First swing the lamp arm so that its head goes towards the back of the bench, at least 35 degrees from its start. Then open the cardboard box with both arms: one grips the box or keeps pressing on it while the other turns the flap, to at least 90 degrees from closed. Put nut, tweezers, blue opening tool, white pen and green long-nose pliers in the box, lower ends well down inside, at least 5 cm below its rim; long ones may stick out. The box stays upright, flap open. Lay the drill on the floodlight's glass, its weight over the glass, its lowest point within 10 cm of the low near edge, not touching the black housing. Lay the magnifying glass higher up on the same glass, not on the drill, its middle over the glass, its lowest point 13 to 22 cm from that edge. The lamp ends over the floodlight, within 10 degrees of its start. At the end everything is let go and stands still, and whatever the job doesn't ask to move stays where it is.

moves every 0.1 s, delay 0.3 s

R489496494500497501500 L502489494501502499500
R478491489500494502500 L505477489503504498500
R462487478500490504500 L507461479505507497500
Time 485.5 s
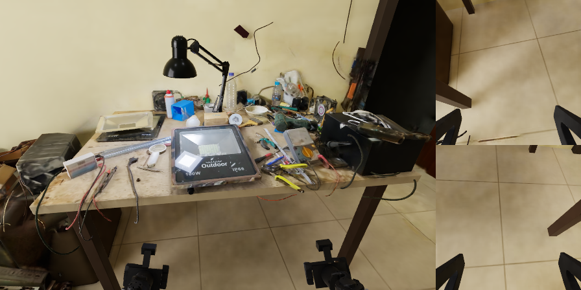C529 R587684366507559580599485503089e581657213 L439685363490561578599515501090e448657211 E500529

R453485471500488505500 L508454471505509497500
R448482466500487505500 L510446466506511496500
R445481465499486505500 L510443465507511496500
R446480466499486506500 L510442465507511496500
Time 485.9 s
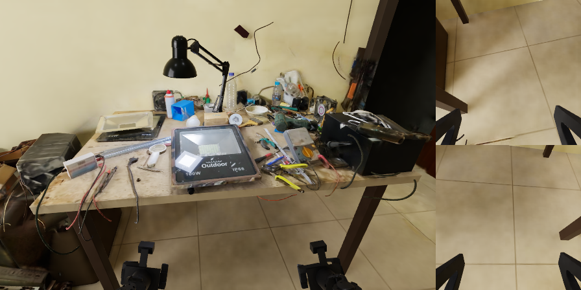C529 R576680360496559581599489513089e581657208 L442674358499557582599511494090e445656205 E500529

R450480468500487505500 L512443465507511496500
R462485475500490504500 L512443465507511495500
R471490481500492503500 L512443465506511495500
R487496491500496501500 L512446467506510496500e475487479
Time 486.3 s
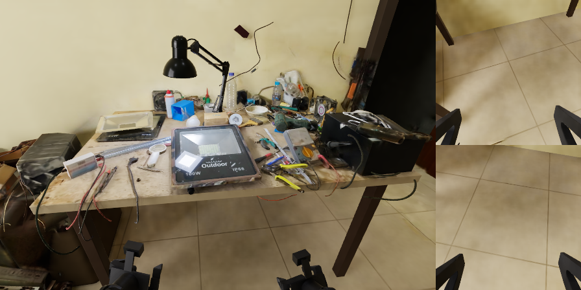C529 R553671347475558578595497532089e583656199 L446650344516548586598505479090e436653193 E500529

R498500498 L512447469506510497500e475486482
L509460475505508498500
L506470482504506498500
L504487491502503498500
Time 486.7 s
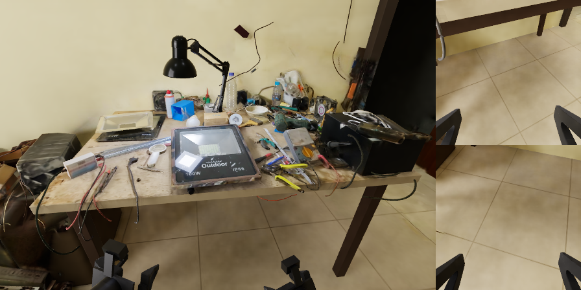C529 R542668340466557575591500541089e585655195 L452626330533539586593500464090e428648184 E500529

L502497497e494497498
Le495498500
hold
R500493500e499493500 L500492501e499493501
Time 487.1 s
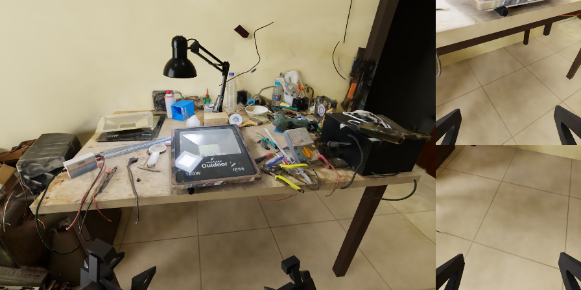C529 R543668340466557575591500541089e585655195 L454616324540534585591499458090e424646180 E500529

R500486500e499486499 L500486501e499486501
R500479500e499481500 L500480501e499481502
R500477500e499480500 L499479501e500480502
R500477500e499479500 L499478501e500479502
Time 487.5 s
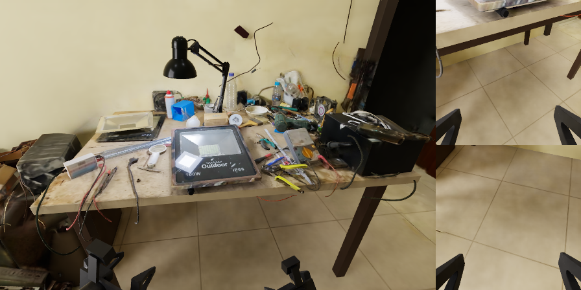C529 R543668340466557575591500541089e585654195 L453615324540534585591500458090e423644180 E500529

R500477500e499478500 L500478501e500478501
R500477501e499478500 L500478501e500478501
R500477501e499478501 L500478501e500478501
R500478500e499478500 L500478501e500478501
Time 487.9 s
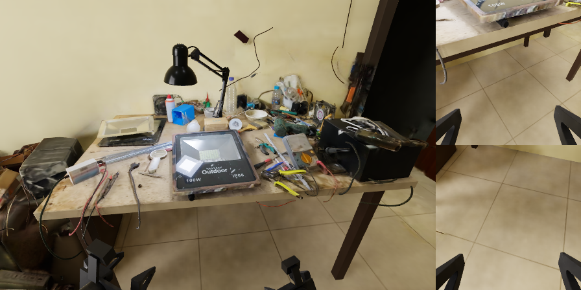C529 R542669344466557575591500542089e584656199 L453617327540534585591500458090e422646184 E500529

R500478500e499478500 L500478501e500478501
R500477501e499478500 L500478501e500478501
R500477501e499478501 L499478501e500478501
R500477501e499478500 L499478501e500478501
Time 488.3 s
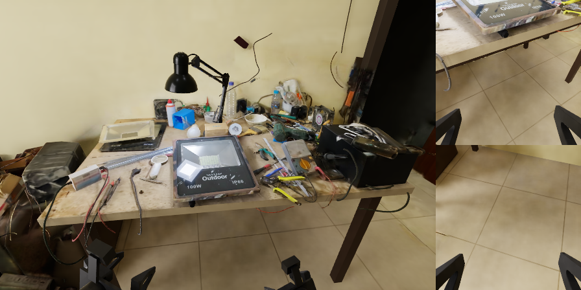C529 R542670342465557574591500542089e586657197 L453618325539534586591500459090e424647181 E500529

R500477500e499478500 L500478500e500478501
R500478500e499478500 L500478500e500478501
R500478500e499478500 L500478500e500478501
R500477501e499478500 L500478501e500478501
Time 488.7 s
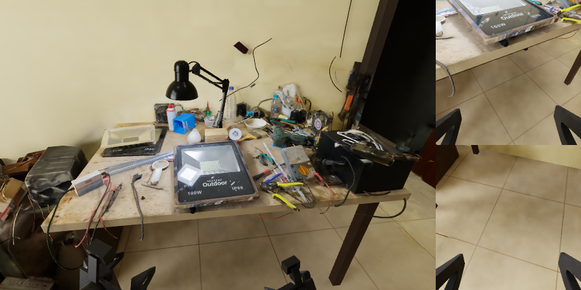C529 R540668343465557574591500542089e584655198 L451616326539534586591500459090e422645182 E500529

R500477501e500478500 L500478501e500478501
R500478500e500478500 L500478500e500478501
R500478500e500478500 L500478500e500478501
R500478500e499478500 L499478500e500478501
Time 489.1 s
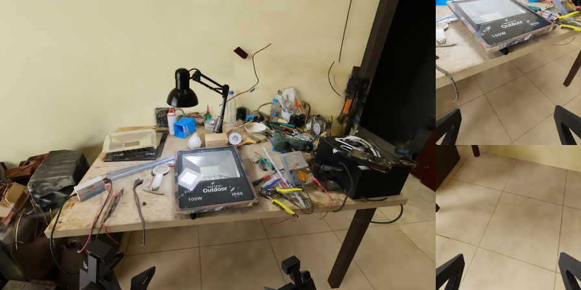C529 R539671339466557574591500542089e583658194 L450619322539534586591500458090e420648178 E500529

R500477500e499478500 L500478500e500478501
R500478500e499478500 L500478500e500478501
R500477501e500478500 L500478500e500478501
R500477501e500478500 L500478500e500478501
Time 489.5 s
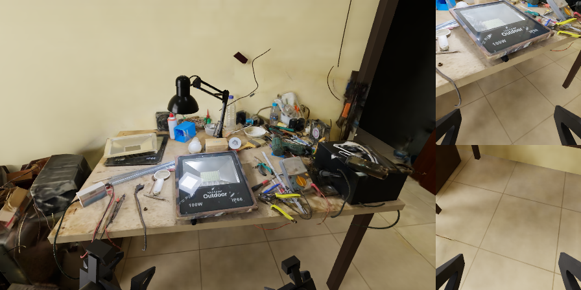C530 R542669341466557575591500541089e585655196 L453617325540534585591500458090e422646181 E500529

R500477500e500477500 L500478500e500478501
R500478500e499477499 L501478501e500478501
R500478500e499478500 L501478500e499478501
R500477500e499478500 L500478500e499478501
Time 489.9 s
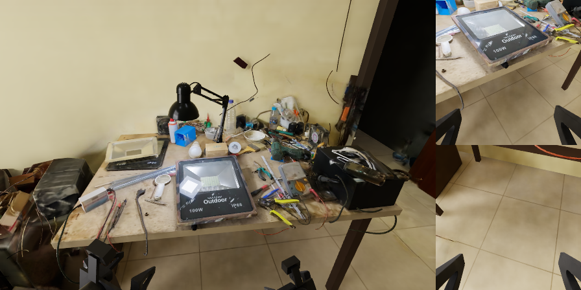C529 R541669343466557575591500541089e584655198 L452616326540534585591500458090e421646183 E500529

R500478500e500478500 L499478500e500478501
R500477500e500477500 L499478500e500478501
R500477501e499477500 L500478500e500478501
R500477501e499478500 L501478500e500478501
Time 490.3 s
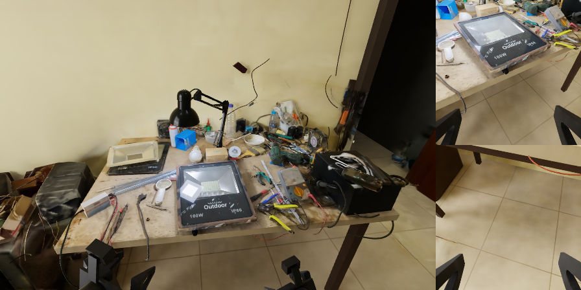C529 R542669341466557574591500542089e586656196 L453617324539534586591500459090e423646181 E500529

R500477500e499478500 L500478500e500478501
R500478500e500478500 L500478500e500478501
R500478500e500477500 L500478500e500478501
R500477501e500477500 L500478500e500478501
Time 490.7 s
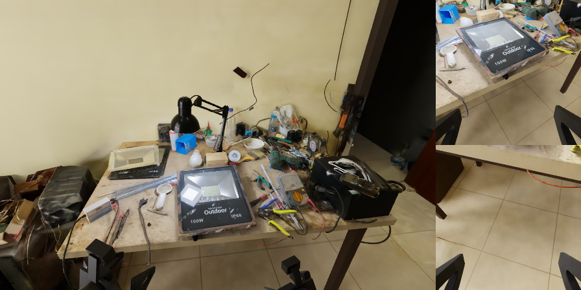C529 R540664338466557575591500541089e582651193 L451612322540534585591500458090e419641179 E500529

R500477500e499477500 L500478500e500478501
R500478500e499478500 L500478500e500478501
R500478500e499478500 L500478500e500478501
R500477501e500478500 L500478500e500478501
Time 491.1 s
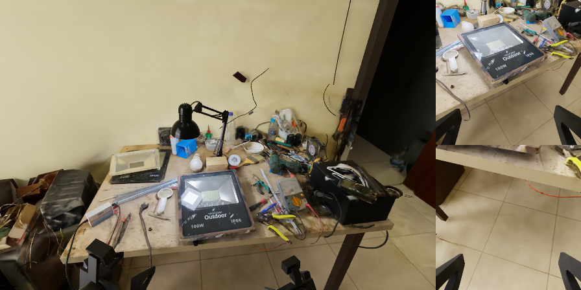C529 R544668341466557575591500541089e586655196 L455616324540534585591500458090e424645181 E500529

R500477500e500477500 L500478500e500477501
R500478500e499477500 L500478500e500478501
R500478500e499478500 L500478500e499478501
R500477501e499478500 L501478500e499478501
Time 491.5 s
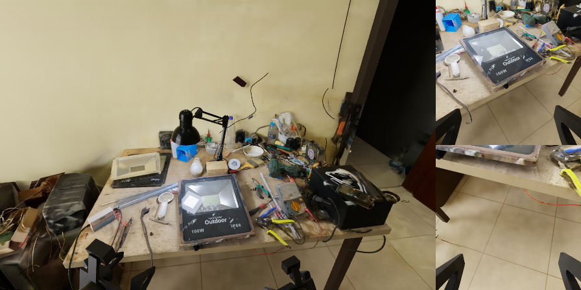C529 R542668341466557574591500542089e586655196 L453616324539534586591500459090e423645180 E500529

R500477501e500478500 L500478500e500478501
R500478500e500477500 L500478500e500478501
R500478500e500477500 L500478501e500478501
R500478500e499477500 L500478500e500478501
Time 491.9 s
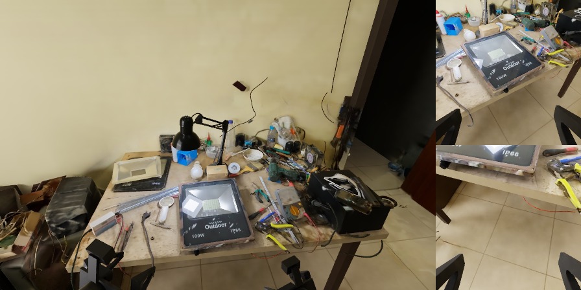C529 R542666342466557575591500541089e584653197 L453614326540534585591500458090e422643182 E500529

R500477500e499478500 L500477500e500478501
R500477500e499478500 L500478500e500478501
R500478500e499478500 L500478500e500478501
R500477501e499478500 L500478500e500478501
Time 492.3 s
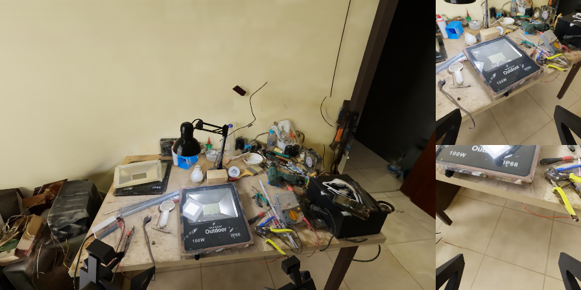C529 R542668340465557574591500542089e586654195 L453616323539534586591500459090e423645179 E500529

R500477500e500478500 L500478500e500478501
R500477500e500477500 L500478500e500478501
R500478500e500477500 L500478500e500477501
R500477501e499478500 L500478500e500477501
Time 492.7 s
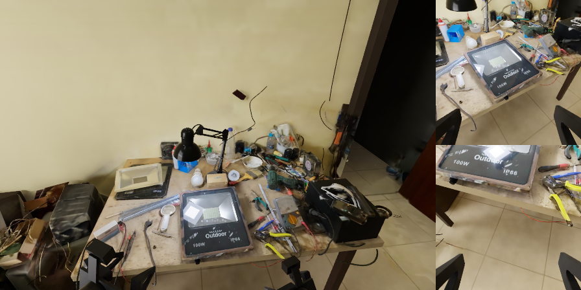C528 R541667343466557575591500541089e583654198 L452615327540534585591500458090e421644183 E500529

R500483501e499484500 L500484500e500484501
R500491500e499491500 L500491500e500491501
R500497500e500496500 L500497500e500496501
Re500497500 Le500497501
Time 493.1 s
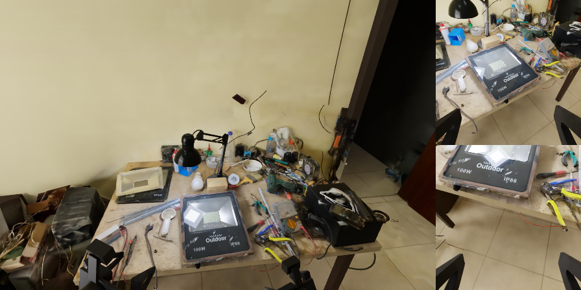C529 R542668341466557575591500541089e584655196 L453616325540534585591500458090e421645182 E500529

Re499498500 Le500498501
Re499498500 Le500498501
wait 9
E500665
E500665
E500618
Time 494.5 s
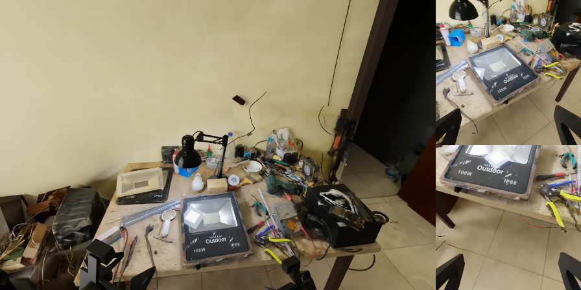C529 R542670342466557575591500541089e584657197 L453618325540534585591500458090e422647182 E500533

E500545
E500507
hold
hold
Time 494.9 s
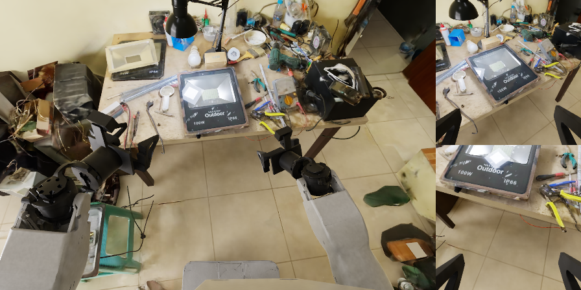C561 R544659337465557574591500542089e588646192 L455608319539534586591500459090e425637175 E500561

B505500501
B510499502
B515499502
B518498502
B519498502
B520497502
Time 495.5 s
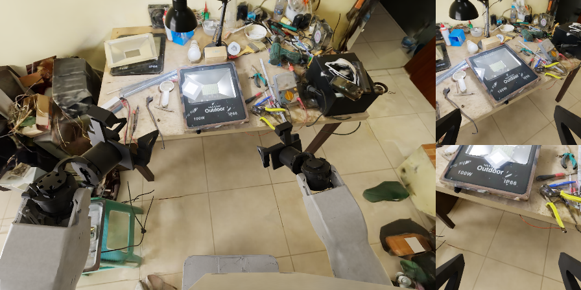C562 R544659337465557574590500543089e588646193 L455607320539534586591500459090e425636176 E500562

B520497502
B520497502
B520497502
B520497502
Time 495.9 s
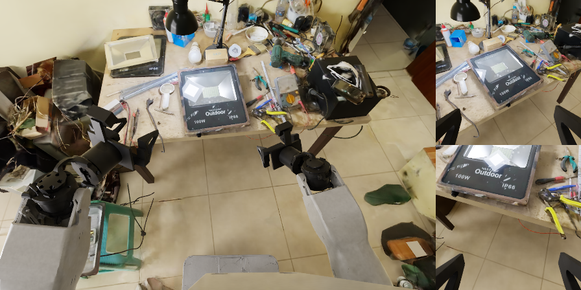C562 R542660339465557574591500542089e586647195 L453608322539534586591500459090e424637178 E500562

B519497502
B519497502
B519497502
B520497502
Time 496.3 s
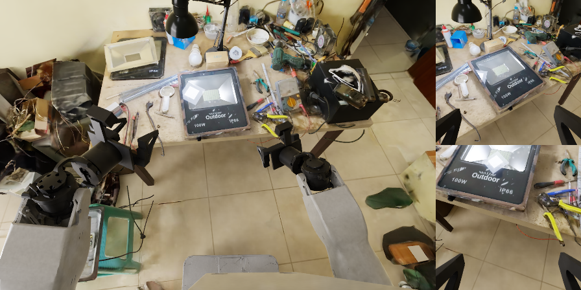C561 R545662338466557574591500542089e589649193 L456610321539534586591500458090e426640177 E500562

B520497502
B520497502
B520496501
B520496501
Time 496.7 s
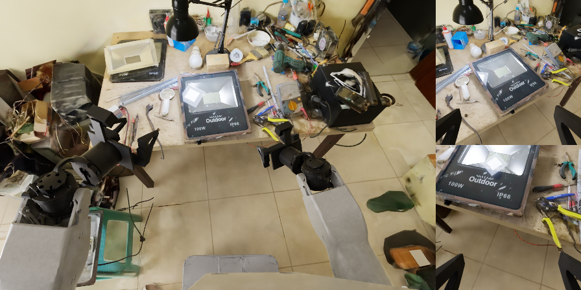C561 R540661335465557574591500542089e584648190 L451609318539534586591500459090e421638174 E500562

B520496502
B520497502
B520497502
B520497502
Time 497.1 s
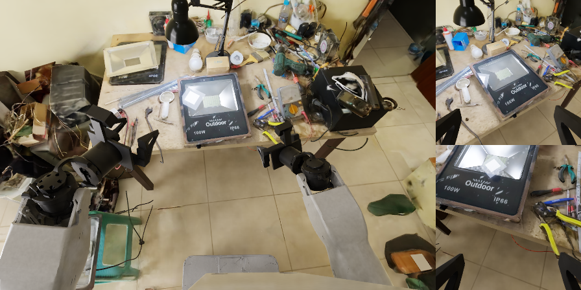C562 R537662335465557574590500543089e582648191 L448610318538534586591500459090e420639173 E500562

B520497502
B519497502
B519497502
B519497502
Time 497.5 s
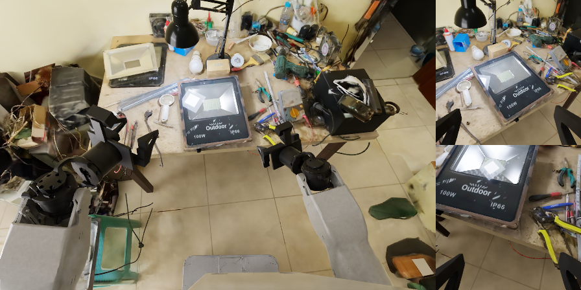C562 R545662339465557574590500543089e590649194 L456610321538534586591500459090e427639177 E500562

B520497502
B520497502
B520497502
B520497502
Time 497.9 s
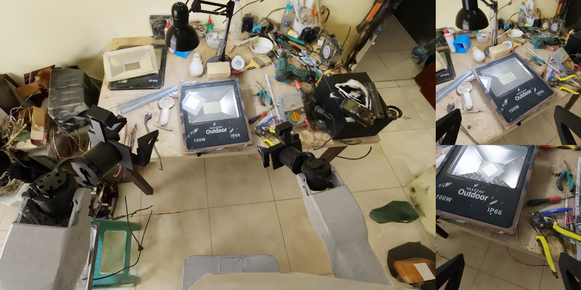C561 R542658341466557575591500542089e585645196 L453606325539534586591500458090e423635181 E500562

B520496502
B520496502
B520496502
B520497502
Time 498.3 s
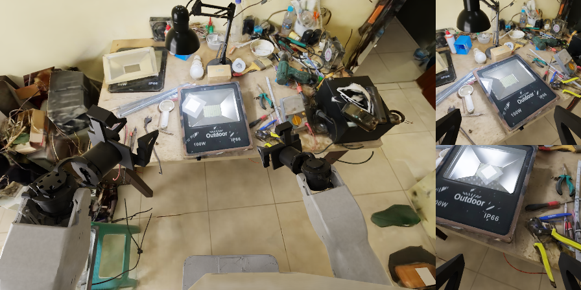C562 R543659340466557575591500542089e585646195 L453607323539534585591500458090e423636179 E500562

B519497501
B519497502
B519497502
B520497502
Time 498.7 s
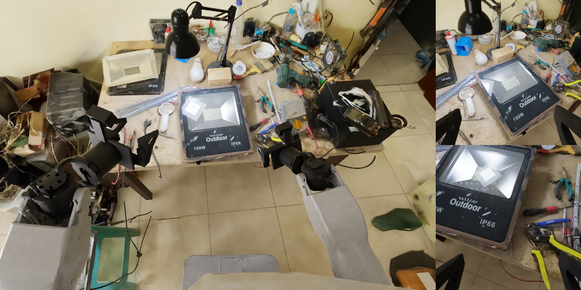C562 R545659337465557574591500542089e588646192 L456607320539534586591500459090e426636176 E500562

B520497502
B520497502
B520497502
B520497502
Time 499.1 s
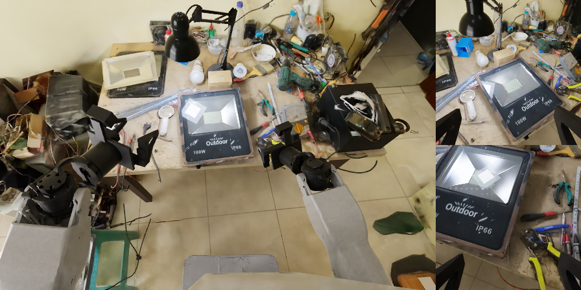C562 R544661338466557575591500541089e586648193 L455609322540534585591500458090e423638178 E500562

B520497502
B520496502
B519496502
B519496502
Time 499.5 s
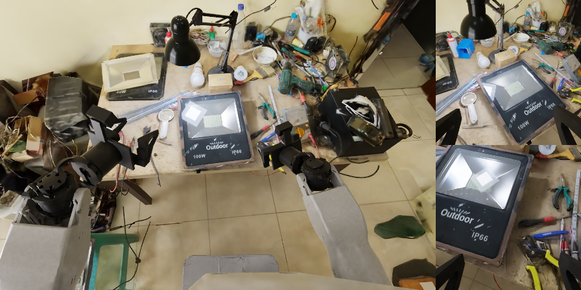C561 R539658343465557574591500542089e582645198 L450606326539534586591500459090e420635182 E500562

B519497502
B520497501
B520497501
B520497502
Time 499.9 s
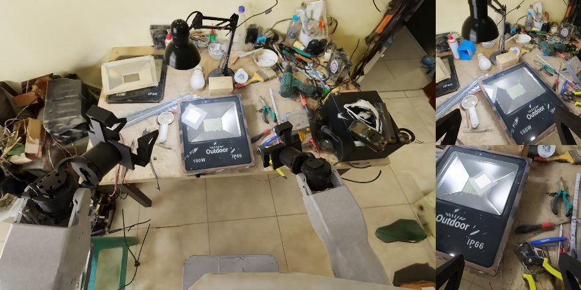C563 R541662336466557575591500542089e583649191 L452611320540534585591500458090e421640176 E500562

B520497502
B520497502
B520497502
B520497502
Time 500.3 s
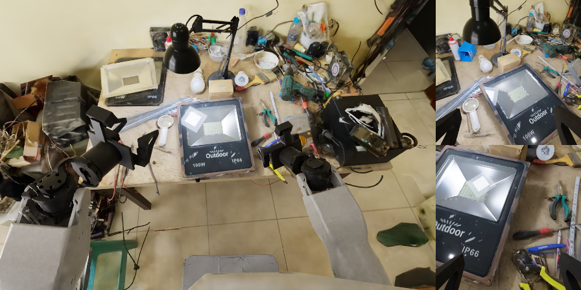C561 R545662341466557575591500542089e587649196 L455610325540534585591500458090e424639181 E500562

B519496502
B519496502
B519496502
B520497502
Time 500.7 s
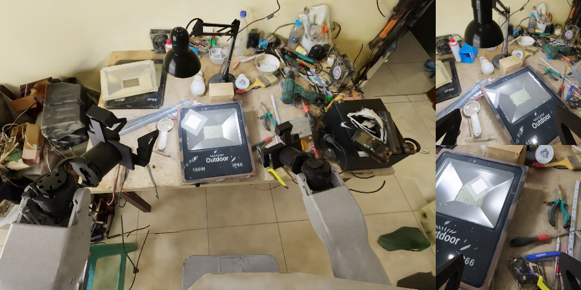C561 R545659342465557574591500542089e589646198 L456607325539534586591500459090e426636181 E500562

B520497502
B520497502
B520497501
B520497502
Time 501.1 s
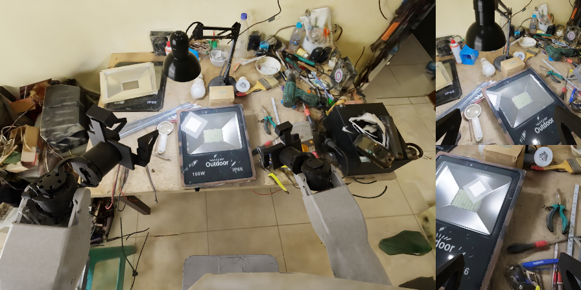C561 R541659341466557575591500541089e583646196 L452607325540534585590500457090e420636182 E500562

B520497502
B520497502
B519497502
B519497502
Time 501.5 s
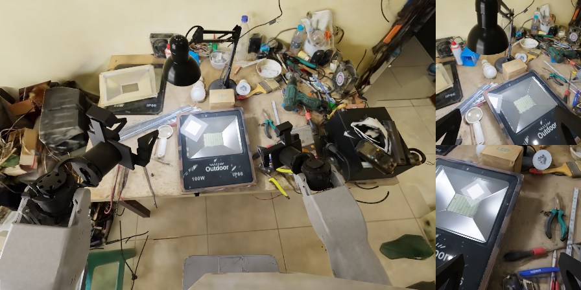C561 R543661339466557575591500541089e586648194 L454610323540534585591500458090e423639180 E500562

B519497502
B520496502
B520496502
B520496502
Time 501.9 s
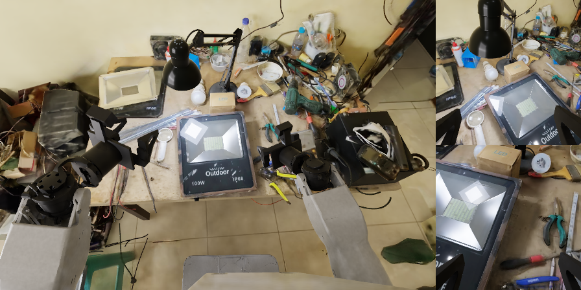C561 R543660339466557575591500542089e586647194 L454608322539534586591500458090e423637179 E500562

B520497502
B520497502
B519497502
B519497502
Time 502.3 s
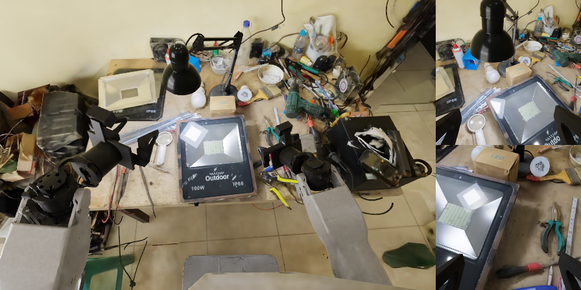C562 R542663339466557575591500542089e585650194 L453611322539534586591500458090e422640178 E500562

B519497502
B520497501
B520497501
B520496502
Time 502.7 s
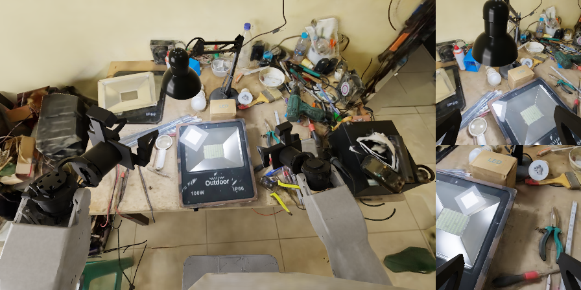C561 R543662338465557574590500543089e587649193 L454610320538534586591500459090e425639176 E500562

B520496502
B520496502
B520497502
B520497502
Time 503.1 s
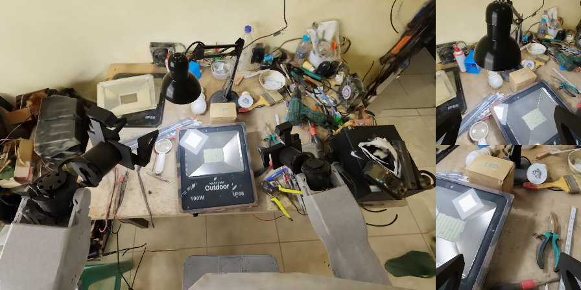C562 R543661340466557575591500542089e585648195 L453609323539534585591500458090e423638180 E500562

B519497502
B519497502
B519497502
B520497502
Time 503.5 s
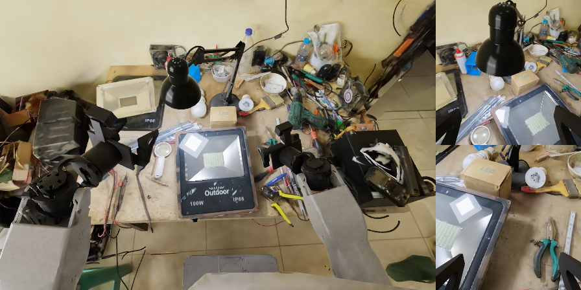C562 R544658337466557575591500541089e586645192 L455606321540534585591500458090e424636177 E500562

B520497502
B520497502
B520497502
B519496502
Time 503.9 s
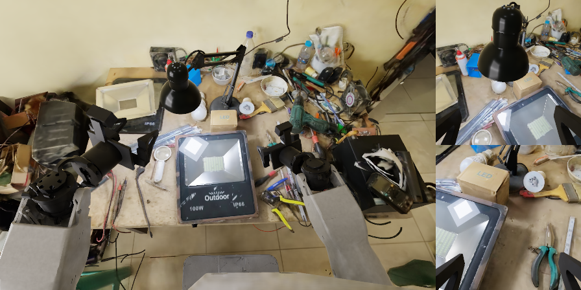C562 R543662338465557574590500543089e587649193 L454610320539534586591500459090e424639176 E500562

B519496502
B519496502
B520497502
B520497502
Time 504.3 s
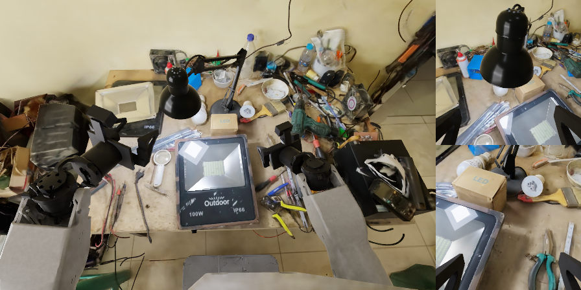C562 R543663338466557575591500541089e585649193 L454611321540534585591500458090e423640178 E500562

B520497502
B520497501
B520497501
B520497502
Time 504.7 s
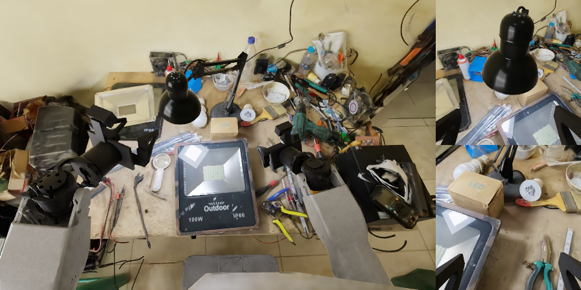C562 R542661340465557574591500542089e585648196 L453609323539534586591500459090e423638179 E500562

B515497502
B510498501
B505498500
hold
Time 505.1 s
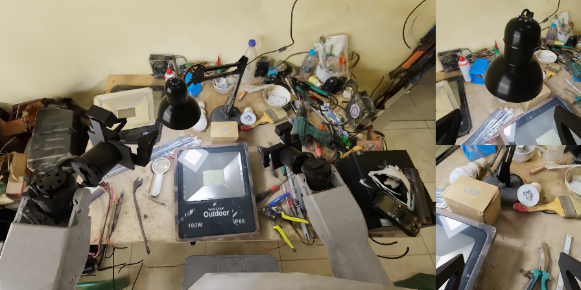C562 R544661340466557575591500542089e587648195 L455609323539534586591500458090e425639179 E500562

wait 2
L507497508
L514495515
L524490526502500499500
L526487534503499499500e502510545
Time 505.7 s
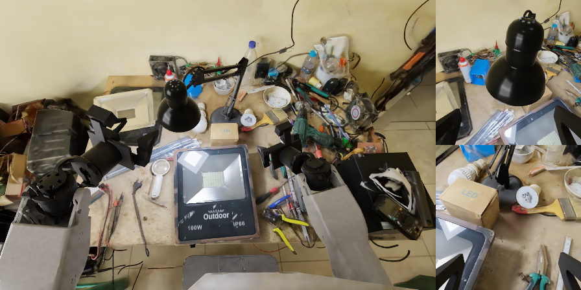C562 R542663335466557575591500542089e584650190 L453612318539534585591500458090e422641176 E500562

L528491538503500499500e501508547
L525494538
L516501538
L514505537
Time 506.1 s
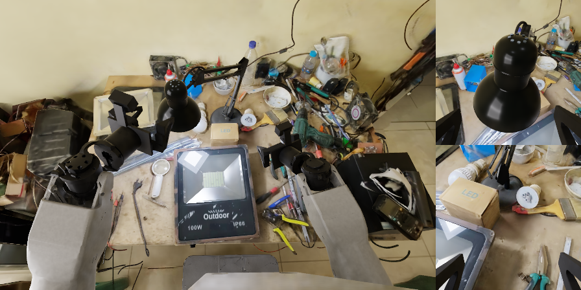C562 R542663335466557575591500542089e584650190 L463610328540533586591499458090e424645188 E500562

L512506530501500500479
L509504525501500499479e496498522
L504501514501499500491e493497513
L500498505
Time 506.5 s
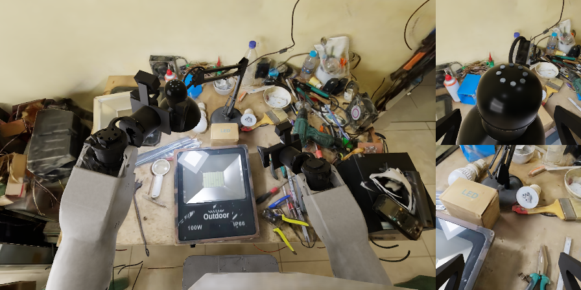C562 R542663335466557575591500542089e584650190 L471612342540532585590500457084e426647203 E500562

L498498501
L499498501
L499498501
L499498500
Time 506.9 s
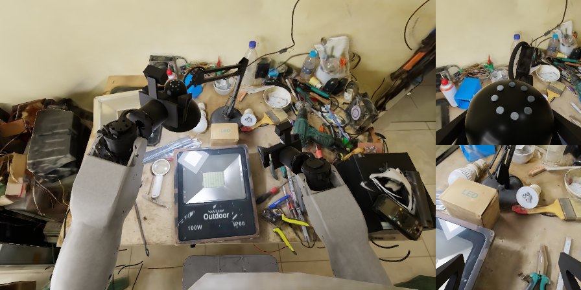C562 R542663335466557575591500542089e584650190 L473613347541532586590500457068e425647208 E500562

hold
L499498500
L500498501
L500498500
L492499508500504500500
L483499517500508499500
L474501526499510501500
L470498531500509502500e454475530
L474497532501510501500e456472532
L475498533501511502500
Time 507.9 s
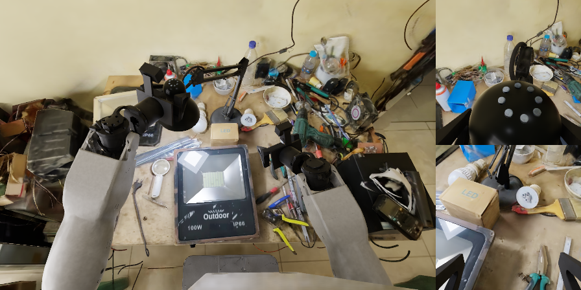C562 R542663335466557575591500542089e584650190 L471614350549531582586497449068e419644211 E500562

L477498535500511502500
L479498536500511501500
L483497537500510501500
L485497537500510501500
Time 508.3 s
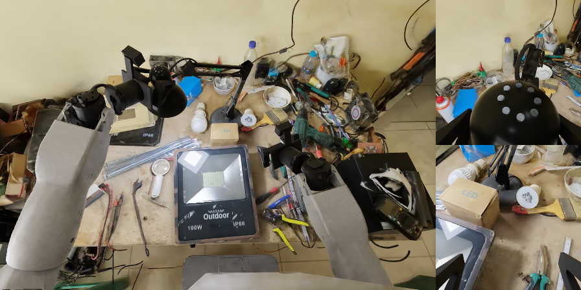C562 R542663335466557575591500542089e584650190 L461613362561531573577499436068e404635223 E500562

L488495537501510500500
L490494526501506500500
L492494525500505501500
L497494516500505500500
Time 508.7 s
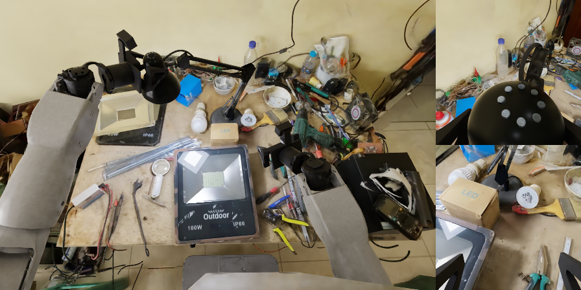C562 R542663335466557575591500542089e584650190 L457614375573531562565498424068e399627238 E500562

L495500523499505500500
L497497518501504500500
L496496525501505501500
L499496518500505500500
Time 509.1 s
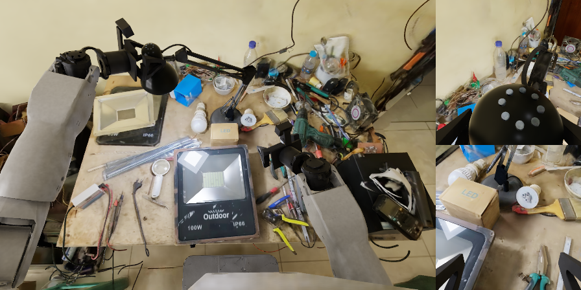C562 R542663335466557575591500542089e584650190 L455614383578531555558498419068e398622248 E500562

L499498524499506500500
L501497528500508500500
L499495522501504500500
L499492511
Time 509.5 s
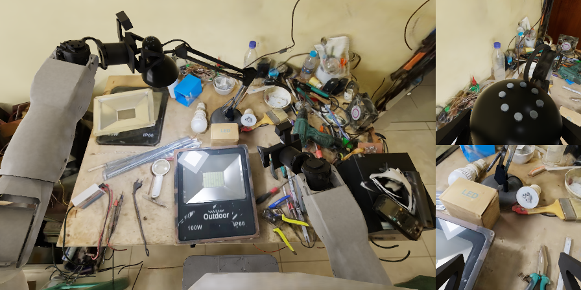C562 R542663335466557575591500542089e584650190 L454614390582531548551499414068e400618257 E500562

L501495501
L499502499
L499502499
hold
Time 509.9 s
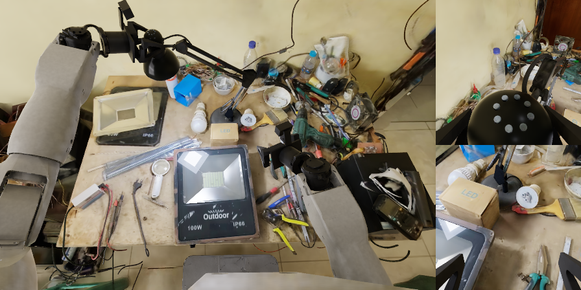C562 R542663335466557575591500542089e584650190 L455611396584530544546501411068e403614265 E500562

hold
hold
hold
L490499495500500500520
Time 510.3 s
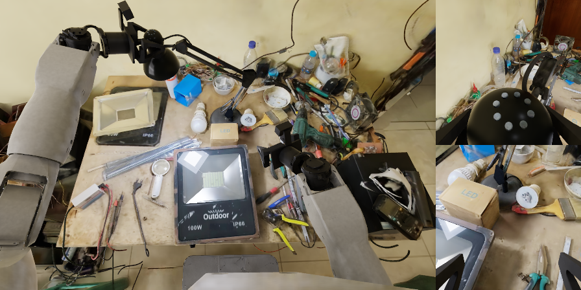C562 R542663335466557575591500542089e584650190 L455612396584530544547500412068e403614265 E500562

L480499490500500500520
L464500481499500501512
L455498476
L458507462500503502500
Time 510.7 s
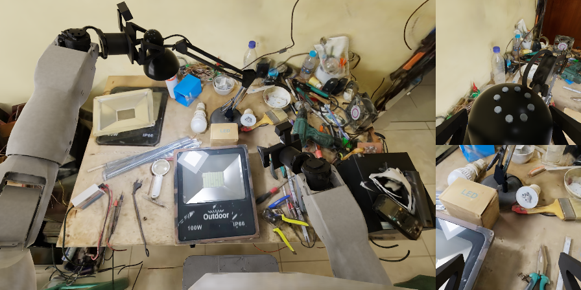C562 R542663335466557575591500542089e584650190 L453612395584530544547500412082e402614264 E500562

L466517450499505502500
R492503502500500500490 L488533441497509503500
R483508503500500501490 L504543439497511505500
R476512504500499501483 L523553452498513505500
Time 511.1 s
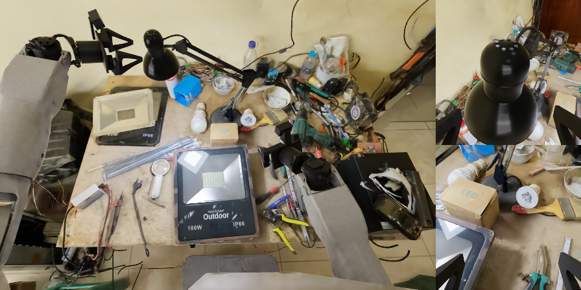C562 R542663335466557575591500542089e584650190 L436612384585531543545501411088e392613254 E500562

R474511505501499501489 L531557466498514505500
R477511507502499500483 L538561481498514505500
R477511507501499501489 L540555491499513503500
R477511506501499501483 L540552497499513503500
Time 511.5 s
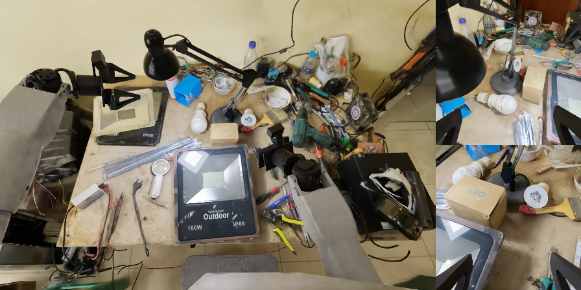C562 R535667335465557574591501542070e581651190 L439631363588538528530500405088e386615240 E500562

R477510507501499500489 L540551497500513503500
R476511506501499501483 L543550500500511503500
R476510507501499501489 L547548501500509502500
R476511506501499500483 L551543504500505500500
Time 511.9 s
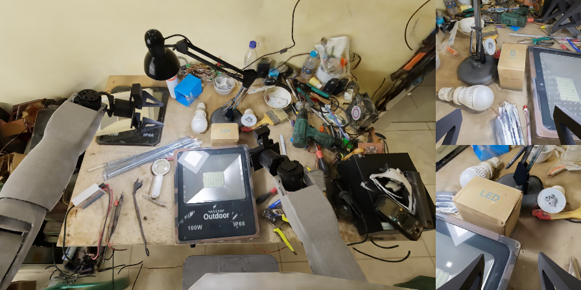C562 R526673337464556574590500544047e576651192 L453657357589544509511499401088e395621244 E500562

R475510506501499500489 L552538507
R476510507501499501483 L543528508
R476510507501499501489 L533519506
R477510506501499501484 L518506505
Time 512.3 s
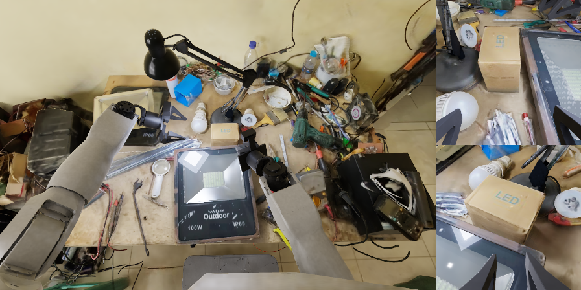C562 R517678339462555574589500545024e571652195 L471678357588547500501499400088e409627252 E500562

R477510506501499501490 L505499504
R487505504 L498496504
R495499502 L498496504
R499497501 L499497503
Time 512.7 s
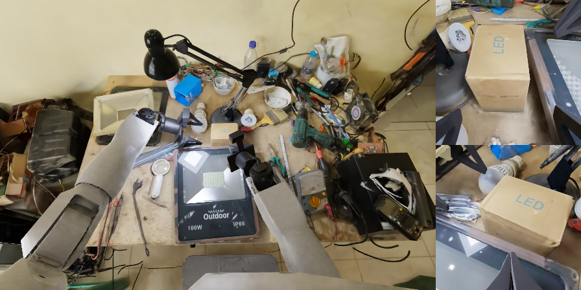C562 R508683341460554574588501547000e566652198 L483686357589546499500498400088e418631255 E500562

R500497502 L500497502
R501498502 L500498501
R500497501
R500498501
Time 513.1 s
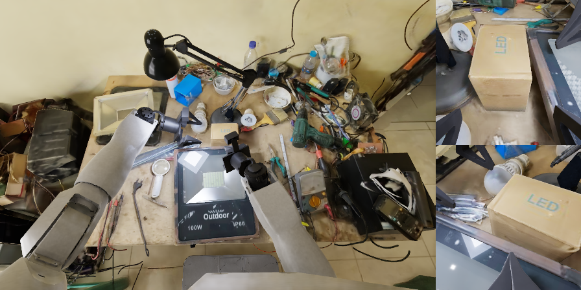C562 R505685341459554574588502547000e565652199 L482686358589546499500499400088e418630255 E500562

R500498501
hold
L508504502
L515509503
L522512503
L528513501500502499500
R501503506 L525512499
R501507511 L520509500
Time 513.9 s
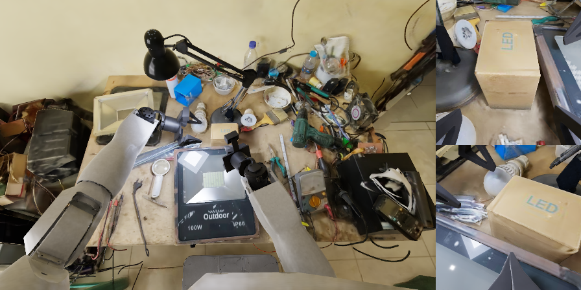C562 R505684341459554574588501547000e565652199 L483688360588547501502499400088e420631257 E500562

R501508515e505500516 L517507499
R501507514501500500500e506500516 L515509499
R501503512 L510506497499501501478
R502503508 L507504496499501501478
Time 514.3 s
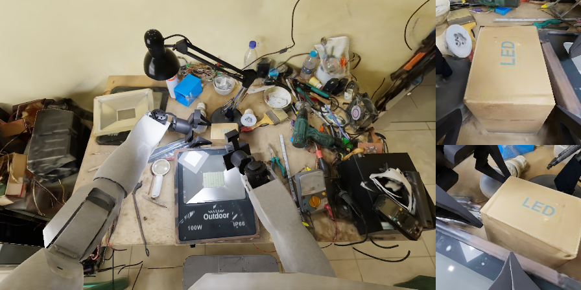C562 R505686344460553575588501547000e564652201 L492692361589546500500500400088e426632259 E500562

R501502506 L503501498500500500490
R500501506 L502501498499500500493
R500500506 L501501498499500500493
R500500507 L501500498500500500493
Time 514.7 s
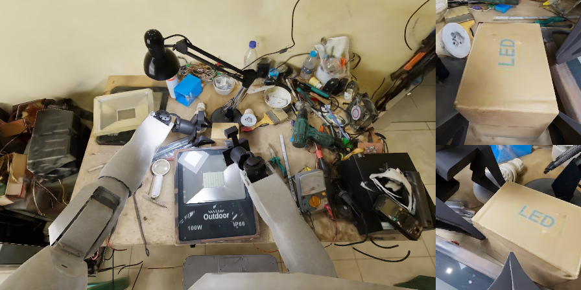C562 R505687349460553575588500547000e565653206 L495693361588547500500500400074e428632260 E500562

R500500504 L501500498
R500500502 L501500498499501500504
L501499498
L502499497500501500490
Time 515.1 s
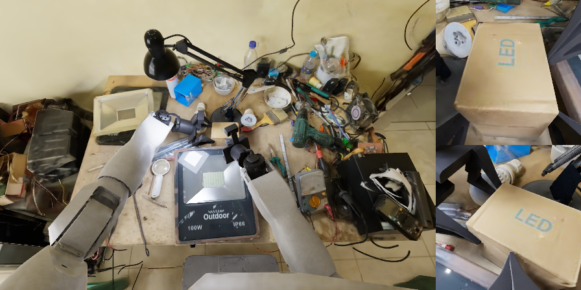C562 R505687351460553575588500547000e565653208 L495693361588547501501500400074e428632260 E500562

L502500496
L501499498500501500504
L501498500
hold
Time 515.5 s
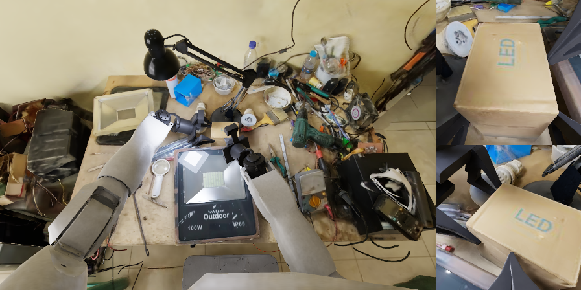C562 R505687351460553575588500547000e565653209 L494693362588547501501500400074e428632260 E500562

L501499498
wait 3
L501498500
hold
R501497500
R501494501
R500490501
R500488502
R501486503
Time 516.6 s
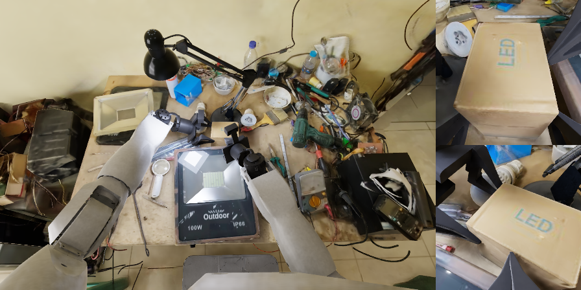C562 R505687351460553575588500547000e565653209 L494693362588548500500500400074e428632260 E500562

R500483504
R500480506
R500479507e506499508
R500477509e506499510
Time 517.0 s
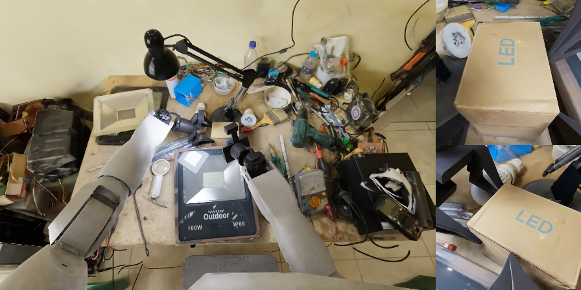C562 R505686351460554574588501547000e565653209 L495693361588547500499500400074e428632260 E500562

R502475512
R501474515
R501474518
R502476525
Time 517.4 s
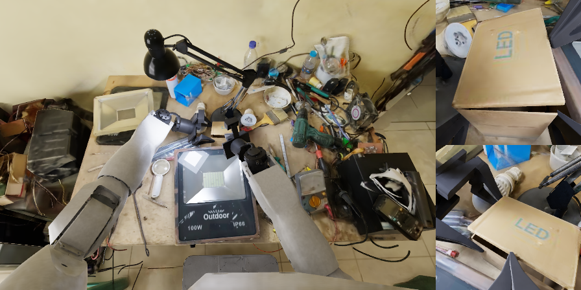C562 R505680353460554574588501547000e566653211 L495693362588548501500501400074e428632260 E500562

R503481529
R503490531 L500498499
R503501529 L500498499
R501506526
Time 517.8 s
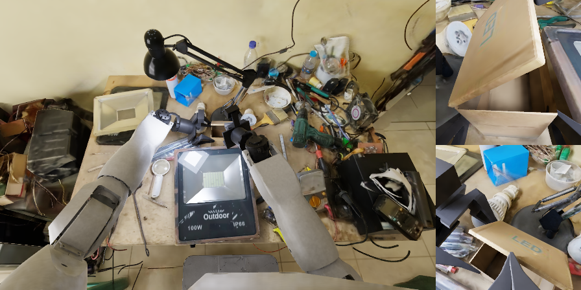C562 R505671360458552575588501548000e566652218 L494693362588547501501500400074e428632260 E500562

R499505524 L499499504
R498501514e502496516 L498499503
R498495506e504497508 L498499503
R498495500 L498499502
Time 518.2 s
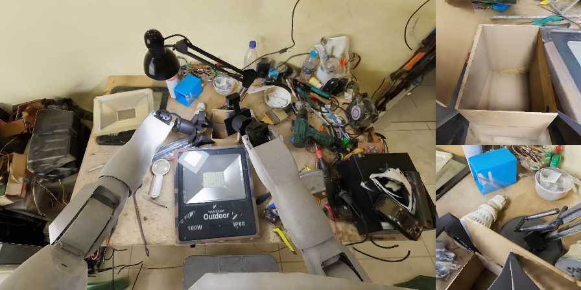C562 R507672372461553575588500547000e565650228 L495693360588547498498500400074e428632260 E500562

R500498499
hold
R500499498
R500498499
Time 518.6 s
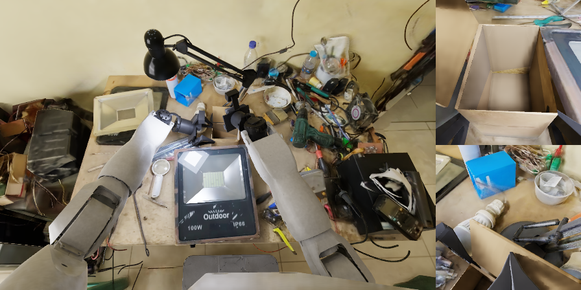C562 R506672375460553575588500547000e565650232 L495693361588547499499500400074e428632260 E500562

R499498499
hold
hold
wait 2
R502496489 L500499499499500500516
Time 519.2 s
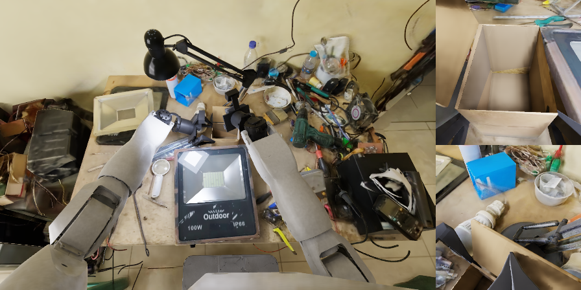C562 R506671375460552575588500547000e565650231 L495693361588547499499500400074e428632260 E500562

R504492478 L500499499499500500516
R510492461498497497514 L490494500500500500510
R515493450497494495505 L480488500
R523499450497486489500 L465482496500500502500
R528507455496480484500 L453480493500499505500
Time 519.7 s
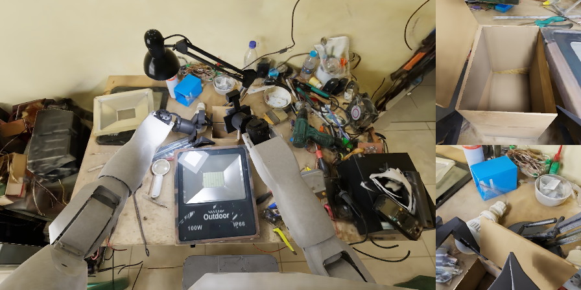C562 R507668369459552575588500547001e568650227 L495693361588547499499500400087e427632260 E500562

R535510458495476479508e589481509 L452484479500499510489
R529504472497483484508e568483510 L466491478500500509489
R532503469496479482506e576475516 L469494471500501511494
R524503477497485487500e555480513 L479496477499500509500
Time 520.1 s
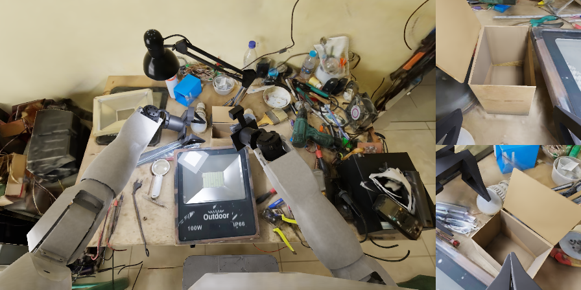C562 R511669351454560565578494562001e584650220 L483686359586550500499501400085e418630256 E500562

R529504473497482484505e562472516 L476491471500501511490
R523501484498488489505 L476495478500499510490
R526501481498485487500e547473516 L471492470500501512495
R518501488499490490500 L475496477499500510500
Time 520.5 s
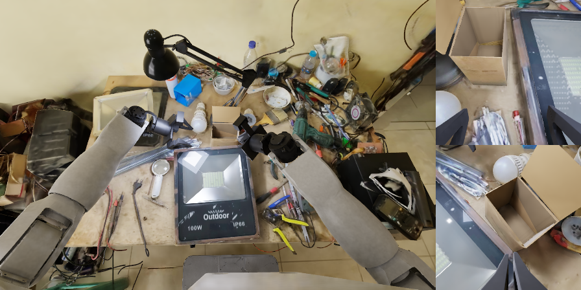C562 R518671341451571551561486578006e604645224 L472682350579562500499501400073e404627247 E500562

R520501480498486488505e538473516 L473495468500501512491
R517500488499491491505 L478499476500500510491
R522501481498486488500e534472516 L475497466500501512500
R518498491500491491500 L477500475499499510500
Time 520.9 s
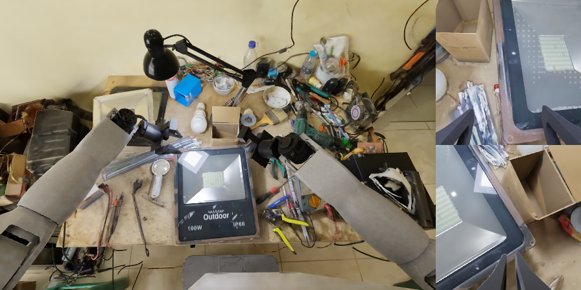C562 R524673333453579540544481588010e620637228 L463679340569573500499501400063e392622239 E500562

R521499483498486489500 L475503461499500514493
R526501477497481485500 L466509451500500519493
R530502468495477482507 L468515437499502521491
R535499477499479482507 L465523436498500521494
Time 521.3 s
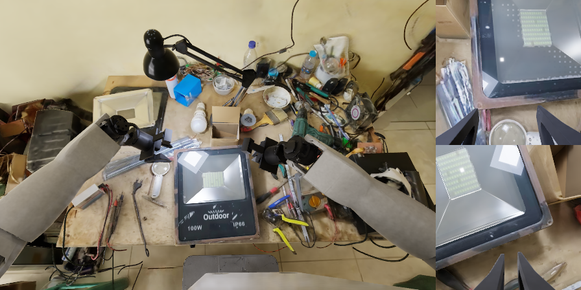C562 R530675324459586529525480595012e631628233 L454679330557582500499501400054e382615230 E500562

R532497478499478482508 L471526438499500520493
R530499474497478482505 L475526439499501519500
R528502472496478483506e511481509 L479525441499501517494
R527503475497478484505e508486505 L479523445499500517500
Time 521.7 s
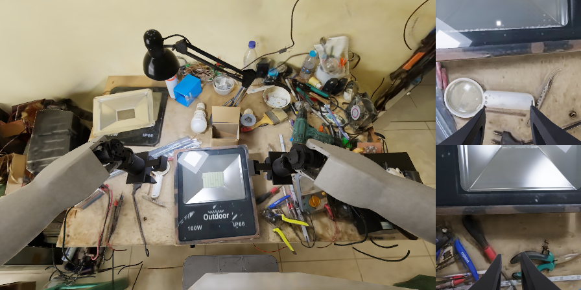C562 R540679309474596511490485598019e642616240 L442685309531595501500501400042e372604219 E500562

R519521482499485489500 L483518458499500513500
R512536485498490493500 L488512469500500509500
R506536497500496496500 L494505485501500505500
R500531499 L498500495e501501494
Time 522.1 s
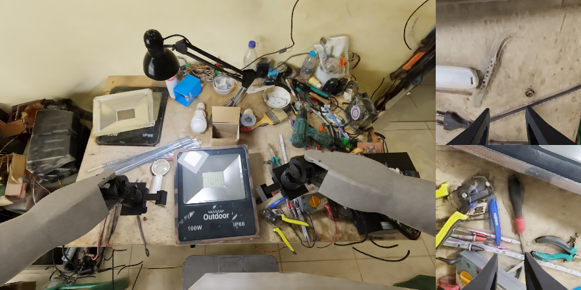C562 R551682297495600501457497590025e646609244 L434696287506600500499500400035e367598211 E500562

R496516500 Le502503496
R498505499
L502501496
R499499502 L501501496
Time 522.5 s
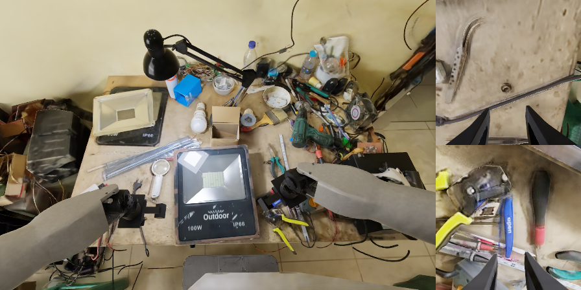C562 R554695295500600500452500588025e645611243 L431698282500600501499501400035e366596208 E500562

R499499502
R499499502
R499498501
R499498501
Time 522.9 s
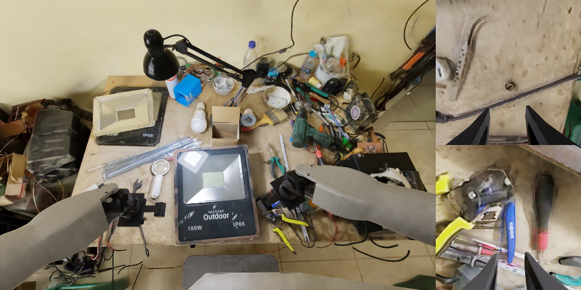C562 R554696294501600500452501588025e644612243 L431698282500600501499501400035e366597208 E500562

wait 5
R500509499
R499518498500501500500
R499524496499502500500
R498525494
R498522494
R499518495
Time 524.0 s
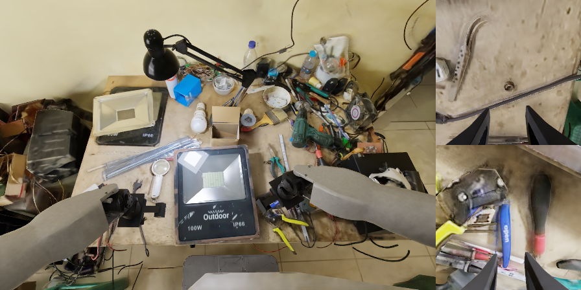C562 R553699295500600501453499588025e643613242 L431698281500600501499501400035e366597208 E500562

R500516497
R500516498
R500510497499500500474
R499504496499500500474
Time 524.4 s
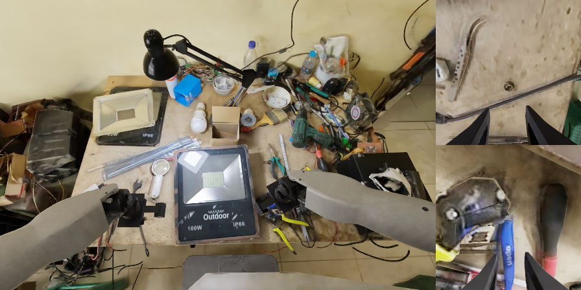C562 R553707294500600500453500589025e640616241 L431698281500600501499501400035e366597208 E500562

R500501497500500500488
R499500497500500500488
R500500497500500500488
R500501498
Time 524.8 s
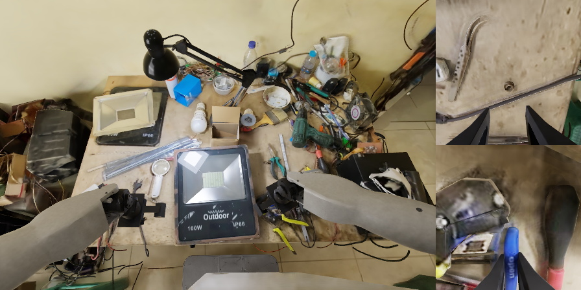C562 R553711295500600500454500589012e639618241 L431698281500600501499501400035e366597208 E500562

R500501498
R500500497
R500500497
R500500498
hold
R500488499
R500476500
R497460507
R499451515
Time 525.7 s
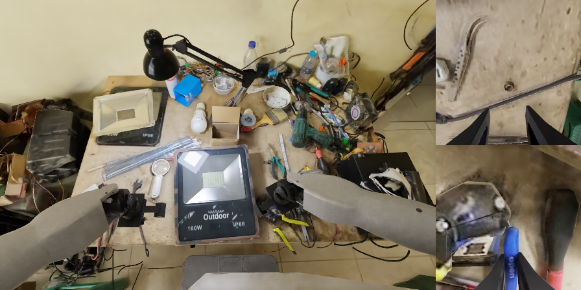C562 R552711294500600500453500588012e639617241 L431698281500600501499501400035e366597208 E500562

R493440526502501502490
R489433531502502503490
R481442542501505508490
R474453551499508513490
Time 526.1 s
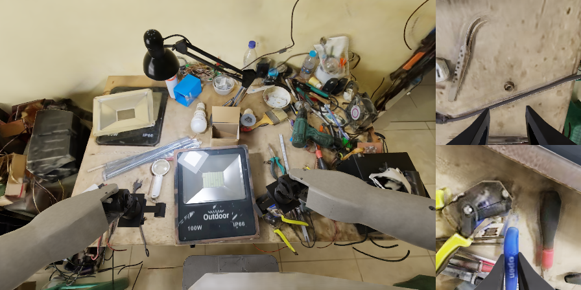C562 R551697293500600498453502588012e641614243 L431698281500600501499501400035e366597208 E500562

R469471559498511516490
R461481559497512520490e468522515
R460487559496512521490e463526513
R460491553495512521490
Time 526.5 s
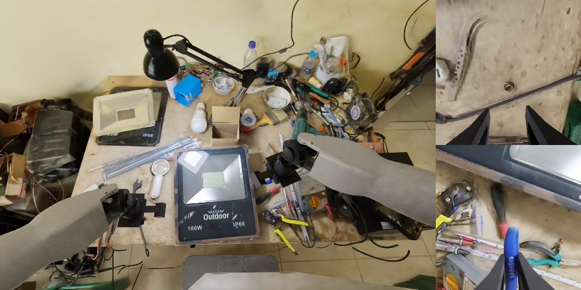C562 R543677309487599496461498592012e639612250 L431698281500600501499501400035e366597208 E500562

R460492552494512520490
R459489555495512521490
R461486557496512520490
R463487553496511519490
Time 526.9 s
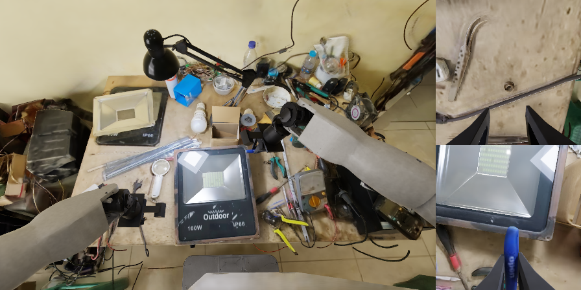C562 R528672333458591495480495598012e626620256 L431698281500600501499501400035e366597208 E500562

R470489541497508515490
R476489532498506511490
R487489518499503506490
R497491510501502502490
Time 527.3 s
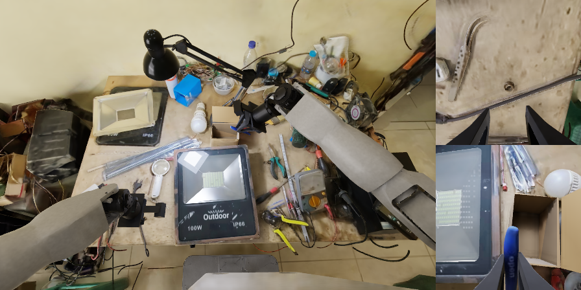C562 R515669353435576498497499600012e610627262 L431698281500600501499501400035e366597208 E500562

R500493505
R502494504
R502494505
R502494505
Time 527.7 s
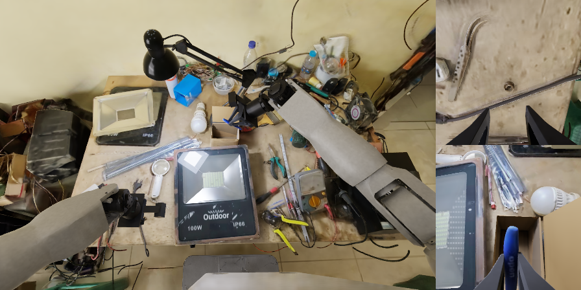C562 R509668358430571500500501600012e603628265 L431698281500600501499501400035e366597208 E500562

R502495503
R501497502
R501497501
R501497501
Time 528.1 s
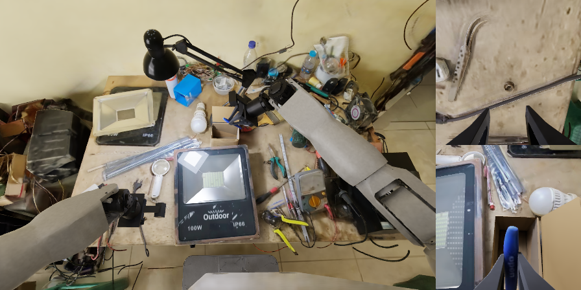C562 R509667359430571500501501600012e603628265 L431698281500600501499501400035e366597208 E500562

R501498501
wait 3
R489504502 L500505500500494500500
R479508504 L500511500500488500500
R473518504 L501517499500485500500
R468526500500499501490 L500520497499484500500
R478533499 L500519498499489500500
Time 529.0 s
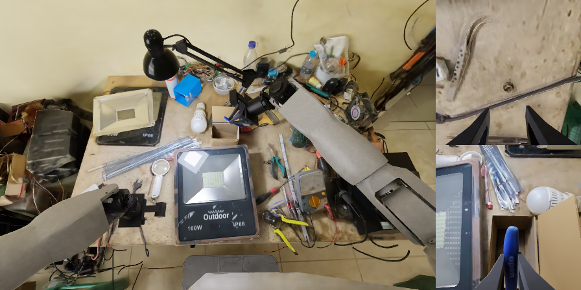C562 R509668360430571501502500600012e602628265 L431699281500600501504501400035e367598207 E500562

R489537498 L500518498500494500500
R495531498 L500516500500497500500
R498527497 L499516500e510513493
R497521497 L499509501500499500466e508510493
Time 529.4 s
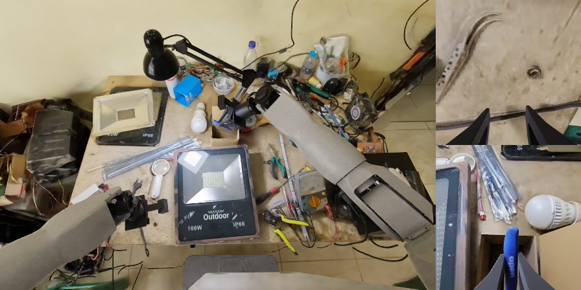C562 R499677362428570502502499600012e593630267 L431706281500600500521500402035e371604204 E500562

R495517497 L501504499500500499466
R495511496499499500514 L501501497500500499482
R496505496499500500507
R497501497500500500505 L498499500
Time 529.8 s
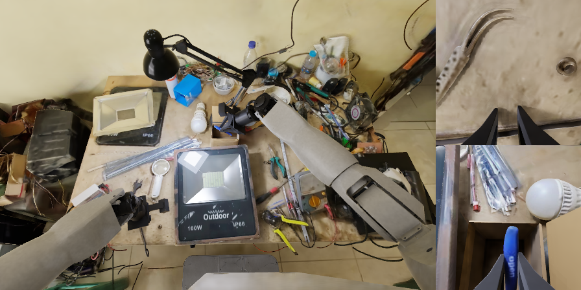C562 R501687363429570502503500600012e590631267 L431711282500600500524501403010e374609203 E500562

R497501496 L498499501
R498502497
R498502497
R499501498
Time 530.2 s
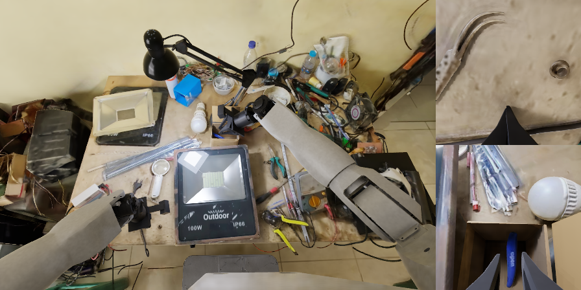C562 R500689362429570502503500600020e589631267 L431712281500600500524500403000e374609202 E500562

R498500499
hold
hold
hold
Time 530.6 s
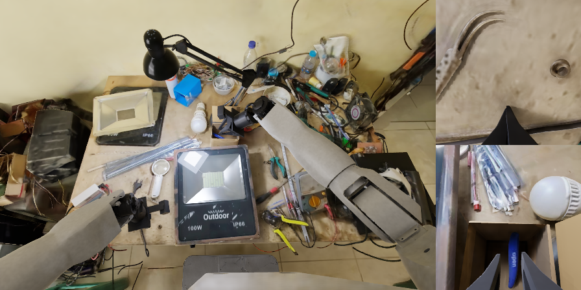C562 R500689362429570502502500600020e589632266 L431712281500600500524500403000e374609202 E500562

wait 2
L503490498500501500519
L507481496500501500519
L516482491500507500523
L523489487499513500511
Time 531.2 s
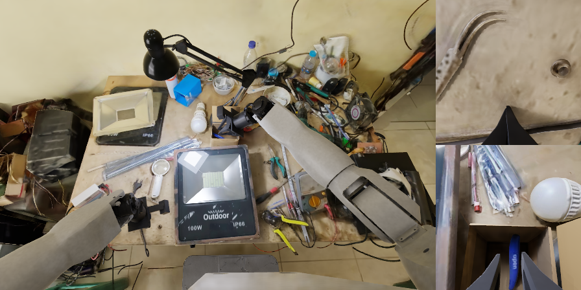C562 R499689361429570501502500600020e589632266 L431711281500600500524500403003e374609202 E500562

L527497484499516500509
L530498487500516499505
L520503496501511500500e509511499
L512509500501506500500e511514496
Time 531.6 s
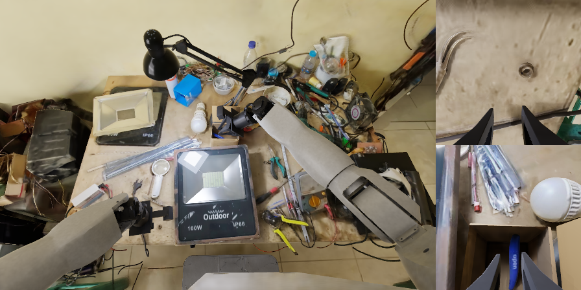C562 R499689361429570501502500600020e589632266 L437707275499600499512499401028e372606203 E500562

L507514500
L503518495
L501511495498500500470
L501503498499500499470
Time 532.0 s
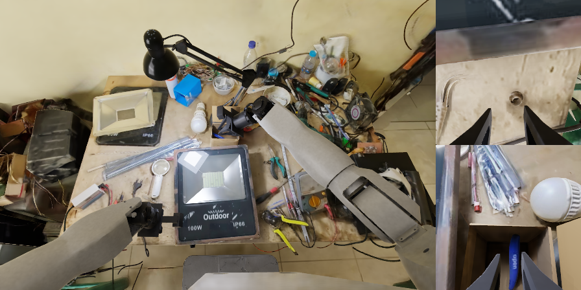C562 R499689361429570501502500600020e589632266 L444708276499600502498502400031e375610203 E500562

L502501499500500499485
L502501498500500500488
L501501498499500500488
L501501498499500500488
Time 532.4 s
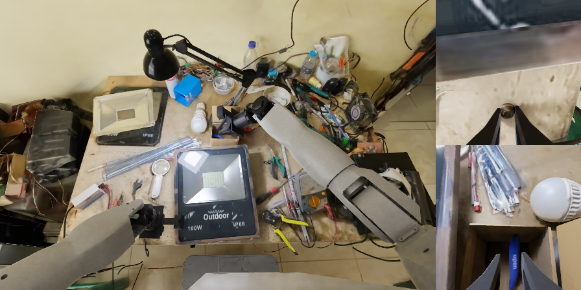C562 R499689361429570501502500600020e589632266 L444712274500600501498501400014e376612203 E500562

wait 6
R500486499 L501489500
R500473500 L500477500
R503459498501497499500 L503462504
R509453498501496498500 L502453509
R522467489505487494500 L507443517
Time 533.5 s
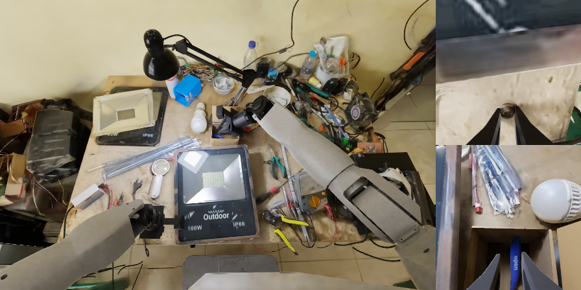C562 R498687361429571501502501600020e590631267 L445710274500600500498500400014e376611203 E500562

R532486478507479490500 L512435524e494490515
R539502470508475486500 L523445539e509510524
R541506470508474486500 L532461548
R540505470508474487500 L545479554
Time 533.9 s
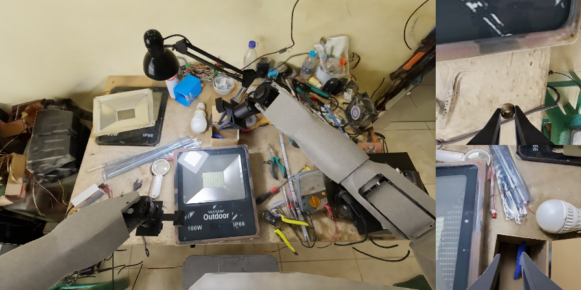C562 R501673356433574494487497599020e597628268 L447692275500600497498497400014e372606207 E500562

R538503472508474487500 L550484566e545541556
R538501473508474487500 L552487578e553541565
R538501472508474487500 L559488583e559537572
R537502470508473487500 L563489584e563531576
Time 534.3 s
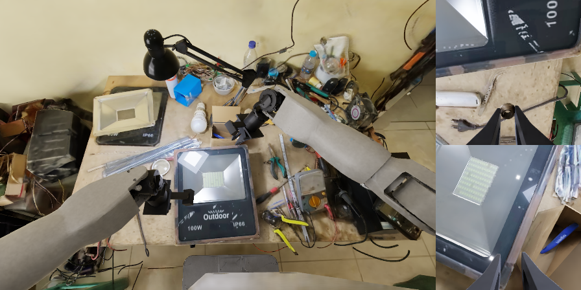C562 R515677341454587480449493586020e610622269 L456681288500600497498497400014e378612217 E500562

R538503470508473487500 L564489587e567523579
R537503470508474487500 L566489590e570516581
R537503470508474487500 L567488591e573509581
R537503470507474487500e528478496 L568488590e575503579
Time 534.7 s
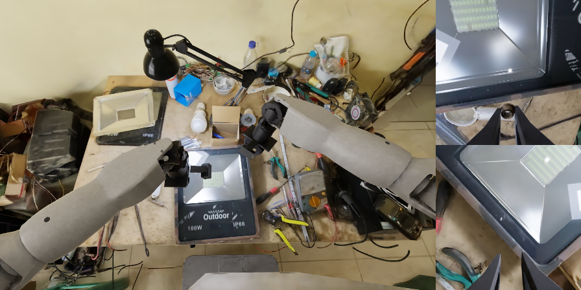C562 R529680328480595478419497558020e620616268 L469680308500600498499498400014e392622234 E500562

R537503469507474487500e528476496 L568488589e577496576
R538501474509474487504 L565488586e577491571
R537501475509474487500 L563488582e577486566
R533518478506480490500 L554489569e567484554
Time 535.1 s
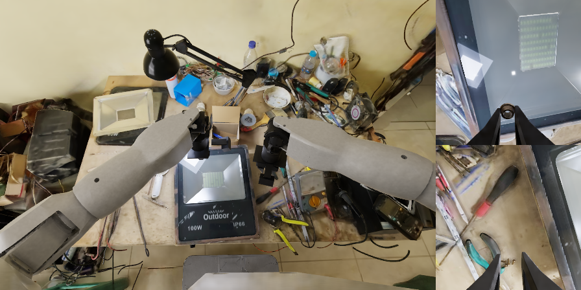C562 R543684314506599485403509523020e630611265 L485680331500600498499498400014e410626254 E500562

R529534482503486493500 L546489557e556483544
R523537491501494496500e504502491 L530490535e535487528
R516534496e500504494 L514491514
R508516502 L501495502
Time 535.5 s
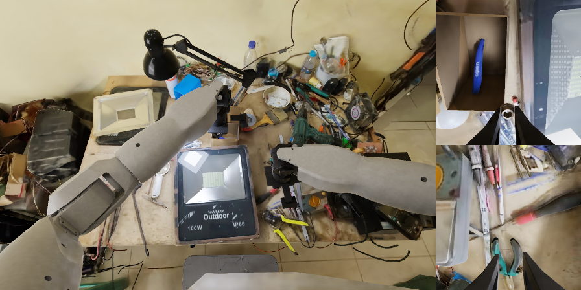C562 R555688305523597503403524491022e637606261 L500679354500600498499498400014e429624271 E500562

R504503503 L494503499
R499497501 L496502499
R500498501 L498500499
R500498501
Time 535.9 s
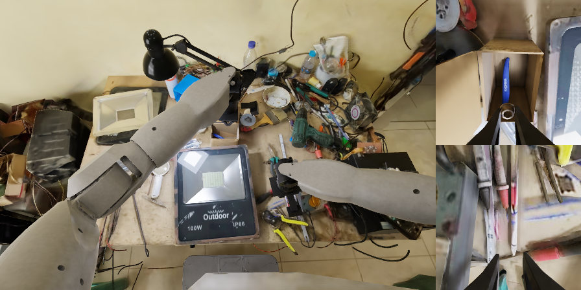C562 R562700303527596503404527489022e638608258 L507675361501600501498501400014e437621278 E500562

hold
hold
hold
hold
R502509501 L500511499500501500490
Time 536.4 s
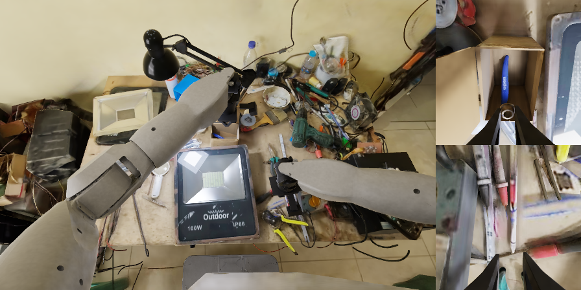C562 R562700303526596503404526489022e638608258 L506676361500600500499500400014e437621278 E500562

R503519501 L500522498501502500490
R505523501 L499535497
R504522497 L501542495499502499490
R503520496 L503534496
R504518498e495510493 L504524497
R502511498499500500477e497508493 L503516500
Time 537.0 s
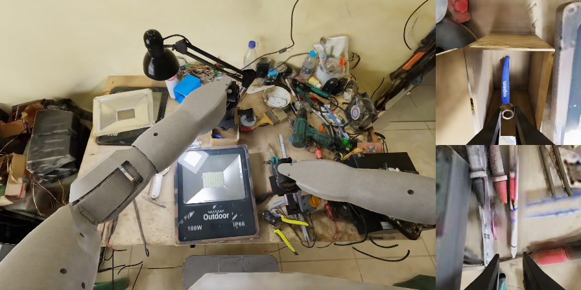C562 R563705305526597504404526489022e637609257 L505686361500600501496501400014e438624275 E500562

R500506496498500500477 L503514501
R499501498499500500491 L502507502500499500514
R499501499500500500494 L502501502500499500506
R499501499500500500494 L502498502
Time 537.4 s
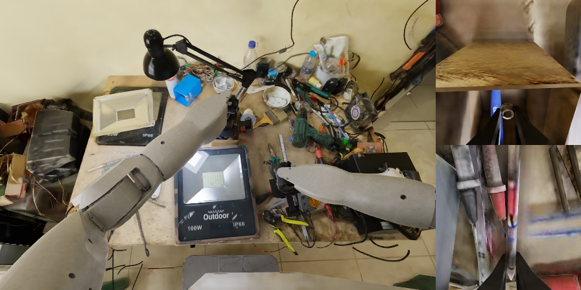C562 R564711305526596504404527489008e636612255 L505697359500600500495500400014e442627273 E500562

R499500499500500500494 L502498501
L501498501
L501498501
L501498501
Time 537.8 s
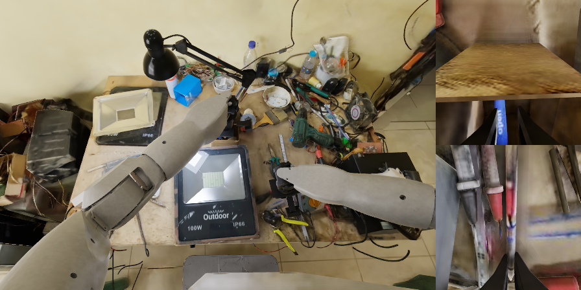C562 R564711305527596504404527488006e636612255 L505698360500600500495500400020e443627273 E500562

L501498501
hold
hold
hold
R498494504 L500498500
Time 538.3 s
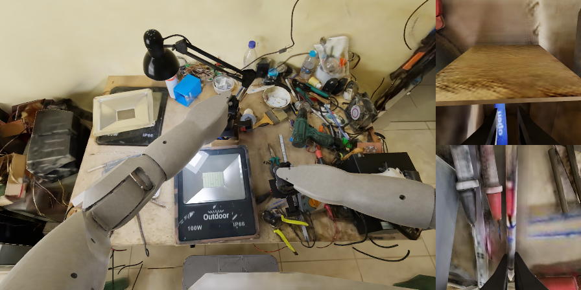C562 R564711305527596504404527488006e636612256 L506698360500600500495500400020e443627273 E500562

R496489509 L500496500
R494482513 L500488500
R493475518 L499480500
R489461519 L500464500
R486452517 L498452502
R481444519502497502494 L491450497502502500500
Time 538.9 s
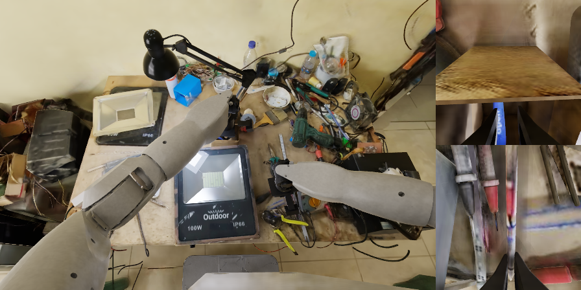C562 R562708306526596502404527488006e635612257 L507697359500600499495499400020e442627273 E500562

R480439522502495503494 L484454491502503500500
R475446529505487508494 L466478472501505501500
R471456535507479512494 L452498458500507501500
R475471532507477512494e505477515 L443513444499507502500e431495462
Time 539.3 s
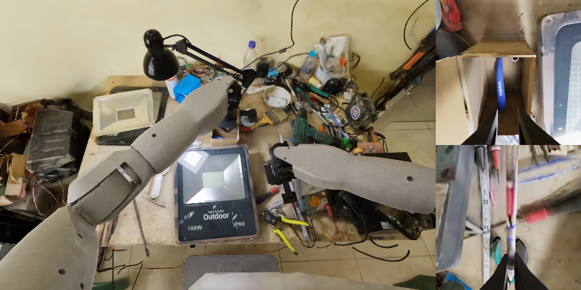C562 R556690312525597503404525486006e635608263 L506678358502600500494500400019e435623274 E500562

R480481530508477512494e507476513 L440516440498508502500e429490458
R482483532508476512494 L440511440500509501500e429486454
R483483534509477511494 L438508436500510501500e428482448
R483486533508477512494e504474515 L435509432500511501506e428477443
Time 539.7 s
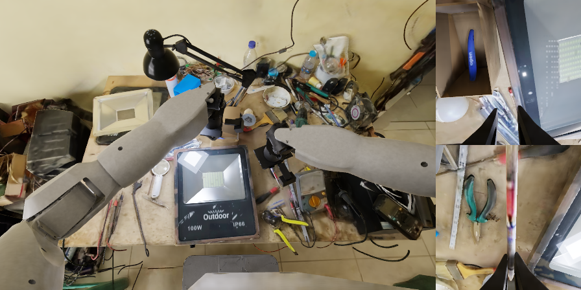C562 R541676323503599515409508459006e635601269 L492676344501600500486500401019e416622266 E500562

R480487530508476513494e503467520 L430511427499511501506e427471438
R479483537509474514494e500466522 L428512422499511501506e428465433
R476478544511471516494e496471522 L429511423499511501500e431460433
R484482534509479511494e496481515 L443508437499509501500e446464446
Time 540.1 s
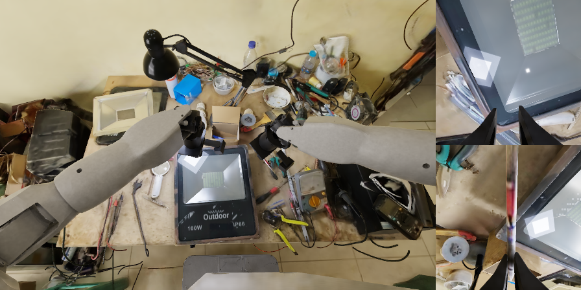C562 R531673332479596520426498433006e636595272 L476678328501600501476502403023e397617253 E500562

R481484531508477511494e492486515 L443507438499509501500e449460447
R487490520505486506494 L457505453499507501500e463467460
R486491522506486507494 L456507452499507501500e465464461
R489493514504489506494 L469505467499505501500
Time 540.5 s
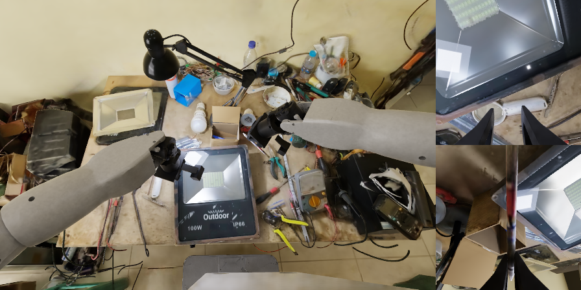C562 R524668343457588520448494415006e636587278 L460681310501600501467501406026e381609238 E500562

R488491522506487507494e489502508 L479520477499503501500
R480487526507481512494e483502512 L488536484
R478488529507481512494 L494539489
R481493524506483509494 L497537489
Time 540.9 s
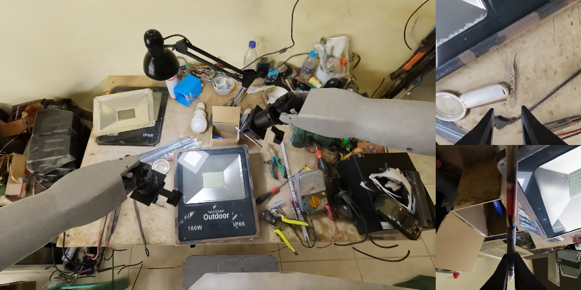C562 R518666348444582514468494405006e632585282 L445685295500600500460500409026e370599225 E500562

R488493516504491505494 L502520495
R495495508502498502494 L503506499
R500497502
R502498502
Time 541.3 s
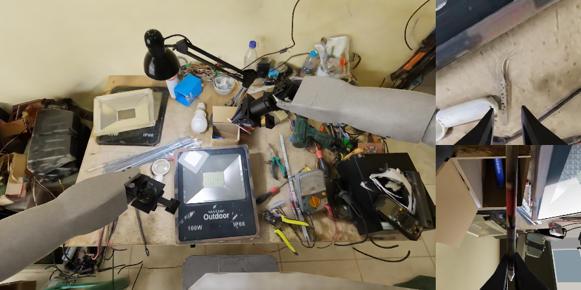C562 R511663357430571503494499400006e625586287 L443698292500600500459500409026e371602223 E500562

R502498502
R502498502
R503499502
R502499501
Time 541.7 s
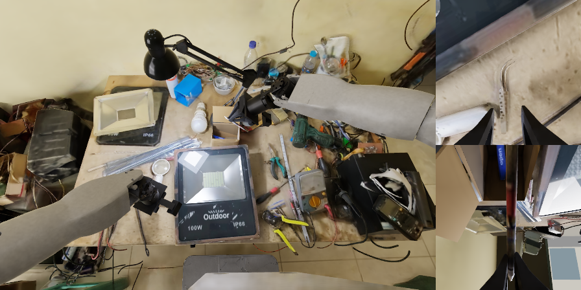C562 R509662358429571503496499400006e623586288 L444699292501600499459500409026e371603222 E500562

R501498501
R500498501
hold
hold
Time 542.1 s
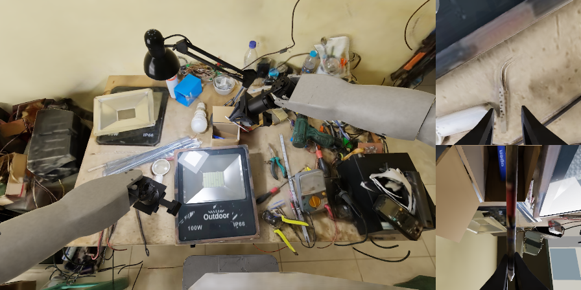C562 R509662358429571503495499400006e623586288 L444699292500600500459500409026e371603222 E500562

hold
R488501502 L499507503500501500500
R475502505 L498516505
R460506507 L497519506
R449509506 L500519502499501500500
R465523500 L502517501
R484535496499500500494 L501517500
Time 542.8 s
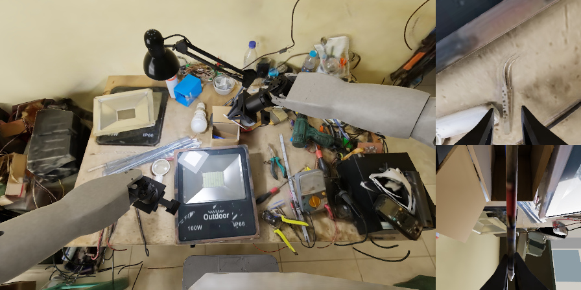C562 R506663361430571505494501400006e620587290 L442703294500600500458500409026e372604223 E500562

R503543497 L501516500
R513547497 L501516499
R508538496 L501510499500500500474
R503529497 L501503498500500500474
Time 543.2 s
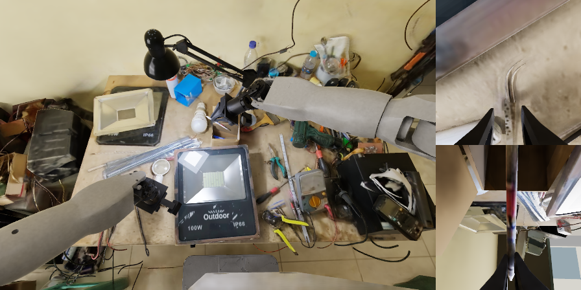C562 R493671362429570504495501400006e609592293 L442709295500600500457500410026e375607223 E500562

R497521497e489506501 L501500498499500500489
R495517497 L501500497499500500489
R495509498500499500514 L500500498499500500489
R497501500500500501510
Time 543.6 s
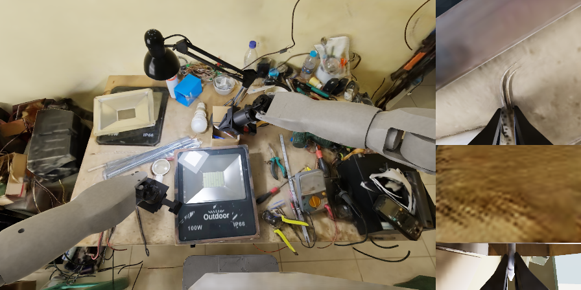C562 R499686362430571505493501400006e607598291 L443711296500600501457501410012e376609224 E500562

R497499499500500501507
R498499500
R498499500
R498499500
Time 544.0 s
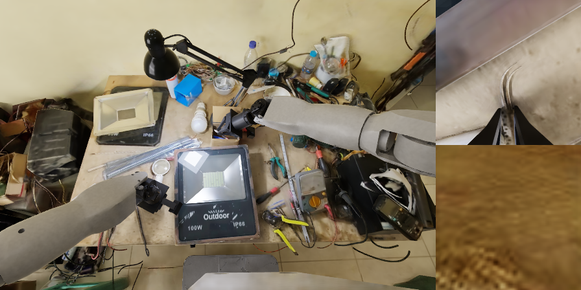C562 R498690361430571505494501400015e604599291 L443711296500600501457501410012e376609224 E500562

R498499499
R498499499
hold
hold
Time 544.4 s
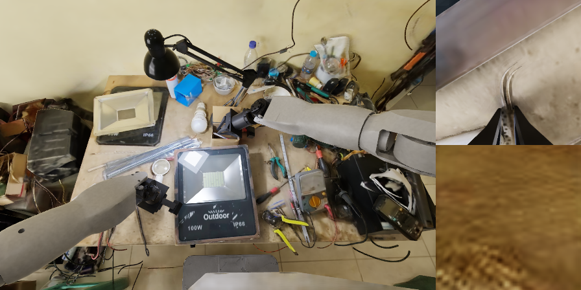C562 R498689362430571505494501400015e604599291 L443711295500600501457501410012e376609224 E500562

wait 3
R501486500 L500487501
R501474500 L501475500
R503459499499501499500 L504459505
R511448505499504497500 L504451510
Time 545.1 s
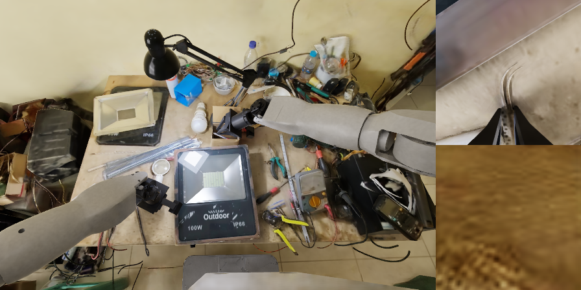C562 R498689361430571505494501400015e605599292 L442711295500600500457500410012e375608224 E500562

R527464499497513492509 L510439522503498499490
R540485490494521487509 L515432525503497497490
R548502479491523485514 L526441532503492488490
R550512473490523484509 L533452540503486482490
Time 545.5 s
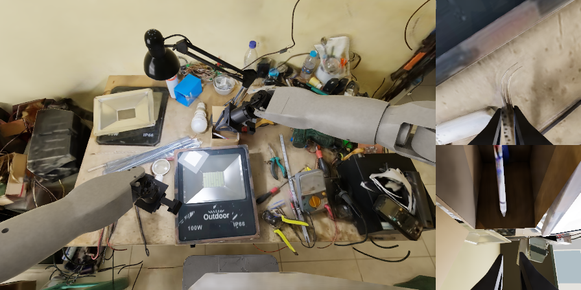C562 R498675360432573506489499401017e611593291 L445698294500600497457497410012e373604225 E500562

R547511474490524485513e527513473 L534470542503483479490
R545508475490524486509e521514474 L538481540502483476490
R545510474490524485513 L538488537501482475490
R546512472489524485510 L537491534500482476490
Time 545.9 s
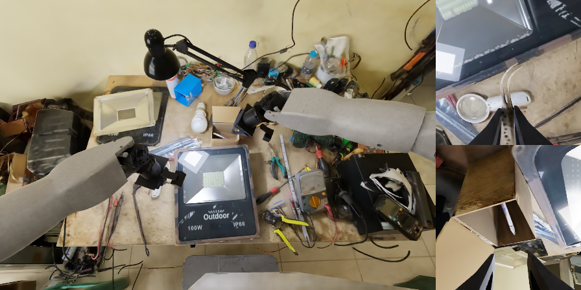C562 R515674354454587518455495411033e624592285 L455676308519598502471507405012e372602228 E500562

R545511471489525485514 L538491533500482476490
R547509471489526484510e512491495 L539489536501482476490e534539493
R552508473489528482513e511486499 L538488536501482475490e539541492
R556506474489530480509 L541489536501481474490
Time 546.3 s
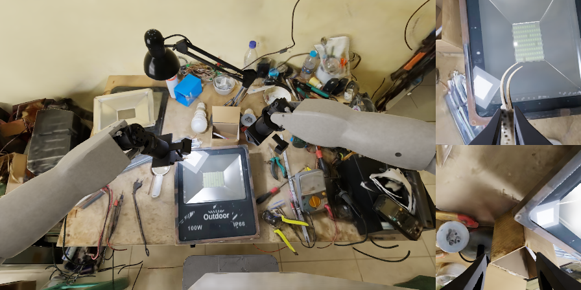C562 R531677346478596519427497432049e630597277 L469670325550586513501515401012e380612229 E500562

R550519481491526483508 L540490532500483475490
R533519485493516489505e502497500 L527493521500489484490
R522529490496509494500e498502500 L525491522501489485490
R511517497499504497500 L514491518501491489490
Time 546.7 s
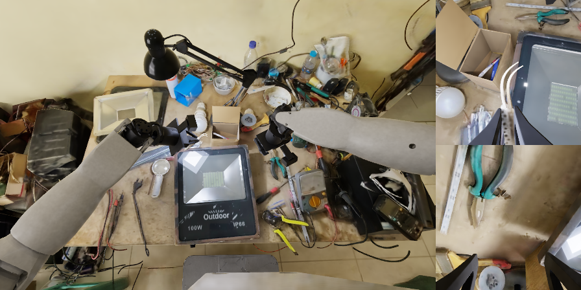C562 R547681338502599510409506458063e633596275 L483665340570565530530511405012e393626228 E500562

R506517503 L515491520501491488490
R503523503 L520492519501490487490
R501517502 L513495513500493491490
R501509496 L508496503500498496490
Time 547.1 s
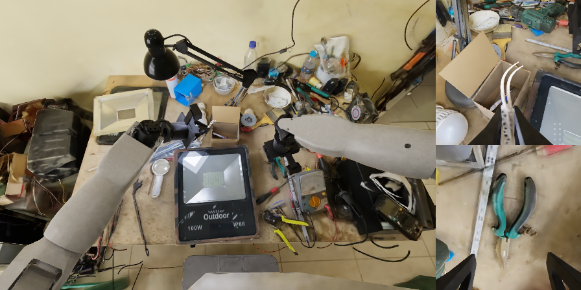C562 R556691334512599504405513470066e632597275 L491662349576550541545505411012e406635227 E500562

R500500499 L498496501
R500498501 L495496502
R500498501 L496496502
R500498501 L497496502
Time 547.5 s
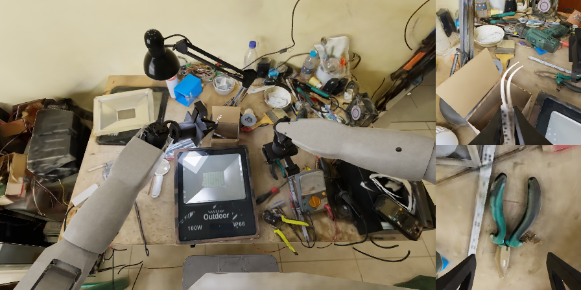C562 R557696334512599503405513470066e631599275 L497662352578543546551499414012e413640226 E500562

L498497501
L499498501
hold
hold
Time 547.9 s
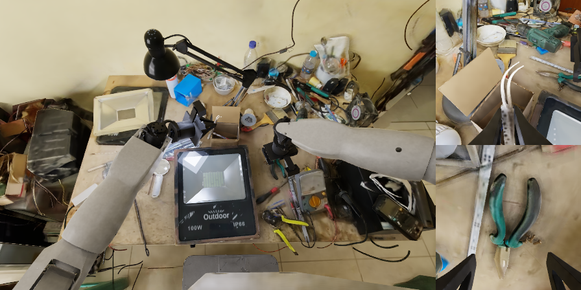C562 R557696334512599503405513470066e631599274 L496661352578543547552500414012e413639226 E500562

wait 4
R501512500500504500500 L510500506
R502524500500507500500 L520501511
R503528499499506500500 L534503518
R502528495498504500500 L545500524
R502524496 L543505524
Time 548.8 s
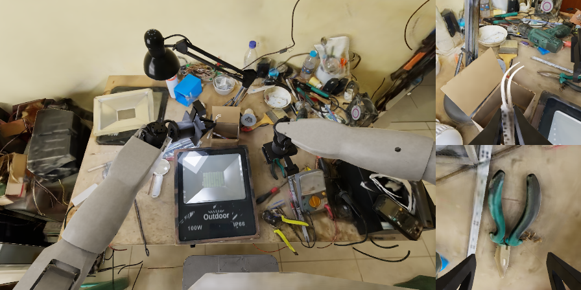C562 R557698336512599504404513474066e630600274 L496662353577543547552500415012e414640227 E500562

R502521499 L535513521
R500512498500500500460e495510495 L519527511
R499505498500500500460e498507495 L507535505
R500503496499500500460 L501534500
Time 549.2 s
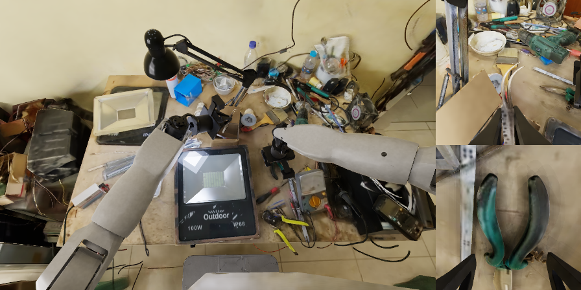C562 R558708336512599503403512478066e627604274 L512665362578542547552500415012e425642236 E500562

R501503496499500500460 L501528499
R501503496499500500460 L502519499
R501503496499500500460 L504516499
R501503496 L504510499499501500514
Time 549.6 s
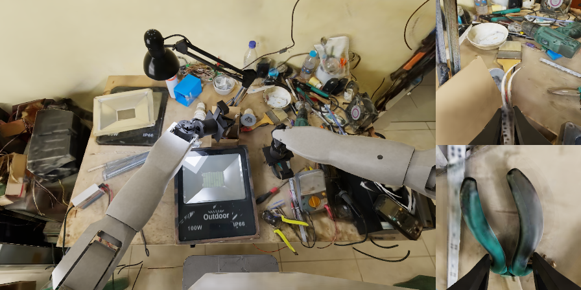C562 R557709336512599504403512479040e626606273 L513677365577542548553500415012e430643239 E500562

R501503496 L502504499499501500509
R501503497 L502500499500501500507
R501503497 L502499499
R501502496 L502500499
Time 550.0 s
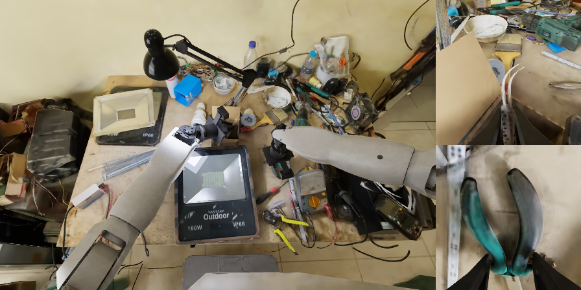C562 R557709336512599504403512479040e626606273 L514683364577542547553499415017e432644238 E500562

R501503496 L503500498
R501503497 L502500498
R501503497
R501502497
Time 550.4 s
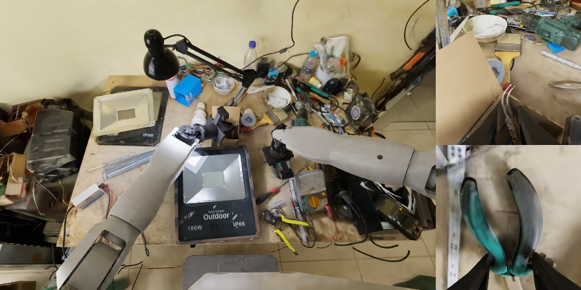C562 R557709336512599504403512479040e626606273 L514683364577542547552499415020e432644238 E500562

R501502496
R501503497
R501503497
R501503497
R501503497
R499491497 L493490496
R498479499 L486480492
R494464501498509502490 L476471486500499500500
R493454506499517503490 L464472484499496501500
R490440514499526505490 L458488474495491504500
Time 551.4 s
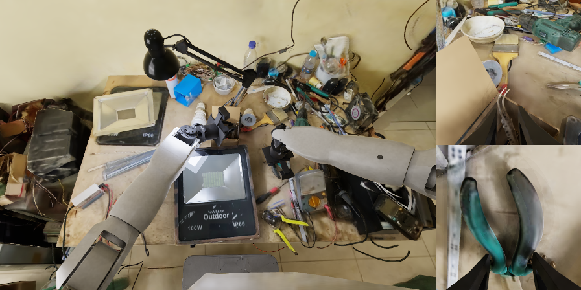C562 R557708335512599503403512478040e627605273 L515680363578542546551500414020e430643237 E500562

R494458512500517504490 L470501477495492504500
R492458509499519504490 L471509471493491504500
R497473503498514502490 L478507478494492503500
R492467504497519505490 L473504473494490503509
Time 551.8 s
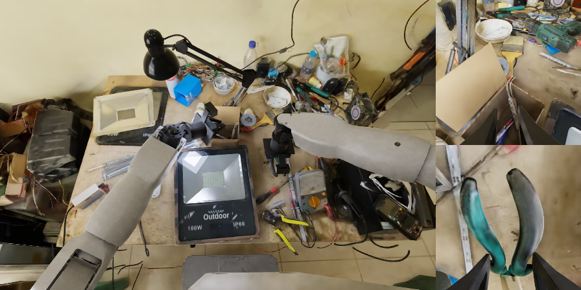C562 R553693335506600495400506503040e629602273 L501670357573545551558499418020e421642229 E500562

R495476505499514504490 L473506479495490503509
R492467507498519506490 L462504471494486504505
R488466506494527509490 L453511459490482506506
R484466507492531512490 L446515447487479507506e497496434
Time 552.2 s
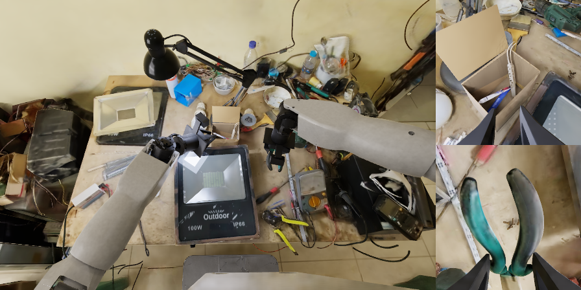C562 R550682335499599490404502527040e631600273 L492673347564553556568495427026e417643216 E500562

R484476509491531514490 L440517443486477508508e501494431
R484484506490530515490 L435515440485475508506e506493430
R486490503489530515490 L433515437485474508508e512492430
R485489502489529515490 L432516433484473508506e518491430
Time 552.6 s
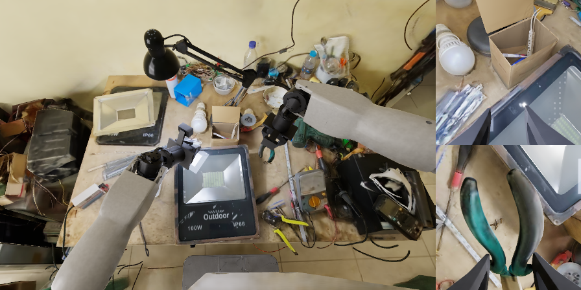C562 R543670338479597486421492561040e633600272 L476676336547563562582494443034e415642200 E500562

R485487504490529515490e502519479 L430517432483472509507e523491433
R484486504490530516490e501521476 L429518432483472509505e498480443
R480487504492531518490 L448529455487479506505e491484468
R480493500493530517490 L466539480491488505500e490492493
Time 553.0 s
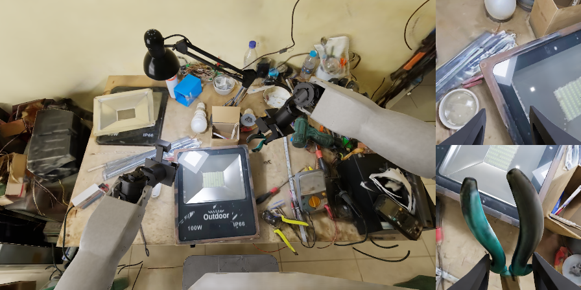C562 R536665340452587487458490590040e634605266 L456680320524575561595495469043e417640182 E500562

R482496499496524514490 L482537504496495503500
R487496499499517510490 L496514512
R486494501501516510490 L500510515e487499517
R486491502501513509490 L500507510e482495514
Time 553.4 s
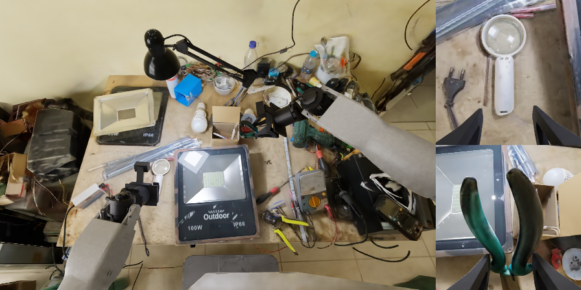C562 R529661344431572507503494600040e634614256 L438693305504586552600500493048e416637171 E500562

R484491503503515509490 L496504505
R486493503503513507490 L490496504501499503500
R483493503505516509490 L496497502e484492505
R485496500503513508490e482523477 L498498501e480490507
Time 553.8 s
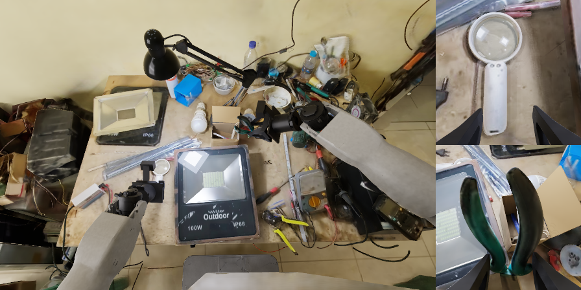C562 R526660347427564526528493596040e632621247 L440698309506585552600497493048e413637176 E500562

R481492503505516511490e473529472 L497497501
R484495501503513509490 L494496503
R480493503505518511490 L502499501e484491507
R479491507507521512490 L504500499e478488509
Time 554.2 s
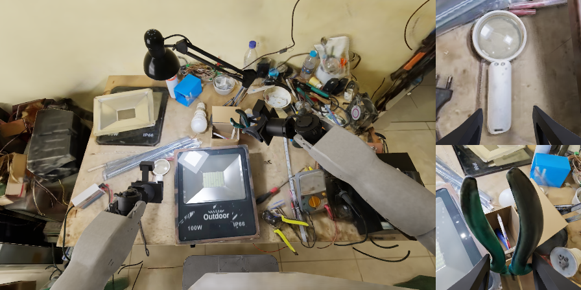C562 R522659350430554547550491586040e626629238 L439698309504586551600499493048e408635177 E500562

R481488507507518511490 L498499499
R477492501505515511490 L491496503
R485491504505513508490 Le483490508
R486489507505515509490 L505502498e479488510
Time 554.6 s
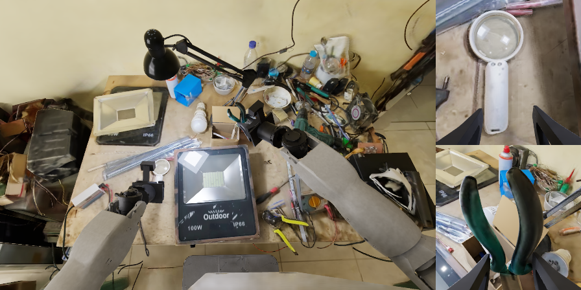C562 R518658354441541570574492567039e614640228 L440698309505586551600499493048e404633179 E500562

R485488509506517510490 L499500498
R489490507505511507490 L493497503
R489493500501502504490
R500493502 L504501497
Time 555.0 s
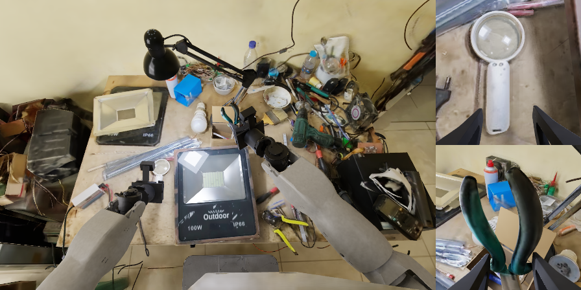C562 R513658355454530584587497549039e601646221 L439698309504586551600499493048e400631181 E500562

R506492505 L502501497
R502490505
R500491504
R500491503
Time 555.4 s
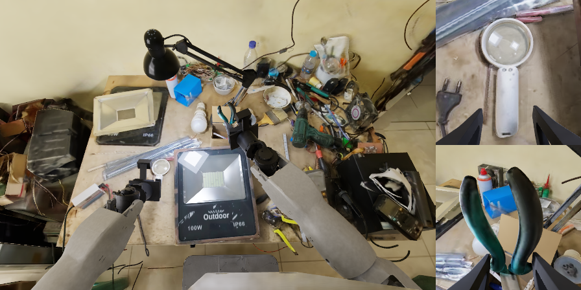C562 R509658355458528586590501544039e593649218 L438698310503585552600500494048e399630182 E500562

R501493502
R501496501
hold
hold
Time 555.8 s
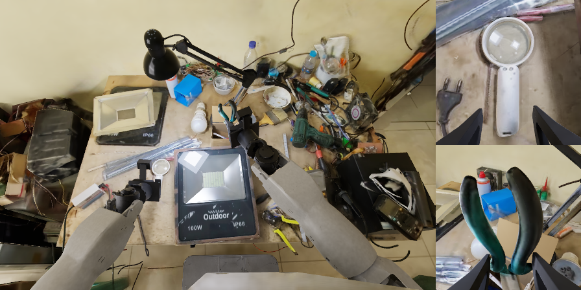C562 R510656355458527587590500543039e593649218 L438698310503585552600500494048e399630182 E500562

hold
R492504509496500498490 L500507505
R483508519492501496490 L500515510
R479517522492501496490 L500520514e497502520
R477523518493501498490 L499520516e497502522
R486536507495500499490 L498516515
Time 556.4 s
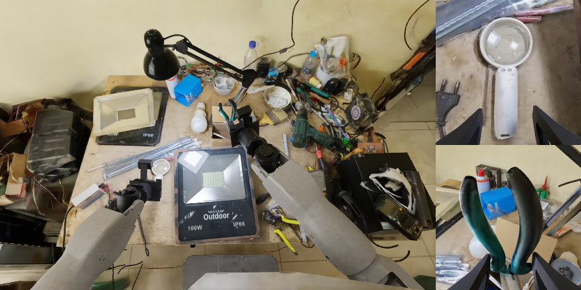C562 R510658358460531586590499543039e592649220 L438699311503585552600500494048e399630183 E500562

R494543501 L494511514
R498540498 L499510512
R500535497 L503512509
R499526497 L504508504500501499460e497498510
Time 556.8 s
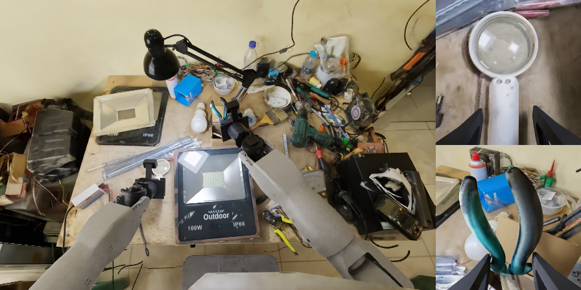C562 R503667365461538584591500542039e584649228 L438708315503585552600500494048e399632189 E500562

R497521497 L501502502500500499460e493495507
R495510497500500500524 L500500501499501499468
R495504497500500500524 L497500501499500500471
R496500498500499500522 L500500500500500500471
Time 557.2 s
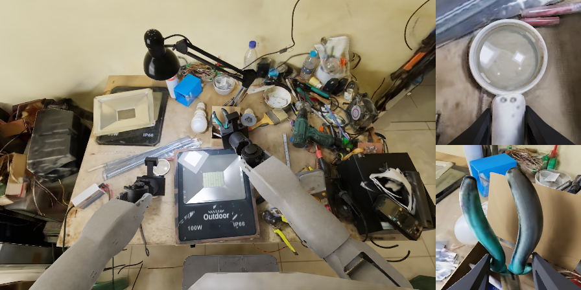C562 R505681364462539584591500541039e584650227 L439711318503585553600500494032e399633193 E500562

R497503497 L500500499500500500472
R498503497e495500497
R498503497e495500497
R498503497
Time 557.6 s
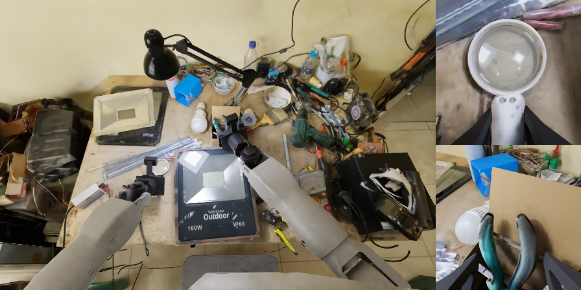C562 R504682364462538584591500542061e583650227 L438711319503585553600500494030e398632194 E500562

R499503497
R501502499
hold
hold
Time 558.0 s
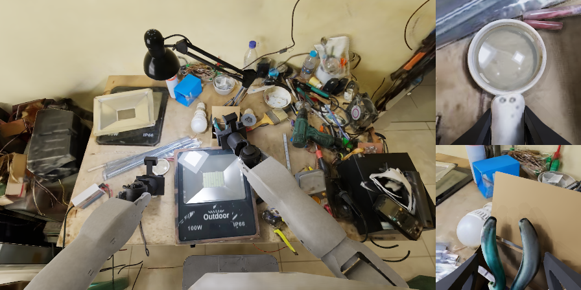C562 R503681364461538584591500542062e582650227 L438711319503585553600500494030e398632194 E500562

hold
R504494489 L500488500
R509489479 L500477500
R518485469499500500500 L502464502
R529488465498500498500 L502458502
R549492479494496494500 L509449501e484487503
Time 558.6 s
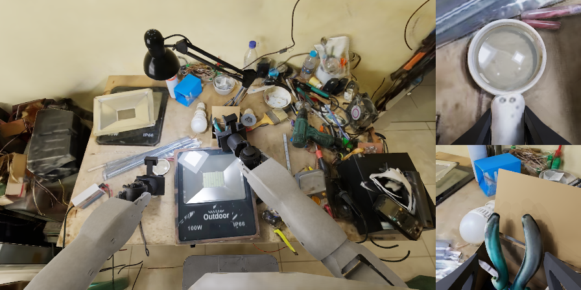C562 R503680362460538584590500543062e583650224 L439709319504585552600499494030e397631194 E500562

R561496493491492492500 L516442500501502501490e483486506
R549495505495496493505 L510461502501503501490
R554491511496496492508 L525475505503504501490
R528494503495495496506 L521489503502502501490e494496514
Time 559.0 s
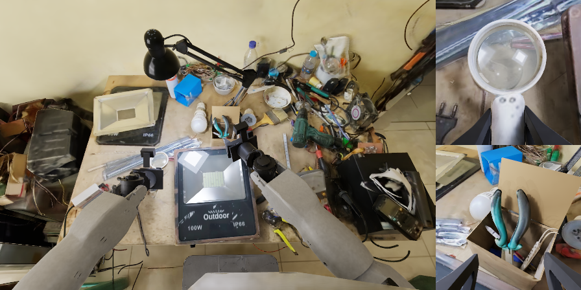C562 R513677349457545578588501547062e595649215 L442693318504586552600499495030e395629193 E500562

R542494505493493494500 L539483503503505500490e497499519
R563494509491492490505 L547484506504508502490
R581492513489491487505 L555484513507509502490
R589489516490491486507 L567489510506509500490
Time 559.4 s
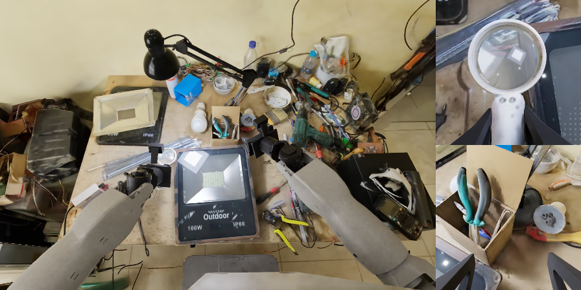C562 R530676351456555571584498554068e610643219 L452685317506585552599499489030e394629197 E500562

R587489514488490487505e558451527 L569492507505509500490
R590491513487489487506e556446528 L565492509506509500490e526515528
R593491514487489486505e552442530 L563491511506508500490e525513531
R596489515488489485507e547441530 L555493512506507501490
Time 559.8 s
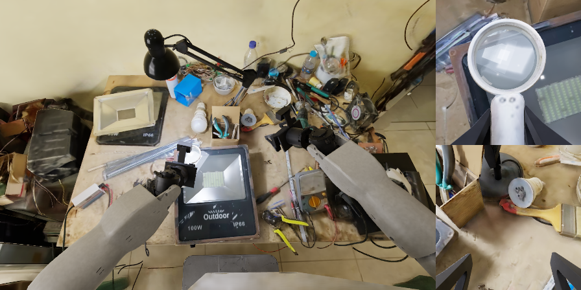C562 R553675353456569557576496565075e628632227 L475682319512582556597503476030e400634205 E500562

R597486517488490485505e539442530 L550496512505506501490
R596485517488490486506e530447530 L540503509503503500490
R594486517488490486505e522453530 L528510505
R572504518491492489500e507472529 L512507503
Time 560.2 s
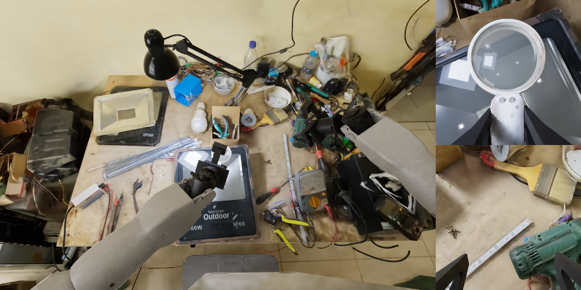C562 R580676355460584536565498576082e643615236 L499682321518579559593505465030e410640214 E500562

R551520519493494491500e494490528 L502501501e498497507
R524527518497498495500 L498498502e493495507
R494526514 L495495506
R484516504 L496495504
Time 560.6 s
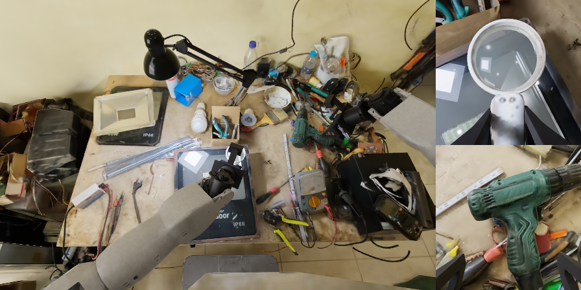C562 R606678359469593520555500583086e649604245 L510686321520578559593505463030e418643218 E500562

R491506501 L498497502
R500498502 L499497501
R505496502 L499497501
R504497502 L500498500
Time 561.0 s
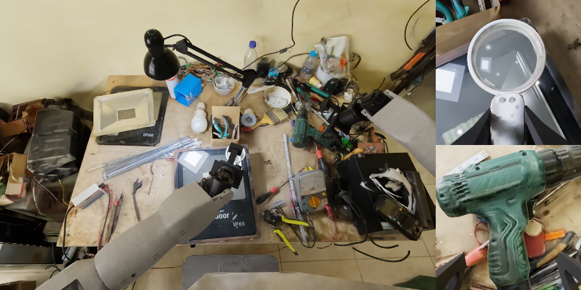C562 R606687362471594517554501584086e644607250 L510686322520578559593505463030e417643219 E500562

R504497502
R503497501
R502498500
hold
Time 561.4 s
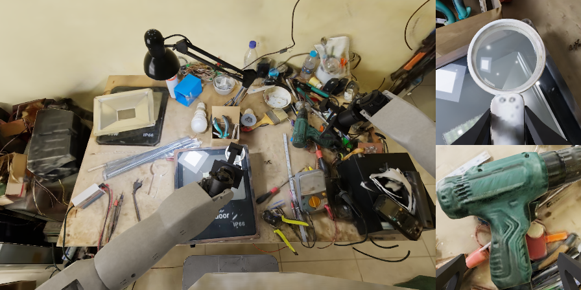C562 R606687362470594517554501584086e644607250 L510686322519578560593505463030e417642219 E500562

hold
hold
R496511501500496500500 L500508501
R492522502500493500500 L500517501
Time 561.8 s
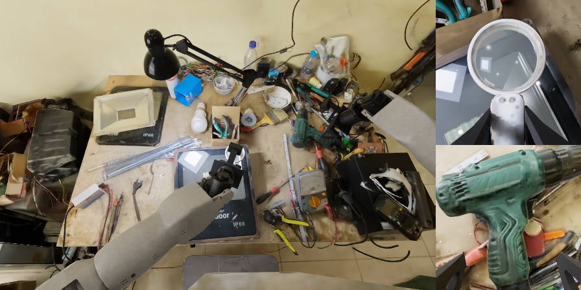C562 R607687362471594518554501584086e644607250 L510686322519578560593505463030e416642219 E500562

R490528503499494500500 L499519500
R482528503499494501500 L500517498
R483523505500496501500 L500512499
R487520506 L500511499
R490520504 L501507500500501501524
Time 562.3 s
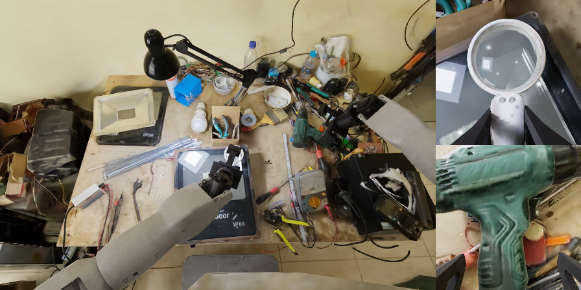C562 R606695363470594516548500588086e640609253 L509691323519577561593506464030e417642220 E500562

R491520504 L501503499500501501524
R491512502499500500460 L501501499499501500520
R493503502500500500460
R497498502500500500460
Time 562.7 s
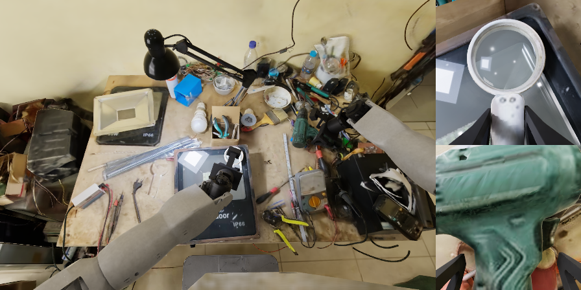C562 R603704364469594516546500589086e635613256 L509693323519577561593506464041e417642220 E500562

R497498502501499500460
R497498502501499500460
R497497502501500501460
R497497502
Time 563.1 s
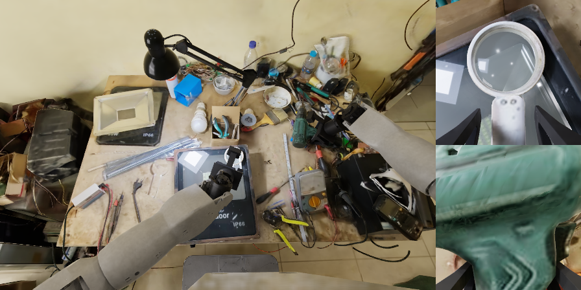C562 R602707364470594514546501589059e632615257 L509693323519577561593506463052e417642220 E500562

R498498501
R498498501
R498498501
R498498501
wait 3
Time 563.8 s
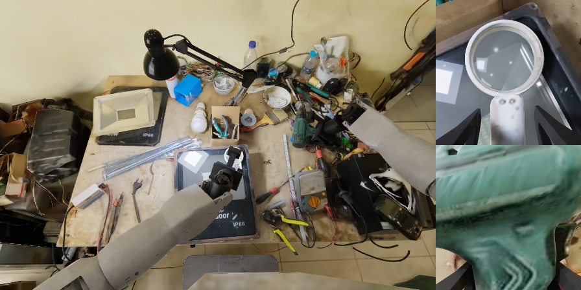C562 R602707364470594515546501589059e633615256 L509694323519577561593506463052e416642220 E500562

hold
R500488500 L497490493
R500477500 L495481486
R497465498 L489470486502501499500
R501455501 L482469488502502498500
R501444499 L465464503504505497508
R499438493 L454460518506507496508
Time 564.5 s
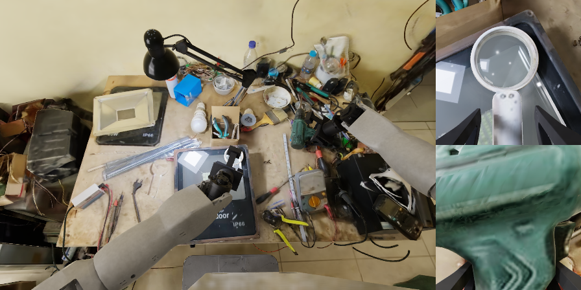C562 R599705362470595513545502589058e635614255 L509688321520577561592506462052e414641219 E500562

R492446479502499500490 L444456526508508496510e435451511
R486457466503498500490 L440450531509508495507e434444511
R482474454503497501490 L439445532510510493509e435438508
R480487446502497501490 L437444532510511493506e438435504
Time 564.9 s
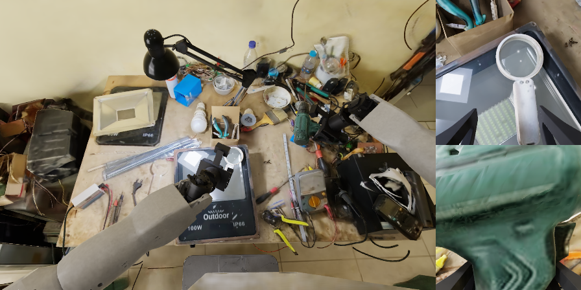C562 R597688358471594515546501589058e643608249 L498677320529573562590502456060e400633217 E500562

R491494466 L450456524508508496500e454448502
R490492469501498500490 L447452525508508495506e456446500
R485486468505499499490 L445450527509509495506e459444499
R473484457505497501490 L442450528509509495509e462442498
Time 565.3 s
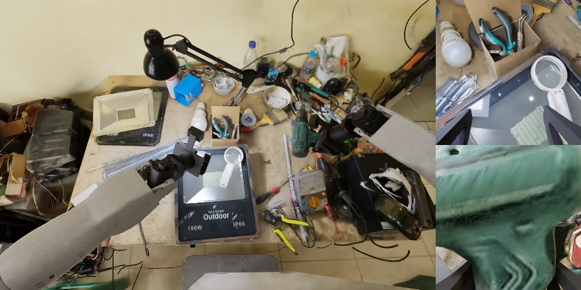C562 R588681339469594515542499591058e653603237 L483664329540565564585500448069e383618219 E500562

R466490450502495501490 L440452528509509495507e467444497
R463495451501496501490 L439452531509509495509e474450498
R461494457503497501490 L441454532508508495506
R456492463504496501490 L450459537507508496507
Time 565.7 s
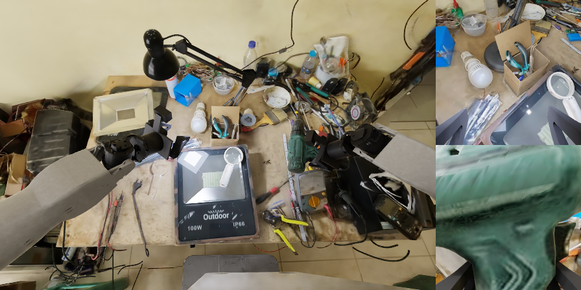C562 R581679324470593519540494591058e657600228 L466646338554554564577498437078e369600219 E500562

R454493466504496500490 L459463541506509495500
R450494471504496501490 L470467547506509495500
R464493484503497502490 L482478536504505497500
R462493485503498502490 L489478536504506497500
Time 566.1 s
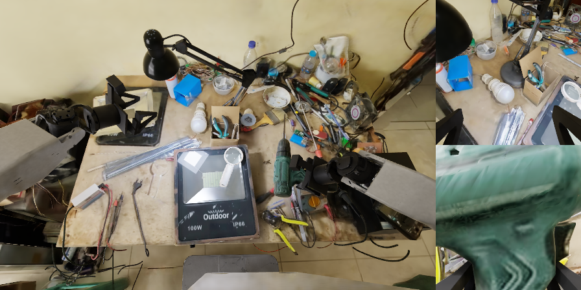C562 R566679305469593520536492593058e657602221 L444629350567543560567498426087e363587221 E500562

R478493496504499500490 L494481526503507497500
R466495492504498501490 L488485535503505497500
R471493494503498502490 L493485528503505497500
R458493490503497503490 L493483534503504497500
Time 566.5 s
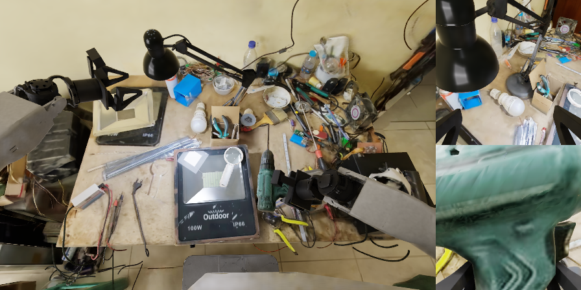C562 R552680296469593521534490594058e653609219 L436621364575538554559498419088e366591230 E500562

R470491496503498502490 L496486526502505498500
R460492499504498500490e498479566 L493485529503504498500
R446491503507498500490e487482584 L495484527503506498500e520508531
R430493505508498499490e471488598 L496489520502502499500e514506521
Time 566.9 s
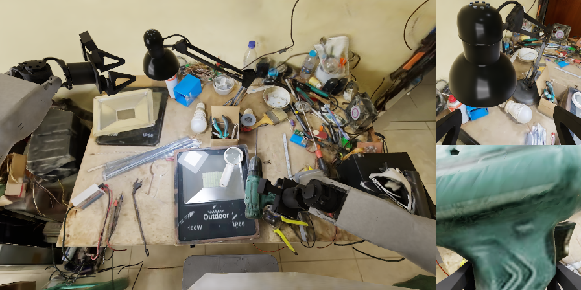C562 R541682290467592520532491594058e649614221 L432617374581534549552498415088e372595240 E500562

R413497501506497499490e454495608 L502494510
R396501497506496500490e436503614 L503495501
R386503498506495499490e421509616 L500498500
R384506501507495498490e412512611
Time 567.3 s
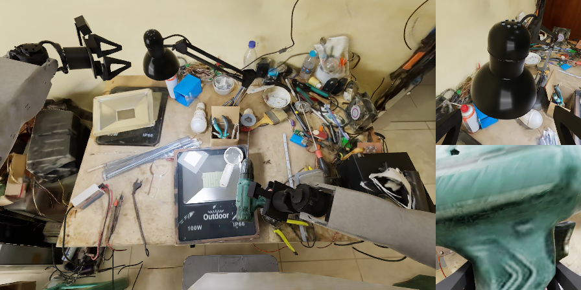C562 R534682289467592522532489594058e648612233 L430613383583531545548500412088e378598250 E500562

R384508503508495497490e405515603
R400514504508495497490e413513586
R417521503507495498490e424511568
R438516504506496498490e441506551
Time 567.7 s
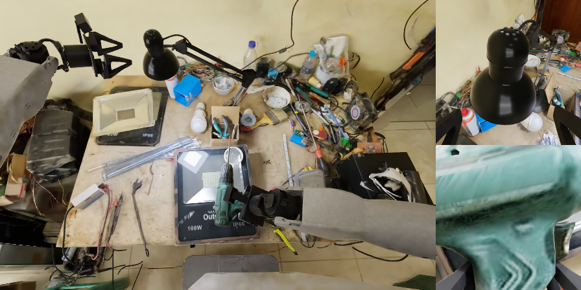C562 R516685286466592521532490594058e637615248 L431612383584531545548500412088e378598250 E500562

R457508506505497499490e458503535
R472497509505498501490e476500520
R485488512505500503490
R494488513504500502490
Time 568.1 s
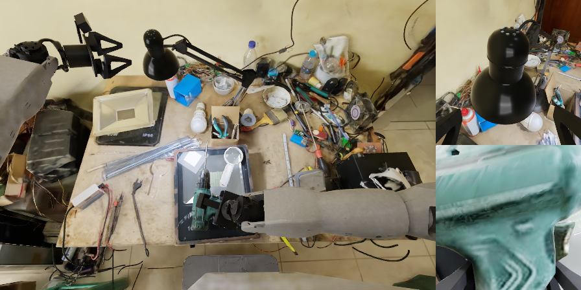C562 R498693284468592522528487595058e622619263 L431612383584531546548500412088e378598250 E500562

R497491510503500501490
R496491508503500501490
R496491508503500502490
R496492506
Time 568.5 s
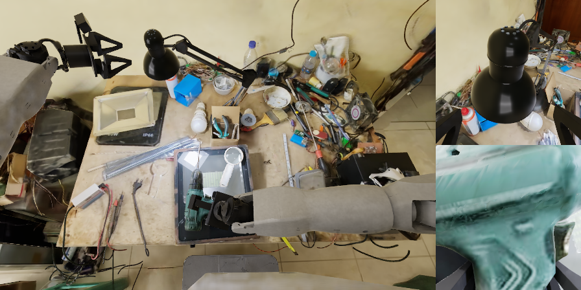C562 R493693285468592523527486595058e617619267 L431612383584531546548500412088e378598250 E500562

R496494504
R498496502
R499497501
R499498500
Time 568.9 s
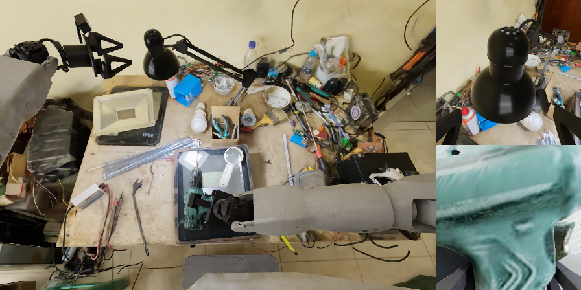C562 R493692287467591525527484595058e617619267 L431612383584531546548500412088e378598250 E500562

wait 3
R500507501 L509494505
R500515500 L518489511
R501518500 L532488518500501499500
R500515497 L542484523
R498511496 L545493524
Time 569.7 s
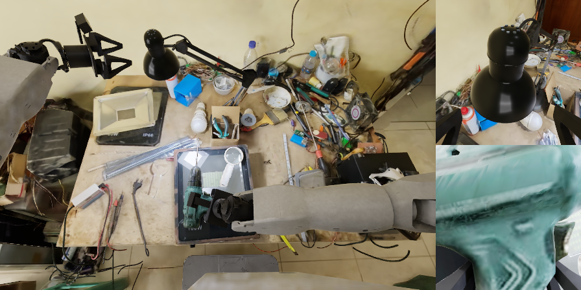C562 R492692287465590526527484595058e616619267 L431612384583531546548499412088e379598251 E500562

R498510497 L543504522
R499507497500500499526 L534509518500501500484
R500505496500500499526e498505494 L528507514500501500484
R502505496499500498523 L514502509501500499493
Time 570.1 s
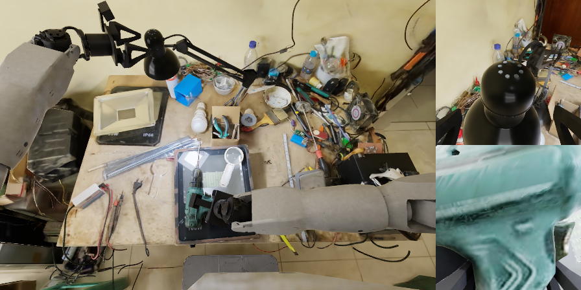C562 R492697288466590526528483595058e616620267 L446609392584530545547500412088e386601260 E500562

R507512491497500497500 L503498505e506504503
R508513491497500497500 L498496502
R508512491497500497500 L498497501
R506510492497500497500
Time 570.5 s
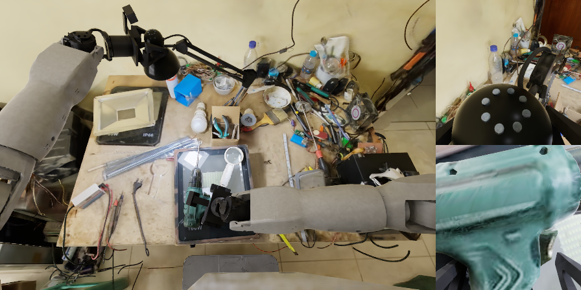C562 R490695290464589528528481594083e615620267 L457614396585531543546499411072e393604265 E500562

R505508494498500498500
R504505496
R502502497
hold
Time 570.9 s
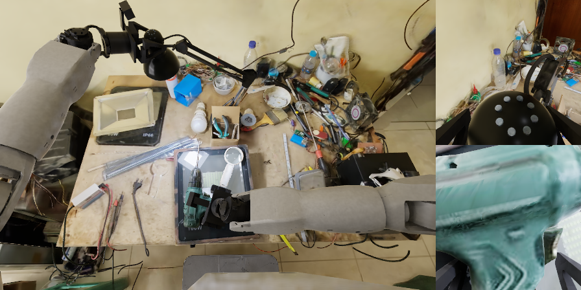C562 R491697289465589528528482594083e615621266 L455612397584529545547500412072e393604265 E500562

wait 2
R501490500 L499499489499496501500
R500480500 L498499479499493501500
R500472499 L498502467499492500500
R502469501 L498505464499490500500
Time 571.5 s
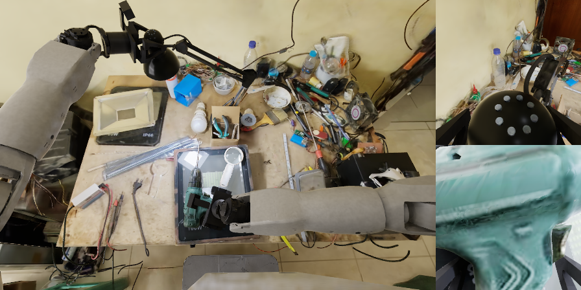C562 R491697288465590527528482594083e615621266 L455612397584530546548500412072e392604264 E500562

R510468496501499504500 L501506462499490501500
R516467493502498507500 L505506460499491501500
R526465491504498509500 L507506460499491500500
R531465488505499511500 L510506461499491500500e491508463
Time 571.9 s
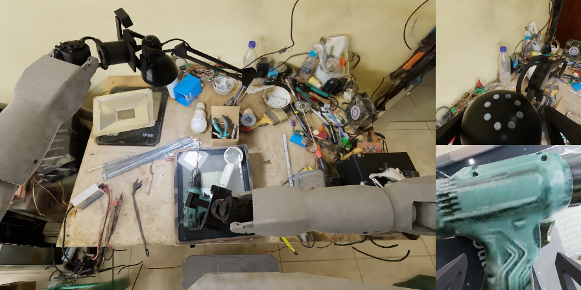C562 R491688286464590526527484595083e618619266 L454611387576530557560501420072e385606251 E500562

R528470488504499509500 L512506462498491500500e494509465
R524477492503499507500 L515506462498490500500
R513486499502500504500e518494482 L519506461499490500500
R505494503e507503486 L521504462499491500500
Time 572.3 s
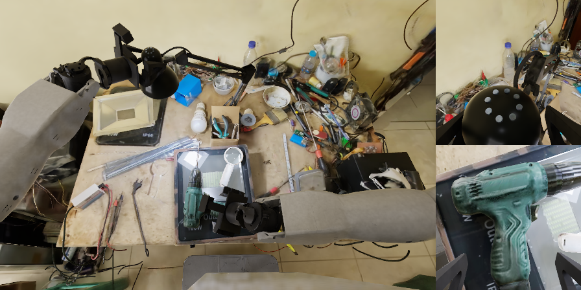C562 R499675281451583528527483595083e631612261 L455611374567530568571501430072e379608237 E500562

L522504465498492499500
R500502494 L523504466498492499500
L526503468499492499500
R500498500 L528503468499492498500e521526481
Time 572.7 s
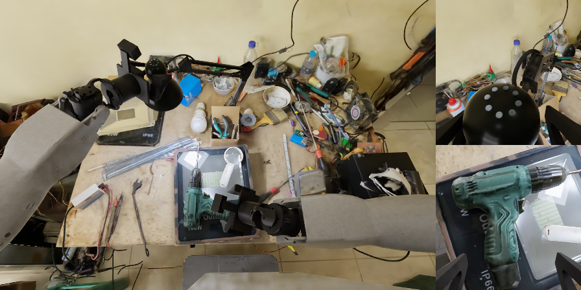C562 R504669281447579531528482594083e639608256 L460611362554530579582502443072e378612225 E500562

R500498501e500504494 L527501472499492498500e525528484
R500498501e500504493 L527502475499493498500
L518501485499497499500
L510500493
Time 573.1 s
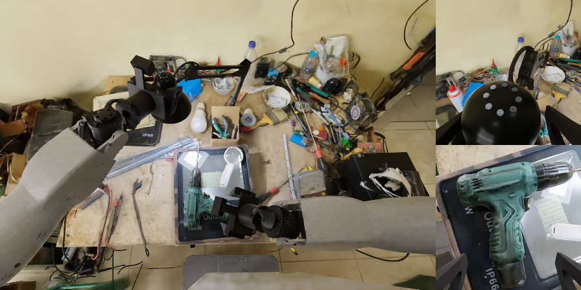C562 R504670280447579530528482594083e639609255 L467612351542531586590502456072e383618218 E500562

L502498498
hold
hold
hold
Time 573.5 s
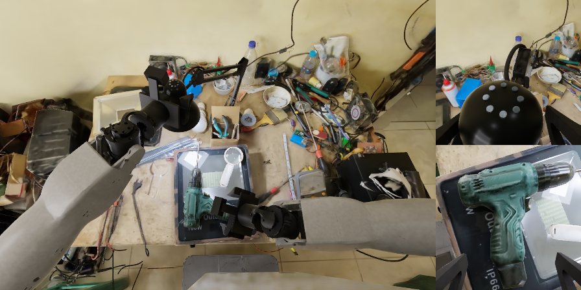C562 R504670280447579530528483595083e639610254 L474613346538531587591500460072e389625216 E500562

L496499491500500500515
L492499483500500500515
L488501472500500500511
L487502468
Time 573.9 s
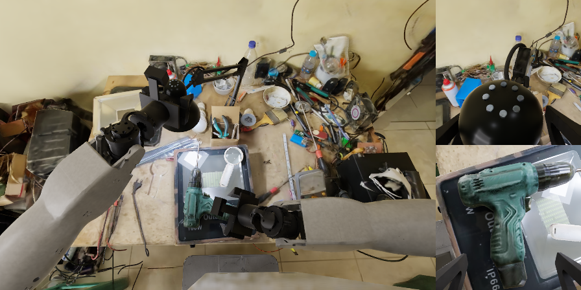C562 R504670280447579530528482594083e639610254 L473613345539531587591500459076e388624214 E500562

L491503475
L492504477
L492502479
L490499477
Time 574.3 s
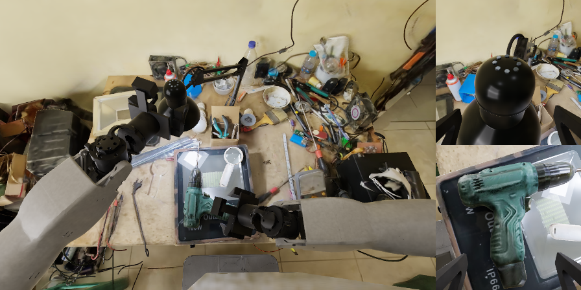C562 R504670280447579530528482594083e639610254 L469612336539531587591500459089e382619205 E500562

L492503476e492485473
L492503475e493485472
L492502474
L496503482
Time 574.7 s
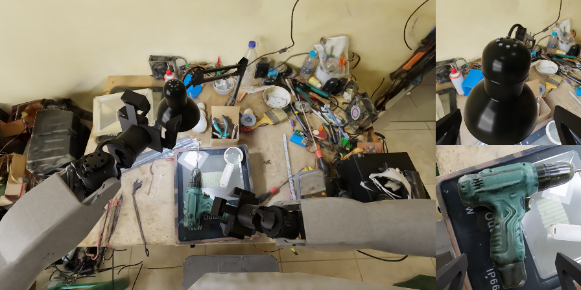C562 R504670280447579530528483594083e639610254 L465612328538531587592500460089e378613197 E500562

L500503491
L501500498
L501497500
L501497500
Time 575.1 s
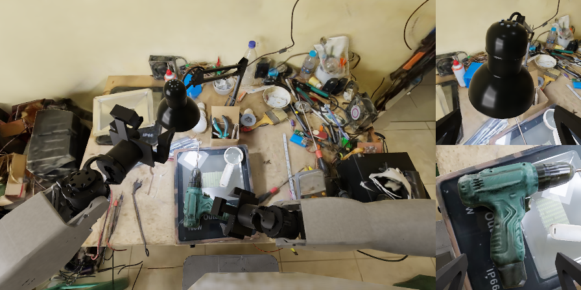C562 R504670280447579530528482594083e639610254 L462614321538532587592500460089e375608188 E500562

L501497500
L501498500
L501498500
hold
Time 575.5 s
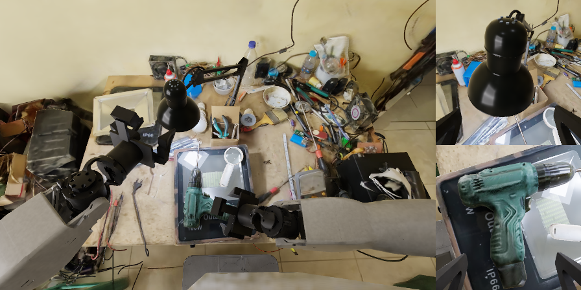C562 R504670280447579530528482594083e639610254 L462614320538532587592500460089e375607188 E500562

hold
hold
hold
hold
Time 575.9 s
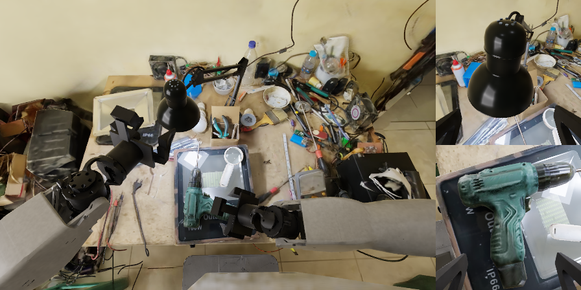C562 R504670280447579530528482594083e639610254 L462614320538532587592500460089e375608188 E500562

hold
hold
hold
hold
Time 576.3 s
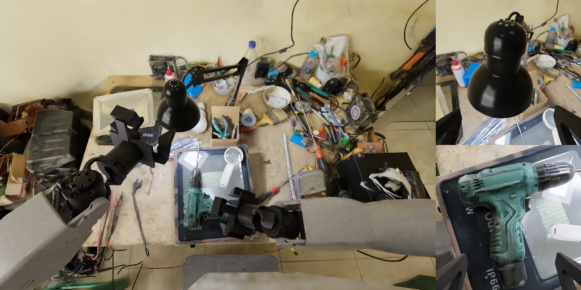C562 R504670280447579530528482594083e639610254 L462613320538532587591500460089e375608188 E500562

done
